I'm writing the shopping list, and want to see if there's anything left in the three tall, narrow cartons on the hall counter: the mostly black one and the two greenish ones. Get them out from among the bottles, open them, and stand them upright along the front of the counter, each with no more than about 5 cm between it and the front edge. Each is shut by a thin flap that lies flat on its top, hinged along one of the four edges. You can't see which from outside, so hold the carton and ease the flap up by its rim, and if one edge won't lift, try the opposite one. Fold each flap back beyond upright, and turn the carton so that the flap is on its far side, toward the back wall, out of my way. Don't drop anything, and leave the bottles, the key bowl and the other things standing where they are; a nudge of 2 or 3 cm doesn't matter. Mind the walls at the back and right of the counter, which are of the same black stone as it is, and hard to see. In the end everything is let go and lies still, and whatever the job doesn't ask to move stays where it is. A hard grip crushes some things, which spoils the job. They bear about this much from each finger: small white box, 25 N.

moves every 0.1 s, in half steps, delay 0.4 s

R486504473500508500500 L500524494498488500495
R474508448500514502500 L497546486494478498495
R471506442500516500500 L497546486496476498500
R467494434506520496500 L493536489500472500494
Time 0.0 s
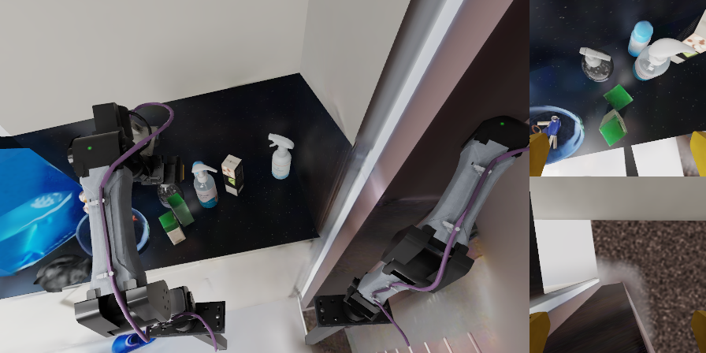C556 R598643359496588547600500508093 L435645351500588547600498502093

R466498430506524496500 L491530491504470504495
R464512423504528498500 L493540489502466504494
R476506446504522498500 L491526493504474504500
R476514450504522498500 L490526495504472504494
R474524450504522500500 L488528495504470504494
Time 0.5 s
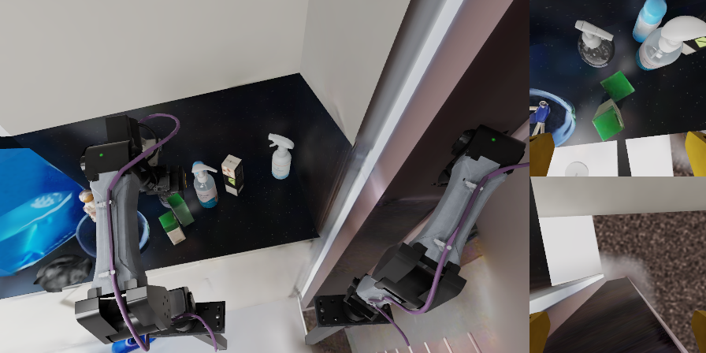C556 R593646350497589546600502502093 L436655348498592540599497513085

R467538436502524500500 L491540489502466502494
R476518454504518498500 L491528491502472502500
R475518458506516496495 L489528493504472504494
R471532458506514498495 L489530493504470504494
R462550447504516500500 L491542487502466504495
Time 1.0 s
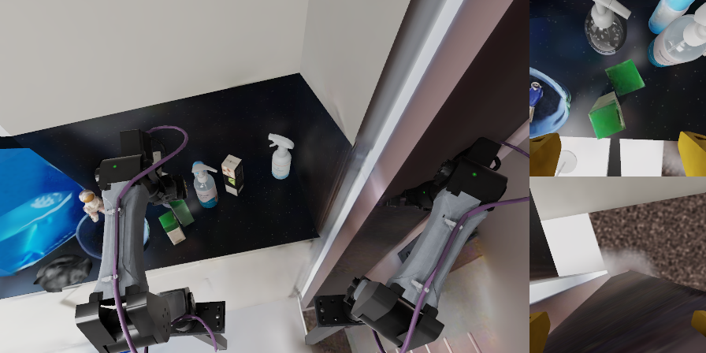C556 R586651337502589545599503490093 L435665345492593535596498528076

R473530460506514498500 L491528491502474504500
R471526468510508495500 L489528493502472504494
R468534470510502495500 L489530493502470504495
R461548467508500497500 L491540489500468504500
R454534476512488497495 L491524491502476504500
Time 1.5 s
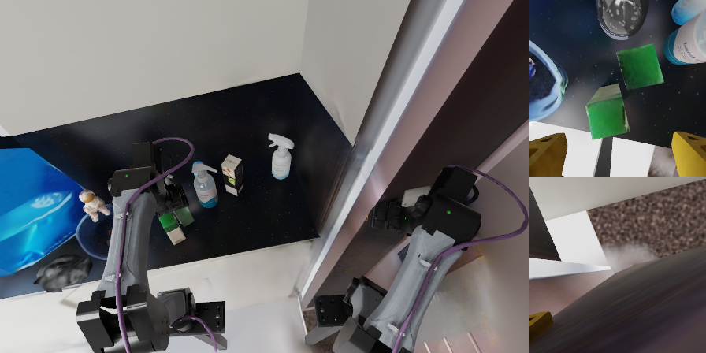C556 R579659327506588547598503482088 L435675342487595530590499543068

R449518490516476495495 L490506497504484504500
R448506502516466497500 L490494503506490506500
R448502508514464499500 L492492501506494506500
R453498512514466501500 L492494499504496506500
R449498514514464503500 L494494496504496504500
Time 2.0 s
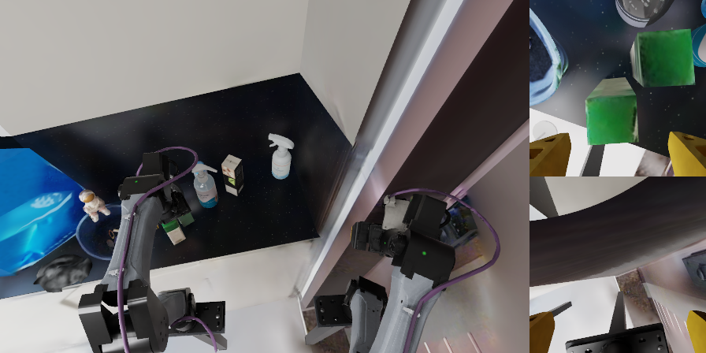C556 R569667320503586551599503490085 L435682340483596524583500555063

R449494512514462503500 L496494496
R445492510514462505500 L498496498
R446492508512462505495
R450492508511468507495
R458492507511474507500
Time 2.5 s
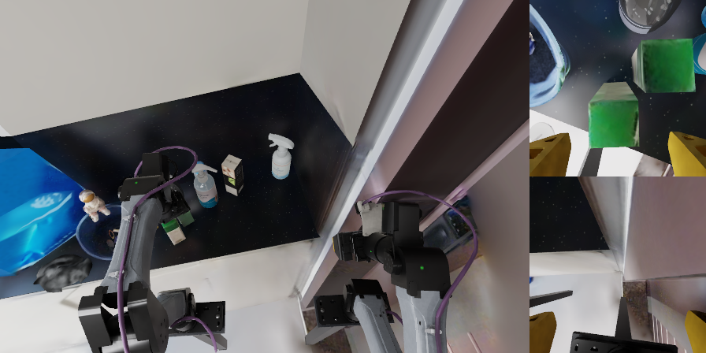C556 R556669320485584553598503521084 L434682340481595526582500558063

R471492508508484505500
R472492506506484506500
R474492504504486506500
R474494504504486506500
R472494502504484506500
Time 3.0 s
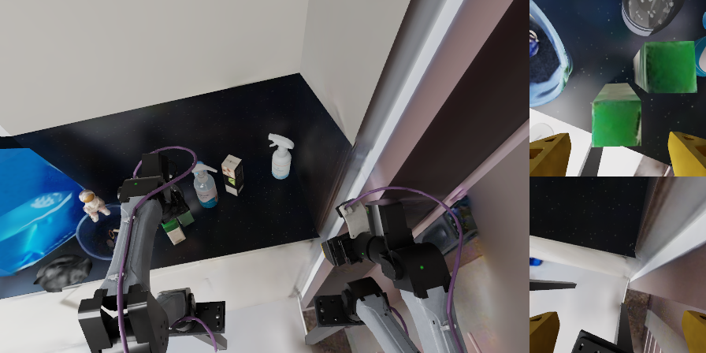C556 R547669320472582550589503545080 L433681340480594527581500559063

R472496502503484508500
R470496502503484508500
R472496502502486506500
R476496504502488506500
R484494505504494506500
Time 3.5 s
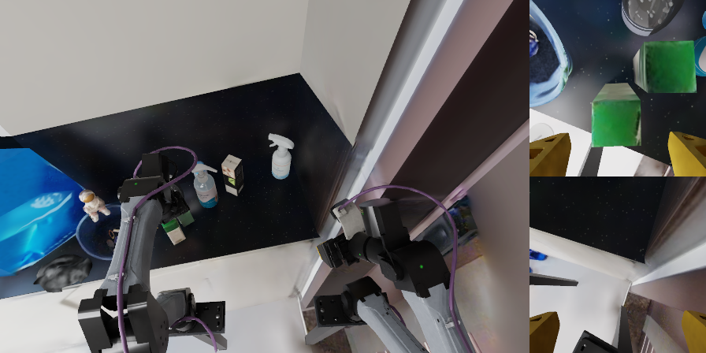C556 R544669319467581548585503553080 L433681340480594527581500559063

R491494507502498504500
R490494505502498504500
R490494505502498504500
R492494505
R494496502
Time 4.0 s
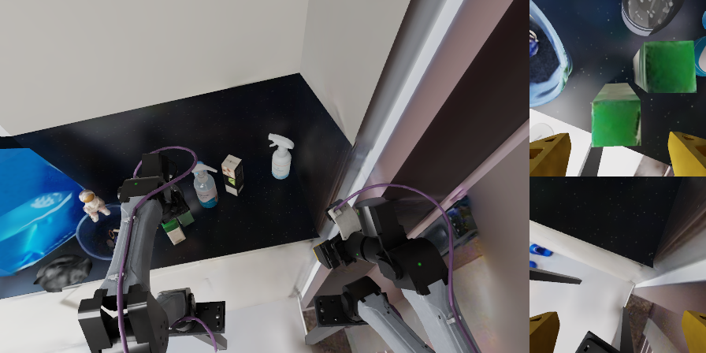C556 R541669319463581546582504558080 L433681340480594527581500559063

R496498500
hold
hold
hold
L496520502
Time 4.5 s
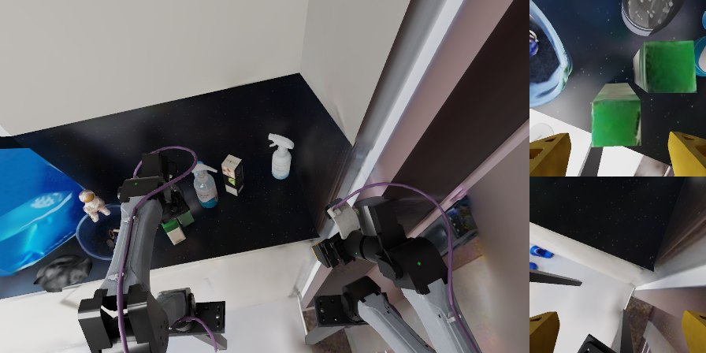C556 R540668320462580547581504558080 L433681340480594527581500559063

L494536502
L492544503
L494530506500500500500
L493520513
L493520513
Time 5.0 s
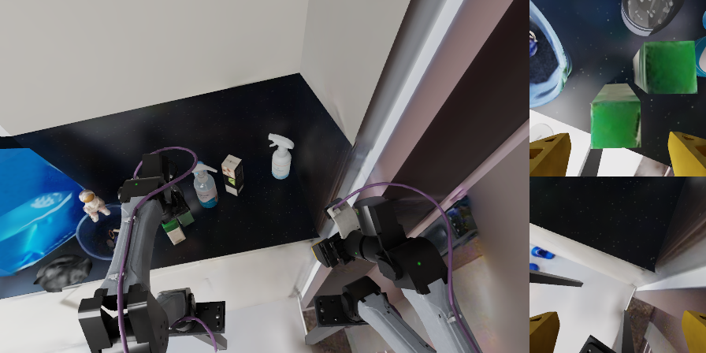C556 R540668320461580547581505558080 L433683340480594526581500559063

L492524507
L492526505
L492524505
L492524507
L492524505
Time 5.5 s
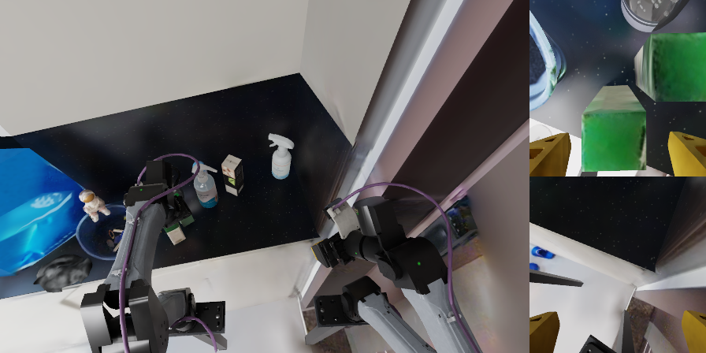C556 R540668320461580547581505558080 L433689340480594527581500559063

L492518505
L492512503498500500495
L494508502498500500495
L494508500498500500492
L494508498498500500492
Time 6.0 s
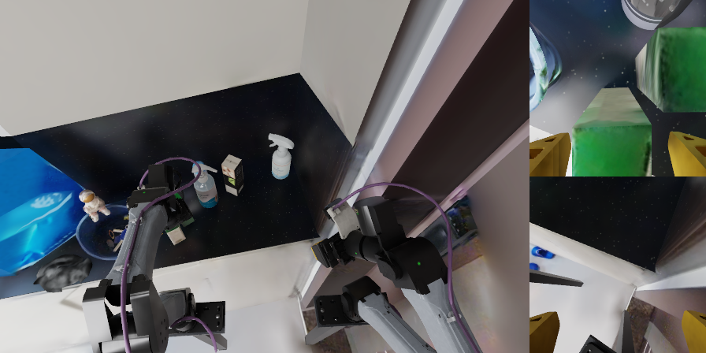C556 R540668320461580547581505558080 L433692341480594527581500559063

L494508498498500500492
L496506500498500500492
L498504500498502500492
L500502500498502500492
L500500500500500500492
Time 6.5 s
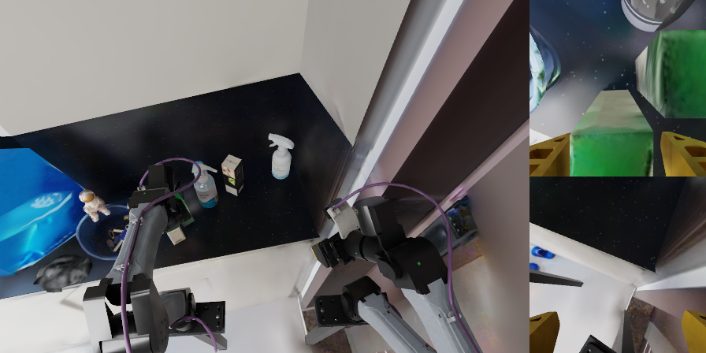C556 R540668320461580547581505558080 L433693341480594527581500559051

L500500500500500500492
L500500500500500500495
L500500500500500500506
hold
hold
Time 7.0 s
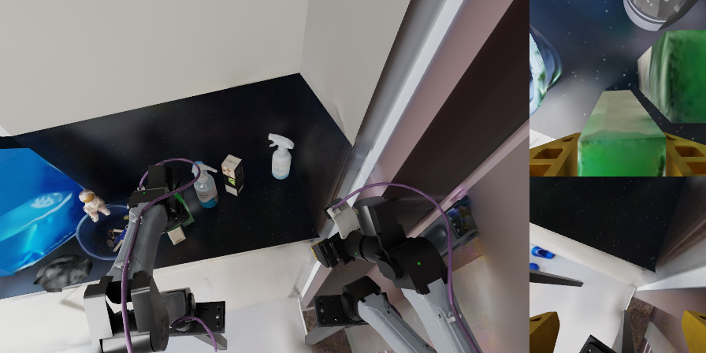C556 R540668320461580547581505558080 L432694341480594527581501559043

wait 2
R472502506502486504500 L503482488500504500500
R445502510503470508500 L506464477500510500500
R419502518503462512500 L499464468500522500500
R406500530505460516500 L493464462502530498500
R420498528507468513500 L492470471502530498500
R418496531509470515495 L496480472500534498500
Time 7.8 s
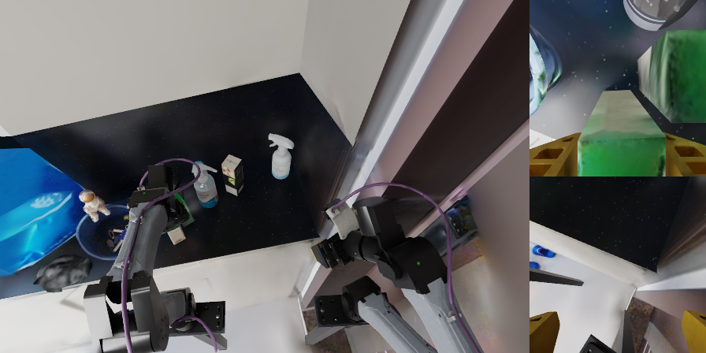C556 R539669319459579545579506561080 L432694341480594526581501558043

R412494529509470517495 L502488474500540496500
R408496529509468517500 L502490474500538496500
R404502530508470519500 L502492474502540496500
R402502532510470521500 L506496475502540496500
R398502530510470523500 L506498475502540496500
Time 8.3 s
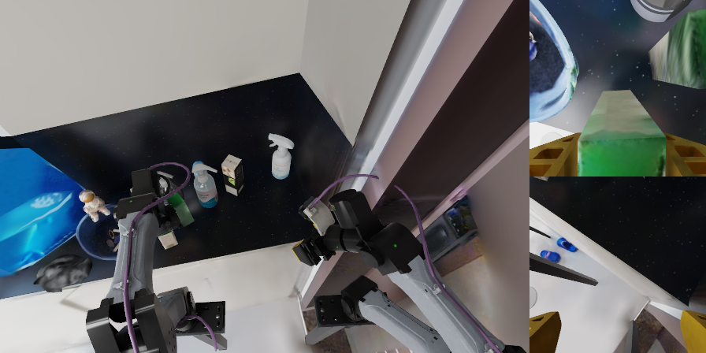C556 R524671321445577534563512577076 L429690336482594528588502547043

R422494526510478519500 L511494483504532496500
R422496526510480521495 L515498491504524496500
R420500526510478523495 L518502497506516496500
R406508528510476525500 L518506499506512494500
R426508522508480521500 L512500501508508495500
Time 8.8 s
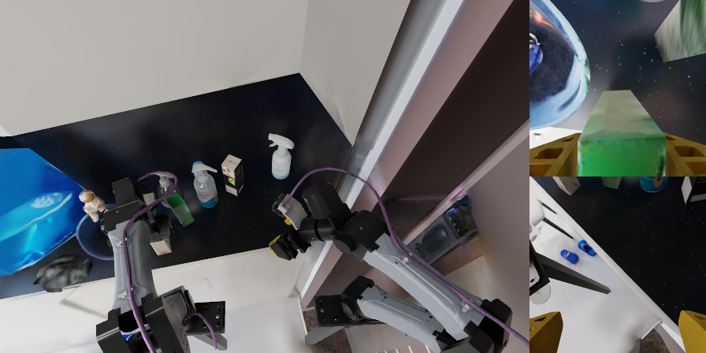C556 R508675325434572521548518586075 L425691331488595529595503531043

R424502522510480523500 L509496507510506497500
R418496527512480527500 L509498509510504497500
R404504528512478529500 L509502509510504497500
R426504522510482523500 L509502511510502497500
R424500522512482525500 L509502509508502497500
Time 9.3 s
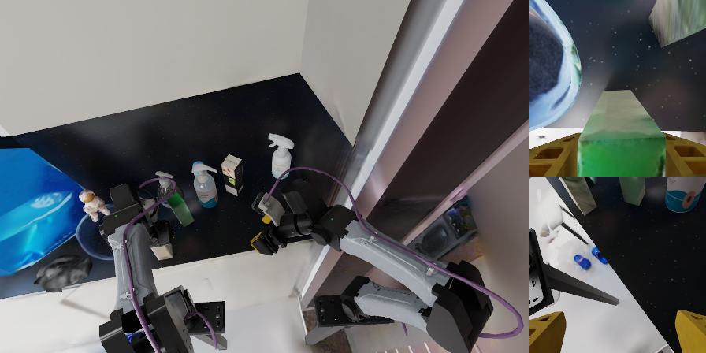C556 R495680328426566513536522591071 L426693328491596528597502523043

R418494525514482527500 L509502509506502496500
R404504526512480529500 L511502507506502496500
R426496522512484525500 L511502507506502496500
R420486524514484529500 L511502507506502496500
R412480525519482535500 L511502507504502496500
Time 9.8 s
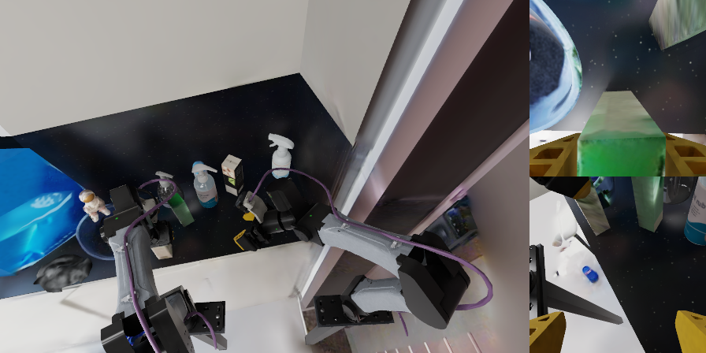C556 R482684331418557507524523594071 L426694329491595530597502523043

R396492526519478537500 L510502505504502494500
R420488522514484531500 L510502503502502494500
R419486520517484533495 L510502501
R415486519519482537495 L510502499
R405502518519480539500 L506502498
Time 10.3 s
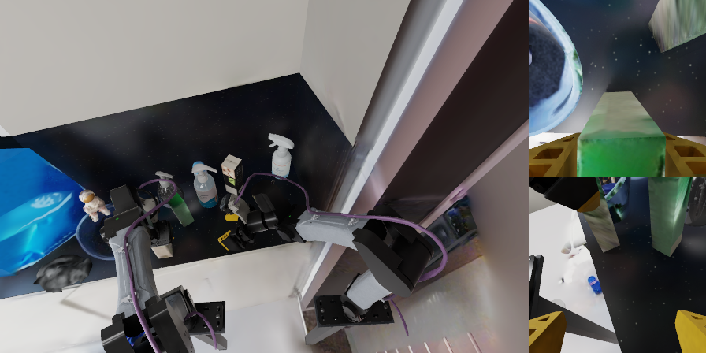C556 R469691333413549499512522597071 L426694329490595531597502523043

R412522509519478539500 L506502498
R422520502519478539500 L504502498
R430510502519480539500 L504502496
R442494503517484535500 L502502496
R454492502516488531500 L502502496
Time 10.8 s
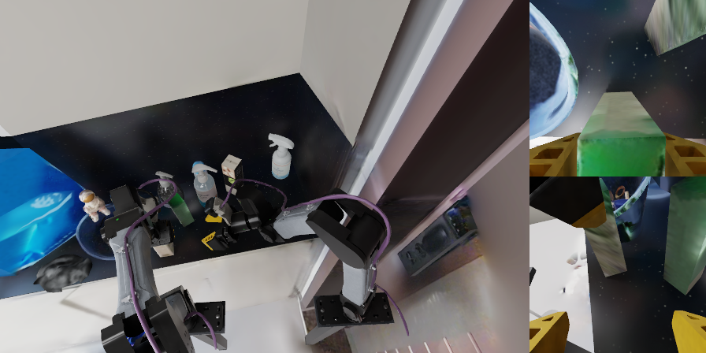C556 R455698334407537492498518598066 L427694330492594533598501522043

R464494501514490527500 L502502496
R470504500512490521500 L502502496
R474510500507492517500 L502500496
R478510500507494515500 L502500496
R478508500507494513500
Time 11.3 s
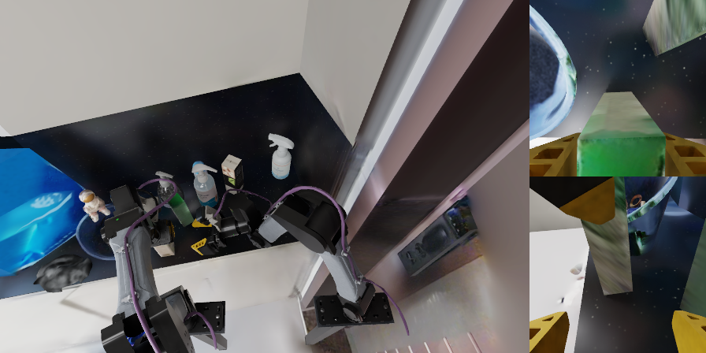C556 R446704333404524484486510599066 L427694330492594533598500522043

R480510500507494513500
R480512502505494514500
R482512501505496512500
R486510503503498508500
R488504503502498506500
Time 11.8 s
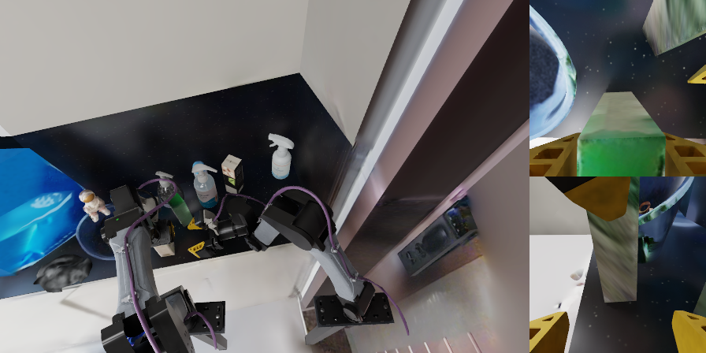C556 R443706332404517480481505598066 L427694330492594533598500522043

R489500507502500506500
R491504507
R491504507
R491506507
R492508505
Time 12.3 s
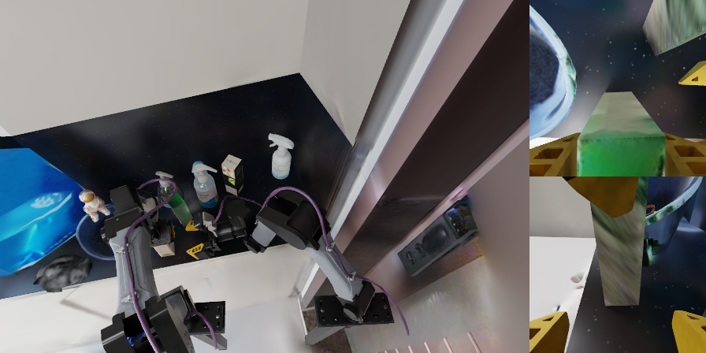C556 R442708331403515479479503598066 L427694330492594533598500522043

R496506502
hold
hold
hold
hold
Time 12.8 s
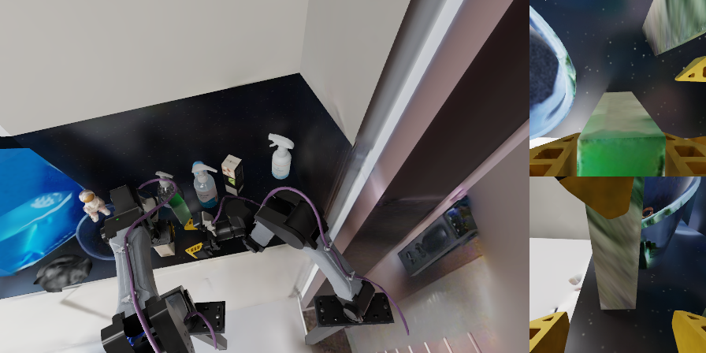C556 R441708332403513479479501598066 L427694330493594533598500522043

hold
hold
L500500500500500502514
L500500500500500502510
L496498502502498502505
L491494511506498506500
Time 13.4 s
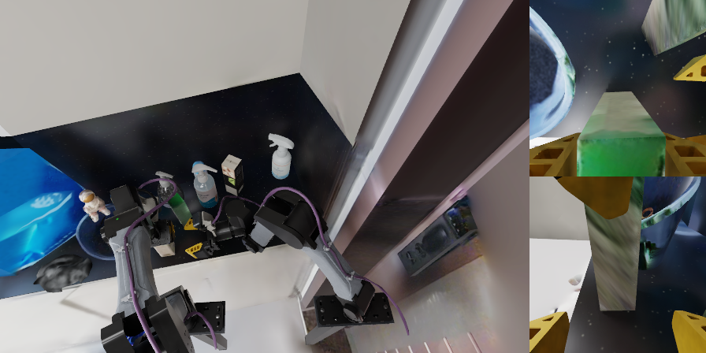C556 R441708332403513479479501598066 L427694330493594533598500522042

L489494511506498506500
L489494511506498506500
L489494511506498506500
L491486509492498503500
L492478507478500500500
L492470503466498497500
L495468492459498495500
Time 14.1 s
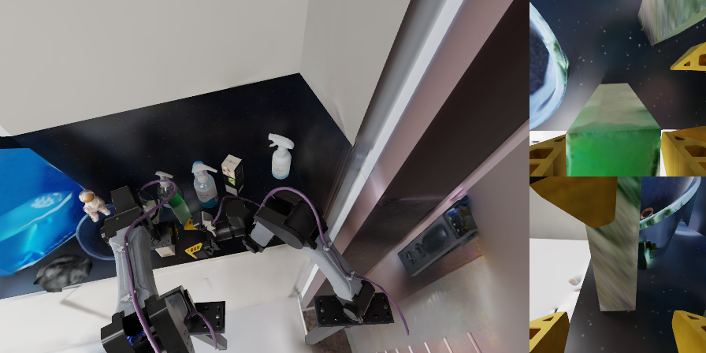C556 R441708332403513479479501598066 L428694328495595530598498522053

L498472476453496494500
L501474468447496494500
L503484466457494495500
L503492464470496498500
L503494464478494500500
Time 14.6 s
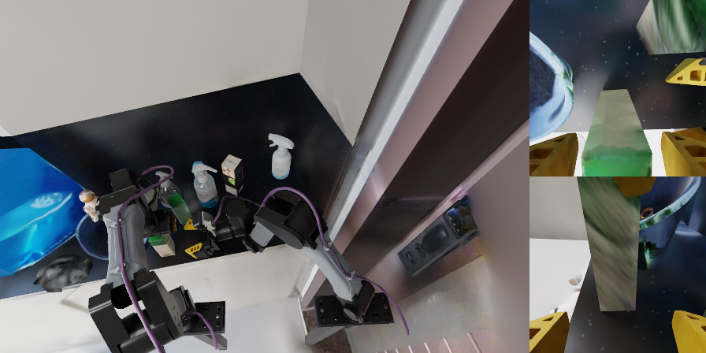C556 R441708332403513479479501598066 L427690333498598520598498520053

L500494470484496501500
L498494478486496503500
L496494480488496503500
L497494484490498503500
L499498490492498503500
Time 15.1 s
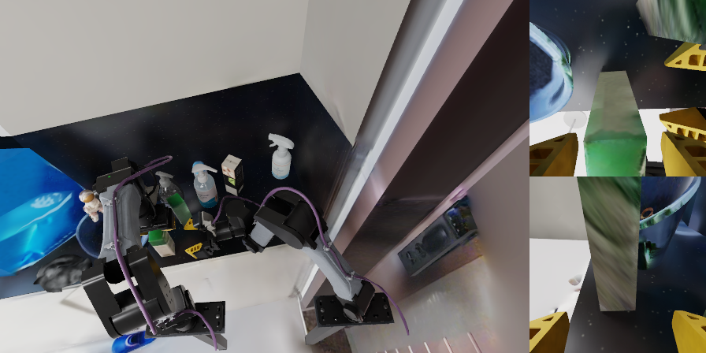C556 R441708332403513479479501598066 L428688332502600505598497520053

L500500494
hold
hold
hold
hold
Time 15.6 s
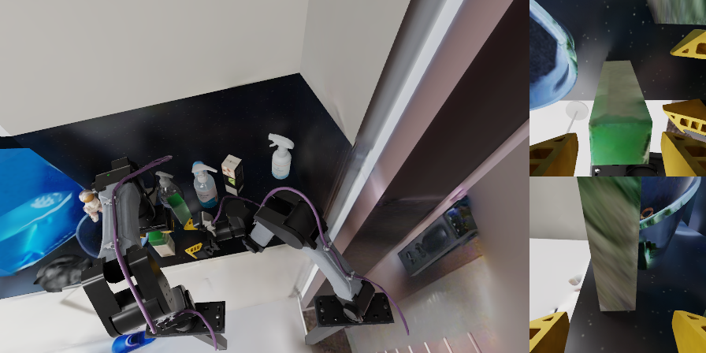C556 R441708332403513479479501598066 L427687330500600501598499522053

R473506490
R448510482
R444512480 L500500500
R449514484498502496495
R459512495496506494495
R460510503496506496495
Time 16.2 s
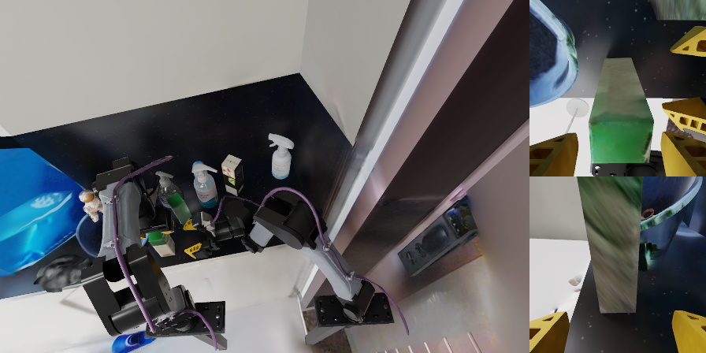C556 R439708331403512478478500598066 L427687329500600499597500522053

R472512504496506496500
R486512505496506494500
R499512508496506494500
R501508510498506496495 L500500500502502500495
R501506508498504496495 L500500500502502500495
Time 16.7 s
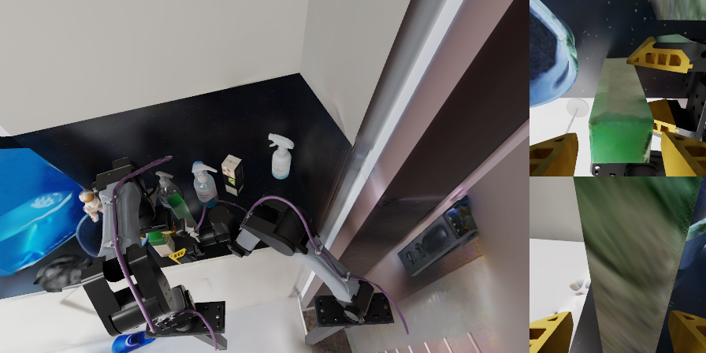C556 R428708327404511476476499597060 L427687329500600499597500522053

R501506508498504496494 L500500500502500500495
R500506506498504496494 L500500502502500500495
R500502506500502498494 L502500502502502500495
R500500504500502500494 L502500502502502500495
R500498502500500500494 L500500500502500500495
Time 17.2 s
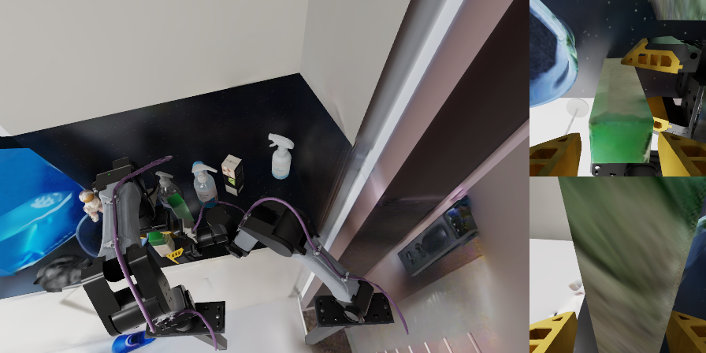C556 R427709327403512477477501597055 L427687329500600499597500522048

R500498502500500500494 L500500500502500500495
R502498500500498500494 L500500500500500500495
R502498498500498502494 L500500502500502500495
R502498500500498502494 L500500500500500500509
R500498498500498502495
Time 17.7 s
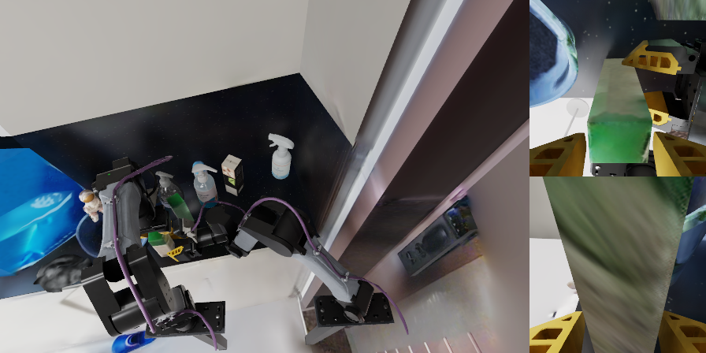C556 R427710327403513479479502598044 L427687329500600499597500522041

R500496498500498502495
R500504498500498502507 L500496500
R500512498 L500492500
R500512498 L500488500
R500510498 L500484500
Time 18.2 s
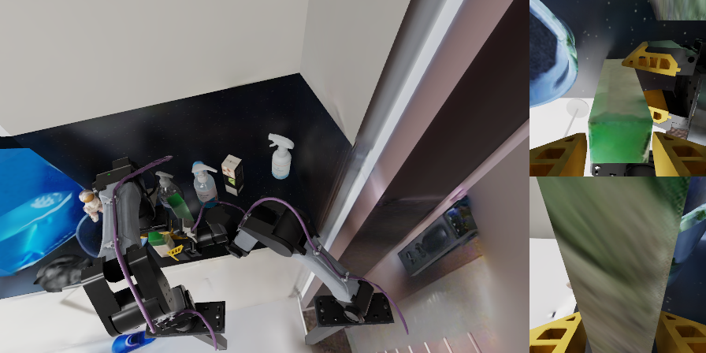C556 R427710328403513479479501598040 L427687329500600499597500522041

R502510496 L500480500
R502510496 L500474500
R502506496 L500476500
R504502498 L502478500
R504504496 L502482500
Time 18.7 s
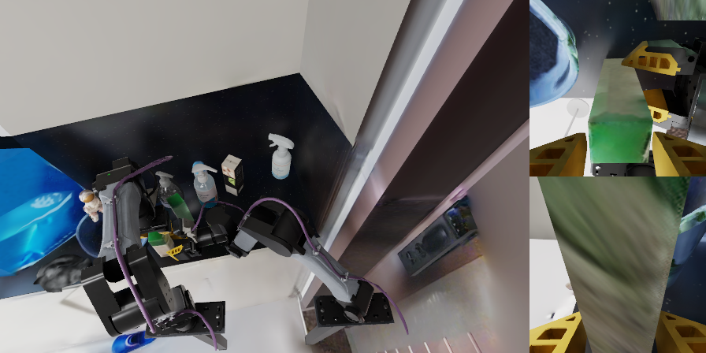C556 R427710328403512479479501598040 L427687329500600499597501522041

R504504496 L502482500
R504504494 L500482500
R504504496 L502482500
R504506496498498494500 L502486502
R504506496498500494500 L502494500
R504506496498500494500
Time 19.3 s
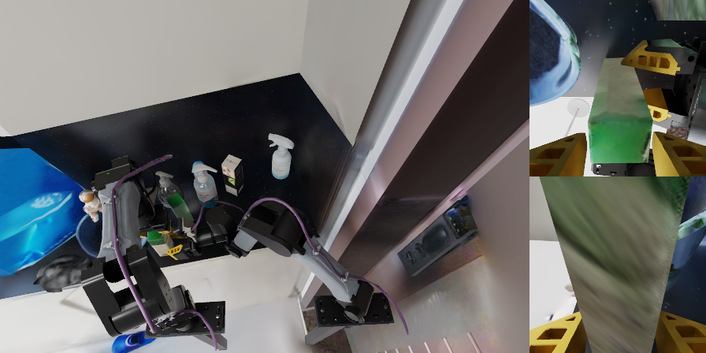C556 R427709328403511479479500598040 L427686329500600499597501522041

R504506498 L502502496
R504504500 L502502496
R504504502 L502502496
L502502496
L504502498
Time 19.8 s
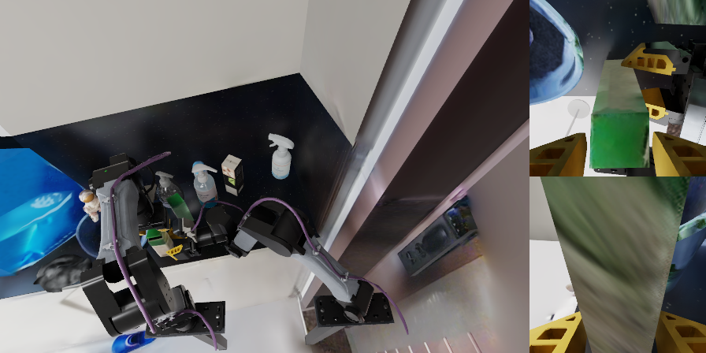C556 R427709328403511478478500598040 L427684330499600500597501522041

L502502498
hold
hold
hold
hold
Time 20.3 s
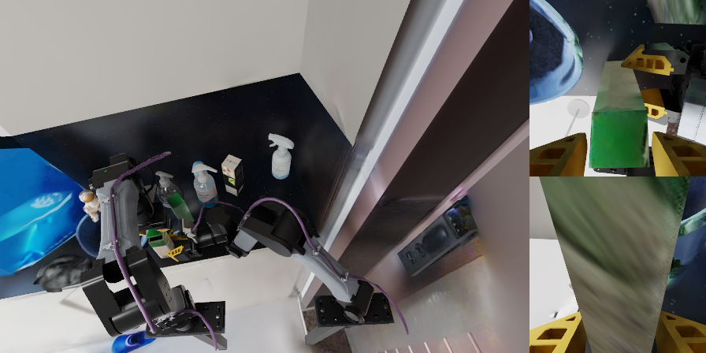C556 R427710327403512477477501597040 L427684330499600500597501522040

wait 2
L500500500
L500496504496502498500
L499492508
L497488514494500498500
L495486518
L494488523496500500500
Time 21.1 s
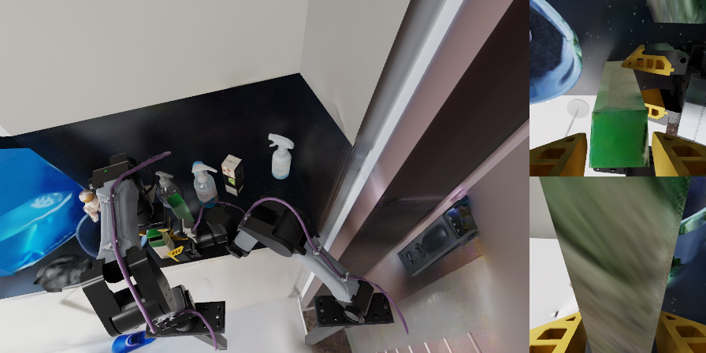C556 R427710327404513477477502597040 L427684330500600500597500522040

L496496522494500500500
L494498523494498500500
L494500525494498500500
L494502525494498500500
L494506527494498500500
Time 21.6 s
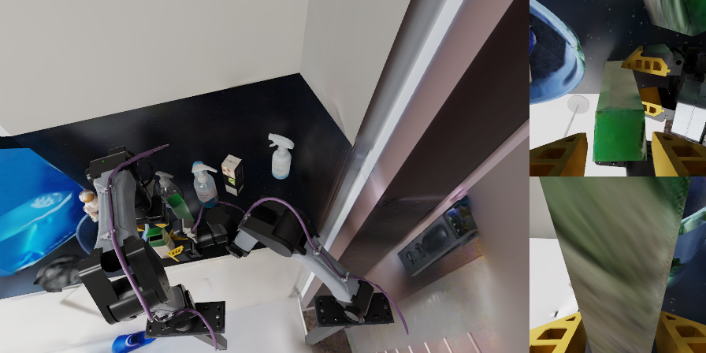C556 R427710327403513478478502597040 L426681332501600496598499522040

L494508525494496500500
L495506518496496502500
L495508516496494502500
L495508516496496502500
L493510517496496502500
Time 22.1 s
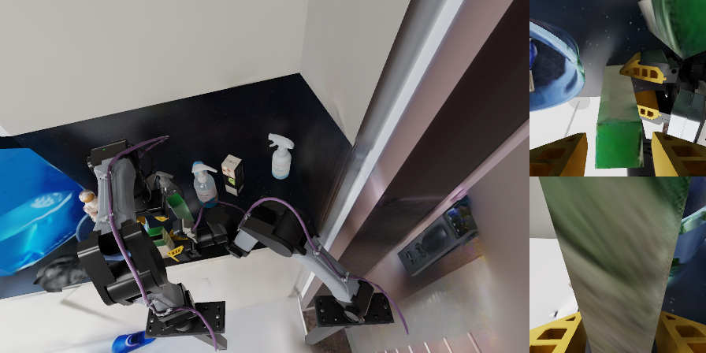C556 R427710327403513478478502597040 L426681336503600492598499520040

L493512517496496502500
L493512517496496502500
L495510514496496502500
L495508510498496504500
L496506506498494504500
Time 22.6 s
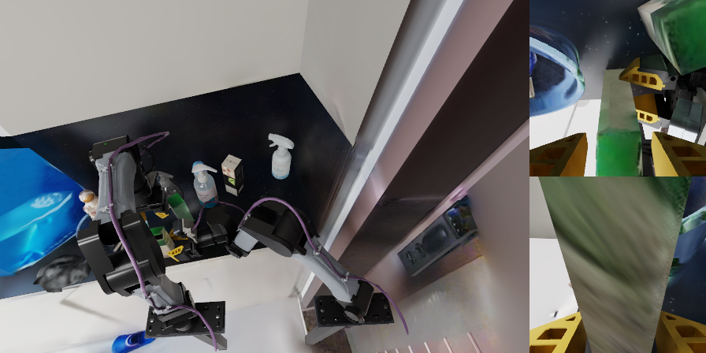C556 R427710327403513478478502598040 L425682339504599489598498520040

L496506504500494504500
L496506504500496504500
L496506504
L496506506
L494506504
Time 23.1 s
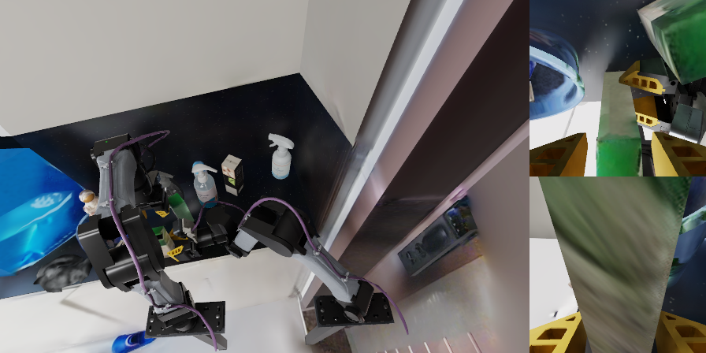C556 R427710327403513478478502598040 L425682340505599488598498520040

L494506504
L496506504
L496504504
L498504504
L498504502
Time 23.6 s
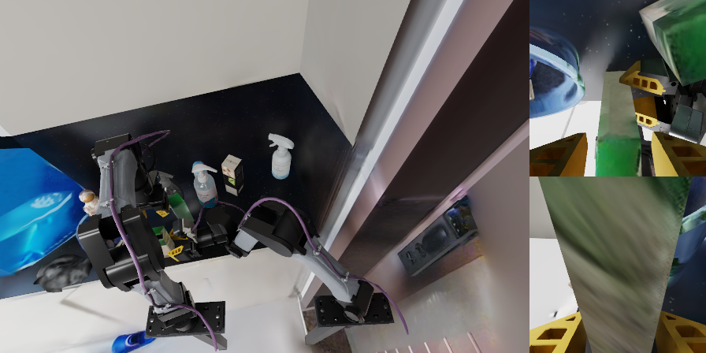C556 R427710327403513478478502598040 L425682340504599487598499521040

hold
hold
hold
hold
L502502498498500498515
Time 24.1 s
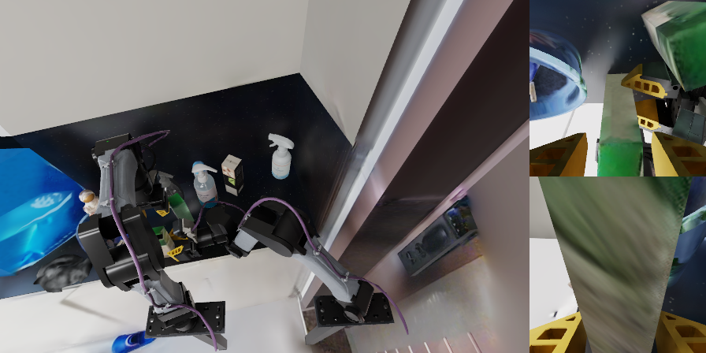C556 R427710327403513478478502598040 L425683341503599488598500522040

L502502498498500498515
L502502498498500500509
hold
hold
hold
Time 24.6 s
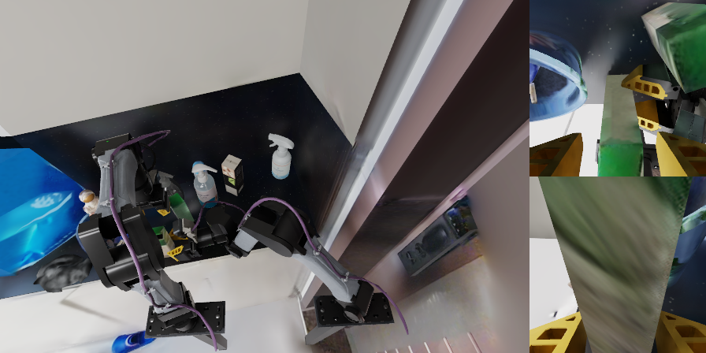C556 R427710327403513478478502598040 L425683341503599488598500522050

L503500492514500503500
L503502486529500506500
L505498482543500509500
L502484494557500514500
L496484502561500513500
L497488510561502511500
L497490514561504509500
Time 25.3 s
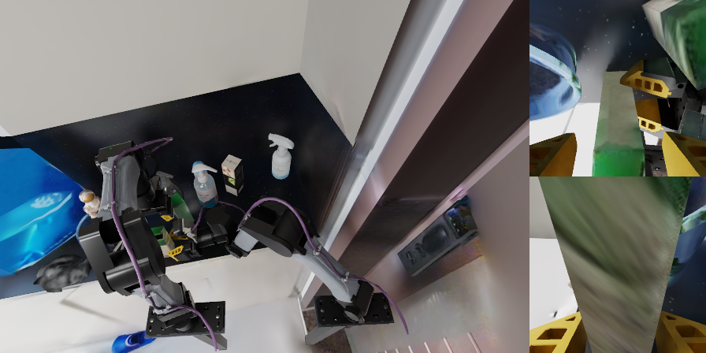C556 R427710327403513478478502598040 L426686337502599490598500522055

L499488516563506509500
L499484518565508511500
L501480518565508513500
L502476520565510513500
L502474520565510513500
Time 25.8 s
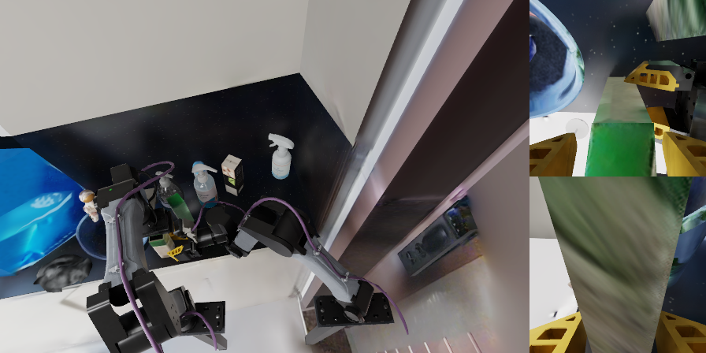C556 R427710327403513478478502598040 L427687330494598517597502525055

L500474520565510513500
L502472520565512515500
L500468526551512514500
L501462532537514511500
L499460536527514508495
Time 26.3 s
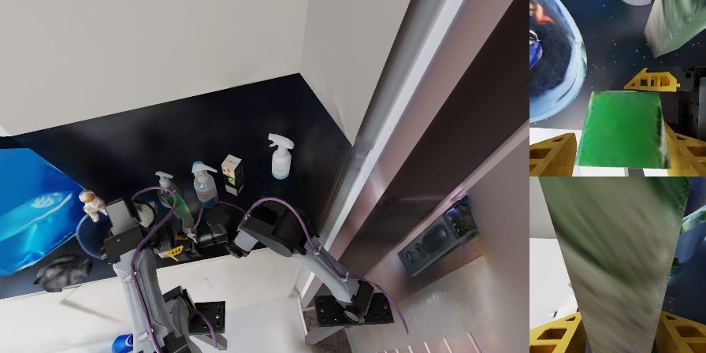C556 R427710327403513478478502598040 L428690325487588545596500527055

L498466530523512508495
L496468526521510508495
L496470526519510509495
L496472522517508507495
L497478516512504505495
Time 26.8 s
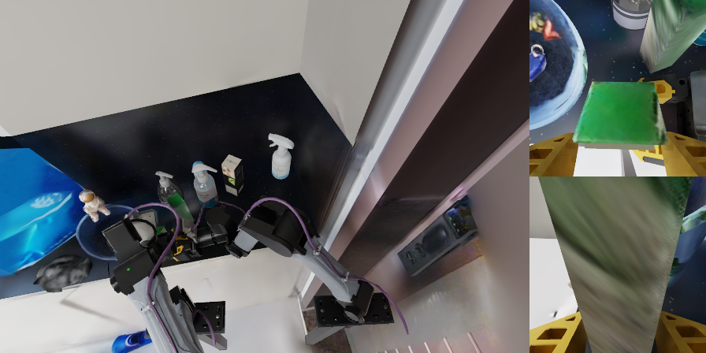C556 R427710327403513478478502598040 L428690325485578560597499526053

L499484510508502503495
L500488506506502502495
L500492504504502502495
L500492504504502502495
L500494504502500502495
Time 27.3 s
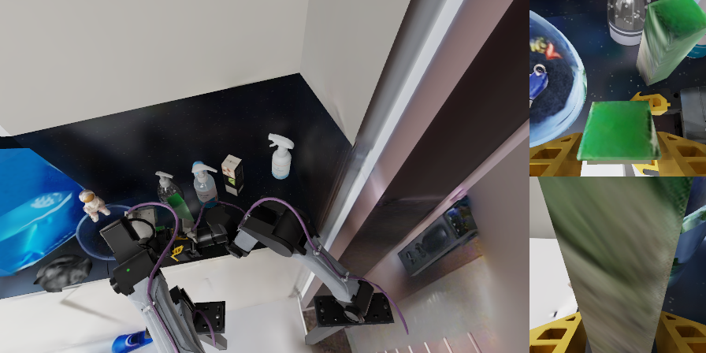C556 R427710327403513478478502598040 L428687327485574566597499523044

L500492504494500498509
L498492504486500497500
L496488504469500492500
L496486502457498491500
L496482500449496492500
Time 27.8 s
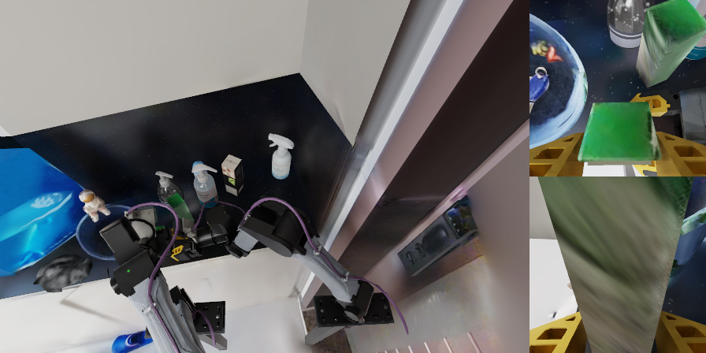C556 R427710327403513478478501598040 L428686328485573567598500522042

R500502496 L496480496449494492500
R500504494 L494480494447492492500
R499506490 L493480492447490492500
R499506492 L494478494447490494500
R499506492 L492476495448490496500
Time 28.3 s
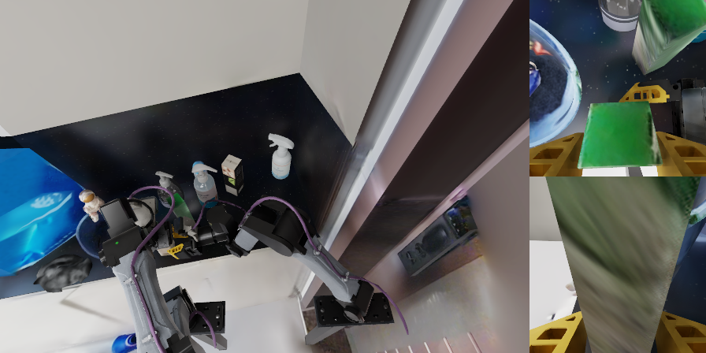C556 R428709329403512480480502598040 L428686330492587549598498518043

R499506492 L492476497450490496500
R499506492 L492476497450490496500
R500498494 L496492474444490496500
R500498496 L502504454437492495500
L504506444446492498500
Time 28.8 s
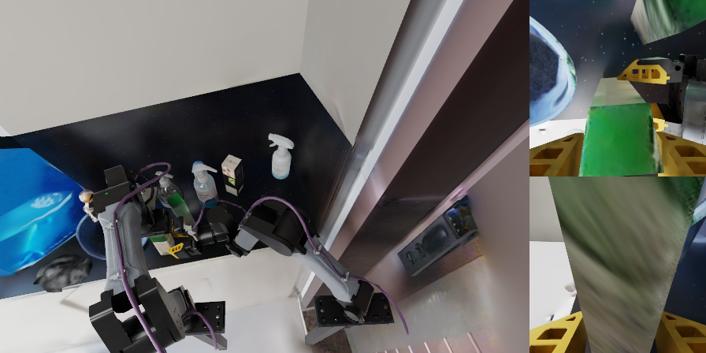C556 R427710329403513480480502598040 L428684333500598520598497517042

L503504442456494501500
L501500442464494503500
L500500448468496505500
L498500452470496504500
L498500452470496504500
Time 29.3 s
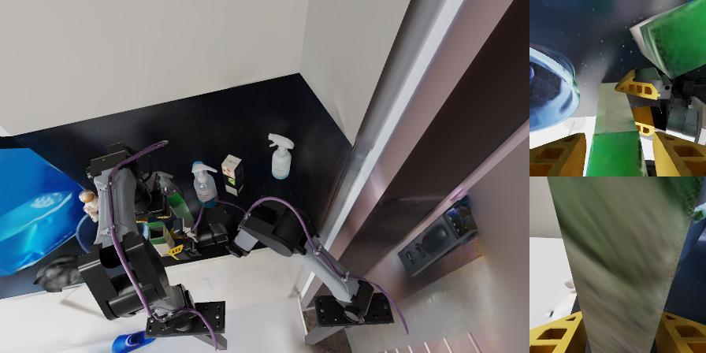C556 R427710328403514480479500598040 L427682339504600506598495520042

L499500456472496504500
L501500462476498502500
R500498504 L503500468482500501500
R500498506 L504500476488500499500
R500498506 L505498482492500499500
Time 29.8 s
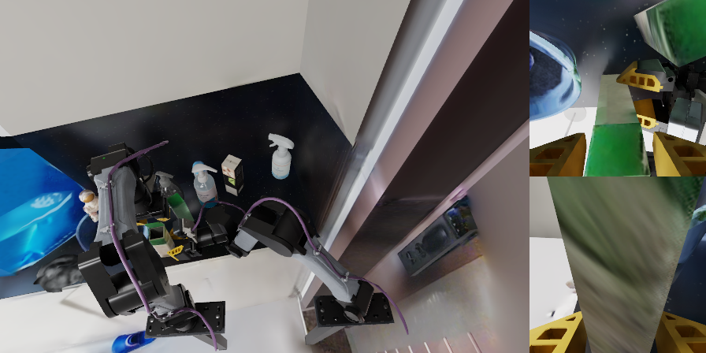C556 R427710327403513479479501598040 L426682336503600500598497521042

R501498508 L503500488
R501498510 L503500492
R501498512 L503500492
R501498512 L504500494
R501498510 L504500494
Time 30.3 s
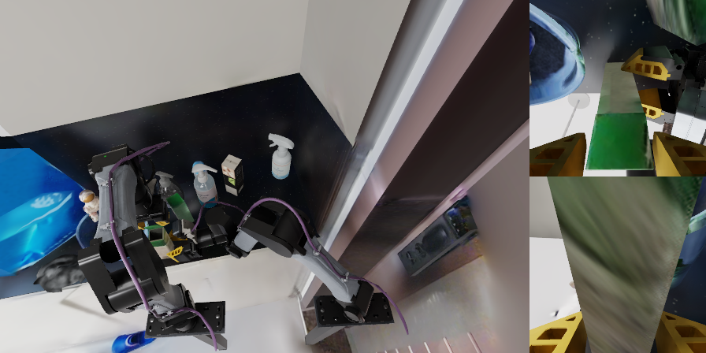C556 R427710326404513477477502597040 L426682333501600492597500522042

R500498506 L504500496
R500498504 L504500496
R500498504 L504500498
R500500504
R500500504
R500500504
R500500504
hold
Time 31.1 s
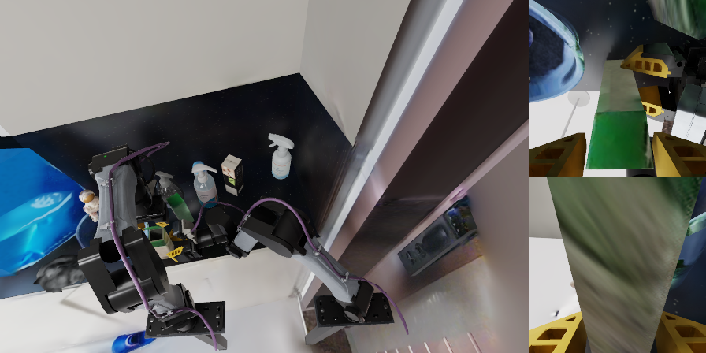C556 R427710326404513477477501597040 L426682332502600491597500522042

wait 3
L500500500502500500514
L500500500502500500512
L498500504504500502506
L495502510506500502500
R500498496 L495502510506500502500
R500498496 L495502510506500502500
R500498496 L498500506521502506500
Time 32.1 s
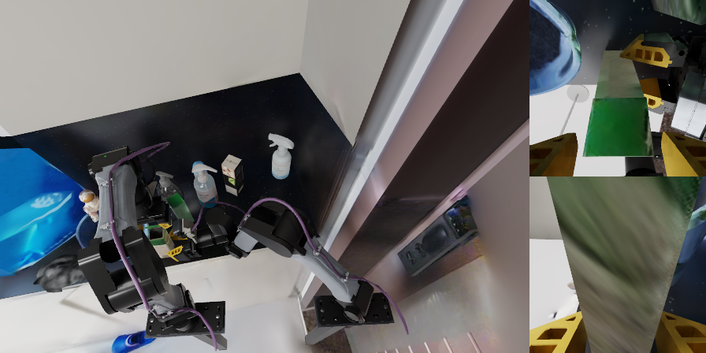C556 R427710327403513479479502598040 L427682331503599488597500522054

R500498496 L500500500535500509500
R500498496 L502496494545500510500
L498492496551502510500
L496494504553502510500
L497498508553504510500
L487498515555504510500
L474496522557506512500
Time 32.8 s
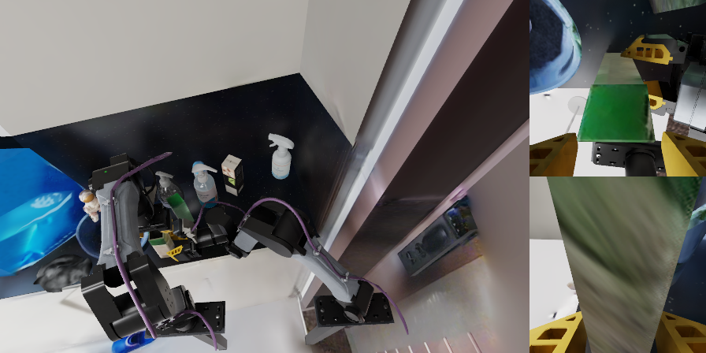C556 R427710327403513479479502598040 L428682327498600502597501523054

L464496533553506512500
L461492543551510512500
L469488561539512509500
L475484566529512508500
L481482568521510506500
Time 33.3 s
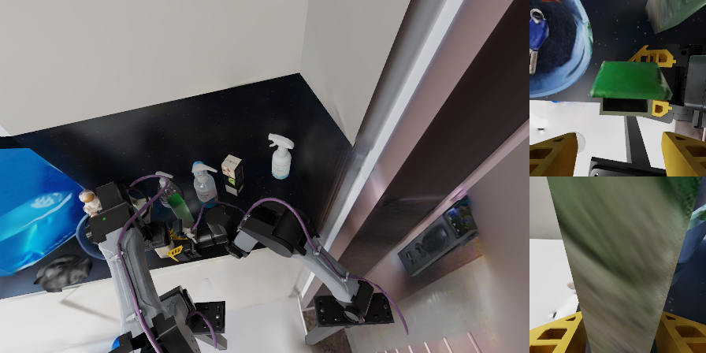C556 R427710327403513479479502598040 L427682322493596527597500526054

L485486561516508505500
L484486555514506505500
L482484552516502505500
L482480552516500505500
L482480552516500505500
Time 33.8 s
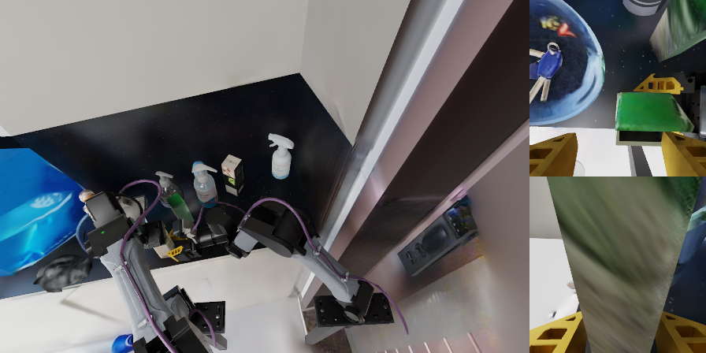C556 R427710327403513479479501598040 L423683327490590542597500524054

L482482552516500505500
L482478546517498507500
L481476540517498507500
L483474537517498507500
L481474536517498507500
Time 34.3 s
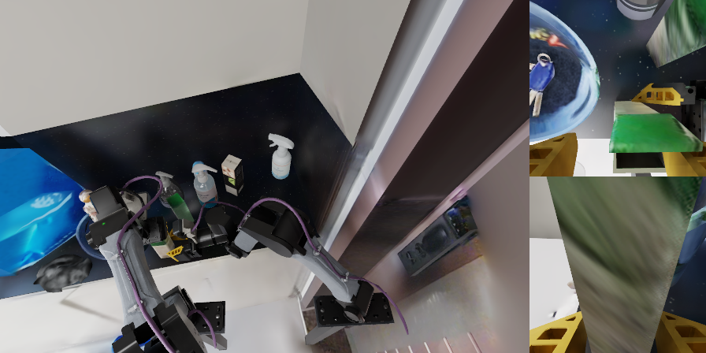C556 R427710327403513479478501598040 L423686330492591541598498522054

L481474536517498507500
L481474536517498507500
L483474533517498507500
L486476529515500507500
L492484521510500503500
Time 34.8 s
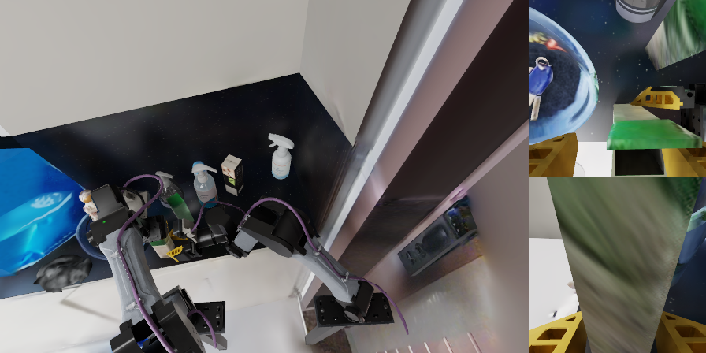C556 R427710327403513478478502598040 L423686331493591541598498522054

L499494510
hold
L506504496
L506504496
L504504496
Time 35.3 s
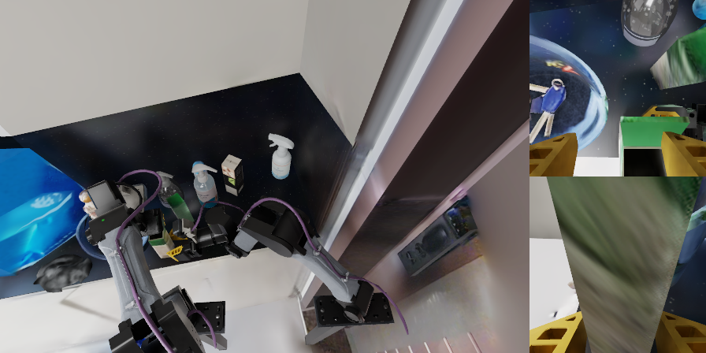C556 R427710327403513478478502598040 L420682336488587548597500523054

L504504494
L504504494
L504504494
L504504494
L504504494
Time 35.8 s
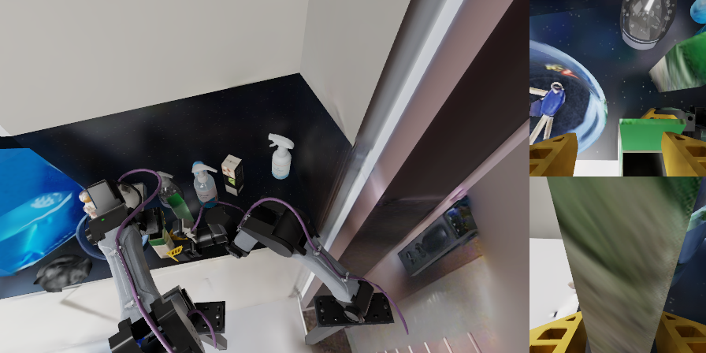C556 R427710327403513478478502598040 L420682336489587549597500523054

L502504494
R500498500500500500514 L503474490
R500496500500500500507 L503444486
R500494500 L503438488
R502492502500500500513 L499448516498506500500
R504490502500500500516 L499466538492510499500
R504490500500500500509 L497480540492510499500
R533486507 L507496534490522503500
R561484513 L514512519488532505500
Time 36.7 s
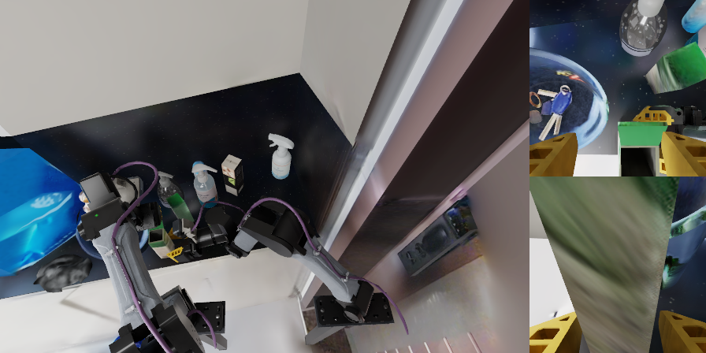C556 R427710327403513478478502598051 L420674336489586550597500522054

R588484521 L518510519491540507500
R595482529 L518512519491542507500
R588480525505500508500 L519512513490540505500
R586484519507500508500 L519510513490540505500
R586484517507498508500 L519510513492542505500
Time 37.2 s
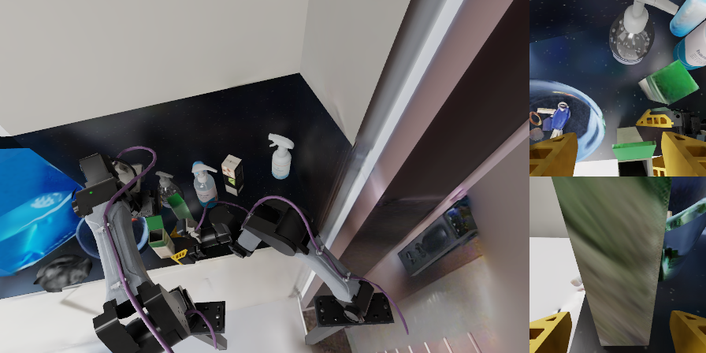C556 R432710328404515478478504598063 L421671343495588546599500512054

R584486517509498507500 L521512510492540505500
R586484519509500507500 L525516512490546505500
R582486518509500507500 L525514512490548505500
R563488507506498506500 L521512510490540503500
R536488499506496506500 L521514508490542503500
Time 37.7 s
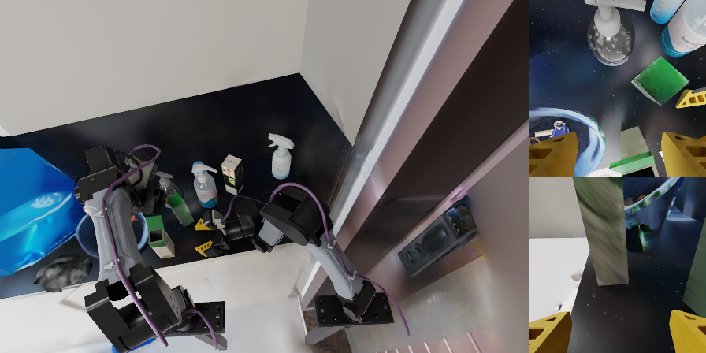C556 R450710334403515481482506598063 L424673347503591542599502489054

R515490491506494504500 L525516510488548503500
R509492489506496504500 L529518512486554503500
R507492491 L531522512486556503500
R508494493 L522516504490542501500
R508496493 L522514500490538501500
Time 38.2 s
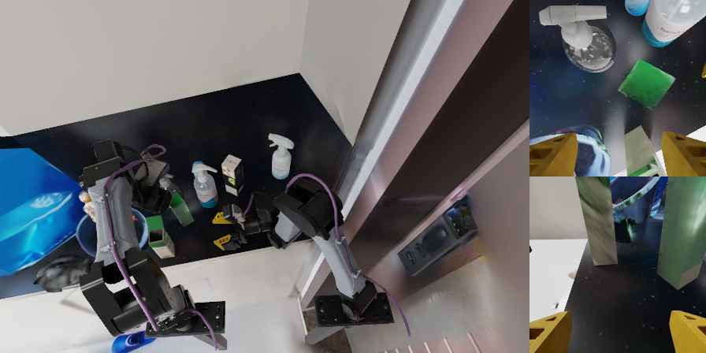C556 R461709338402513483483504598063 L427675350510593536594503465054

R508496493 L520512500490536501500
R506498498 L522514502488538501500
L518514497488528501500
L516514495488528501500
L516512495488528501500
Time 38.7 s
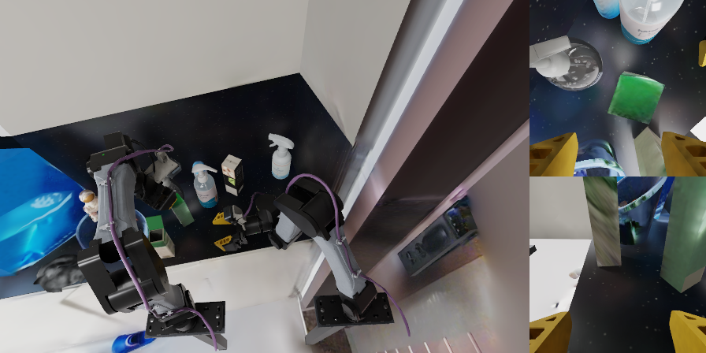C556 R462708337403513482482503598063 L431678354516595528582504442054

L516514497488530501500
L516516495488530501500
L511516489488522501500
L507510487490514501500
L505508486490510501500
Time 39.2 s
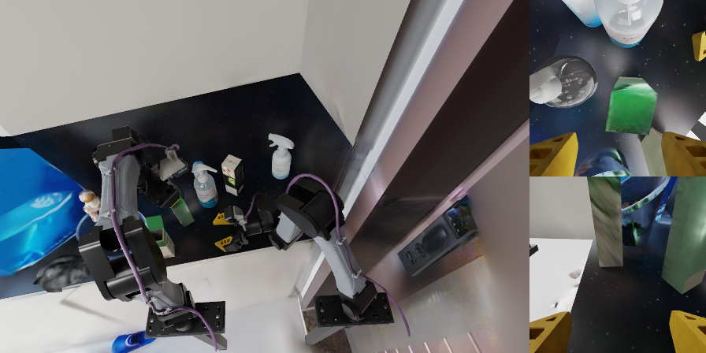C556 R462708337403512481481501598063 L433679356519596522571503429054

L503508486492508501500
L503508486490506499500
L503510486490504499500
L501508488492504499500
L501506492
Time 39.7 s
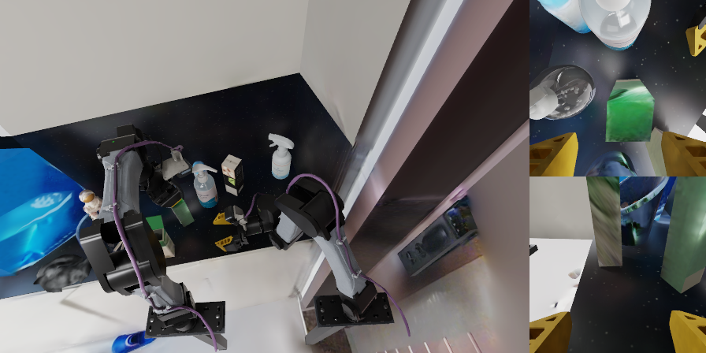C556 R462708337402512482482501598063 L435680357520596519564502423054

L500502494
hold
hold
hold
hold
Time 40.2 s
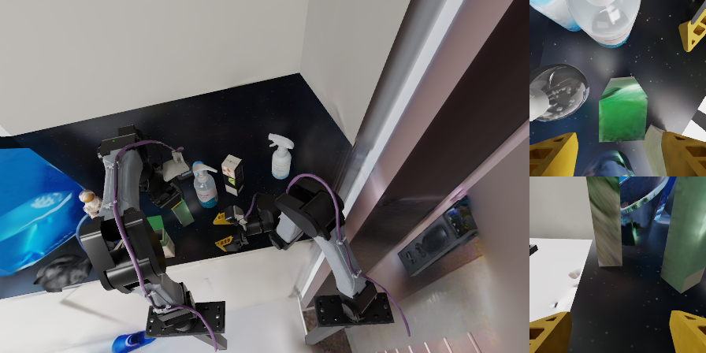C556 R462708337402512482482501598063 L435681355521596516562499422054

L500522500500498502506
L504538498500498502506
L504550498
L502538502
L499528510506496504500
L497526512506496504500
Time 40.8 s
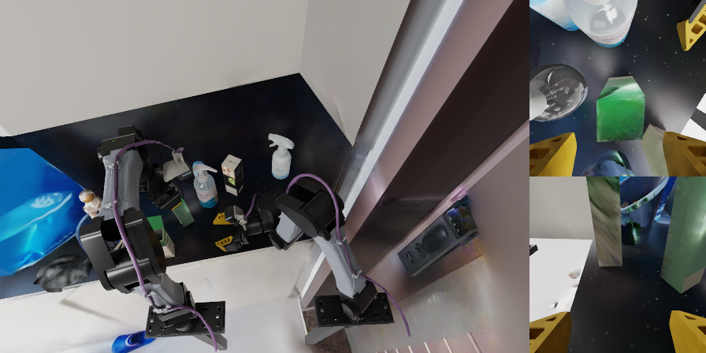C556 R462708337402512482482501598063 L435681355522597515562498421057

L499528508504496504500
L499528508504496504500
L499528508504496502500
L499528508504496502500
L501528508504496502500
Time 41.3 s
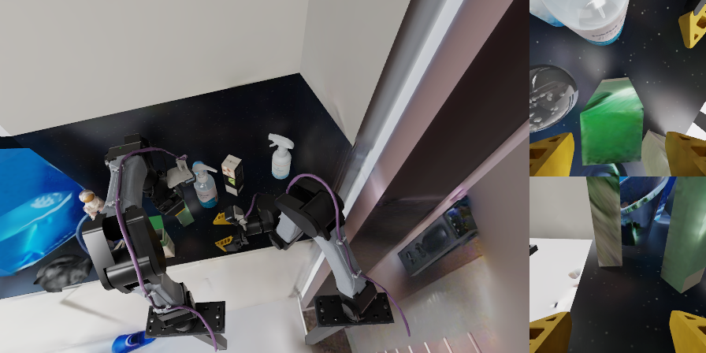C556 R462708337402512482482501598063 L436687354522597513561497421059

L500524506
L500518506
L498514506
L498512504502494502495
L498512504500494502495
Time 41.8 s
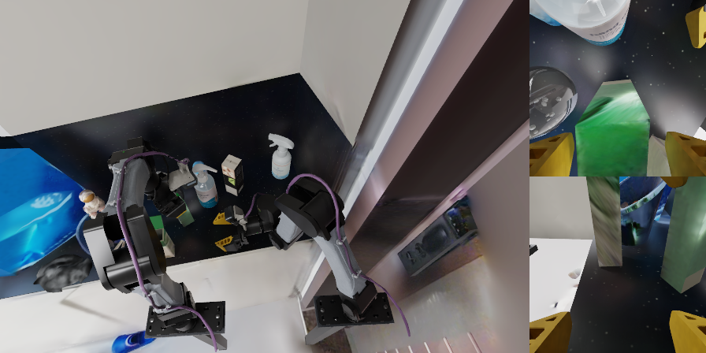C556 R462708337402512482482501598063 L436691354521597514560498420059

L500512502500494500492
L500510502500496500492
L498506502500498500492
L498504502500498500492
L500502498500500500492
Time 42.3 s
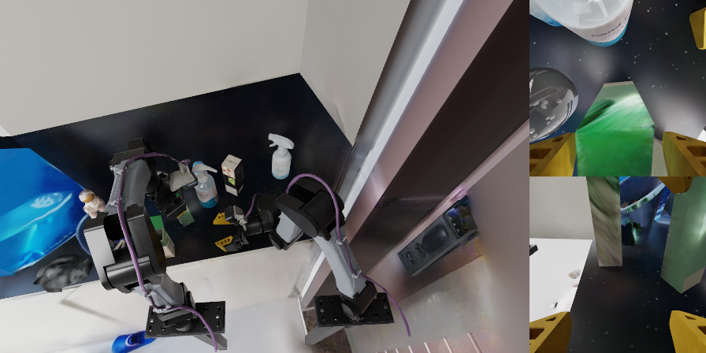C556 R462708337402512482482501598063 L437692355521597515561499421054

L502502498500500500492
L502502498500500500495
L502502498500500500495
L502502496498500500506
L502502496
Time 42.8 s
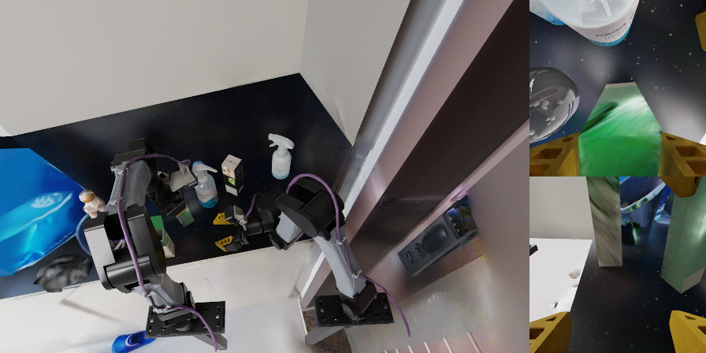C556 R462708337402512482482501598063 L436693355521597515562499422043

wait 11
L495478492
L489456487500498500500
L499452482500482500500
L512448477500468500500
L521448480504456502500
L529456482506450502500
L531466482504446500500
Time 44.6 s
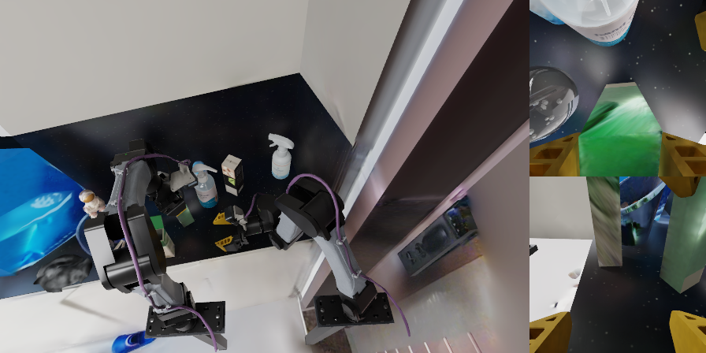C556 R462708337402512482482501598063 L436693355521597514563498422043

L525472488506444500500
L519472492508442501500
L516472495510440503500
L512470495512440503500
L509472493514440505500
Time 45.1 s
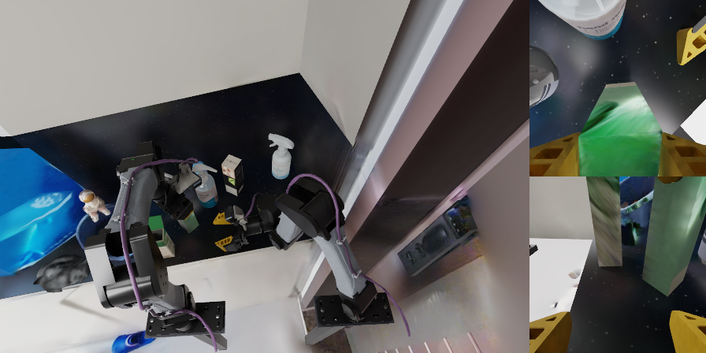C556 R462708337402512482482501598063 L441690350517597515578496437043

L505474490514440505500
L503474488514440505500
L499474486514440503500
L499474486516440505500
L499478484516440505500
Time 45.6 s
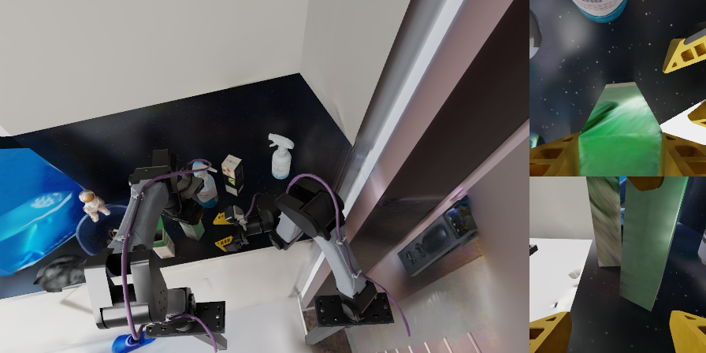C556 R462708337402512482482501598063 L447691343509598516595496468043

L499480486514444505500
L494478494514454503500
L490484503514466503500
L489488507512478503500
L491492511512486503500
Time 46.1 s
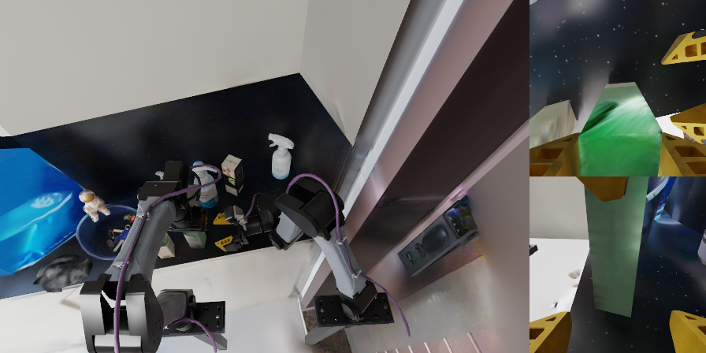C556 R462708337402512482482501598063 L450691336501598518600499500043

L491488517514492503500
L491494517512494505500
L491500519512496505500
L491506519510496505500
L492504521510496505500
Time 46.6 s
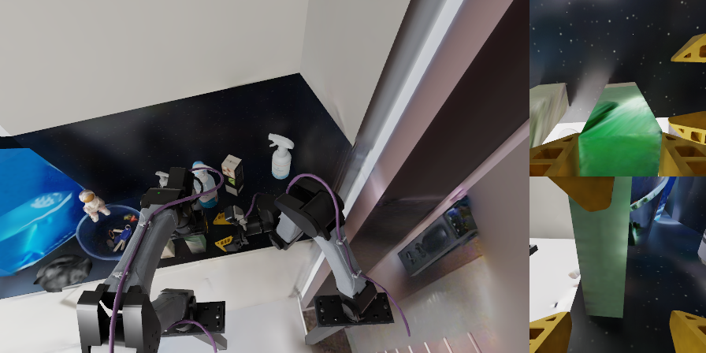C556 R462708337402512482482501598063 L450693334498598519599499516043

L492504521508496503500
L491504519508498503500
L491504517506498504500
L493504515506498504500
L493504515504498504500
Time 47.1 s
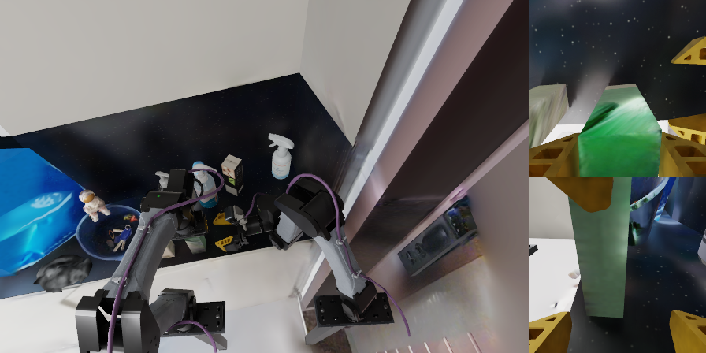C556 R462708337402512482482501598063 L450693334497598521598499517043

L493504515
L493504513
L493506513
L493504513
L493504513
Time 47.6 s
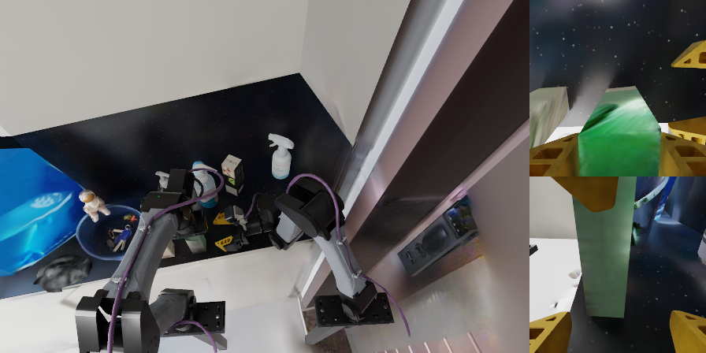C556 R462708337402512482482501598063 L450693334497597522598499518043

L493504513
L493504513
L493504513
L493506513
L493504513504498502514
L493504513504498502510
L493500513504498502505
L495486518508498501500
L495484516508498501500
L495486512506498502500
L497486510506500502500
L496476506490500499500
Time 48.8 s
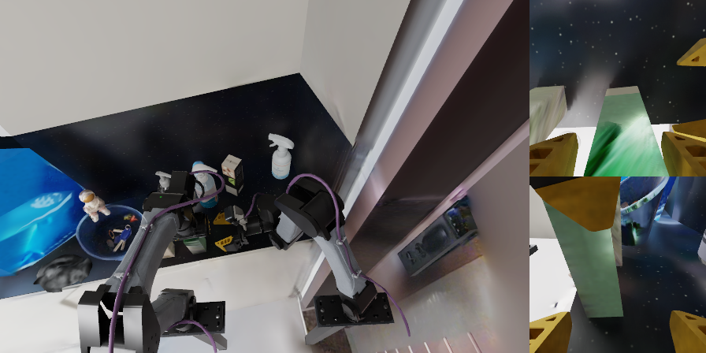C556 R462708337402512482482501598063 L450695334496598521598500518053

L498468504476500496500
L500466496459500493500
L504478476447502490500
L507492459453504490500
L510498453465506491500
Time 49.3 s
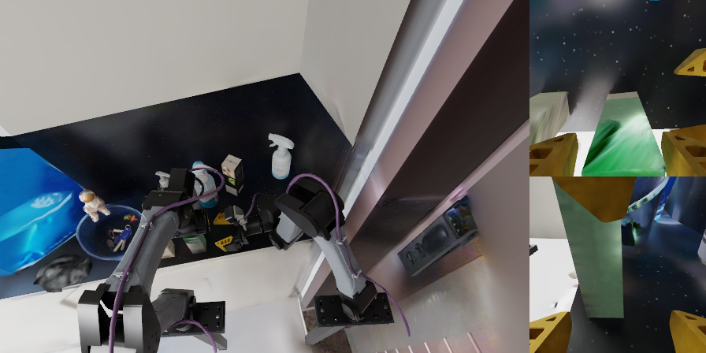C556 R462708337402512482482501598063 L449693337496597522598500519053

L514502453475506490500
L515500463483506489500
L514500471487506491500
L514500475487506491500
L510500479489504493500
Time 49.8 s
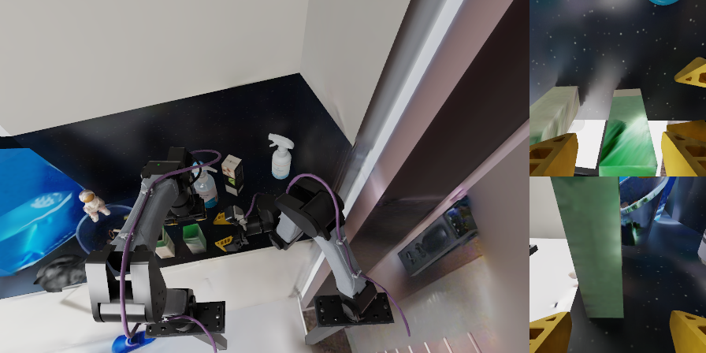C556 R462708337402512482482501598063 L447688340495600506598503521053

L507500485494502494500
L503502490496502496500
L502502496
hold
hold
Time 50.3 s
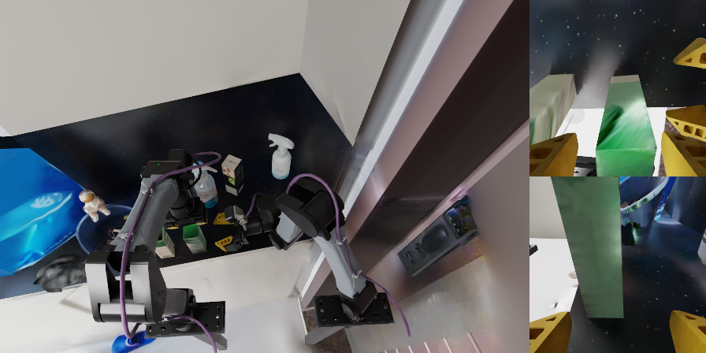C556 R462708337402512482482501598063 L449688337498600501598501519053

hold
R488502481500500500506 L502500494
R479504464500500500506 L503500486
R457506459 L506500479
R439506463 L508500475
R444502480 L506502473
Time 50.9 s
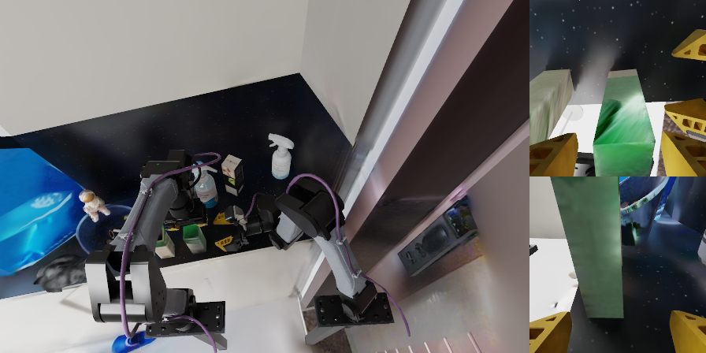C556 R462708337402512482482501598064 L449688336500600500598500518053

R448504498500506504495 L506504479
R454512504498508500495 L505504484
R464518501498506498494 L505506486
R474518498 L505504488
R484522501496504496500 L505506488
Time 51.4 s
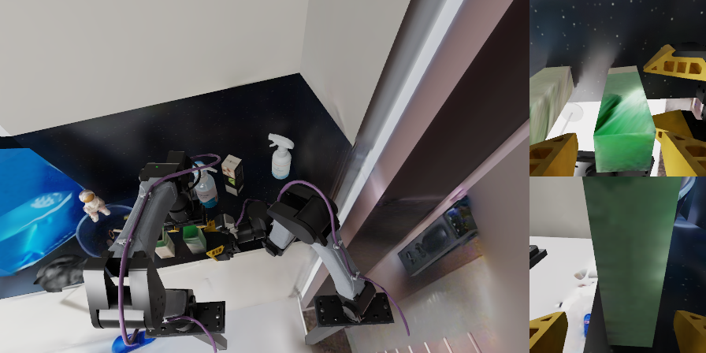C556 R456707330403513479479501598068 L449688334500600500598500518053

R488522501496504496500 L503502492
R488522501496504496500 L502502494
R488522501496504496500
R490518499
R494510498
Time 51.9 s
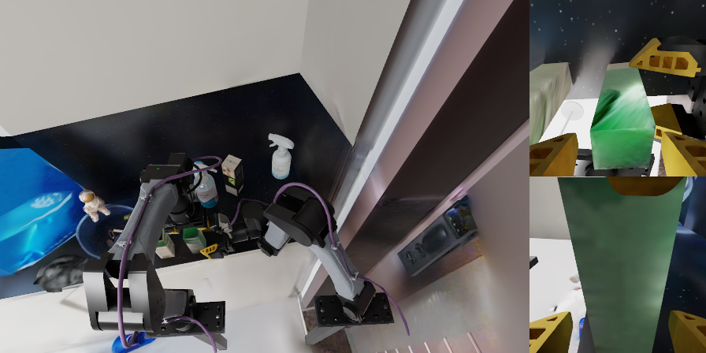C556 R452706330403512480480499598061 L450688333500600500598500517053

R496502500
hold
hold
hold
hold
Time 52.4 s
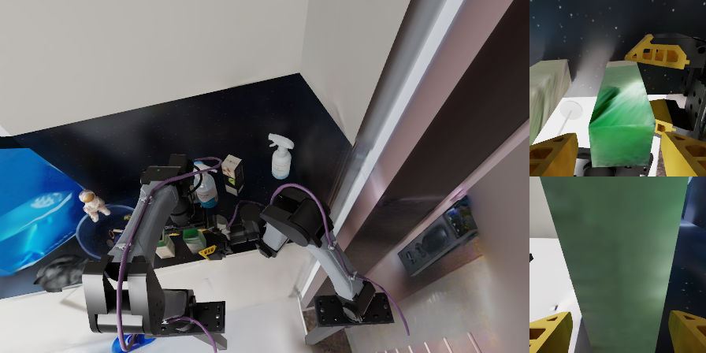C556 R451709330403513482482502598061 L450688332500600500598500519053

R504500500 L498498502
R508500499 L496498500
R508500499500498502495 L498498500
R508500499500498502495 L498498500
R508498499500498502494 L498498500
R508496499502500502494
R506494502502500502494
R506494500502500502494
R506494500502500502494
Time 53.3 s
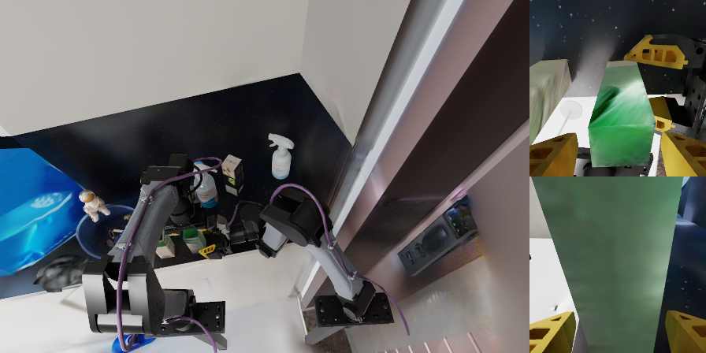C556 R451710331403513482482502598056 L450688332500600500598500519053

R506494498502498502494
R504494498502498502494
R502494500502498502494
R502494500502498502494
R502494500502498502495
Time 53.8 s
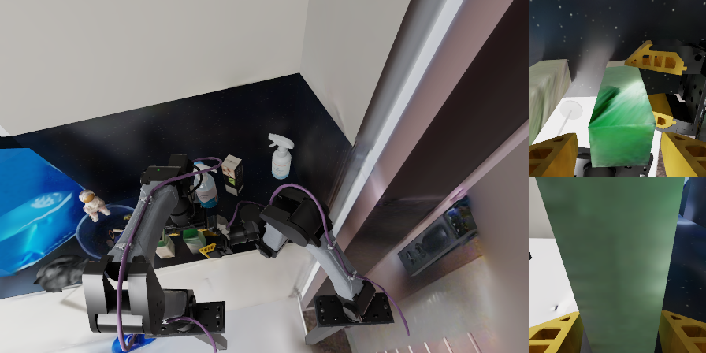C556 R451710330403513482482502598045 L450688332500600500598500519053

R502494500500498502495
R500494500500498502507
R500494500
R500494500
R498494500
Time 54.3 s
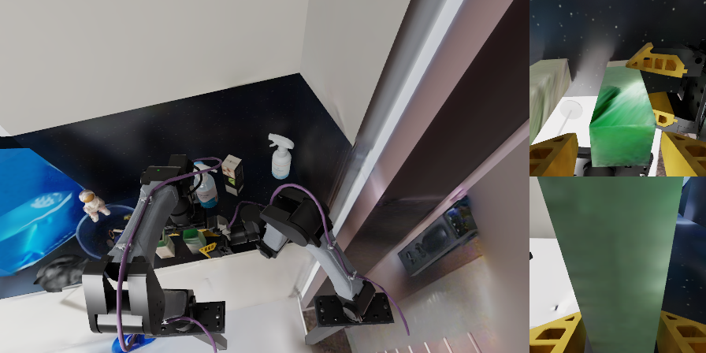C556 R451710330403513482482502598042 L450688332500600499598500519053

R498494502
R498494502
R498496502
R498496502
R498496502
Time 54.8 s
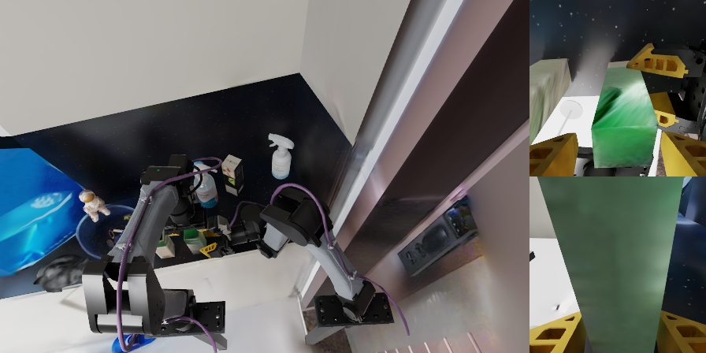C556 R452710330403513481481502598041 L450688332500600499598500518053

R498496502
R498496502
R498496500
R498496500
R498496500 L502496504500500500495
R498496500 L504494504500500500495
L504496504
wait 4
L504504500
L502504500498498500495
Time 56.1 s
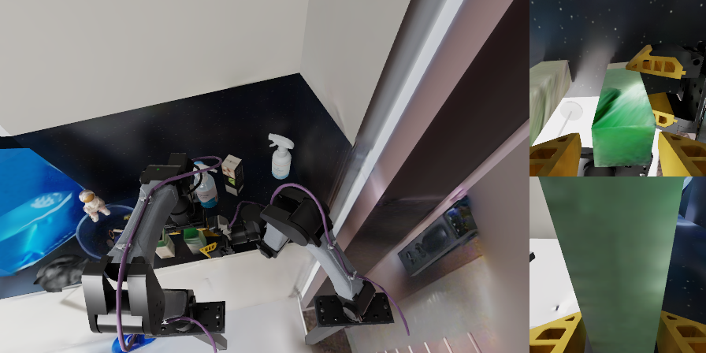C556 R452710330403513481481502598041 L450687332500600500598500518049

L500504500498498500495
L500504500498496500495
L500504500498496500495
L500502500498498500495
L500502500498498500495
L500502500500498500495
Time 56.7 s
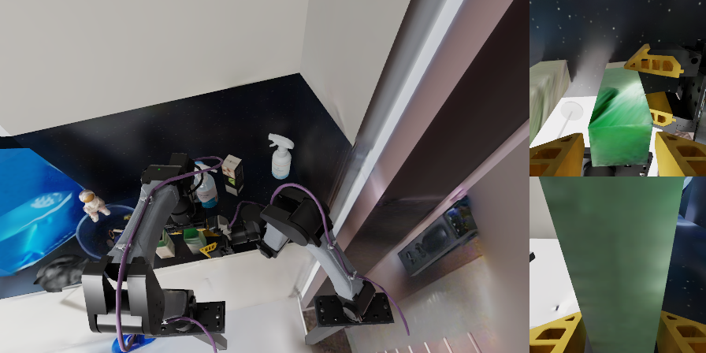C556 R452710330403513481481502598041 L451687332500600500598500517044

L500502500500498500495
R498506502 L500498500500500500509
R500512502 L500494500
R500512502 L500490500
R498512502 L500486500
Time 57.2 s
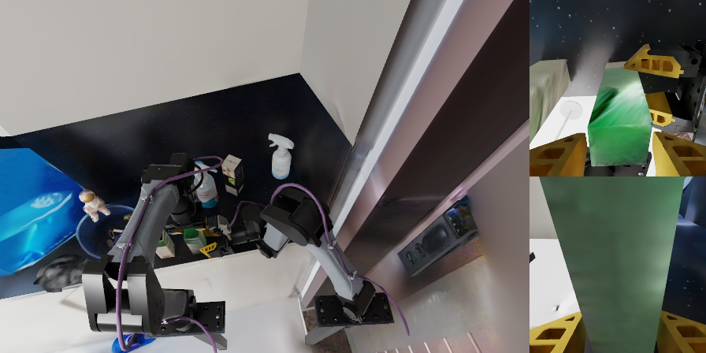C556 R452710330403513481481502598041 L451687332500600500598500518041

R498514500 L500484500
R500516500 L500482500
R502514500 L500486500
R502512500498502494500 L500490500
R502512498498500494500 L500492500
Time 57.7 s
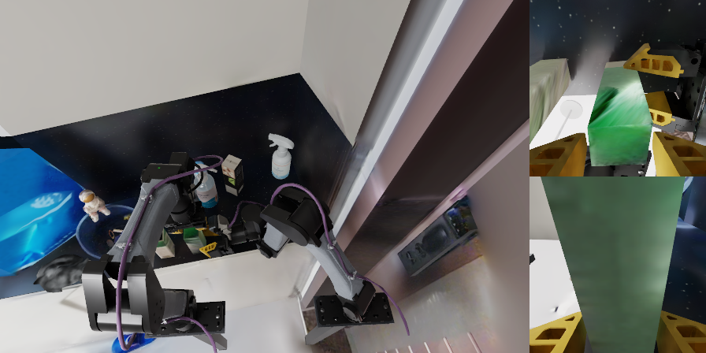C556 R451709330402512481481501598041 L451686332500600499598500518041

R502512500498500494500 L500492500
R502514500495502492500 L500492500
R502514498495500492500 L500494500
R504516498495500492500 L500496500
R504516500495502492500
R504516498495500492500
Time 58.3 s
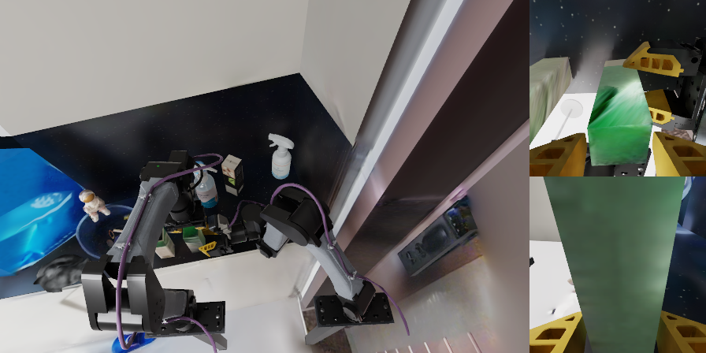C556 R451707331402510481481499598041 L451685332500600499598500518041

R504516498495500492500
R504516500495502492500
R502516498495500492500
R504516498495500492500
R504516498495500492500
R504516498495500492500
R504514498496500494500
R504512498496500496500
R502512498
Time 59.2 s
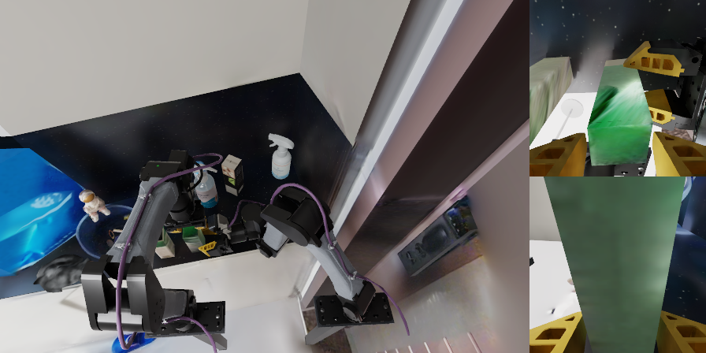C556 R451707331402510481481499598041 L451685332499600499598501518041

R502512498
R502510498
R502510498
R502510498
R502510498
R504510500
R502510500
R502510498
R502510498
R502510498
R502510500 L502500502500500506500
R502510498 L502502502499500512500
R502508498 L502504502497500518500
R502508498 L500506502496498520500
R502508500 L498508502494496523500
R502506500 L496512502494494523500
R498486504 L488524497488494527500
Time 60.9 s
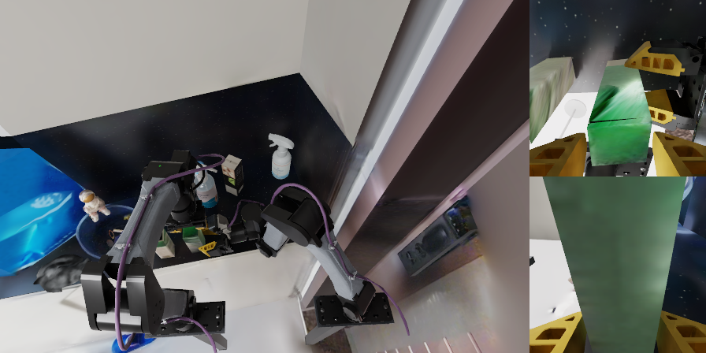C556 R451707330402511481481499598041 L451685332496600499598504517041

R498490502 L481532493484492531500
R498490502 L480532496486494527500
R498490502 L480528498488494523500
R498490502 L480524498489494517500
R498490502 L482524497489496515500
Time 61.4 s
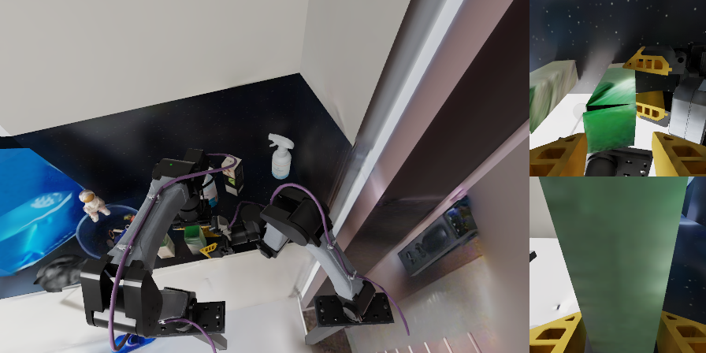C556 R452710330403513480480502598041 L454683333489599501598511516040

R498490502 L484526497489498515500
R498492502 L484526497489498515500
R498492502 L486524497491498511500
R498492502 L490518495492498507500
R498492502 L493512492496498504500
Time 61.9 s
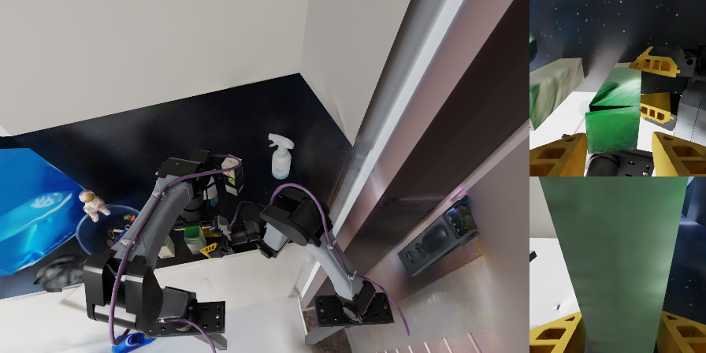C556 R452710330403513480480502598041 L453683333483599500597516518040

R498492502 L496510494
R498492502 L498508496
R498492502
R498492502
R498492502
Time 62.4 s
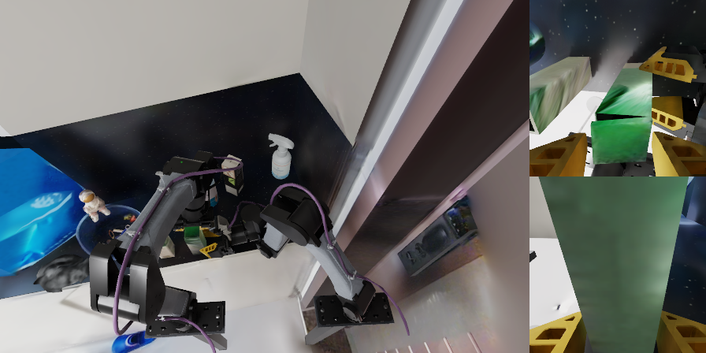C556 R452710330403513480480502598041 L451686333478597496596522518040

R498492502
R498492502
R498492502
R498492502
R498492502
R498494502
R498494502
R500492502502500502514 L500504500500500500519
R502490502502500502506 L502504500500500500519
R502488502502500502520 L502504502503500486519
R504488502502500502515 L502504502504500474509
R527486506502500502514 L504504502507502461513
R551484508 L510502503508504453509
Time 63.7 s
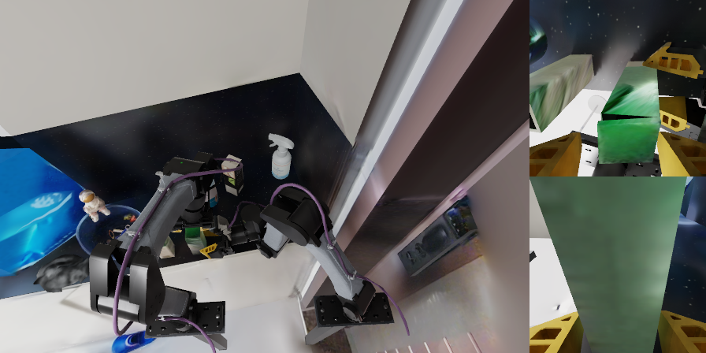C556 R452710330403513481481502598049 L451686332477597495596523518053

R567476513502498504506 L519500507503554462505
R569466513507496508500 L523498508502602472500
R544460503511490511500 L525496508500638480500
R519462490513488513500 L523492506501654482500
R503464484513486513500 L521488510503662484500
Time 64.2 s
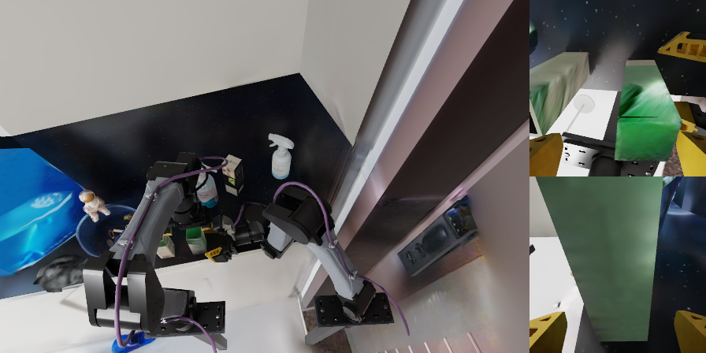C556 R457712332403516484485506599070 L448686331489599497597511521074

R501468484513486511500 L519488511503666484500
R501470484513488511500 L519488511503668486500
R501470486513488511500 L519488511503670486500
R499472488513490509500 L519506511505624486495
R499482492509494507500 L517522509505580488495
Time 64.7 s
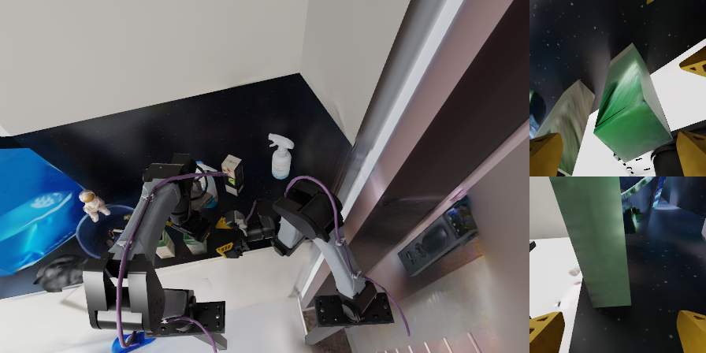C556 R464711335402516486487508599073 L449687331494600496585503448075

R500492496504496504500 L519536509505544488492
L519538513509526487492
R500504500 L518520519511516487492
R500506502 L518504519511510487492
R500506502 L520490521511508487492
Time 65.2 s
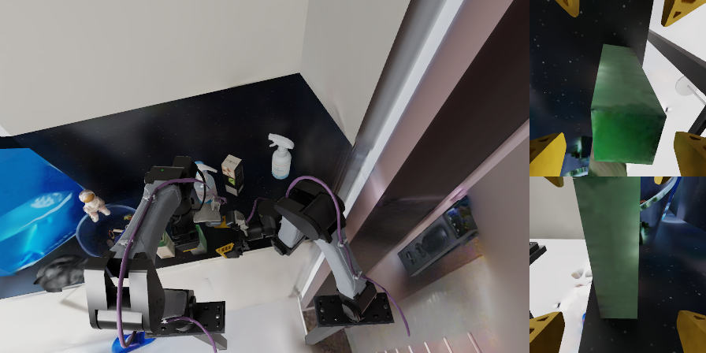C556 R464707333402512482482502598073 L449691329494600495527496404069

R500506502 L519490517509508487492
R500506502 L519490513507508487492
R500506502 L519490511505506488492
R500504502 L517490509505506490492
R500504502 L513490509505504492492
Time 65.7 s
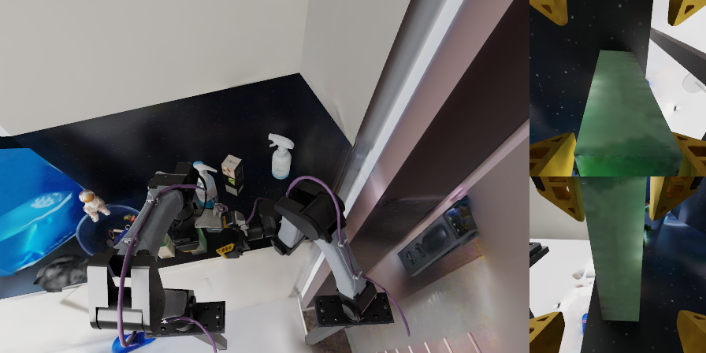C556 R464707332403512481481501598073 L449696330495600496522497402055

R500504502 L509490509506502496492
R500504502 L505490508506500498492
R500504502 L503490508504500498495
R500504502 L498490506504500500495
R500504502 L497482510504500502506
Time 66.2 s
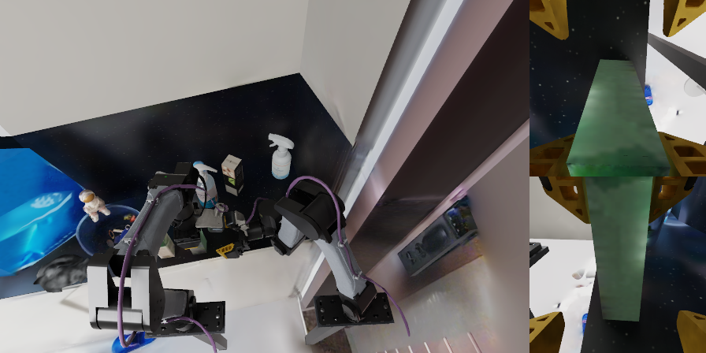C556 R464707332403512481481501598073 L451696330499600497519497402042

R500504502 L497476510
R500504502 L493474515
R500504502 L491482513
R500504502 L490492503490498503500
R500504502 L491504493486498501500
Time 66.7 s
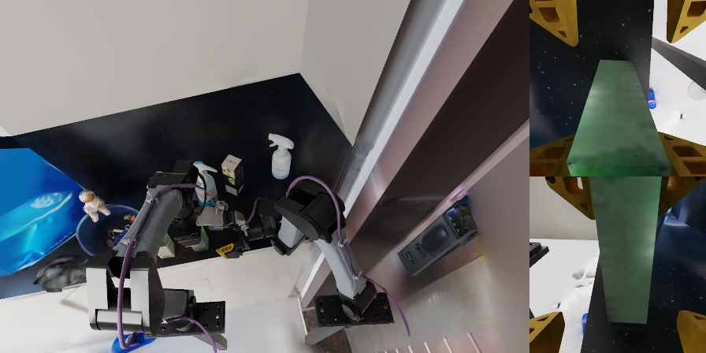C556 R464707332403512481481501598073 L452694332501600500518500402041

R500504502 L491510487486498501500
L493510485486454501500
L493510485488408499500
L495510486488370499500
L495510488488348499500
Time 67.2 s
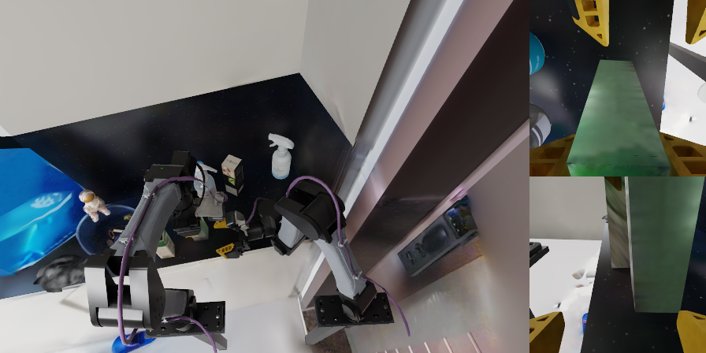C556 R464707332403512481481501598073 L451689337501600505518504402041

L495510488488338497500
L493510489490334497500
L495510488490330499500
L493510489490330499500
L493516491490374499500
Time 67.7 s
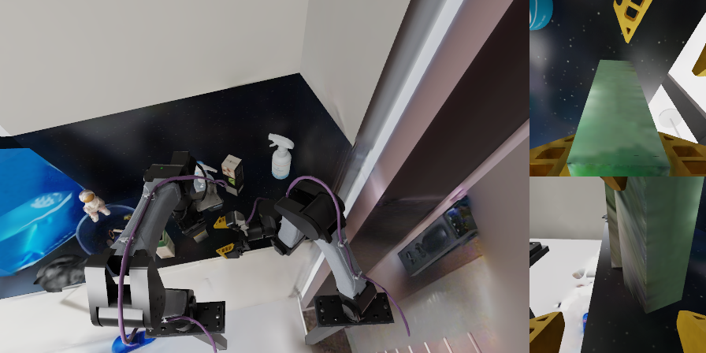C556 R464707332403512481481502598073 L451689336501600504559503419041

L493522491490418501500
L493524491490454501500
L493530491490472503500
L493536491490482503500
L493540489490488503500
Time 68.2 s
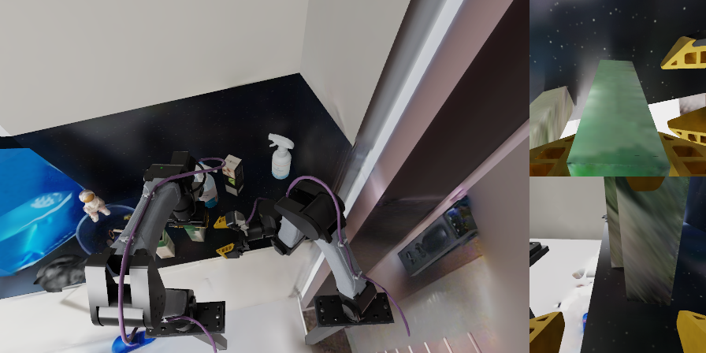C556 R464707332403512481481502598073 L451689337501600504600499502041

L493536491490490503500
L491530493490492503500
L491526493492492503500
L491524493492492503500
L491524493492492503500
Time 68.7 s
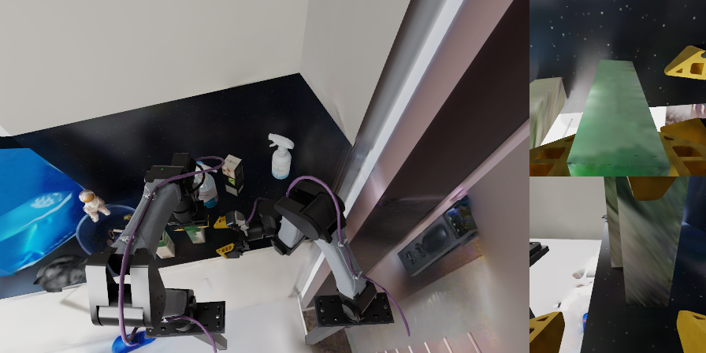C556 R464707332403512481481502598073 L451691336501600503599499514041

L491524491492492503500
L493522492492492503500
L496514494494494502500
L496506498
L496500500
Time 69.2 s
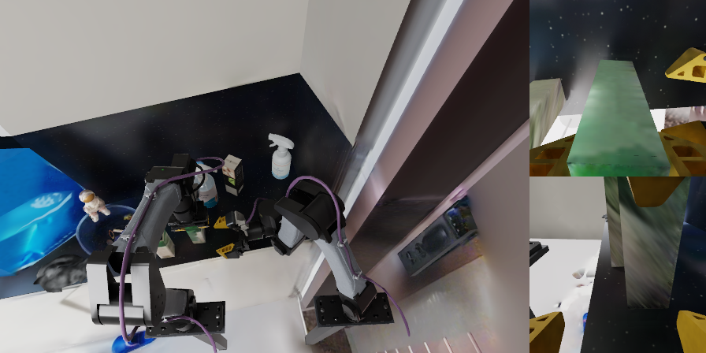C556 R464707332403512481481502598073 L451692336501600502599499515041

L496500498
hold
L498500498500502502523
L498500498500502502523
L498500498500502502514
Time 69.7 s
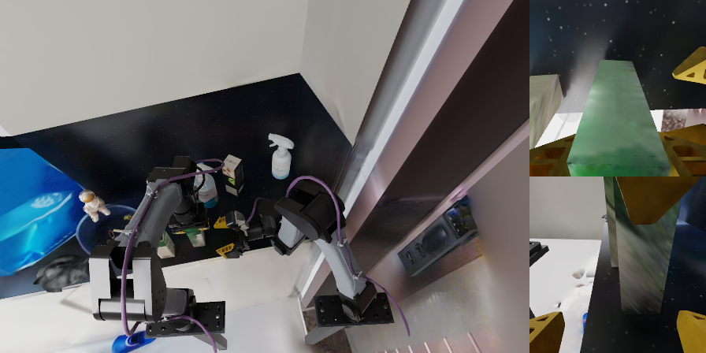C556 R464707333403512481481502598073 L451694336501600500598499519041

hold
hold
hold
L498496498514502505500
L500490498529500506500
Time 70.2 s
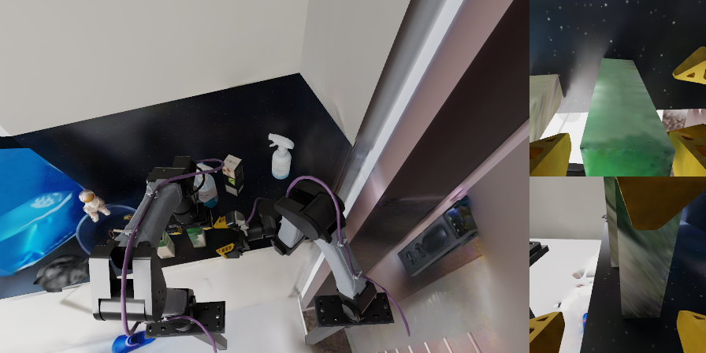C556 R464707333403512481481502598073 L451694336501600500598499519063

L500482498543500509500
L503472508551500508500
L503474514553500510500
L501476518553498510500
L502476520553498510500
L500472522555498508500
L500470524557496508500
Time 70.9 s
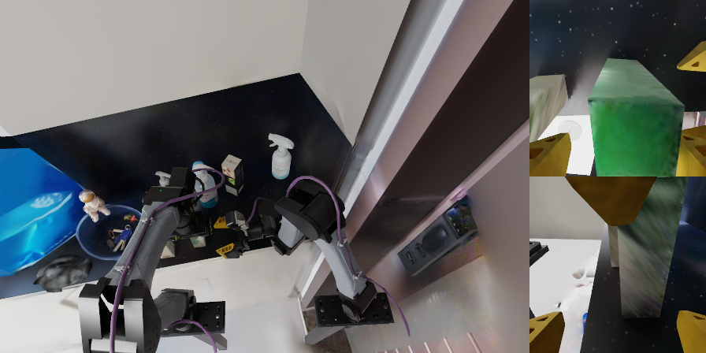C556 R464707333403512481481502598073 L450693332497599516598500518063

L500468524557496508500
L502464524557496508500
L500462524559496507500
L498466524544494504500
L498470524530494502500
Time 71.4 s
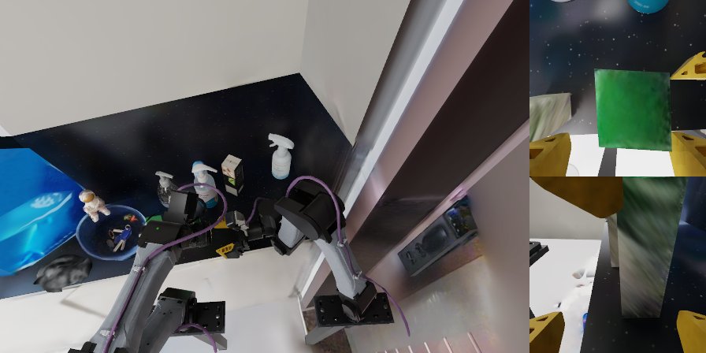C556 R464707333403512481481502598073 L450692331491589544599501517063

L498472526520494500500
L502478524516496499500
L504480522514498499500
L506482520512498497500
L505484516510498497500
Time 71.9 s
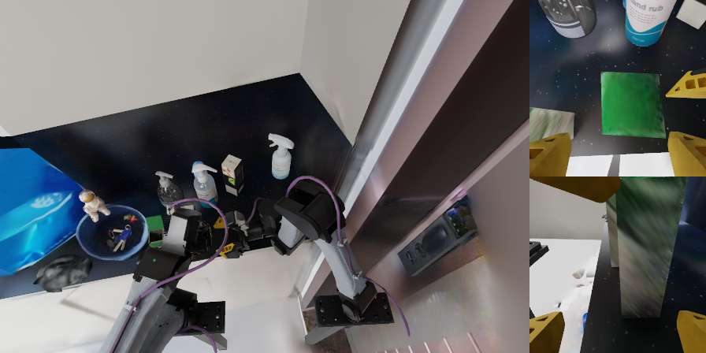C556 R464707333403512481481502598073 L450689331488576563599502517063

L503490510508498497500
L502492506
L500496502
hold
hold
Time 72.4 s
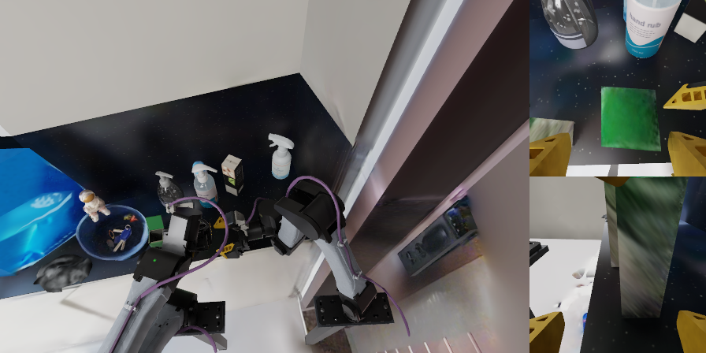C556 R464707333403512481481502598073 L450687333487573567598500518063

hold
R487504513500504500500 L504500502500506500495
R478508528500508500500 L508500505500508500495
R478508526500508500500 L510500505500510500495
R475510514498506498495 L510500503498510500495
R472510500496504496495 L508502501498508500495
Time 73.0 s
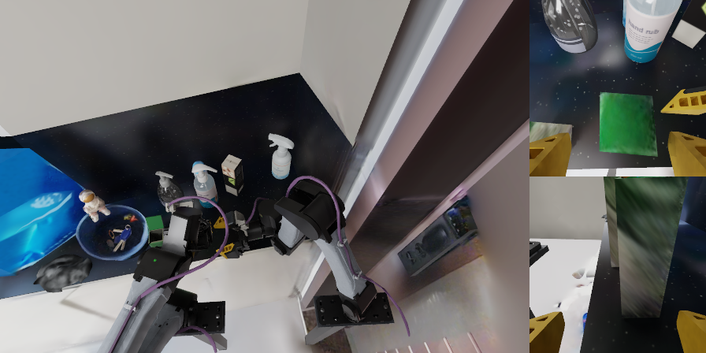C556 R464707333403512481481502598073 L450687334487572568598500519062

R470510496496502496494 L510504501496508500495
R471510490 L510504501496508500495
R475510488496500496493 L508504501496508500500
R477510488494500496494 L508500501498508500500
R475508488496502496500 L508498501
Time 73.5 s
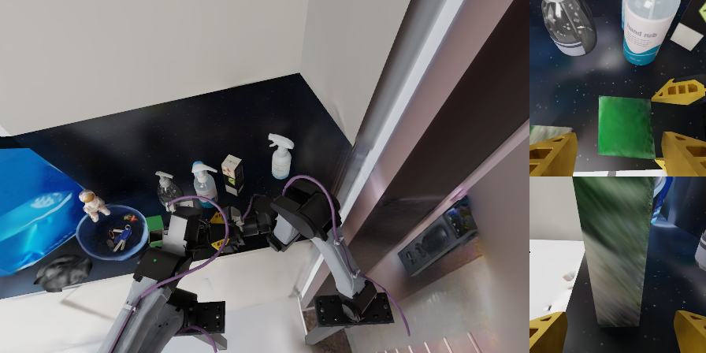C556 R459708338402511485485499599068 L451686334487571569598500518053

R475506488496500496500 L506498500
R475506486
R481506489
R489508489494500496500
R493508489494500496495
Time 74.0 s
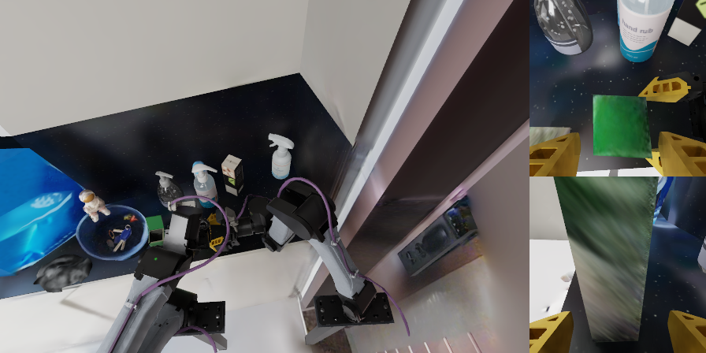C556 R455708337402512485485499599060 L451687334489572568599501515050

R493508489494500496495
R493508489496500496492
R493508489496500498492
R495506488496500498492
R498504494498500498492
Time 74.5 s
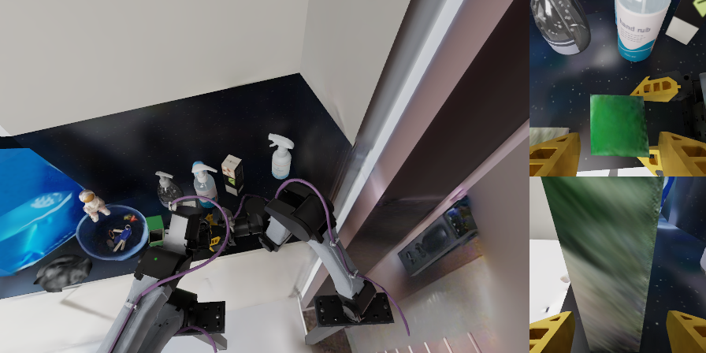C556 R454708337402512485485499599057 L452687334490573568599500514050

R500498498500500500492
R500498500500500500492
R500498500500500500492
R500498500500500500495
R500498500500500500495
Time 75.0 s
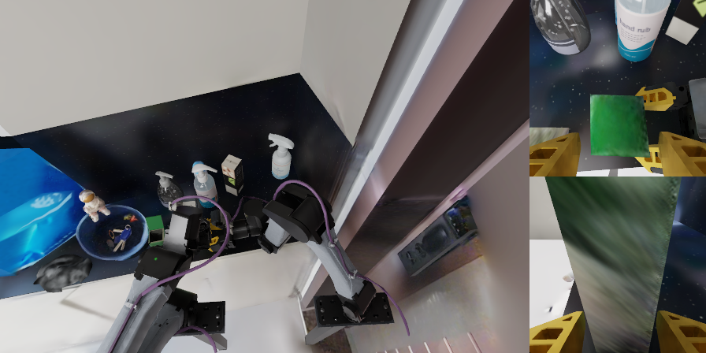C556 R453709336402513485485501599044 L452687334490573568599500514050

R500498500500500500506
hold
hold
hold
L498498500500498500495
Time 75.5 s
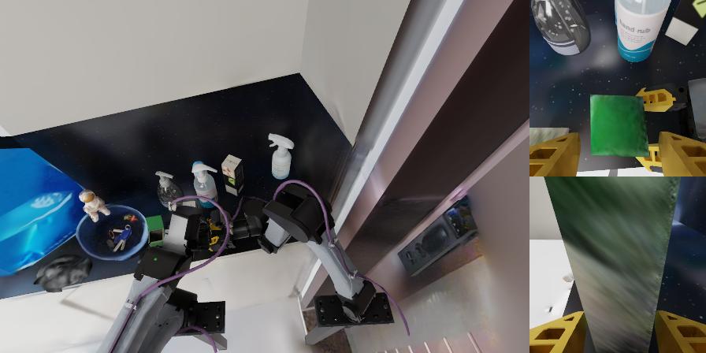C556 R453709336402513485485502599042 L452687334490572568599500514050

L500498500500498500495
L498498500
hold
hold
hold
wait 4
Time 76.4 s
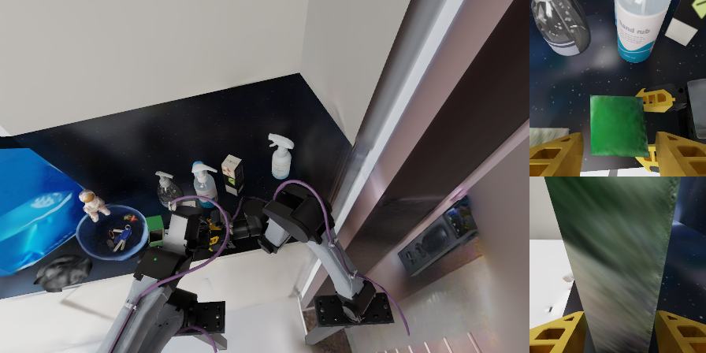C556 R453709336402513485485502599042 L452686334490572569599500514045

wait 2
L498502498500500500495
L498502498500500500495
L498502500500500500495
L500502500500500500495
L500502500500500500495
L500502500500500500495
L500502500500500500495
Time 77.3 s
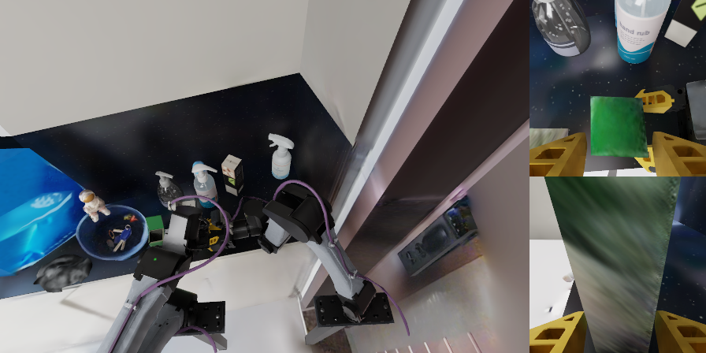C556 R453709336402513485485502599042 L452686334490572569599500515040

L500502500500500500495
L500502500500500500509
hold
L500500500490500499500
L500498500482500497500
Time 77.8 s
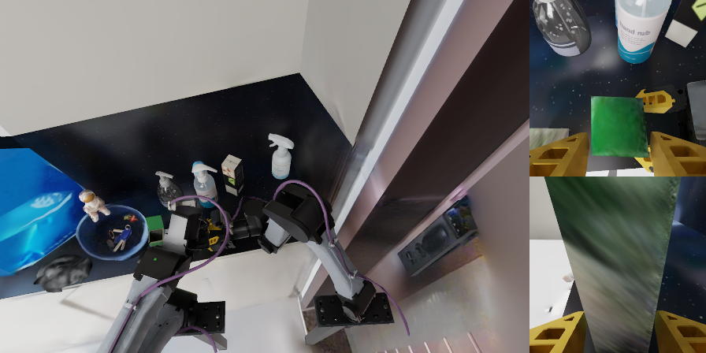C556 R453709336402513485485502599042 L452686334490572569599500515038

L500494502467502495500
L500492502457502493500
L500492502451502492500
L500492500449502492500
L502492498449504492500
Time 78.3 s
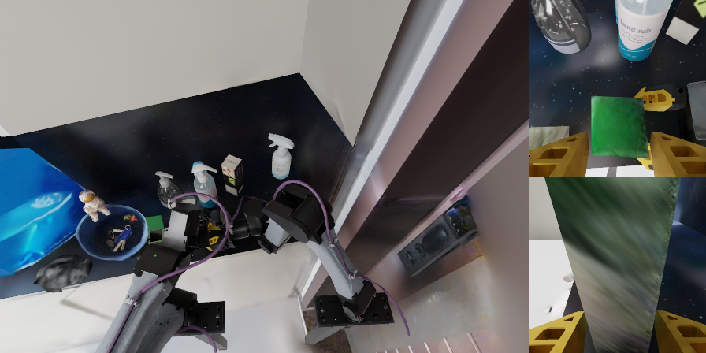C556 R453709336402513485485502599042 L452686334490575565599500515038

L502492498449504492500
L502492498447504492500
L502494496447506490500
L502496496447506490500
L502496496449506490500
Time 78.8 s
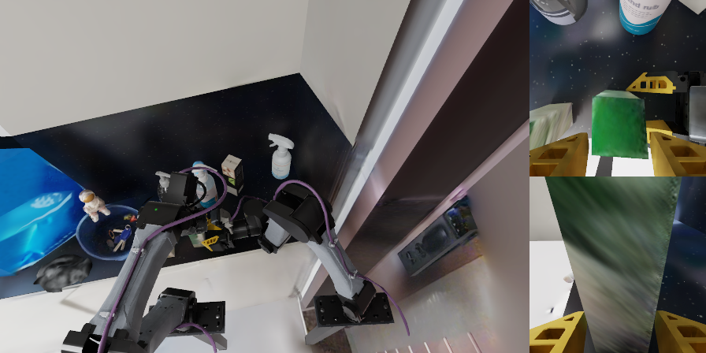C556 R453709336402513485486503599042 L451684337493593537599500517038

L502496494453506492500
L502498494459506491500
L503500490471504492500
L503502488481504493500
L503502488488504495500
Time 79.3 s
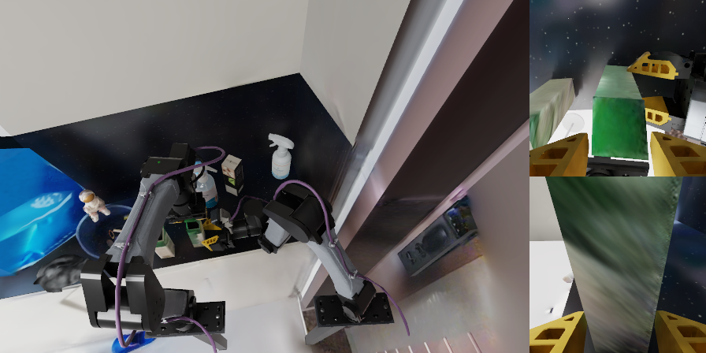C556 R453709336402513486486503599042 L451682339498600505599501517038

L503502490490504495500
L503502492492504495500
L503502492492504495500
L503502492492504497500
L501502492494504498500
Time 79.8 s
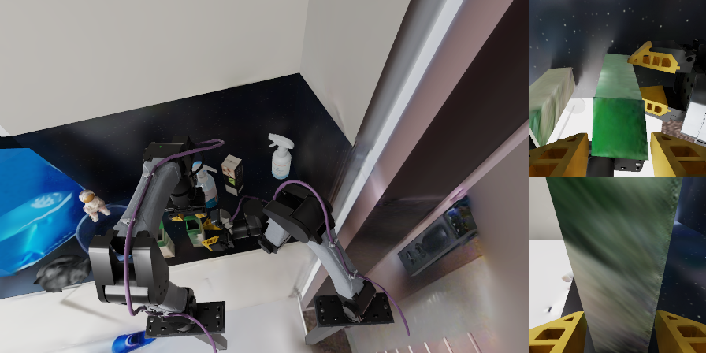C556 R453709336402513486486502599042 L451682339499600494599501517038

L503504492494504498500
L501502492
L501502492
L501502492
L502502494
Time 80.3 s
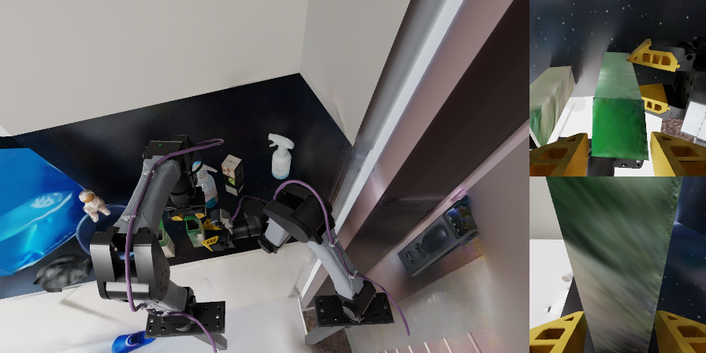C556 R453709336402513486486501599042 L451682339500600493599501516038

L502502494
L502502494
L502502494
L502502494
L502500494
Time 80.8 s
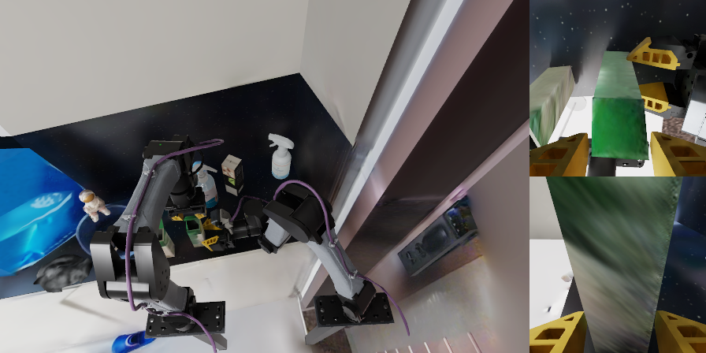C556 R453709336402513486486501599042 L451682339500600492599501515038

L502502494
L502502494
L502502494
L502500496
L502502494498500500514
L502500496498500500512
L502500500500500500506
L500502506
L501502508
L501502508
L502504498520500502500
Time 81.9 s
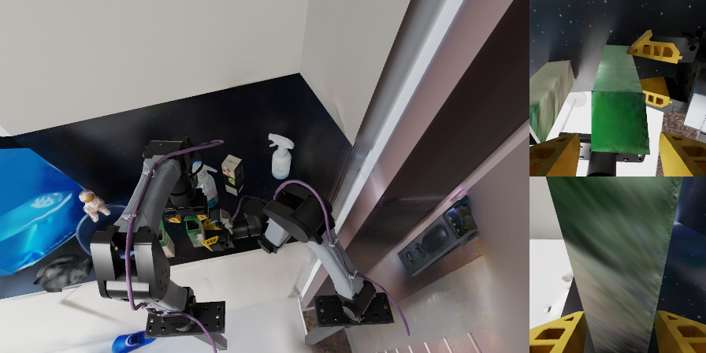C556 R453709336402513486486501599042 L451682338501599489599501515050

L501506490537500505500
L501502484553498508500
L502488496565498509500
L497488508569496511500
L491492515567494513500
L476492522567492513500
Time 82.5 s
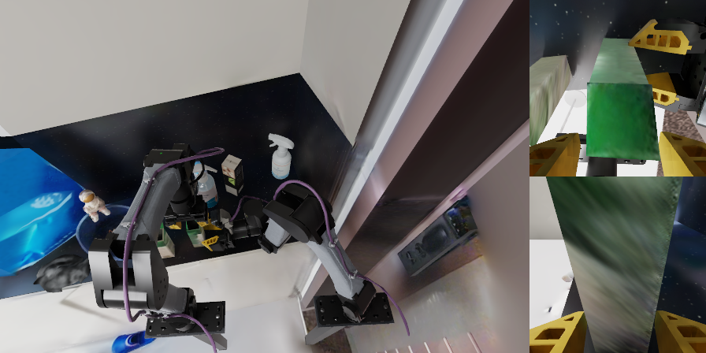C556 R453709336402513486486502599042 L451685333501600492599500514050

L464486533569492513500
L460476551561490511500
L461466567551492512500
L468462583539496511500
L475466584531498510500
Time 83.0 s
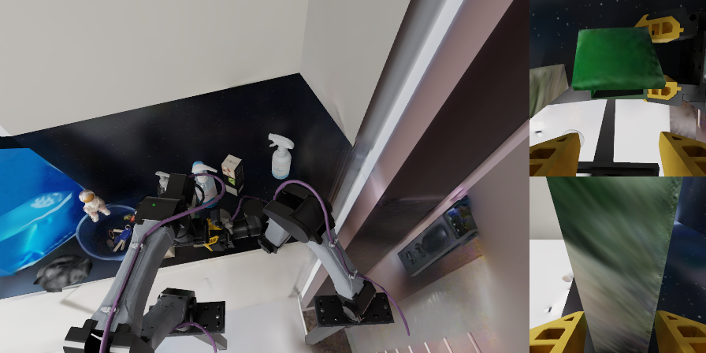C556 R453709336402513486486502599042 L452687326499597524599498511050

L478470578525498510500
L483464568525498508500
L483460564527498508500
L483462560525498506500
L483464560525496506500
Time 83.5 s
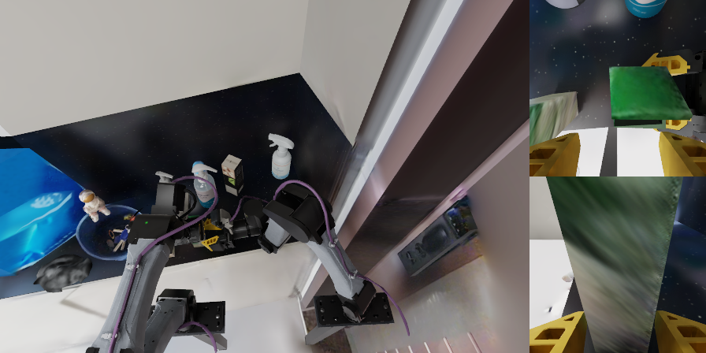C556 R453709336402513485486502599042 L448686331496592539599498514050

L485462561525496506500
L487462561525498506500
L485464561525498506500
L484464555525498506500
L486468547523496506500
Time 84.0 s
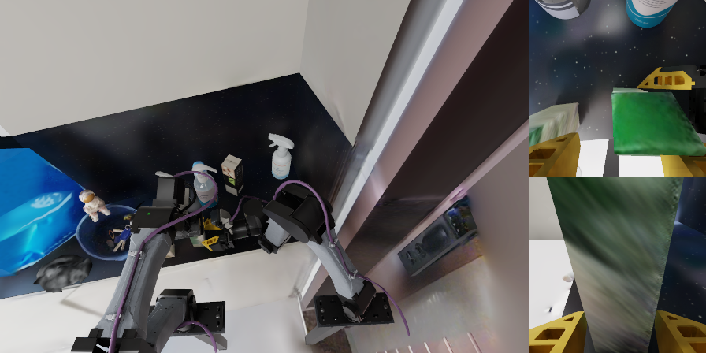C556 R453709336402513485486502599042 L447687335496592539599499514050

L487468541520496504500
L487468539520496504500
L487468539520496504500
L489468537520496504500
L491468535518498505500
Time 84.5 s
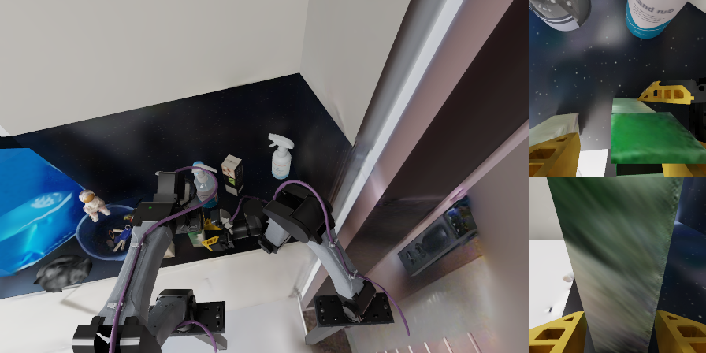C556 R453709336402513485486502599042 L447687339495591540599499513050

L490470529516498505500
L492474525514498505500
L493484517510498503500
L496494506
hold
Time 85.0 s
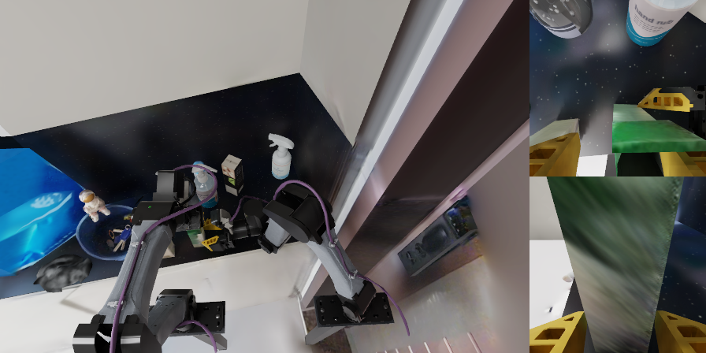C556 R453709336402513485486502599042 L446686341495590543599499514050

L500500496
L500502494
L500502494
L502502494
L502502494
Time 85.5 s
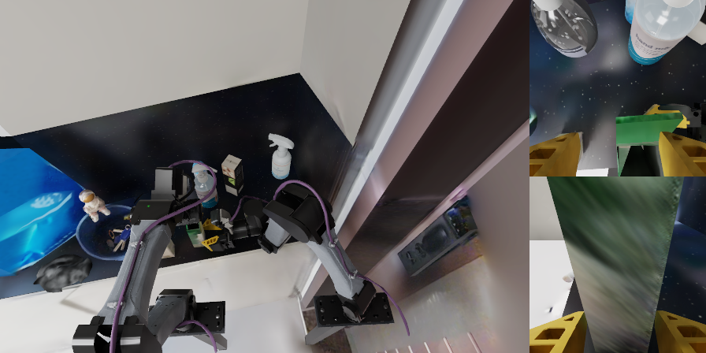C556 R453709336402513485486502599042 L446683344493587549599500515050

L502502494
L502502494
L502502494
L502502494
L502504496
L502504496
R500498500500500500514 L503474492
R500496500500500500506 L503444488
R500496500 L503436490
R502496500500500500516 L528448500494506500500
R502494500500500498520 L554470504486512501500
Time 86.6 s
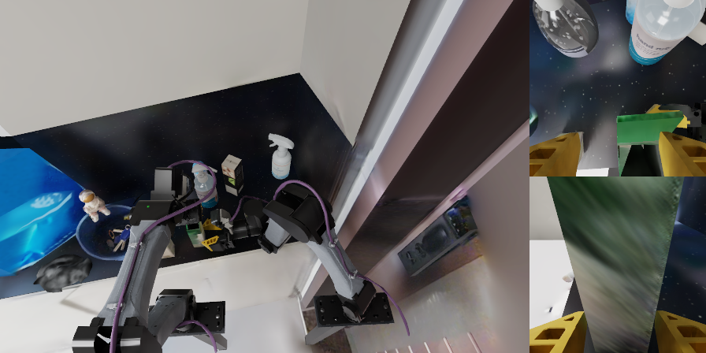C556 R453709336402513485486502599044 L445683344493587549599500515050

R502494500500500498511 L569478513482516501500
R516492503498500498505 L572490522480514502508
R531488506 L568500527480512502508
R543484509 L573504532480512502505
R535474515 L552508522484506501500
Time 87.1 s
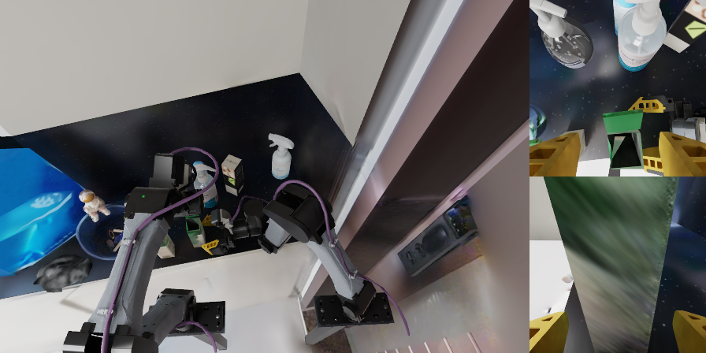C556 R453709336402512485485501599067 L451670346495587550600501508050

R546466522504502504500 L549508530484508503505
R558466520504502504500 L547508538484512503505
R572468520 L559508556482518503500
R554472518 L545514541484514503500
R551474516504502504500 L544516543480520504500
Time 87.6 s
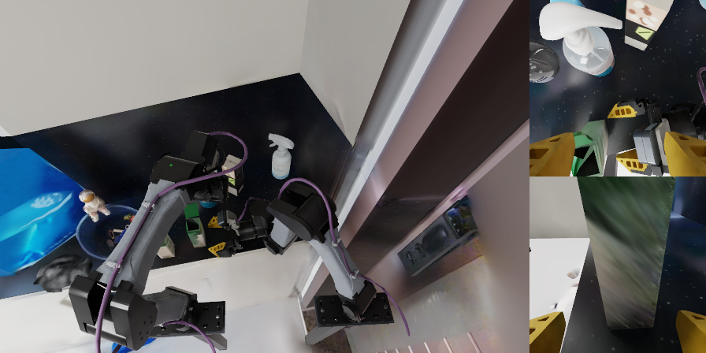C556 R458710335402514484485504599071 L465667352500591542600502495059

R555476512 L544518547478524502500
R567476513 L551518564476530502500
R551476516 L543526541478526500500
R549476512502502504500 L531534540474528500507
R549482508 L523534538474528500507
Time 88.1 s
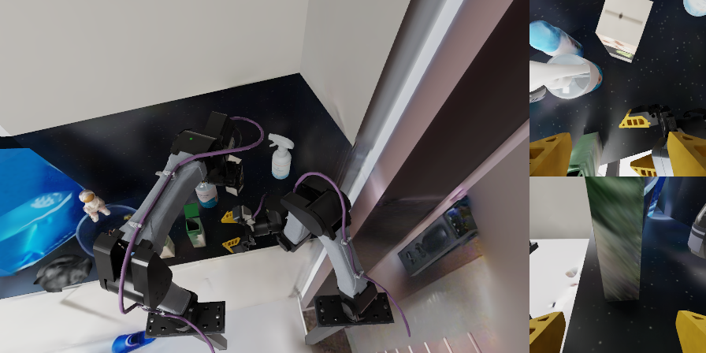C556 R469707337402514486486503599072 L472666363501593537599505487062

R553484508 L522536550474530498500
R543482513 L513542537474524498500
R525484506 L502546520474522498500
R512490501 L499542508478518498500
R508494499 L496540506480516498500
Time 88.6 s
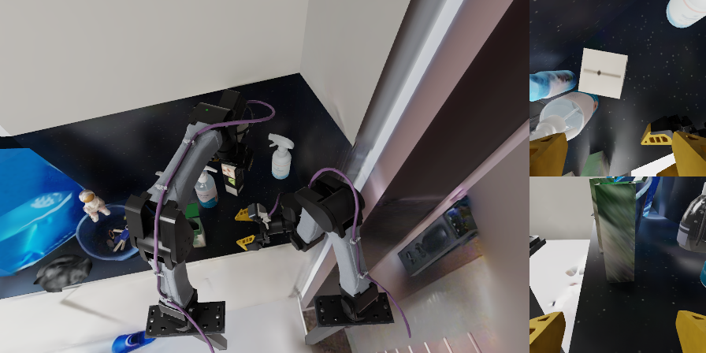C556 R480706339402513488488503599072 L479666377503595530596506471068

R508494501 L496540504480514498500
R508494503 L498540506482512495500
R506494506 L500540504482510495500
R506498506496502496500 L502540502482508495500
R504504502494502496500 L502538504484508495500
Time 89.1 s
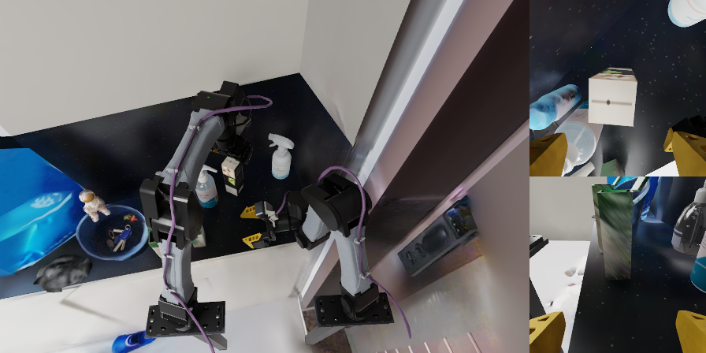C556 R484704340401511487487500599072 L477669384504597524592505461068

R502508500494502496500 L504538502484508495500
R500508498 L504536498484506495500
R500504500 L508534495484504495500
L509532493486502495500
L509532491485502493500
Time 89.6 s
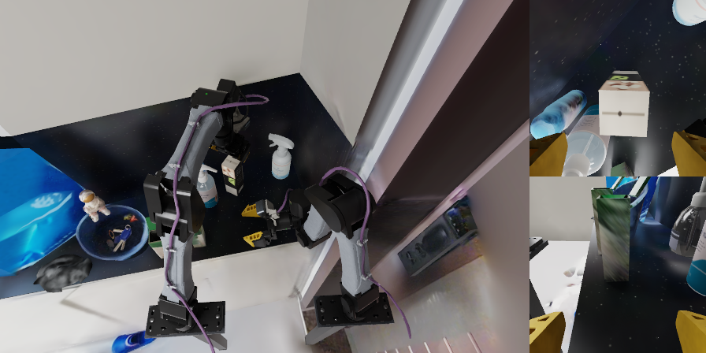C556 R484702341401511488488500599072 L476671387505598522590505457068

L509532491485502493500
L509532491485502493500
L507530491488500495500
L506522494490500497500
L504510494
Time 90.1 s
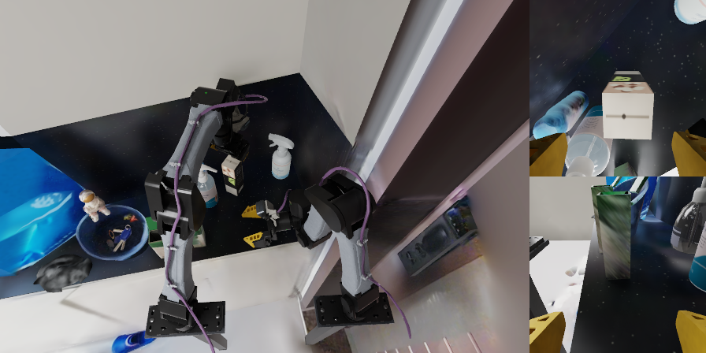C556 R485703341401512488488502599072 L475672388505598521590505456068

L500506494
hold
hold
hold
hold
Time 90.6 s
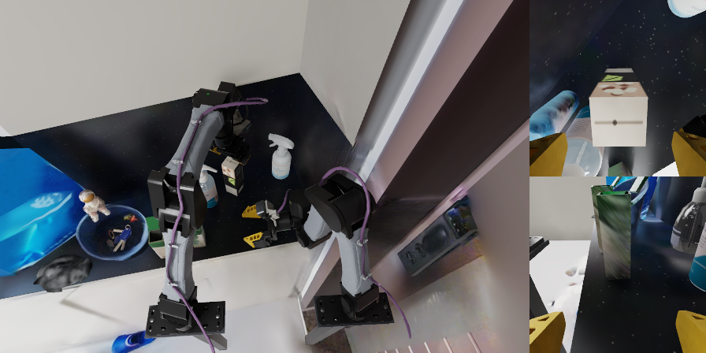C556 R485703340401512488488502599072 L476675387508599515589500455068

hold
L498518500
L496534498498500502500
L496532498
L501520510506500502500
L502510520512500499500
L501512518512500499500
L501504516512500499500
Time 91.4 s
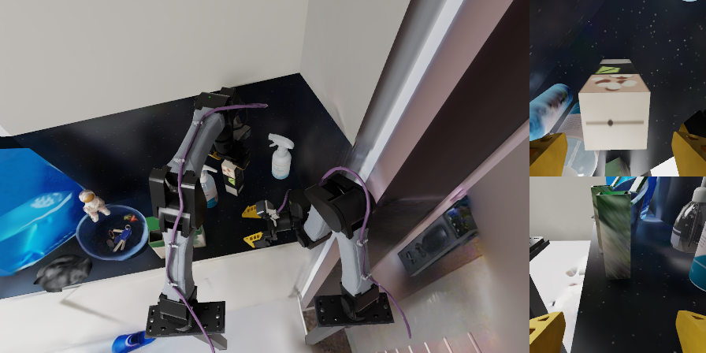C556 R485703341401512488488502599072 L476679385507599510589498455068

L503500516514500499500
L503496518514500499500
L501496516514500499500
L501492516514500499500
L501494516514500499500
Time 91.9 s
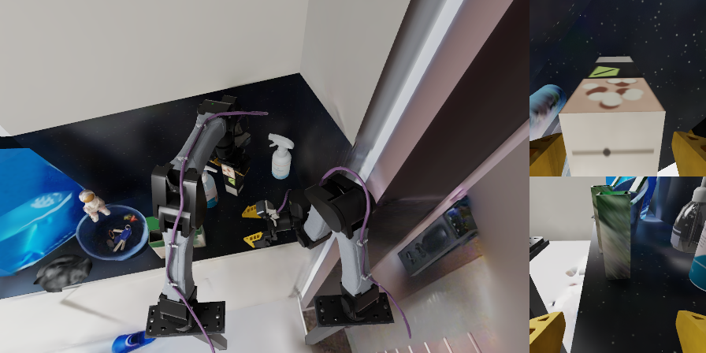C556 R485703341401512488488502599072 L476687384506600506589497455068

L501490514514500499500
L501484514514500499500
L501478514514500499500
L501474514514500499495
L501474512514500499495
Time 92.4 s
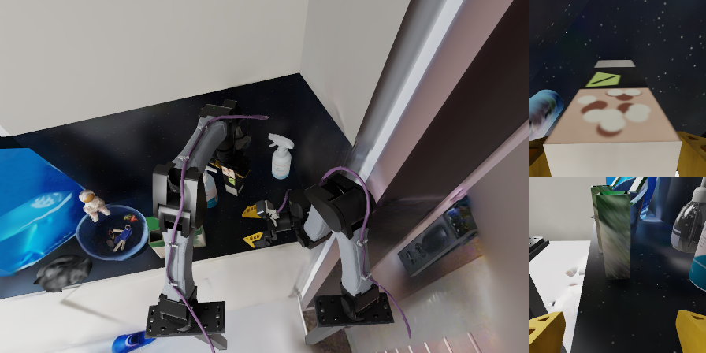C556 R485703341401512488488502599072 L476691385506600506589497455068

L501474512514500499495
L501474510512500499495
L501476508510500499495
L500484504506500502495
L500494502502500502495
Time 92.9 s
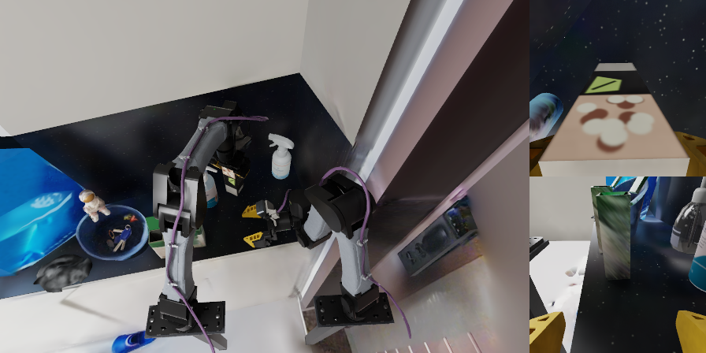C556 R485703341401512488488502599072 L476692385506600507589498455064

L498500502500500502495
L500502500500500502495
L500502500500500502495
L500502500500500500495
L500502500500500500495
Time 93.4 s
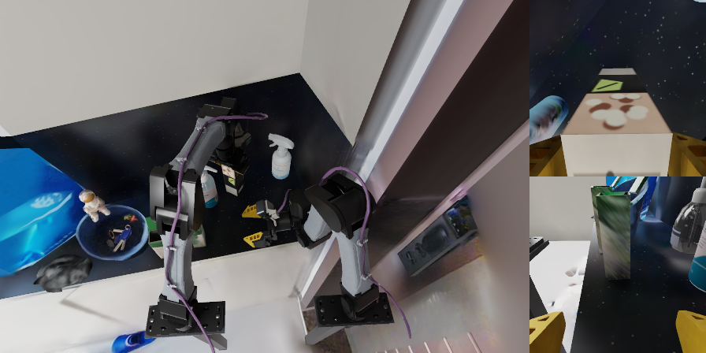C556 R485703341401512488488502599072 L476688386507599512589499455055

L500502500500500500495
L502502500500500500495
L500502500500500500495
L500502500500500500507
hold
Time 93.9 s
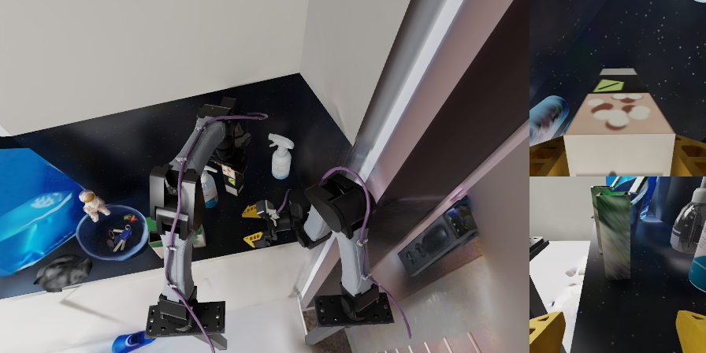C556 R485703341401512488488502599072 L476688386507599512589499455049

hold
hold
L520492502
L543482505
L554470492500486500500
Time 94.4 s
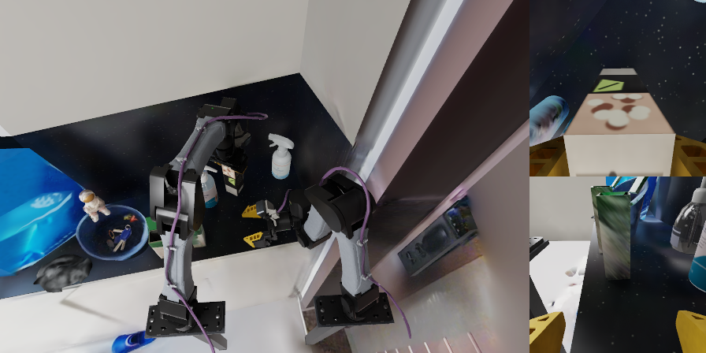C556 R485703341401512488488502599072 L476688386507599512589499455049

L556464477498474500500
L538474451492460501500
L517470436490450503500
L494462426494444502500
L481456415498440502500
L459464415498448502500
L444476422500456502500
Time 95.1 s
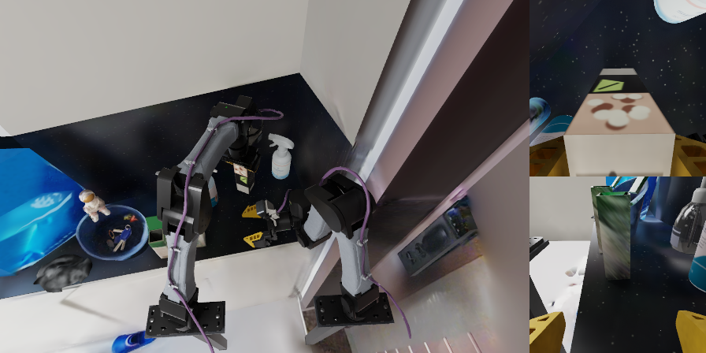C556 R485703341401512488488502599072 L486684384507599515593499463049

L450490448500470502500
L444498456500476502500
L439500463502478502500
L447500468502482502500
L461496461504482502500
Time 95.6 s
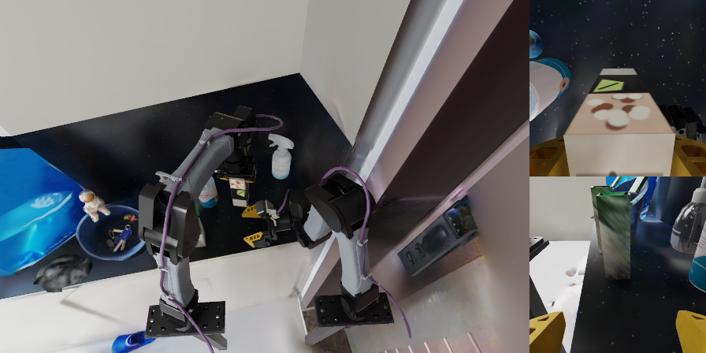C556 R485703341401512488488502599072 L482679368502599513599499489049

L474498456506484502500
L484508445504484502500
L491508442504486502500
L500506448504486502500
L506506453504488502500
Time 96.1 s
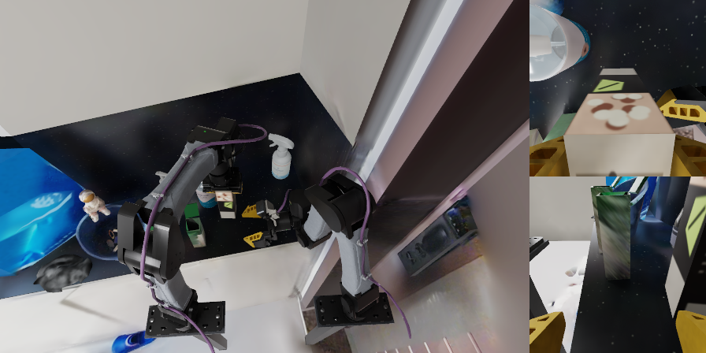C556 R485703341401512488488502599072 L473681359500599513600500500049

L506504469504488502500
L502506476502488502500
L501506482502490502500
L500508480502492502500
L501504484502492502500
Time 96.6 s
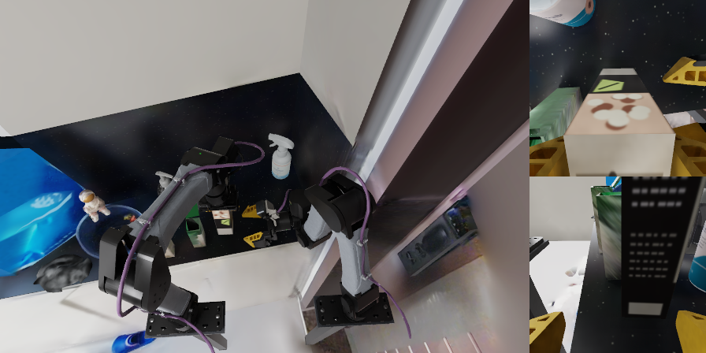C556 R485703341401512488488502599072 L471683346499599513600500506049

L499506492504494502500
L498508500504494504500
L498508502502496504500
L498508504
L498510504
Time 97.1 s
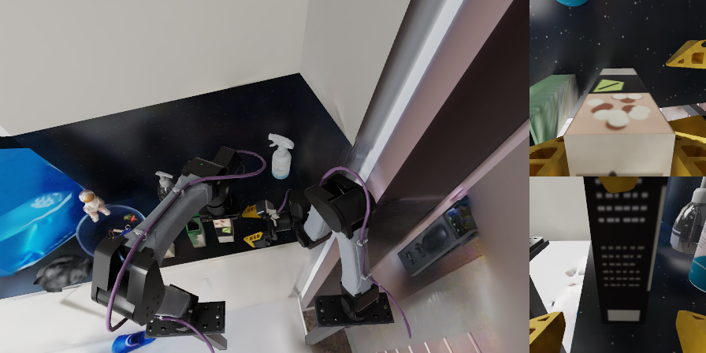C556 R485703341401512488488502599072 L472685341499599513600499509049

L498510504
L498506502
L498500504
L498500504
hold
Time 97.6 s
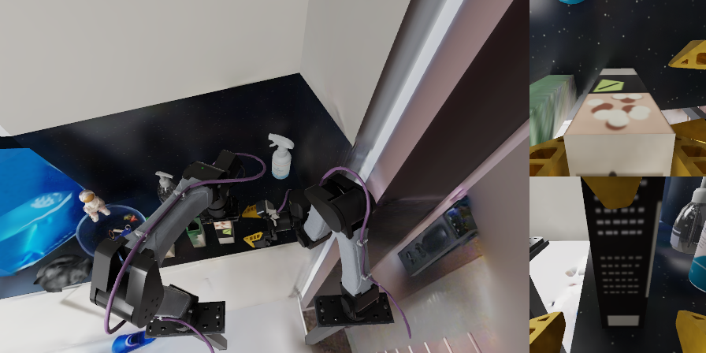C556 R485703341401512488488502599072 L472688341499599513599500510049

hold
hold
hold
hold
hold
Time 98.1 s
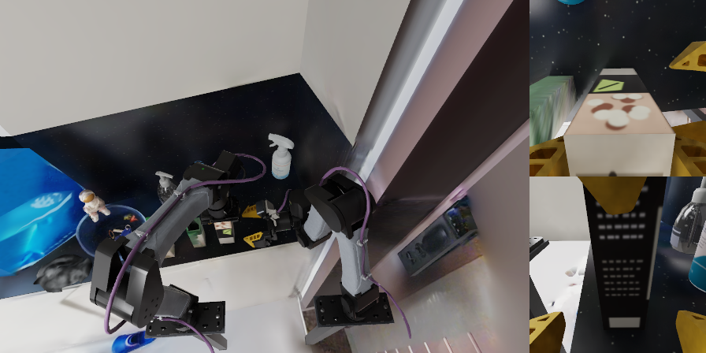C556 R485703341401512488488502599072 L472688341499599514599500511049

hold
hold
L500500500500500500514
L500500500500500500510
L500500500500500500505
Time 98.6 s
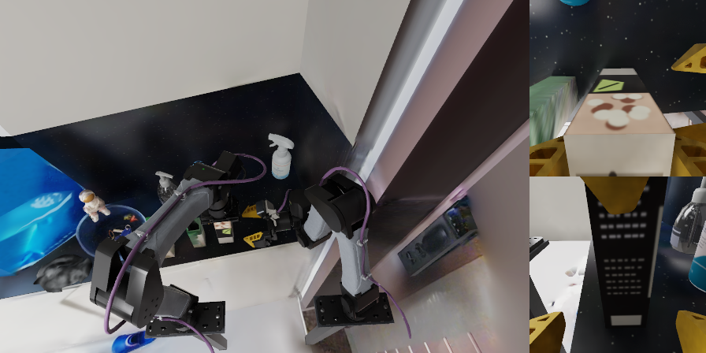C556 R485703341401512488488502599072 L472688341498599515599501512049

hold
hold
hold
hold
L502488498490500499500
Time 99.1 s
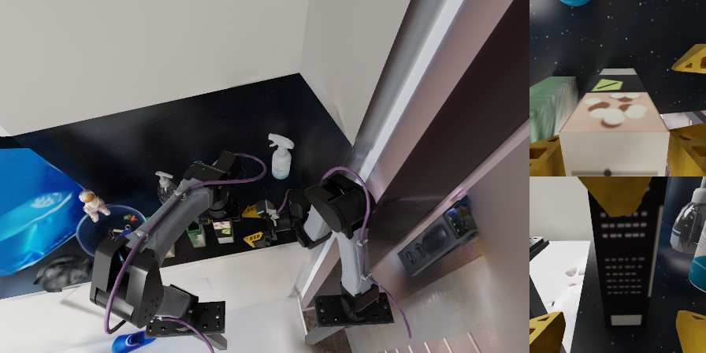C556 R485703341401512488488502599072 L472688341497599515599501512060

L502474498482500497500
L504464498474500496500
L501462486467500495500
L498478474469502494500
L497490468476504496500
L497500468480504496500
L500500476484504495500
L503500482487504493500
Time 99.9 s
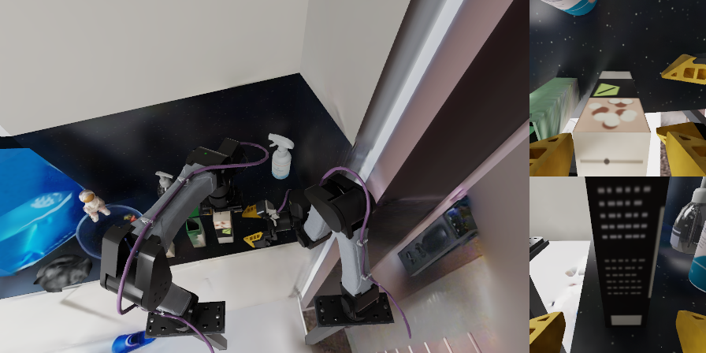C556 R485703341401512488488502599072 L473682345497600509599502513060

L503500486489504493500
L501500488492502495500
L501498492494502496500
L502500496
hold
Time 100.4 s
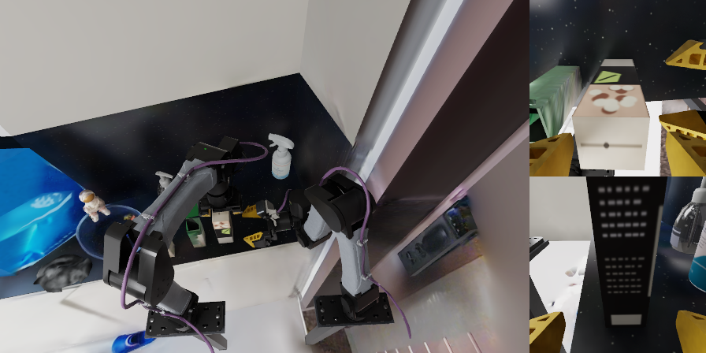C556 R485703341401512488488502599072 L472682343497600503599503512060

hold
hold
hold
R482514501 L496500502
R466524501 L494500502
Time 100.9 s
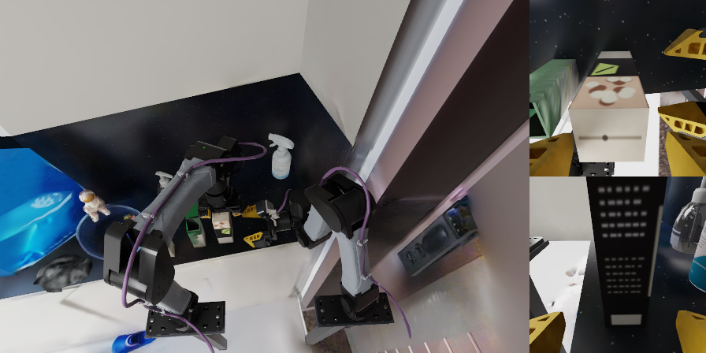C556 R485703341401512488488502599072 L473682341500600499599500511059

R464526503 L494500502
R458518505 L494500502
R461506509 L496500502
R461506509 L496500502
R464506507 L496500502
R472506506
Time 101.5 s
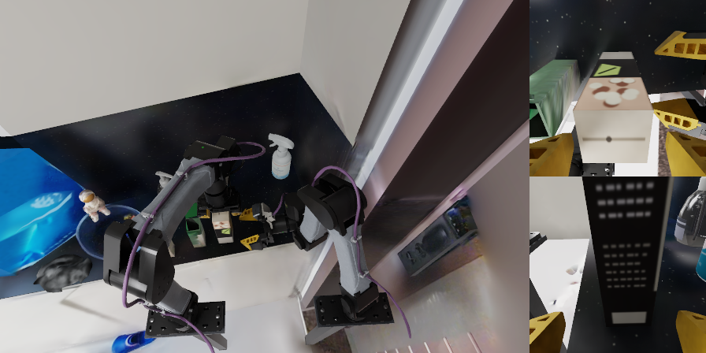C556 R482707340402513488488504599072 L472682342500600499599500512059

R476500506502500502495
R476498504502500502495
R472498502
R470500500
R472502502
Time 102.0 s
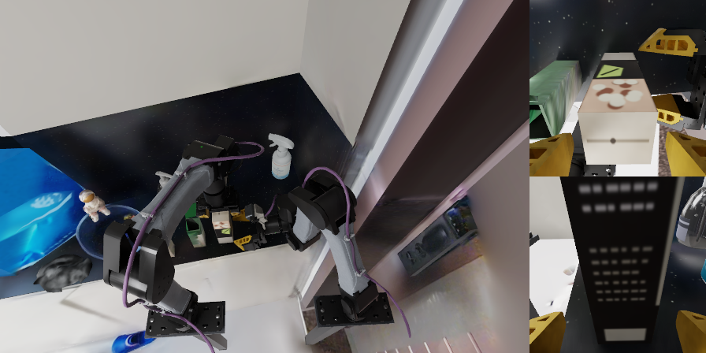C556 R476709340402513488488502599071 L471682342500600499599500511059

R480504504
R486504503
R490504503498500500495 L500500500500500502495
R490504503498500500495 L498500500500500502495
R490504501498500500494
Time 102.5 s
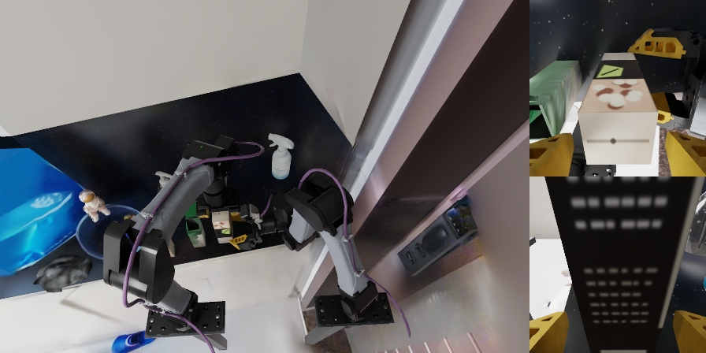C556 R473708340401512488488500599067 L471682342500600499599500511059

R490504501498500500494
R492504501498500500494
R494500500500500500494
R496498502500500502494
R498498500500500502494
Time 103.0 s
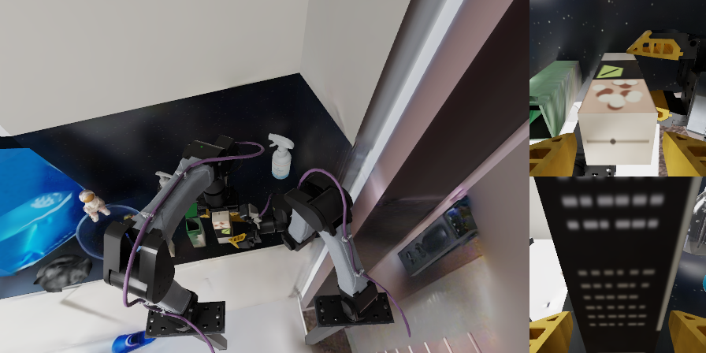C556 R472709341401513488489501599060 L471682342500600499599500511055

R500498500500500500494
R500498500500500500494
R500498500502500500494
R500498500502500500495
R500498500502500500495
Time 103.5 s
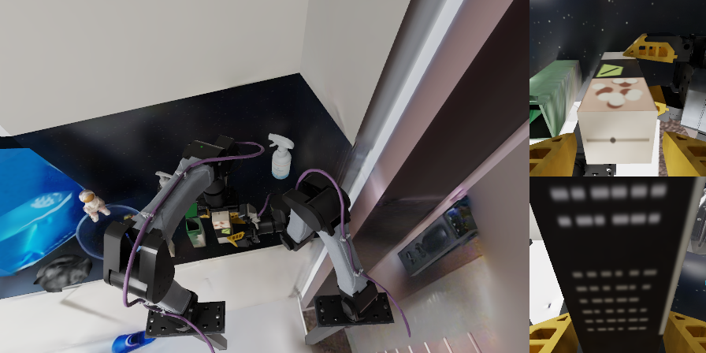C556 R471709341401512488489502599050 L471682342500600499599500511055

R500498500500500500507
hold
hold
hold
hold
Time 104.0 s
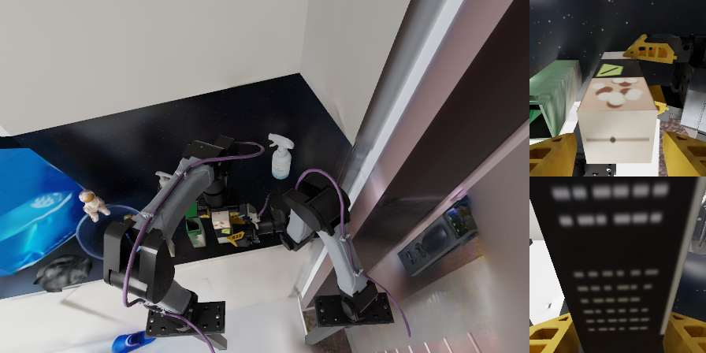C556 R471709341401512488489502599049 L471682342500600499599500511055

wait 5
L498498500500500500495
L498498500502500500495
L500498500502500500495
L500500500500500500495
L500500500500500500495
L500500500500500498495
L502500500500500498495
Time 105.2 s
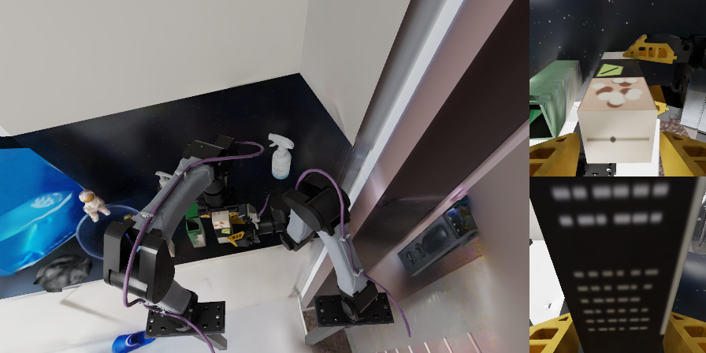C556 R471709341401512488489502599049 L471682342500600499599501511050

L502500500500500498495
R500504500 L502498500502500494509
R500508500 L500498500501500490500
R500506500 L500496500503500482500
R500506500 L500494500504500476500
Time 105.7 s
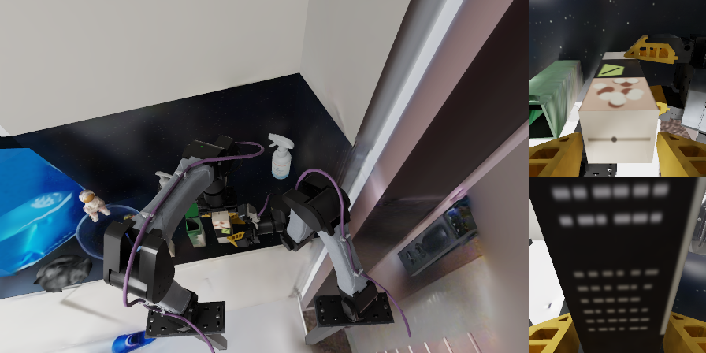C556 R471709341401512488489502599049 L471682342499600499599501511047

R502508500 L502492500506500469500
R502510500 L506492500507502467500
R504506500 L508492499507502467500
R504502500 L508492499508502469500
L508492499506502477500
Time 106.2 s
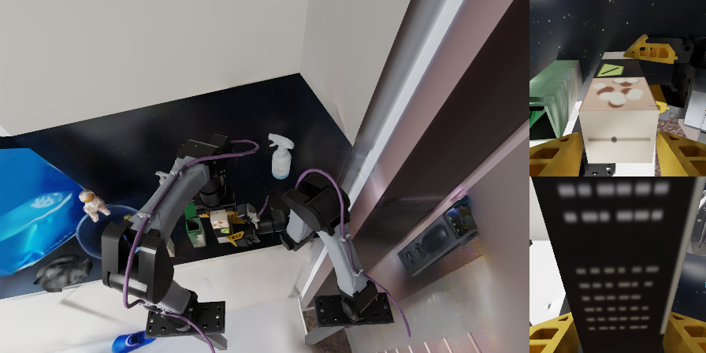C556 R471709341401512488488502599049 L470681342504600499599496512047

L508494499507502483500
L508496499505502490500
L508496499505502492500
L508496499505502492500
L508496499505502492500
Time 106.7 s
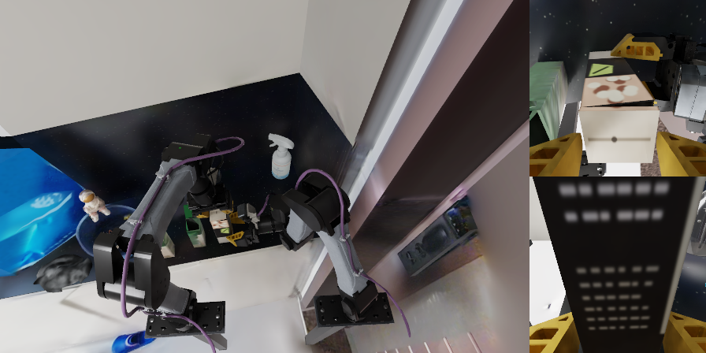C556 R471709341401512488488502599049 L469680342519598500597481512047

L508496499505502492500
L508496499504502494500
L508498499
L506498500
L504498500
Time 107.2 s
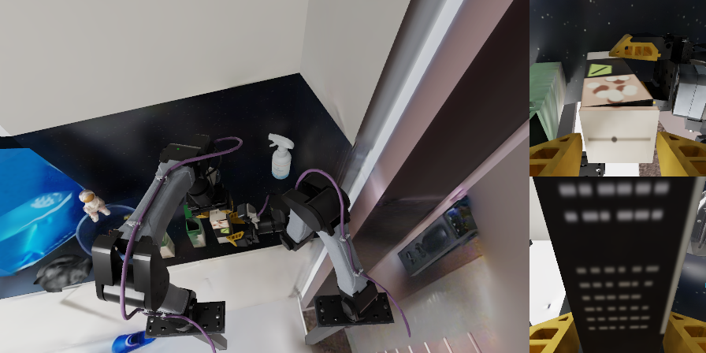C556 R471709341401512488488502599049 L469680342521598501597479512047

L504498500
hold
hold
hold
R502498500500500500514 L500500500500498500518
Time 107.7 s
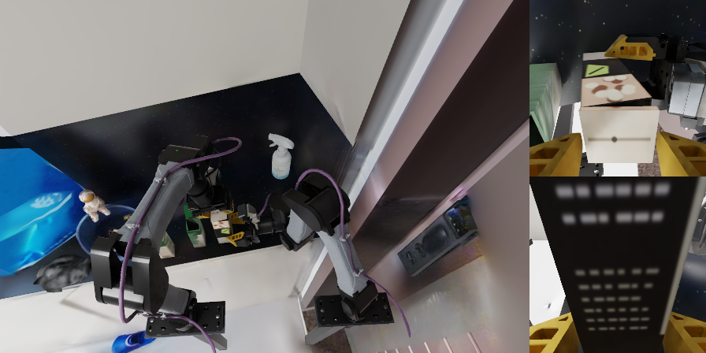C556 R471709341401512488488502599049 L470680342523597502597477511047

R502496500 L500500500500498500518
R502492500502500502512 L498500502497498516519
R502488504 L498506502494498531509
R525484508504500504509 L496506506494498545513
R547480512504500504508 L489506507490494553509
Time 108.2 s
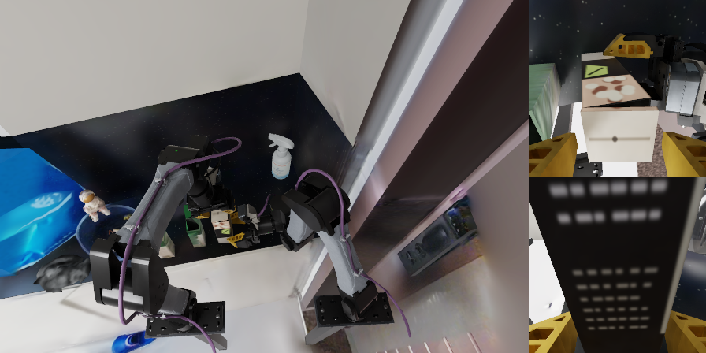C556 R472709340402513488488503599057 L470679342524597503596476511059

R567478515504498504511 L476510506485446543505
R571474510508496505508 L470510502484400531500
R546478500508492505500 L468508499486362521500
R521484490508488505500 L472506500487346517500
R503486488508488505500 L476506502487338515500
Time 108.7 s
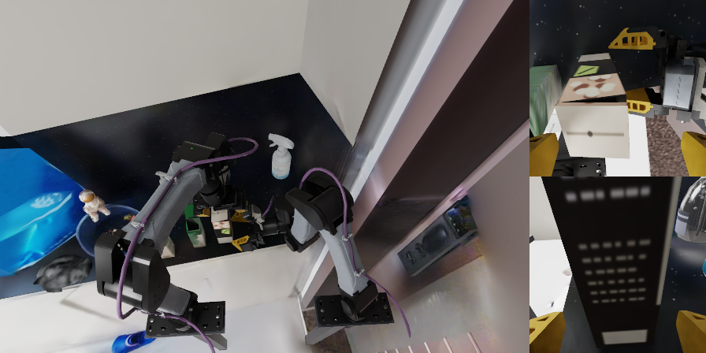C556 R477710341401514491491506599074 L475678342513599503599487509081

R499488490508490505500 L478506502489334515500
R497488492508492505500 L478506502489332515500
R497488492508492505500 L478506502489332513500
R498488496506494504500 L476522502489376515495
R498490498506496504500 L478540502491422515495
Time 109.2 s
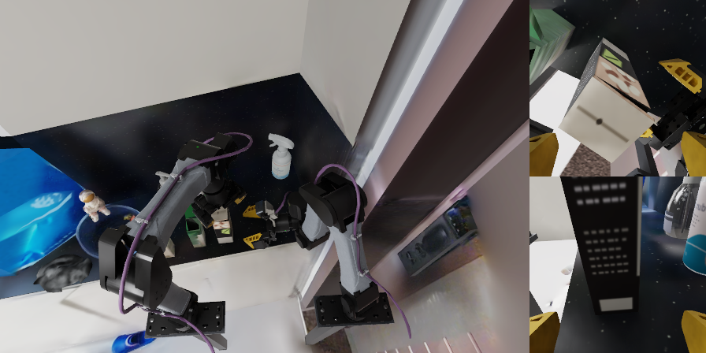C556 R484708343401514492492505600079 L473679342507600502565494575081

R498490502504498504500 L478556500493458515495
R498494502 L478566502493476517495
R498494504 L480550506497486514495
R498494504 L483530511499490514495
R498496504 L481522510499492514495
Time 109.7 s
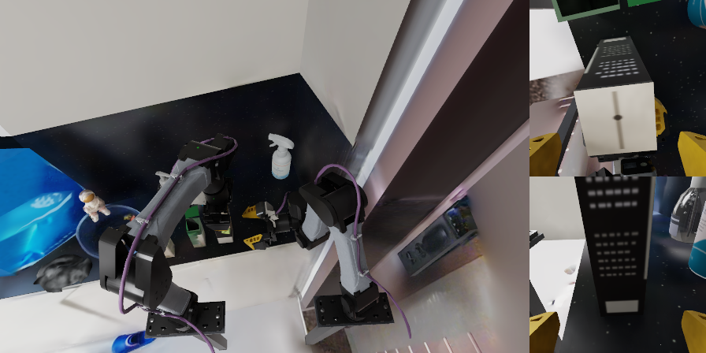C556 R484708342401513489489504599079 L473681341506600501497499600076

R498496504 L480518506497494514495
R498498504 L478518502495494514495
L478518500495494516495
L478518500495494516495
L480518500495496514495
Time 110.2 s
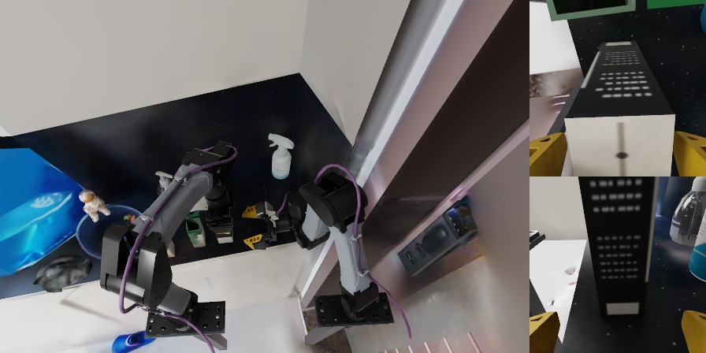C556 R484707342401512488488502599079 L473686342506600501491500600068

L486514499495496510495
L492508497496498506495
L496502498498500502495
L498500496498500500495
L500500496498500500495
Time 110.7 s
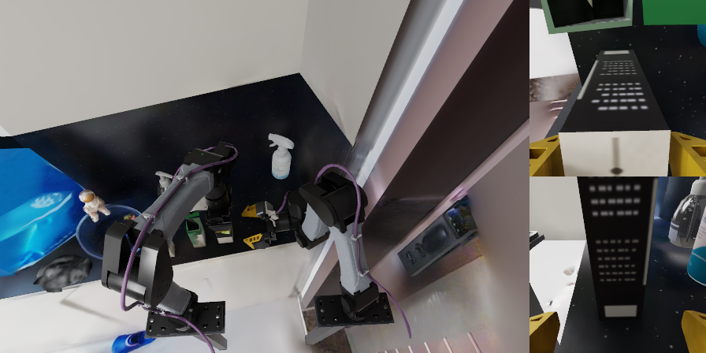C556 R484707342401511488488501599079 L471687342501600500489500599059

L500500496498500500495
L500500496498500500495
L500500496498500500495
L500500496498500500495
L500500496498500500495
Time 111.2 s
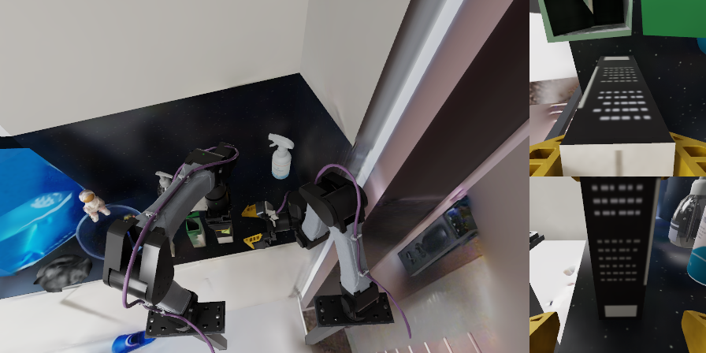C556 R484707342401511488488501599079 L470688342499600500489500599051

L500488496498500500507
L500478496
L500470496
L500472498
L502474506
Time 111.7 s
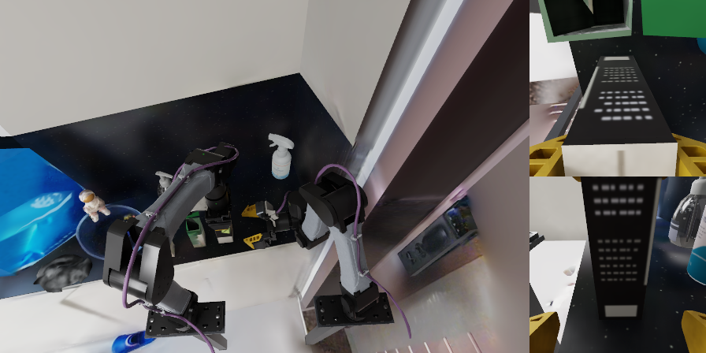C556 R484707342401511488488502599079 L470688342499600500489500599049

L505480508
L505482508504546498500
L505482510504590498500
L505482510506630496500
L505482512506650496500
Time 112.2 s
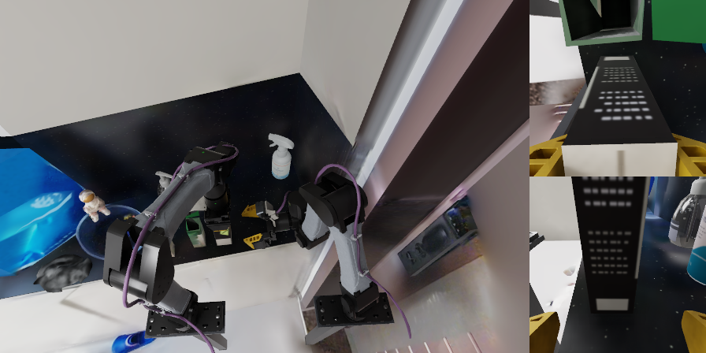C556 R484707342401511488488502599079 L470687341498600497488503599049

L505482512506660496500
L505482512506664496500
L505482512506668496500
L505482512506668496500
L505488514506624496500
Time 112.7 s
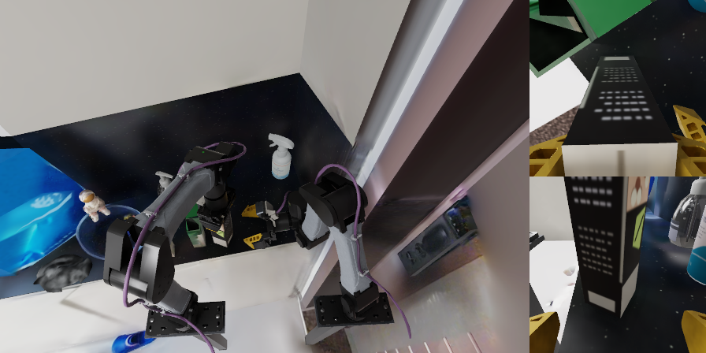C556 R484707342401511488488502599079 L470687340498600497542504591049

L505494514506580496500
L505498514506544498500
L507502513508526497500
L507508513508516497500
L505510514508512495500
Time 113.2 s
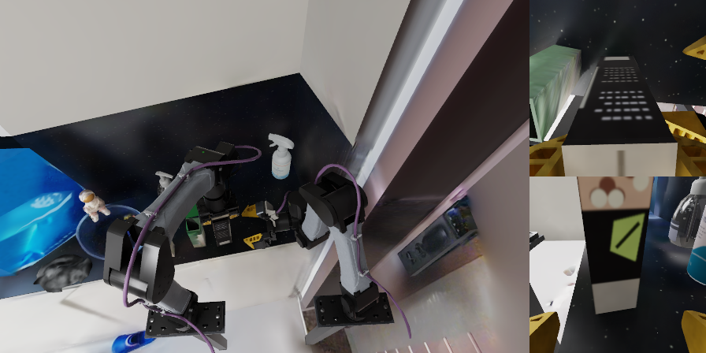C556 R484707342401511488488502599079 L470687340498600496596502526049

L507506517510508495500
L510504519510508495500
L510504519510508495500
L510504519510506495500
L510504519510506495500
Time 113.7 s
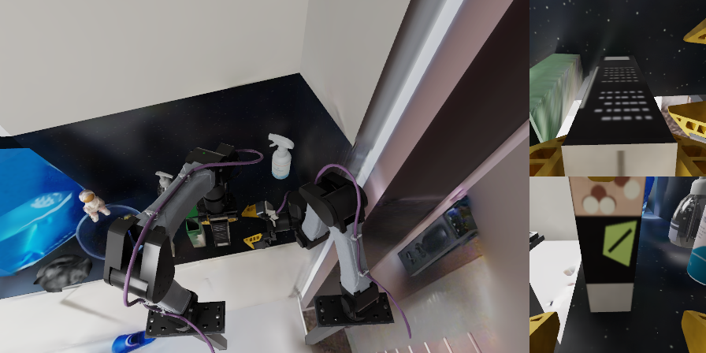C556 R484707342401511488488502599079 L470688340498600495599503515049

L510504519510506495500
L507504515508506495500
L507504515508506495500
L507504515508504495500
L509504515508504495500
L509504515508502495500
L509504515508502495500
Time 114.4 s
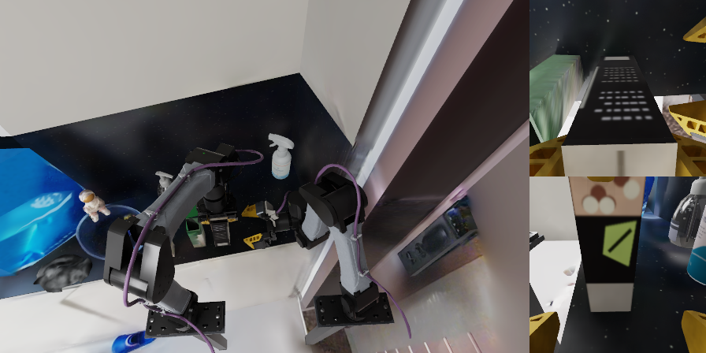C556 R484707342401511488488502599079 L470688340498600495599503513049

L509504515508502495500
L509504515508502495500
L509504515508502495500
L507504515508502495500
L507504515508502495521
L509504515508502495521
L509498515506502496512
L507494509
L504494504
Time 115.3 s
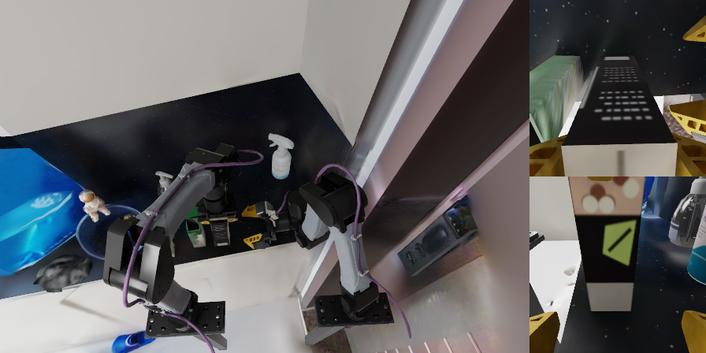C556 R484707342401511488488502599079 L470688340498600496599503512053

L504494502
L504488500516500499500
L504484500530500502500
L502480496542500503500
L498474496551496506500
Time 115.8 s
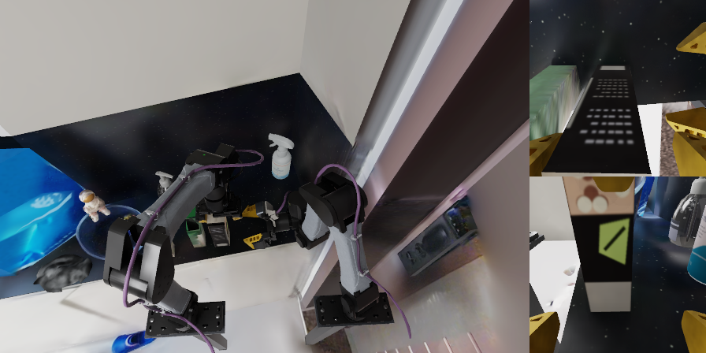C556 R484707342401511488488502599079 L471689342499600499599501512069

L494474502553492506500
L493478509555490508500
L493478513555490508500
L493476513557490506500
L491472515558488503500
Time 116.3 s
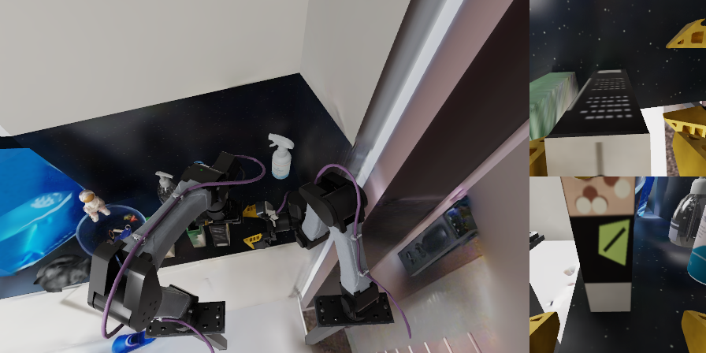C556 R484707342401511488488502599079 L472687339499599516600500507069

L491470517560488503500
L491468519562486503500
L491466519562486503500
L490468521548486500500
L490470523534484497500
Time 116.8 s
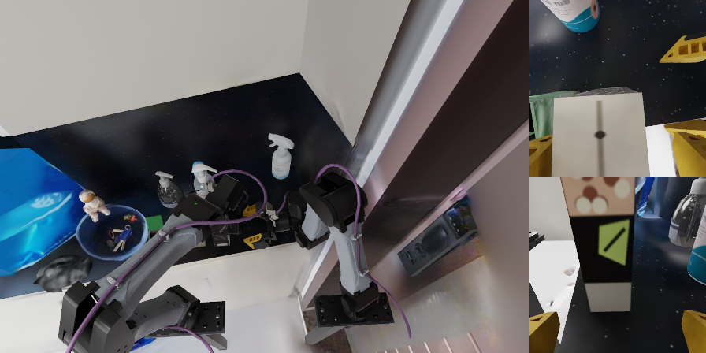C556 R484707342401511488488502599079 L472685337496590544600502505069

L490476523524484496500
L491482517518488497500
L493486513514490495500
L495488510512490495500
L495490508510492495500
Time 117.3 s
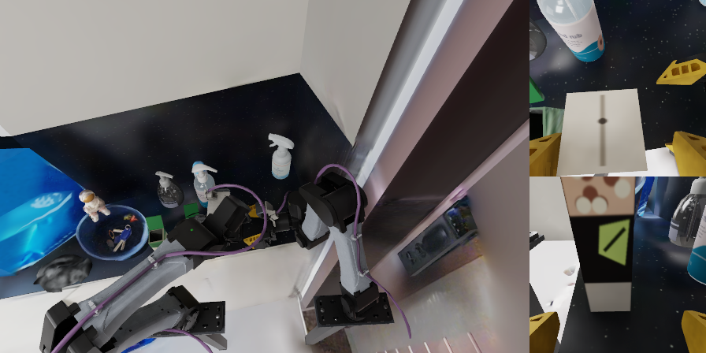C556 R484707342401511488488502599079 L472682337494577563600503506069

L496492506508494497500
L498496502
hold
hold
hold
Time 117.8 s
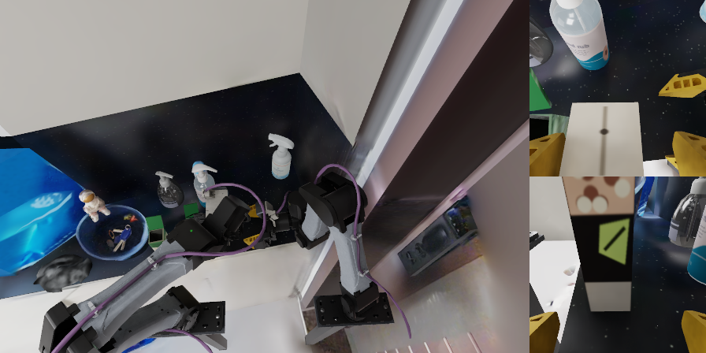C556 R484707342401511488488502599079 L471681339492574567599502511069

hold
R479504488 L495500492498502500495
R460508475500502500500 L491500487498502500495
R442508473502502500495 L486498481498504500495
R432500479504502502495 L484500477496504502495
R434490497506506506495 L486506481494504504500
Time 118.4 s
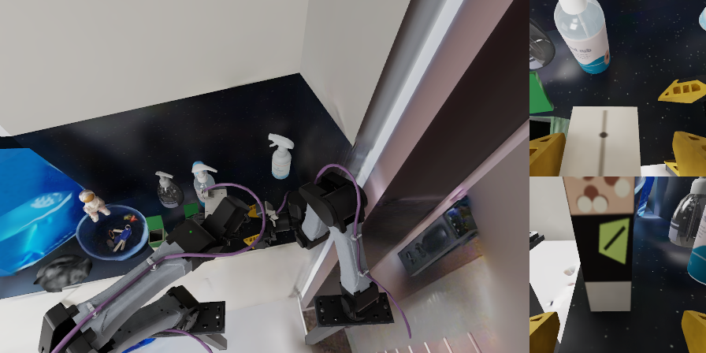C556 R484707342401512488489502599079 L471680339491572569599501512068

R440488507506506506495 L489512485491504507500
R462488507504506506495 L491514489491504507500
R480488506504506504500 L493514489491504507500
R492490503 L495514488491504507500
R494490500502502504495 L495514488491504507495
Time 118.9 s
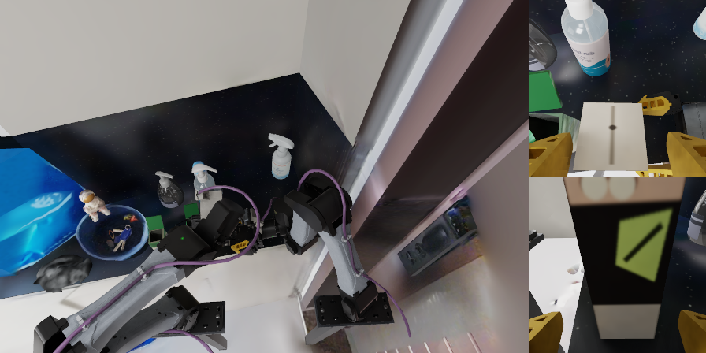C556 R474710337402514486487504599074 L470678338493570571599497512061

R494490496502500504495 L495512490492504507495
R496490496502500504495 L498508494494504504495
R496490496502500504495 L502506496494504502495
R498490498502500504495 L502504498496502500495
R498492498502500504495 L502502500498500498495
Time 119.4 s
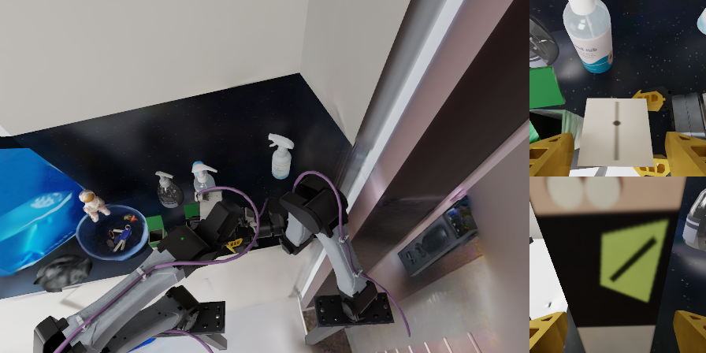C556 R470710338402514489490503599067 L469679337492571570599499512058

R500494500502500502495 L502498502500500498495
R500498500502500500495 L502498502500500498495
R500500500500500500495 L502498502500500498495
R500502500500500500495 L502498502502500498495
R500500500500500500495 L502496502502500498495
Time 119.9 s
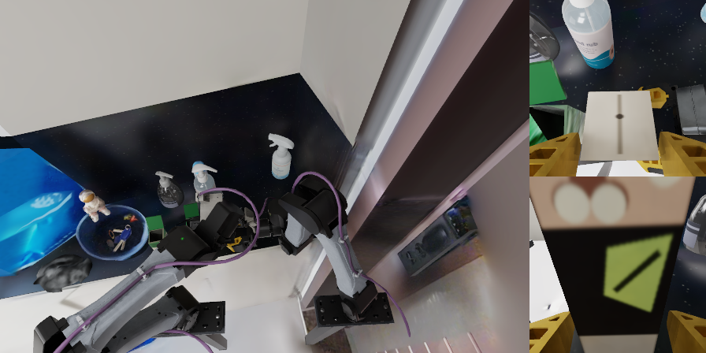C556 R470709338401512489490502599058 L469680336492572568600501510049

R502502500500500500495 L502498502502500498495
R502502500500500500495 L502498502500500500509
R502502502500500500495
R502502502500500500495
R502502502500500500495 L502496502
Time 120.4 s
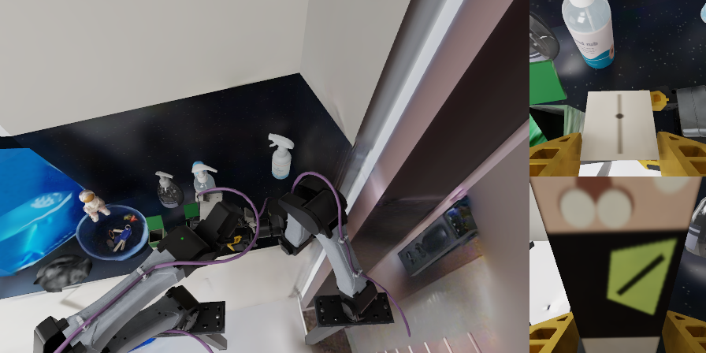C556 R469709338401512489489502599050 L468680336492573568599501510047

R502502502500500500507 L502496502
L502496502
L502494502494500498500
L502492502486500497500
L502488504474500496500
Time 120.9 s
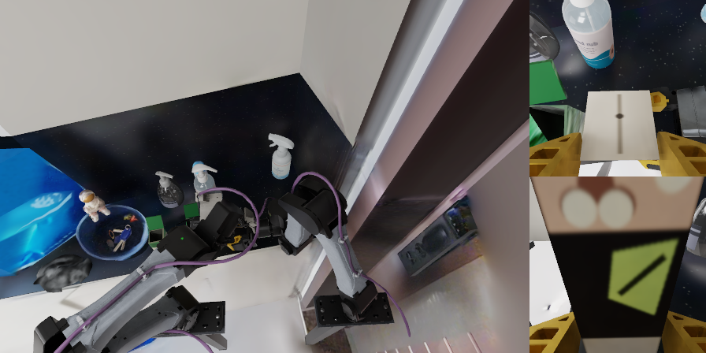C556 R469709337401512489489502599048 L468680336492573568599501510047

L502486504465500495500
L502486504461500493500
L500486504459500493500
L500488502457500493500
L500490502457500493500
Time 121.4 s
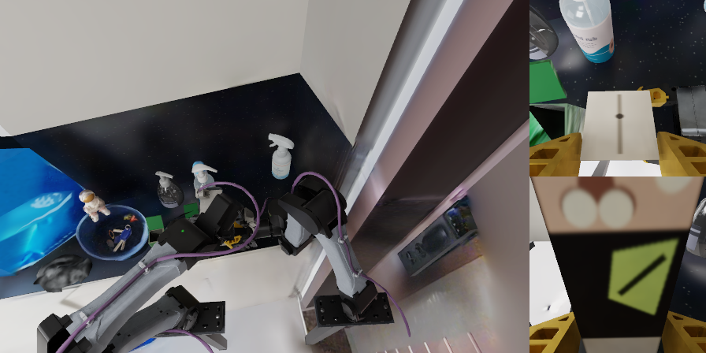C556 R469709337401512489489502599048 L469679336493579561599501510047

L500490502457500493500
L500490502457500493500
L500490504457500493500
L500490504457498493500
L500490502463498495500
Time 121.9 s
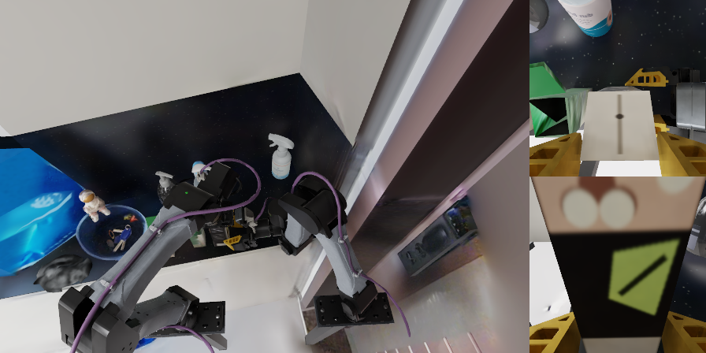C556 R469709338401512489490502599048 L469677338495593536600502510047

L500492502467498495500
L500494500480498496500
L500496498488498497500
L500496498
hold
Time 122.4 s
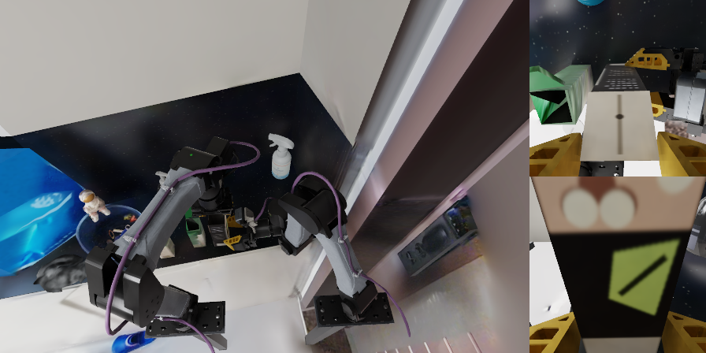C556 R469709338401512489490502599048 L469676340498600509600502510047

hold
hold
hold
hold
hold
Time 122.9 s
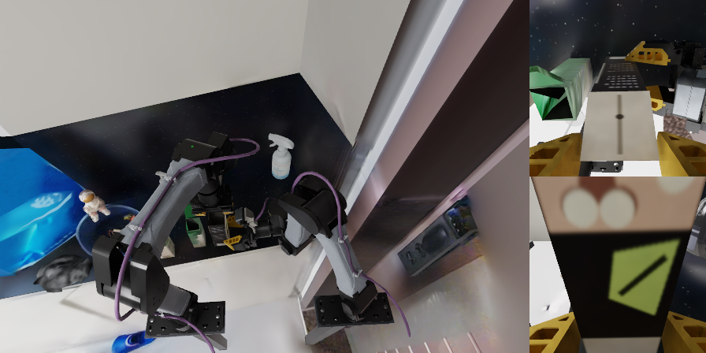C556 R469709338401512489489501599048 L468675340498600503600501510047

hold
hold
hold
hold
L502498500502500500514
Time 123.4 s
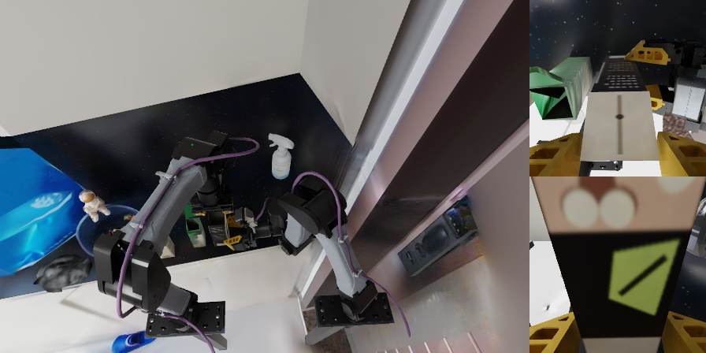C556 R469709338401512489489501599048 L468675340499600502599501510047

L500498500502500500512
L500502498500500500506
L498504496
L498504496
L498504496
L499506484514500503500
L500506474531500506500
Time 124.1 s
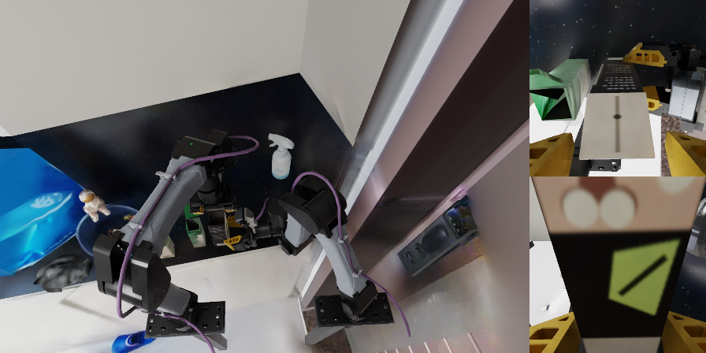C556 R469709338401512489489501599048 L469674341500600503599500510059

L499504464545500506500
L496496472555500510500
L475498494559496511500
L461504509559494511500
L455500534551492512500
L460492549545494510500
L471488568531496512500
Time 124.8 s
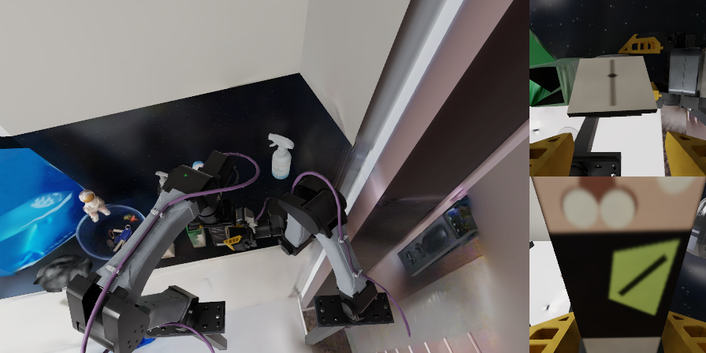C556 R469709338401512489489501599048 L470675332501598522600498508059

L477492568521498510500
L485494561513502511500
L490494549511504509500
L494492545511504507500
L495488543513504507500
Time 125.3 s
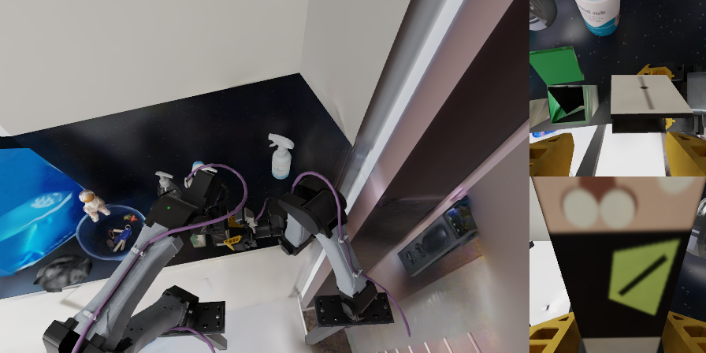C556 R469709338401512489489501599048 L464675335498590544599496511059

L495490543510504505500
L497488542510504505500
L497488542512502503500
L499488542512504503500
L499488538510504503500
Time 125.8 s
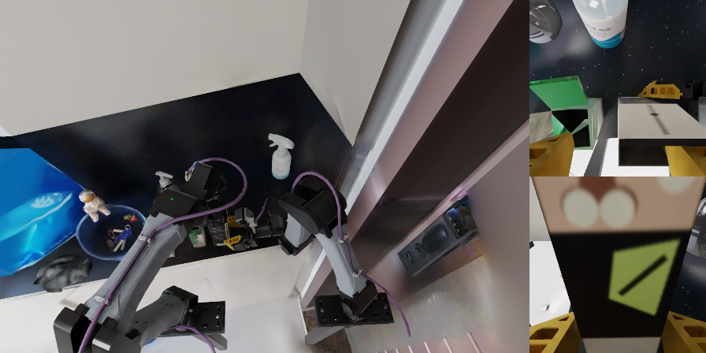C556 R469709338401512489489501599048 L463677340496590544599499512059

L501488534510504503500
L502486528510504501500
L502484526510504501500
L502484524510502501500
L502484524510502501500
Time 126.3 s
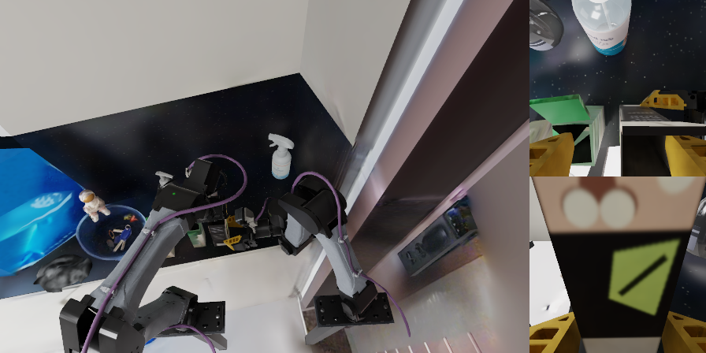C556 R469709338401512489489501599048 L462678343494589544599500512059

L502486522510502501500
L499490516508502501500
L497496508
L496498502
hold
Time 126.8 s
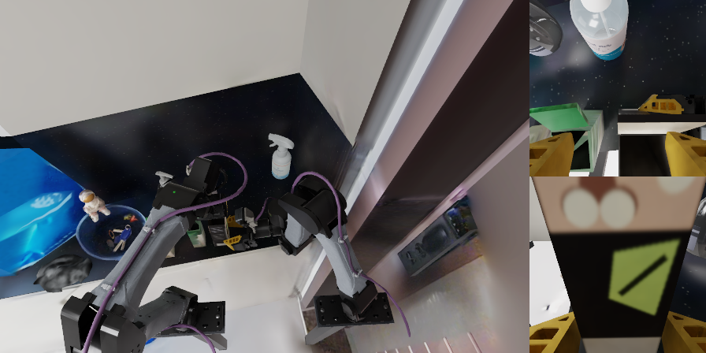C556 R469709338401512489489501599048 L462677345495589546599500511059

L496500498
L496500498
L498500498
L498500498
L498502498
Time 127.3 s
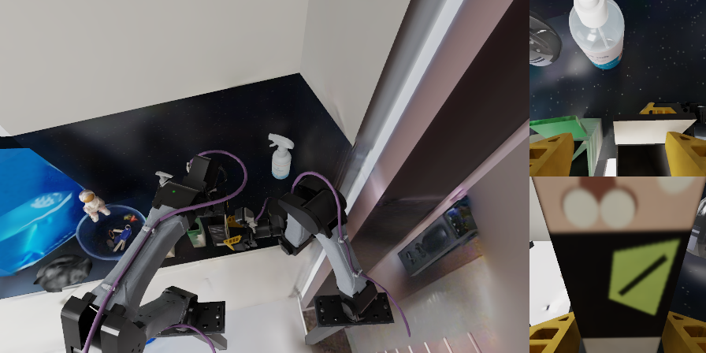C556 R469709338401512489489501599048 L463676347496587549600499510059

L498502498
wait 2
R500496498500500500514 L499472492
R500494500500500500506 L501442488
R500490500 L501446486
R500478502506500506514 L490448473492498501505
R500470502511500509517 L478458456484496503505
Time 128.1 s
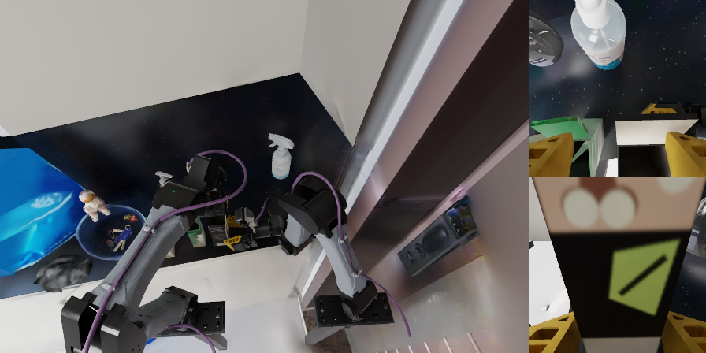C556 R469709338401512489489502599051 L462676347495587549600500510059

R500464504513500509510 L476448450482496503500
R523456506513500511506 L468448448484494501508
R541452507513500511506 L464464445480494502507
R551442510517500515500 L466480447478496502500
R535440507519496517500 L482496455480500500500
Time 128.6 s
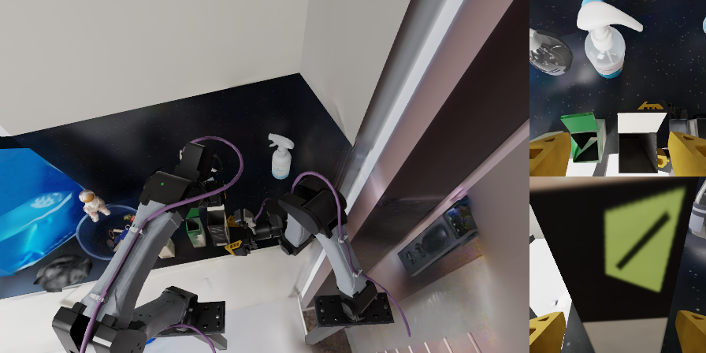C556 R470712337402517489490508599071 L462663347495585553599499510063

R524434496521492516505 L495508466482504499500
R517430489521490516505 L504516474484506497500
R517428489521492516500 L506516479488506497500
R516430495521494516500 L509512483490504495500
R515438493519494515500 L509512485492504495500
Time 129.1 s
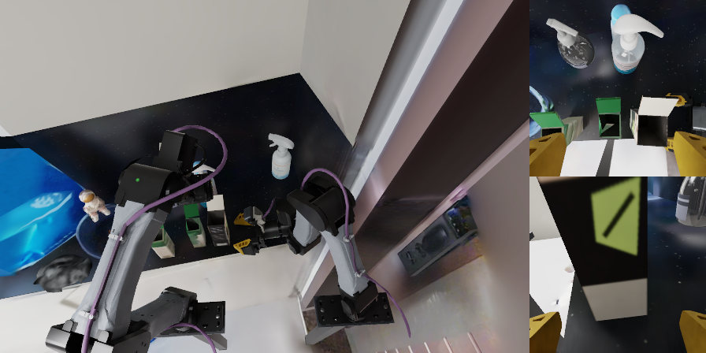C556 R477712339402518492494512599078 L455651342491586551599501517070

R513442493519494513500 L509510485492504495500
R513442493519494513500 L509510487492504495500
R513442493521494512500 L507508489494504496500
R512446495519494513500 L504506494
R508452495519494513500
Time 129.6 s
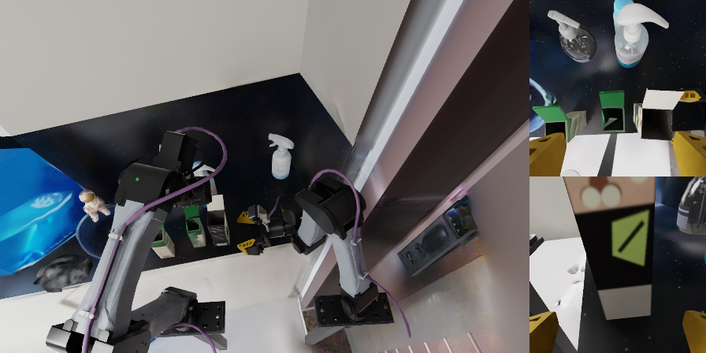C556 R480708338402517491493511599081 L454652340490587548599502517070

R504456496519494513500
R504458496519494513500
R502458496519494515500
R502456496521494514500
R500458498519496515500
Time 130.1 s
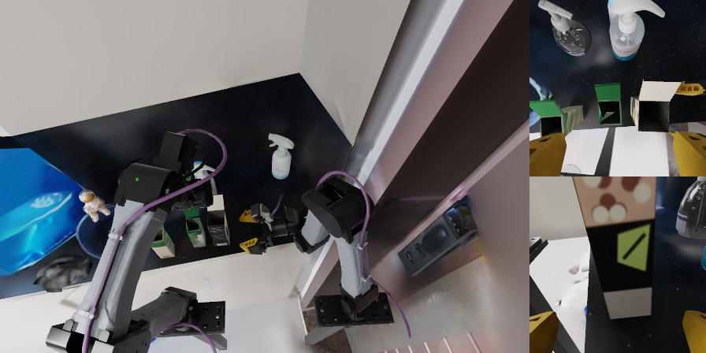C556 R482705337402517491492511599081 L455653339493589545599500515070

R500464500519496513500
R498476502513498509500
R500488502508500505500
R498494502
hold
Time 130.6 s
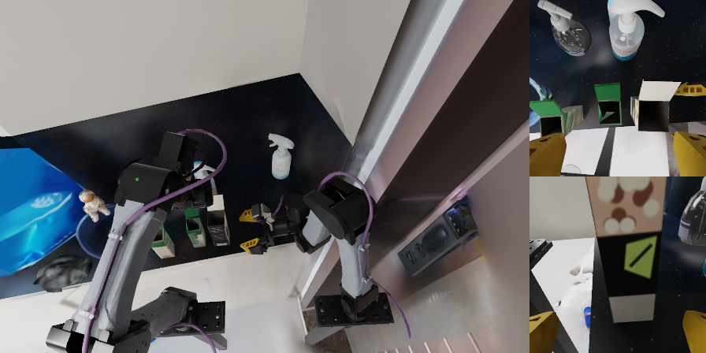C556 R482702337402515489490507599081 L455653339493589545599500514070

hold
R500504500
R500504500
R500504500
R500504502
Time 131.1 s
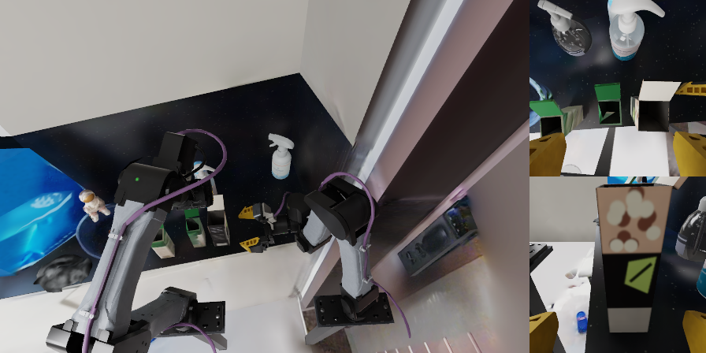C556 R482700337401511489489501599081 L455653339493589545599500514070

R500504502
R500504502
R500504502
R500504502
hold
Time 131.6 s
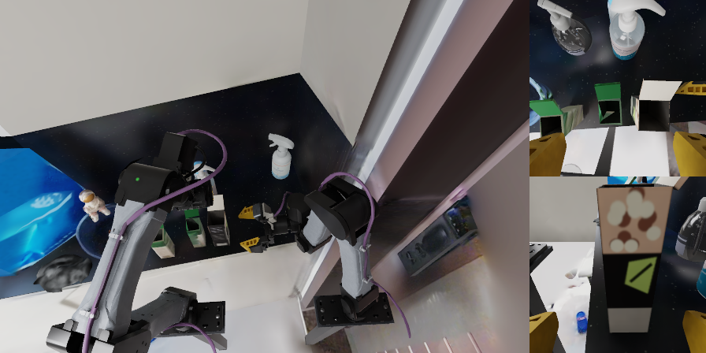C556 R482700337401511489489501599081 L455653339493589545599501514070

R500504502
hold
hold
hold
hold
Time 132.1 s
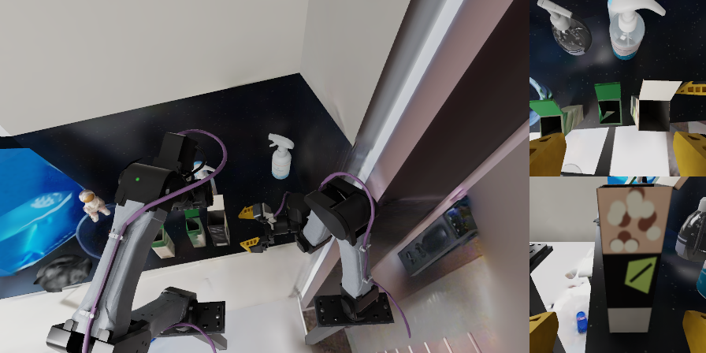C556 R482700337401511489489501599081 L455653339493589545599501514070

hold
hold
hold
hold
hold
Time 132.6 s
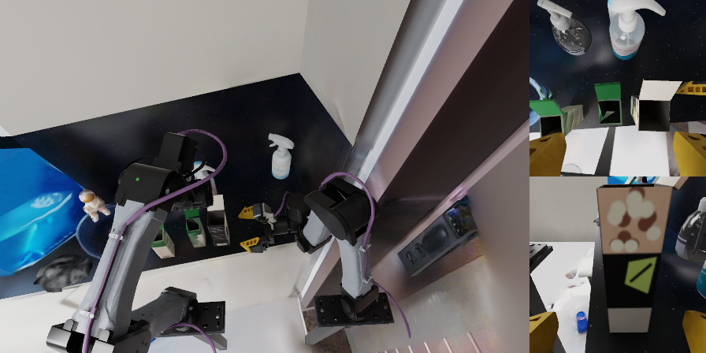C556 R482700337401511489489501599081 L455653339493589545599501514070

done
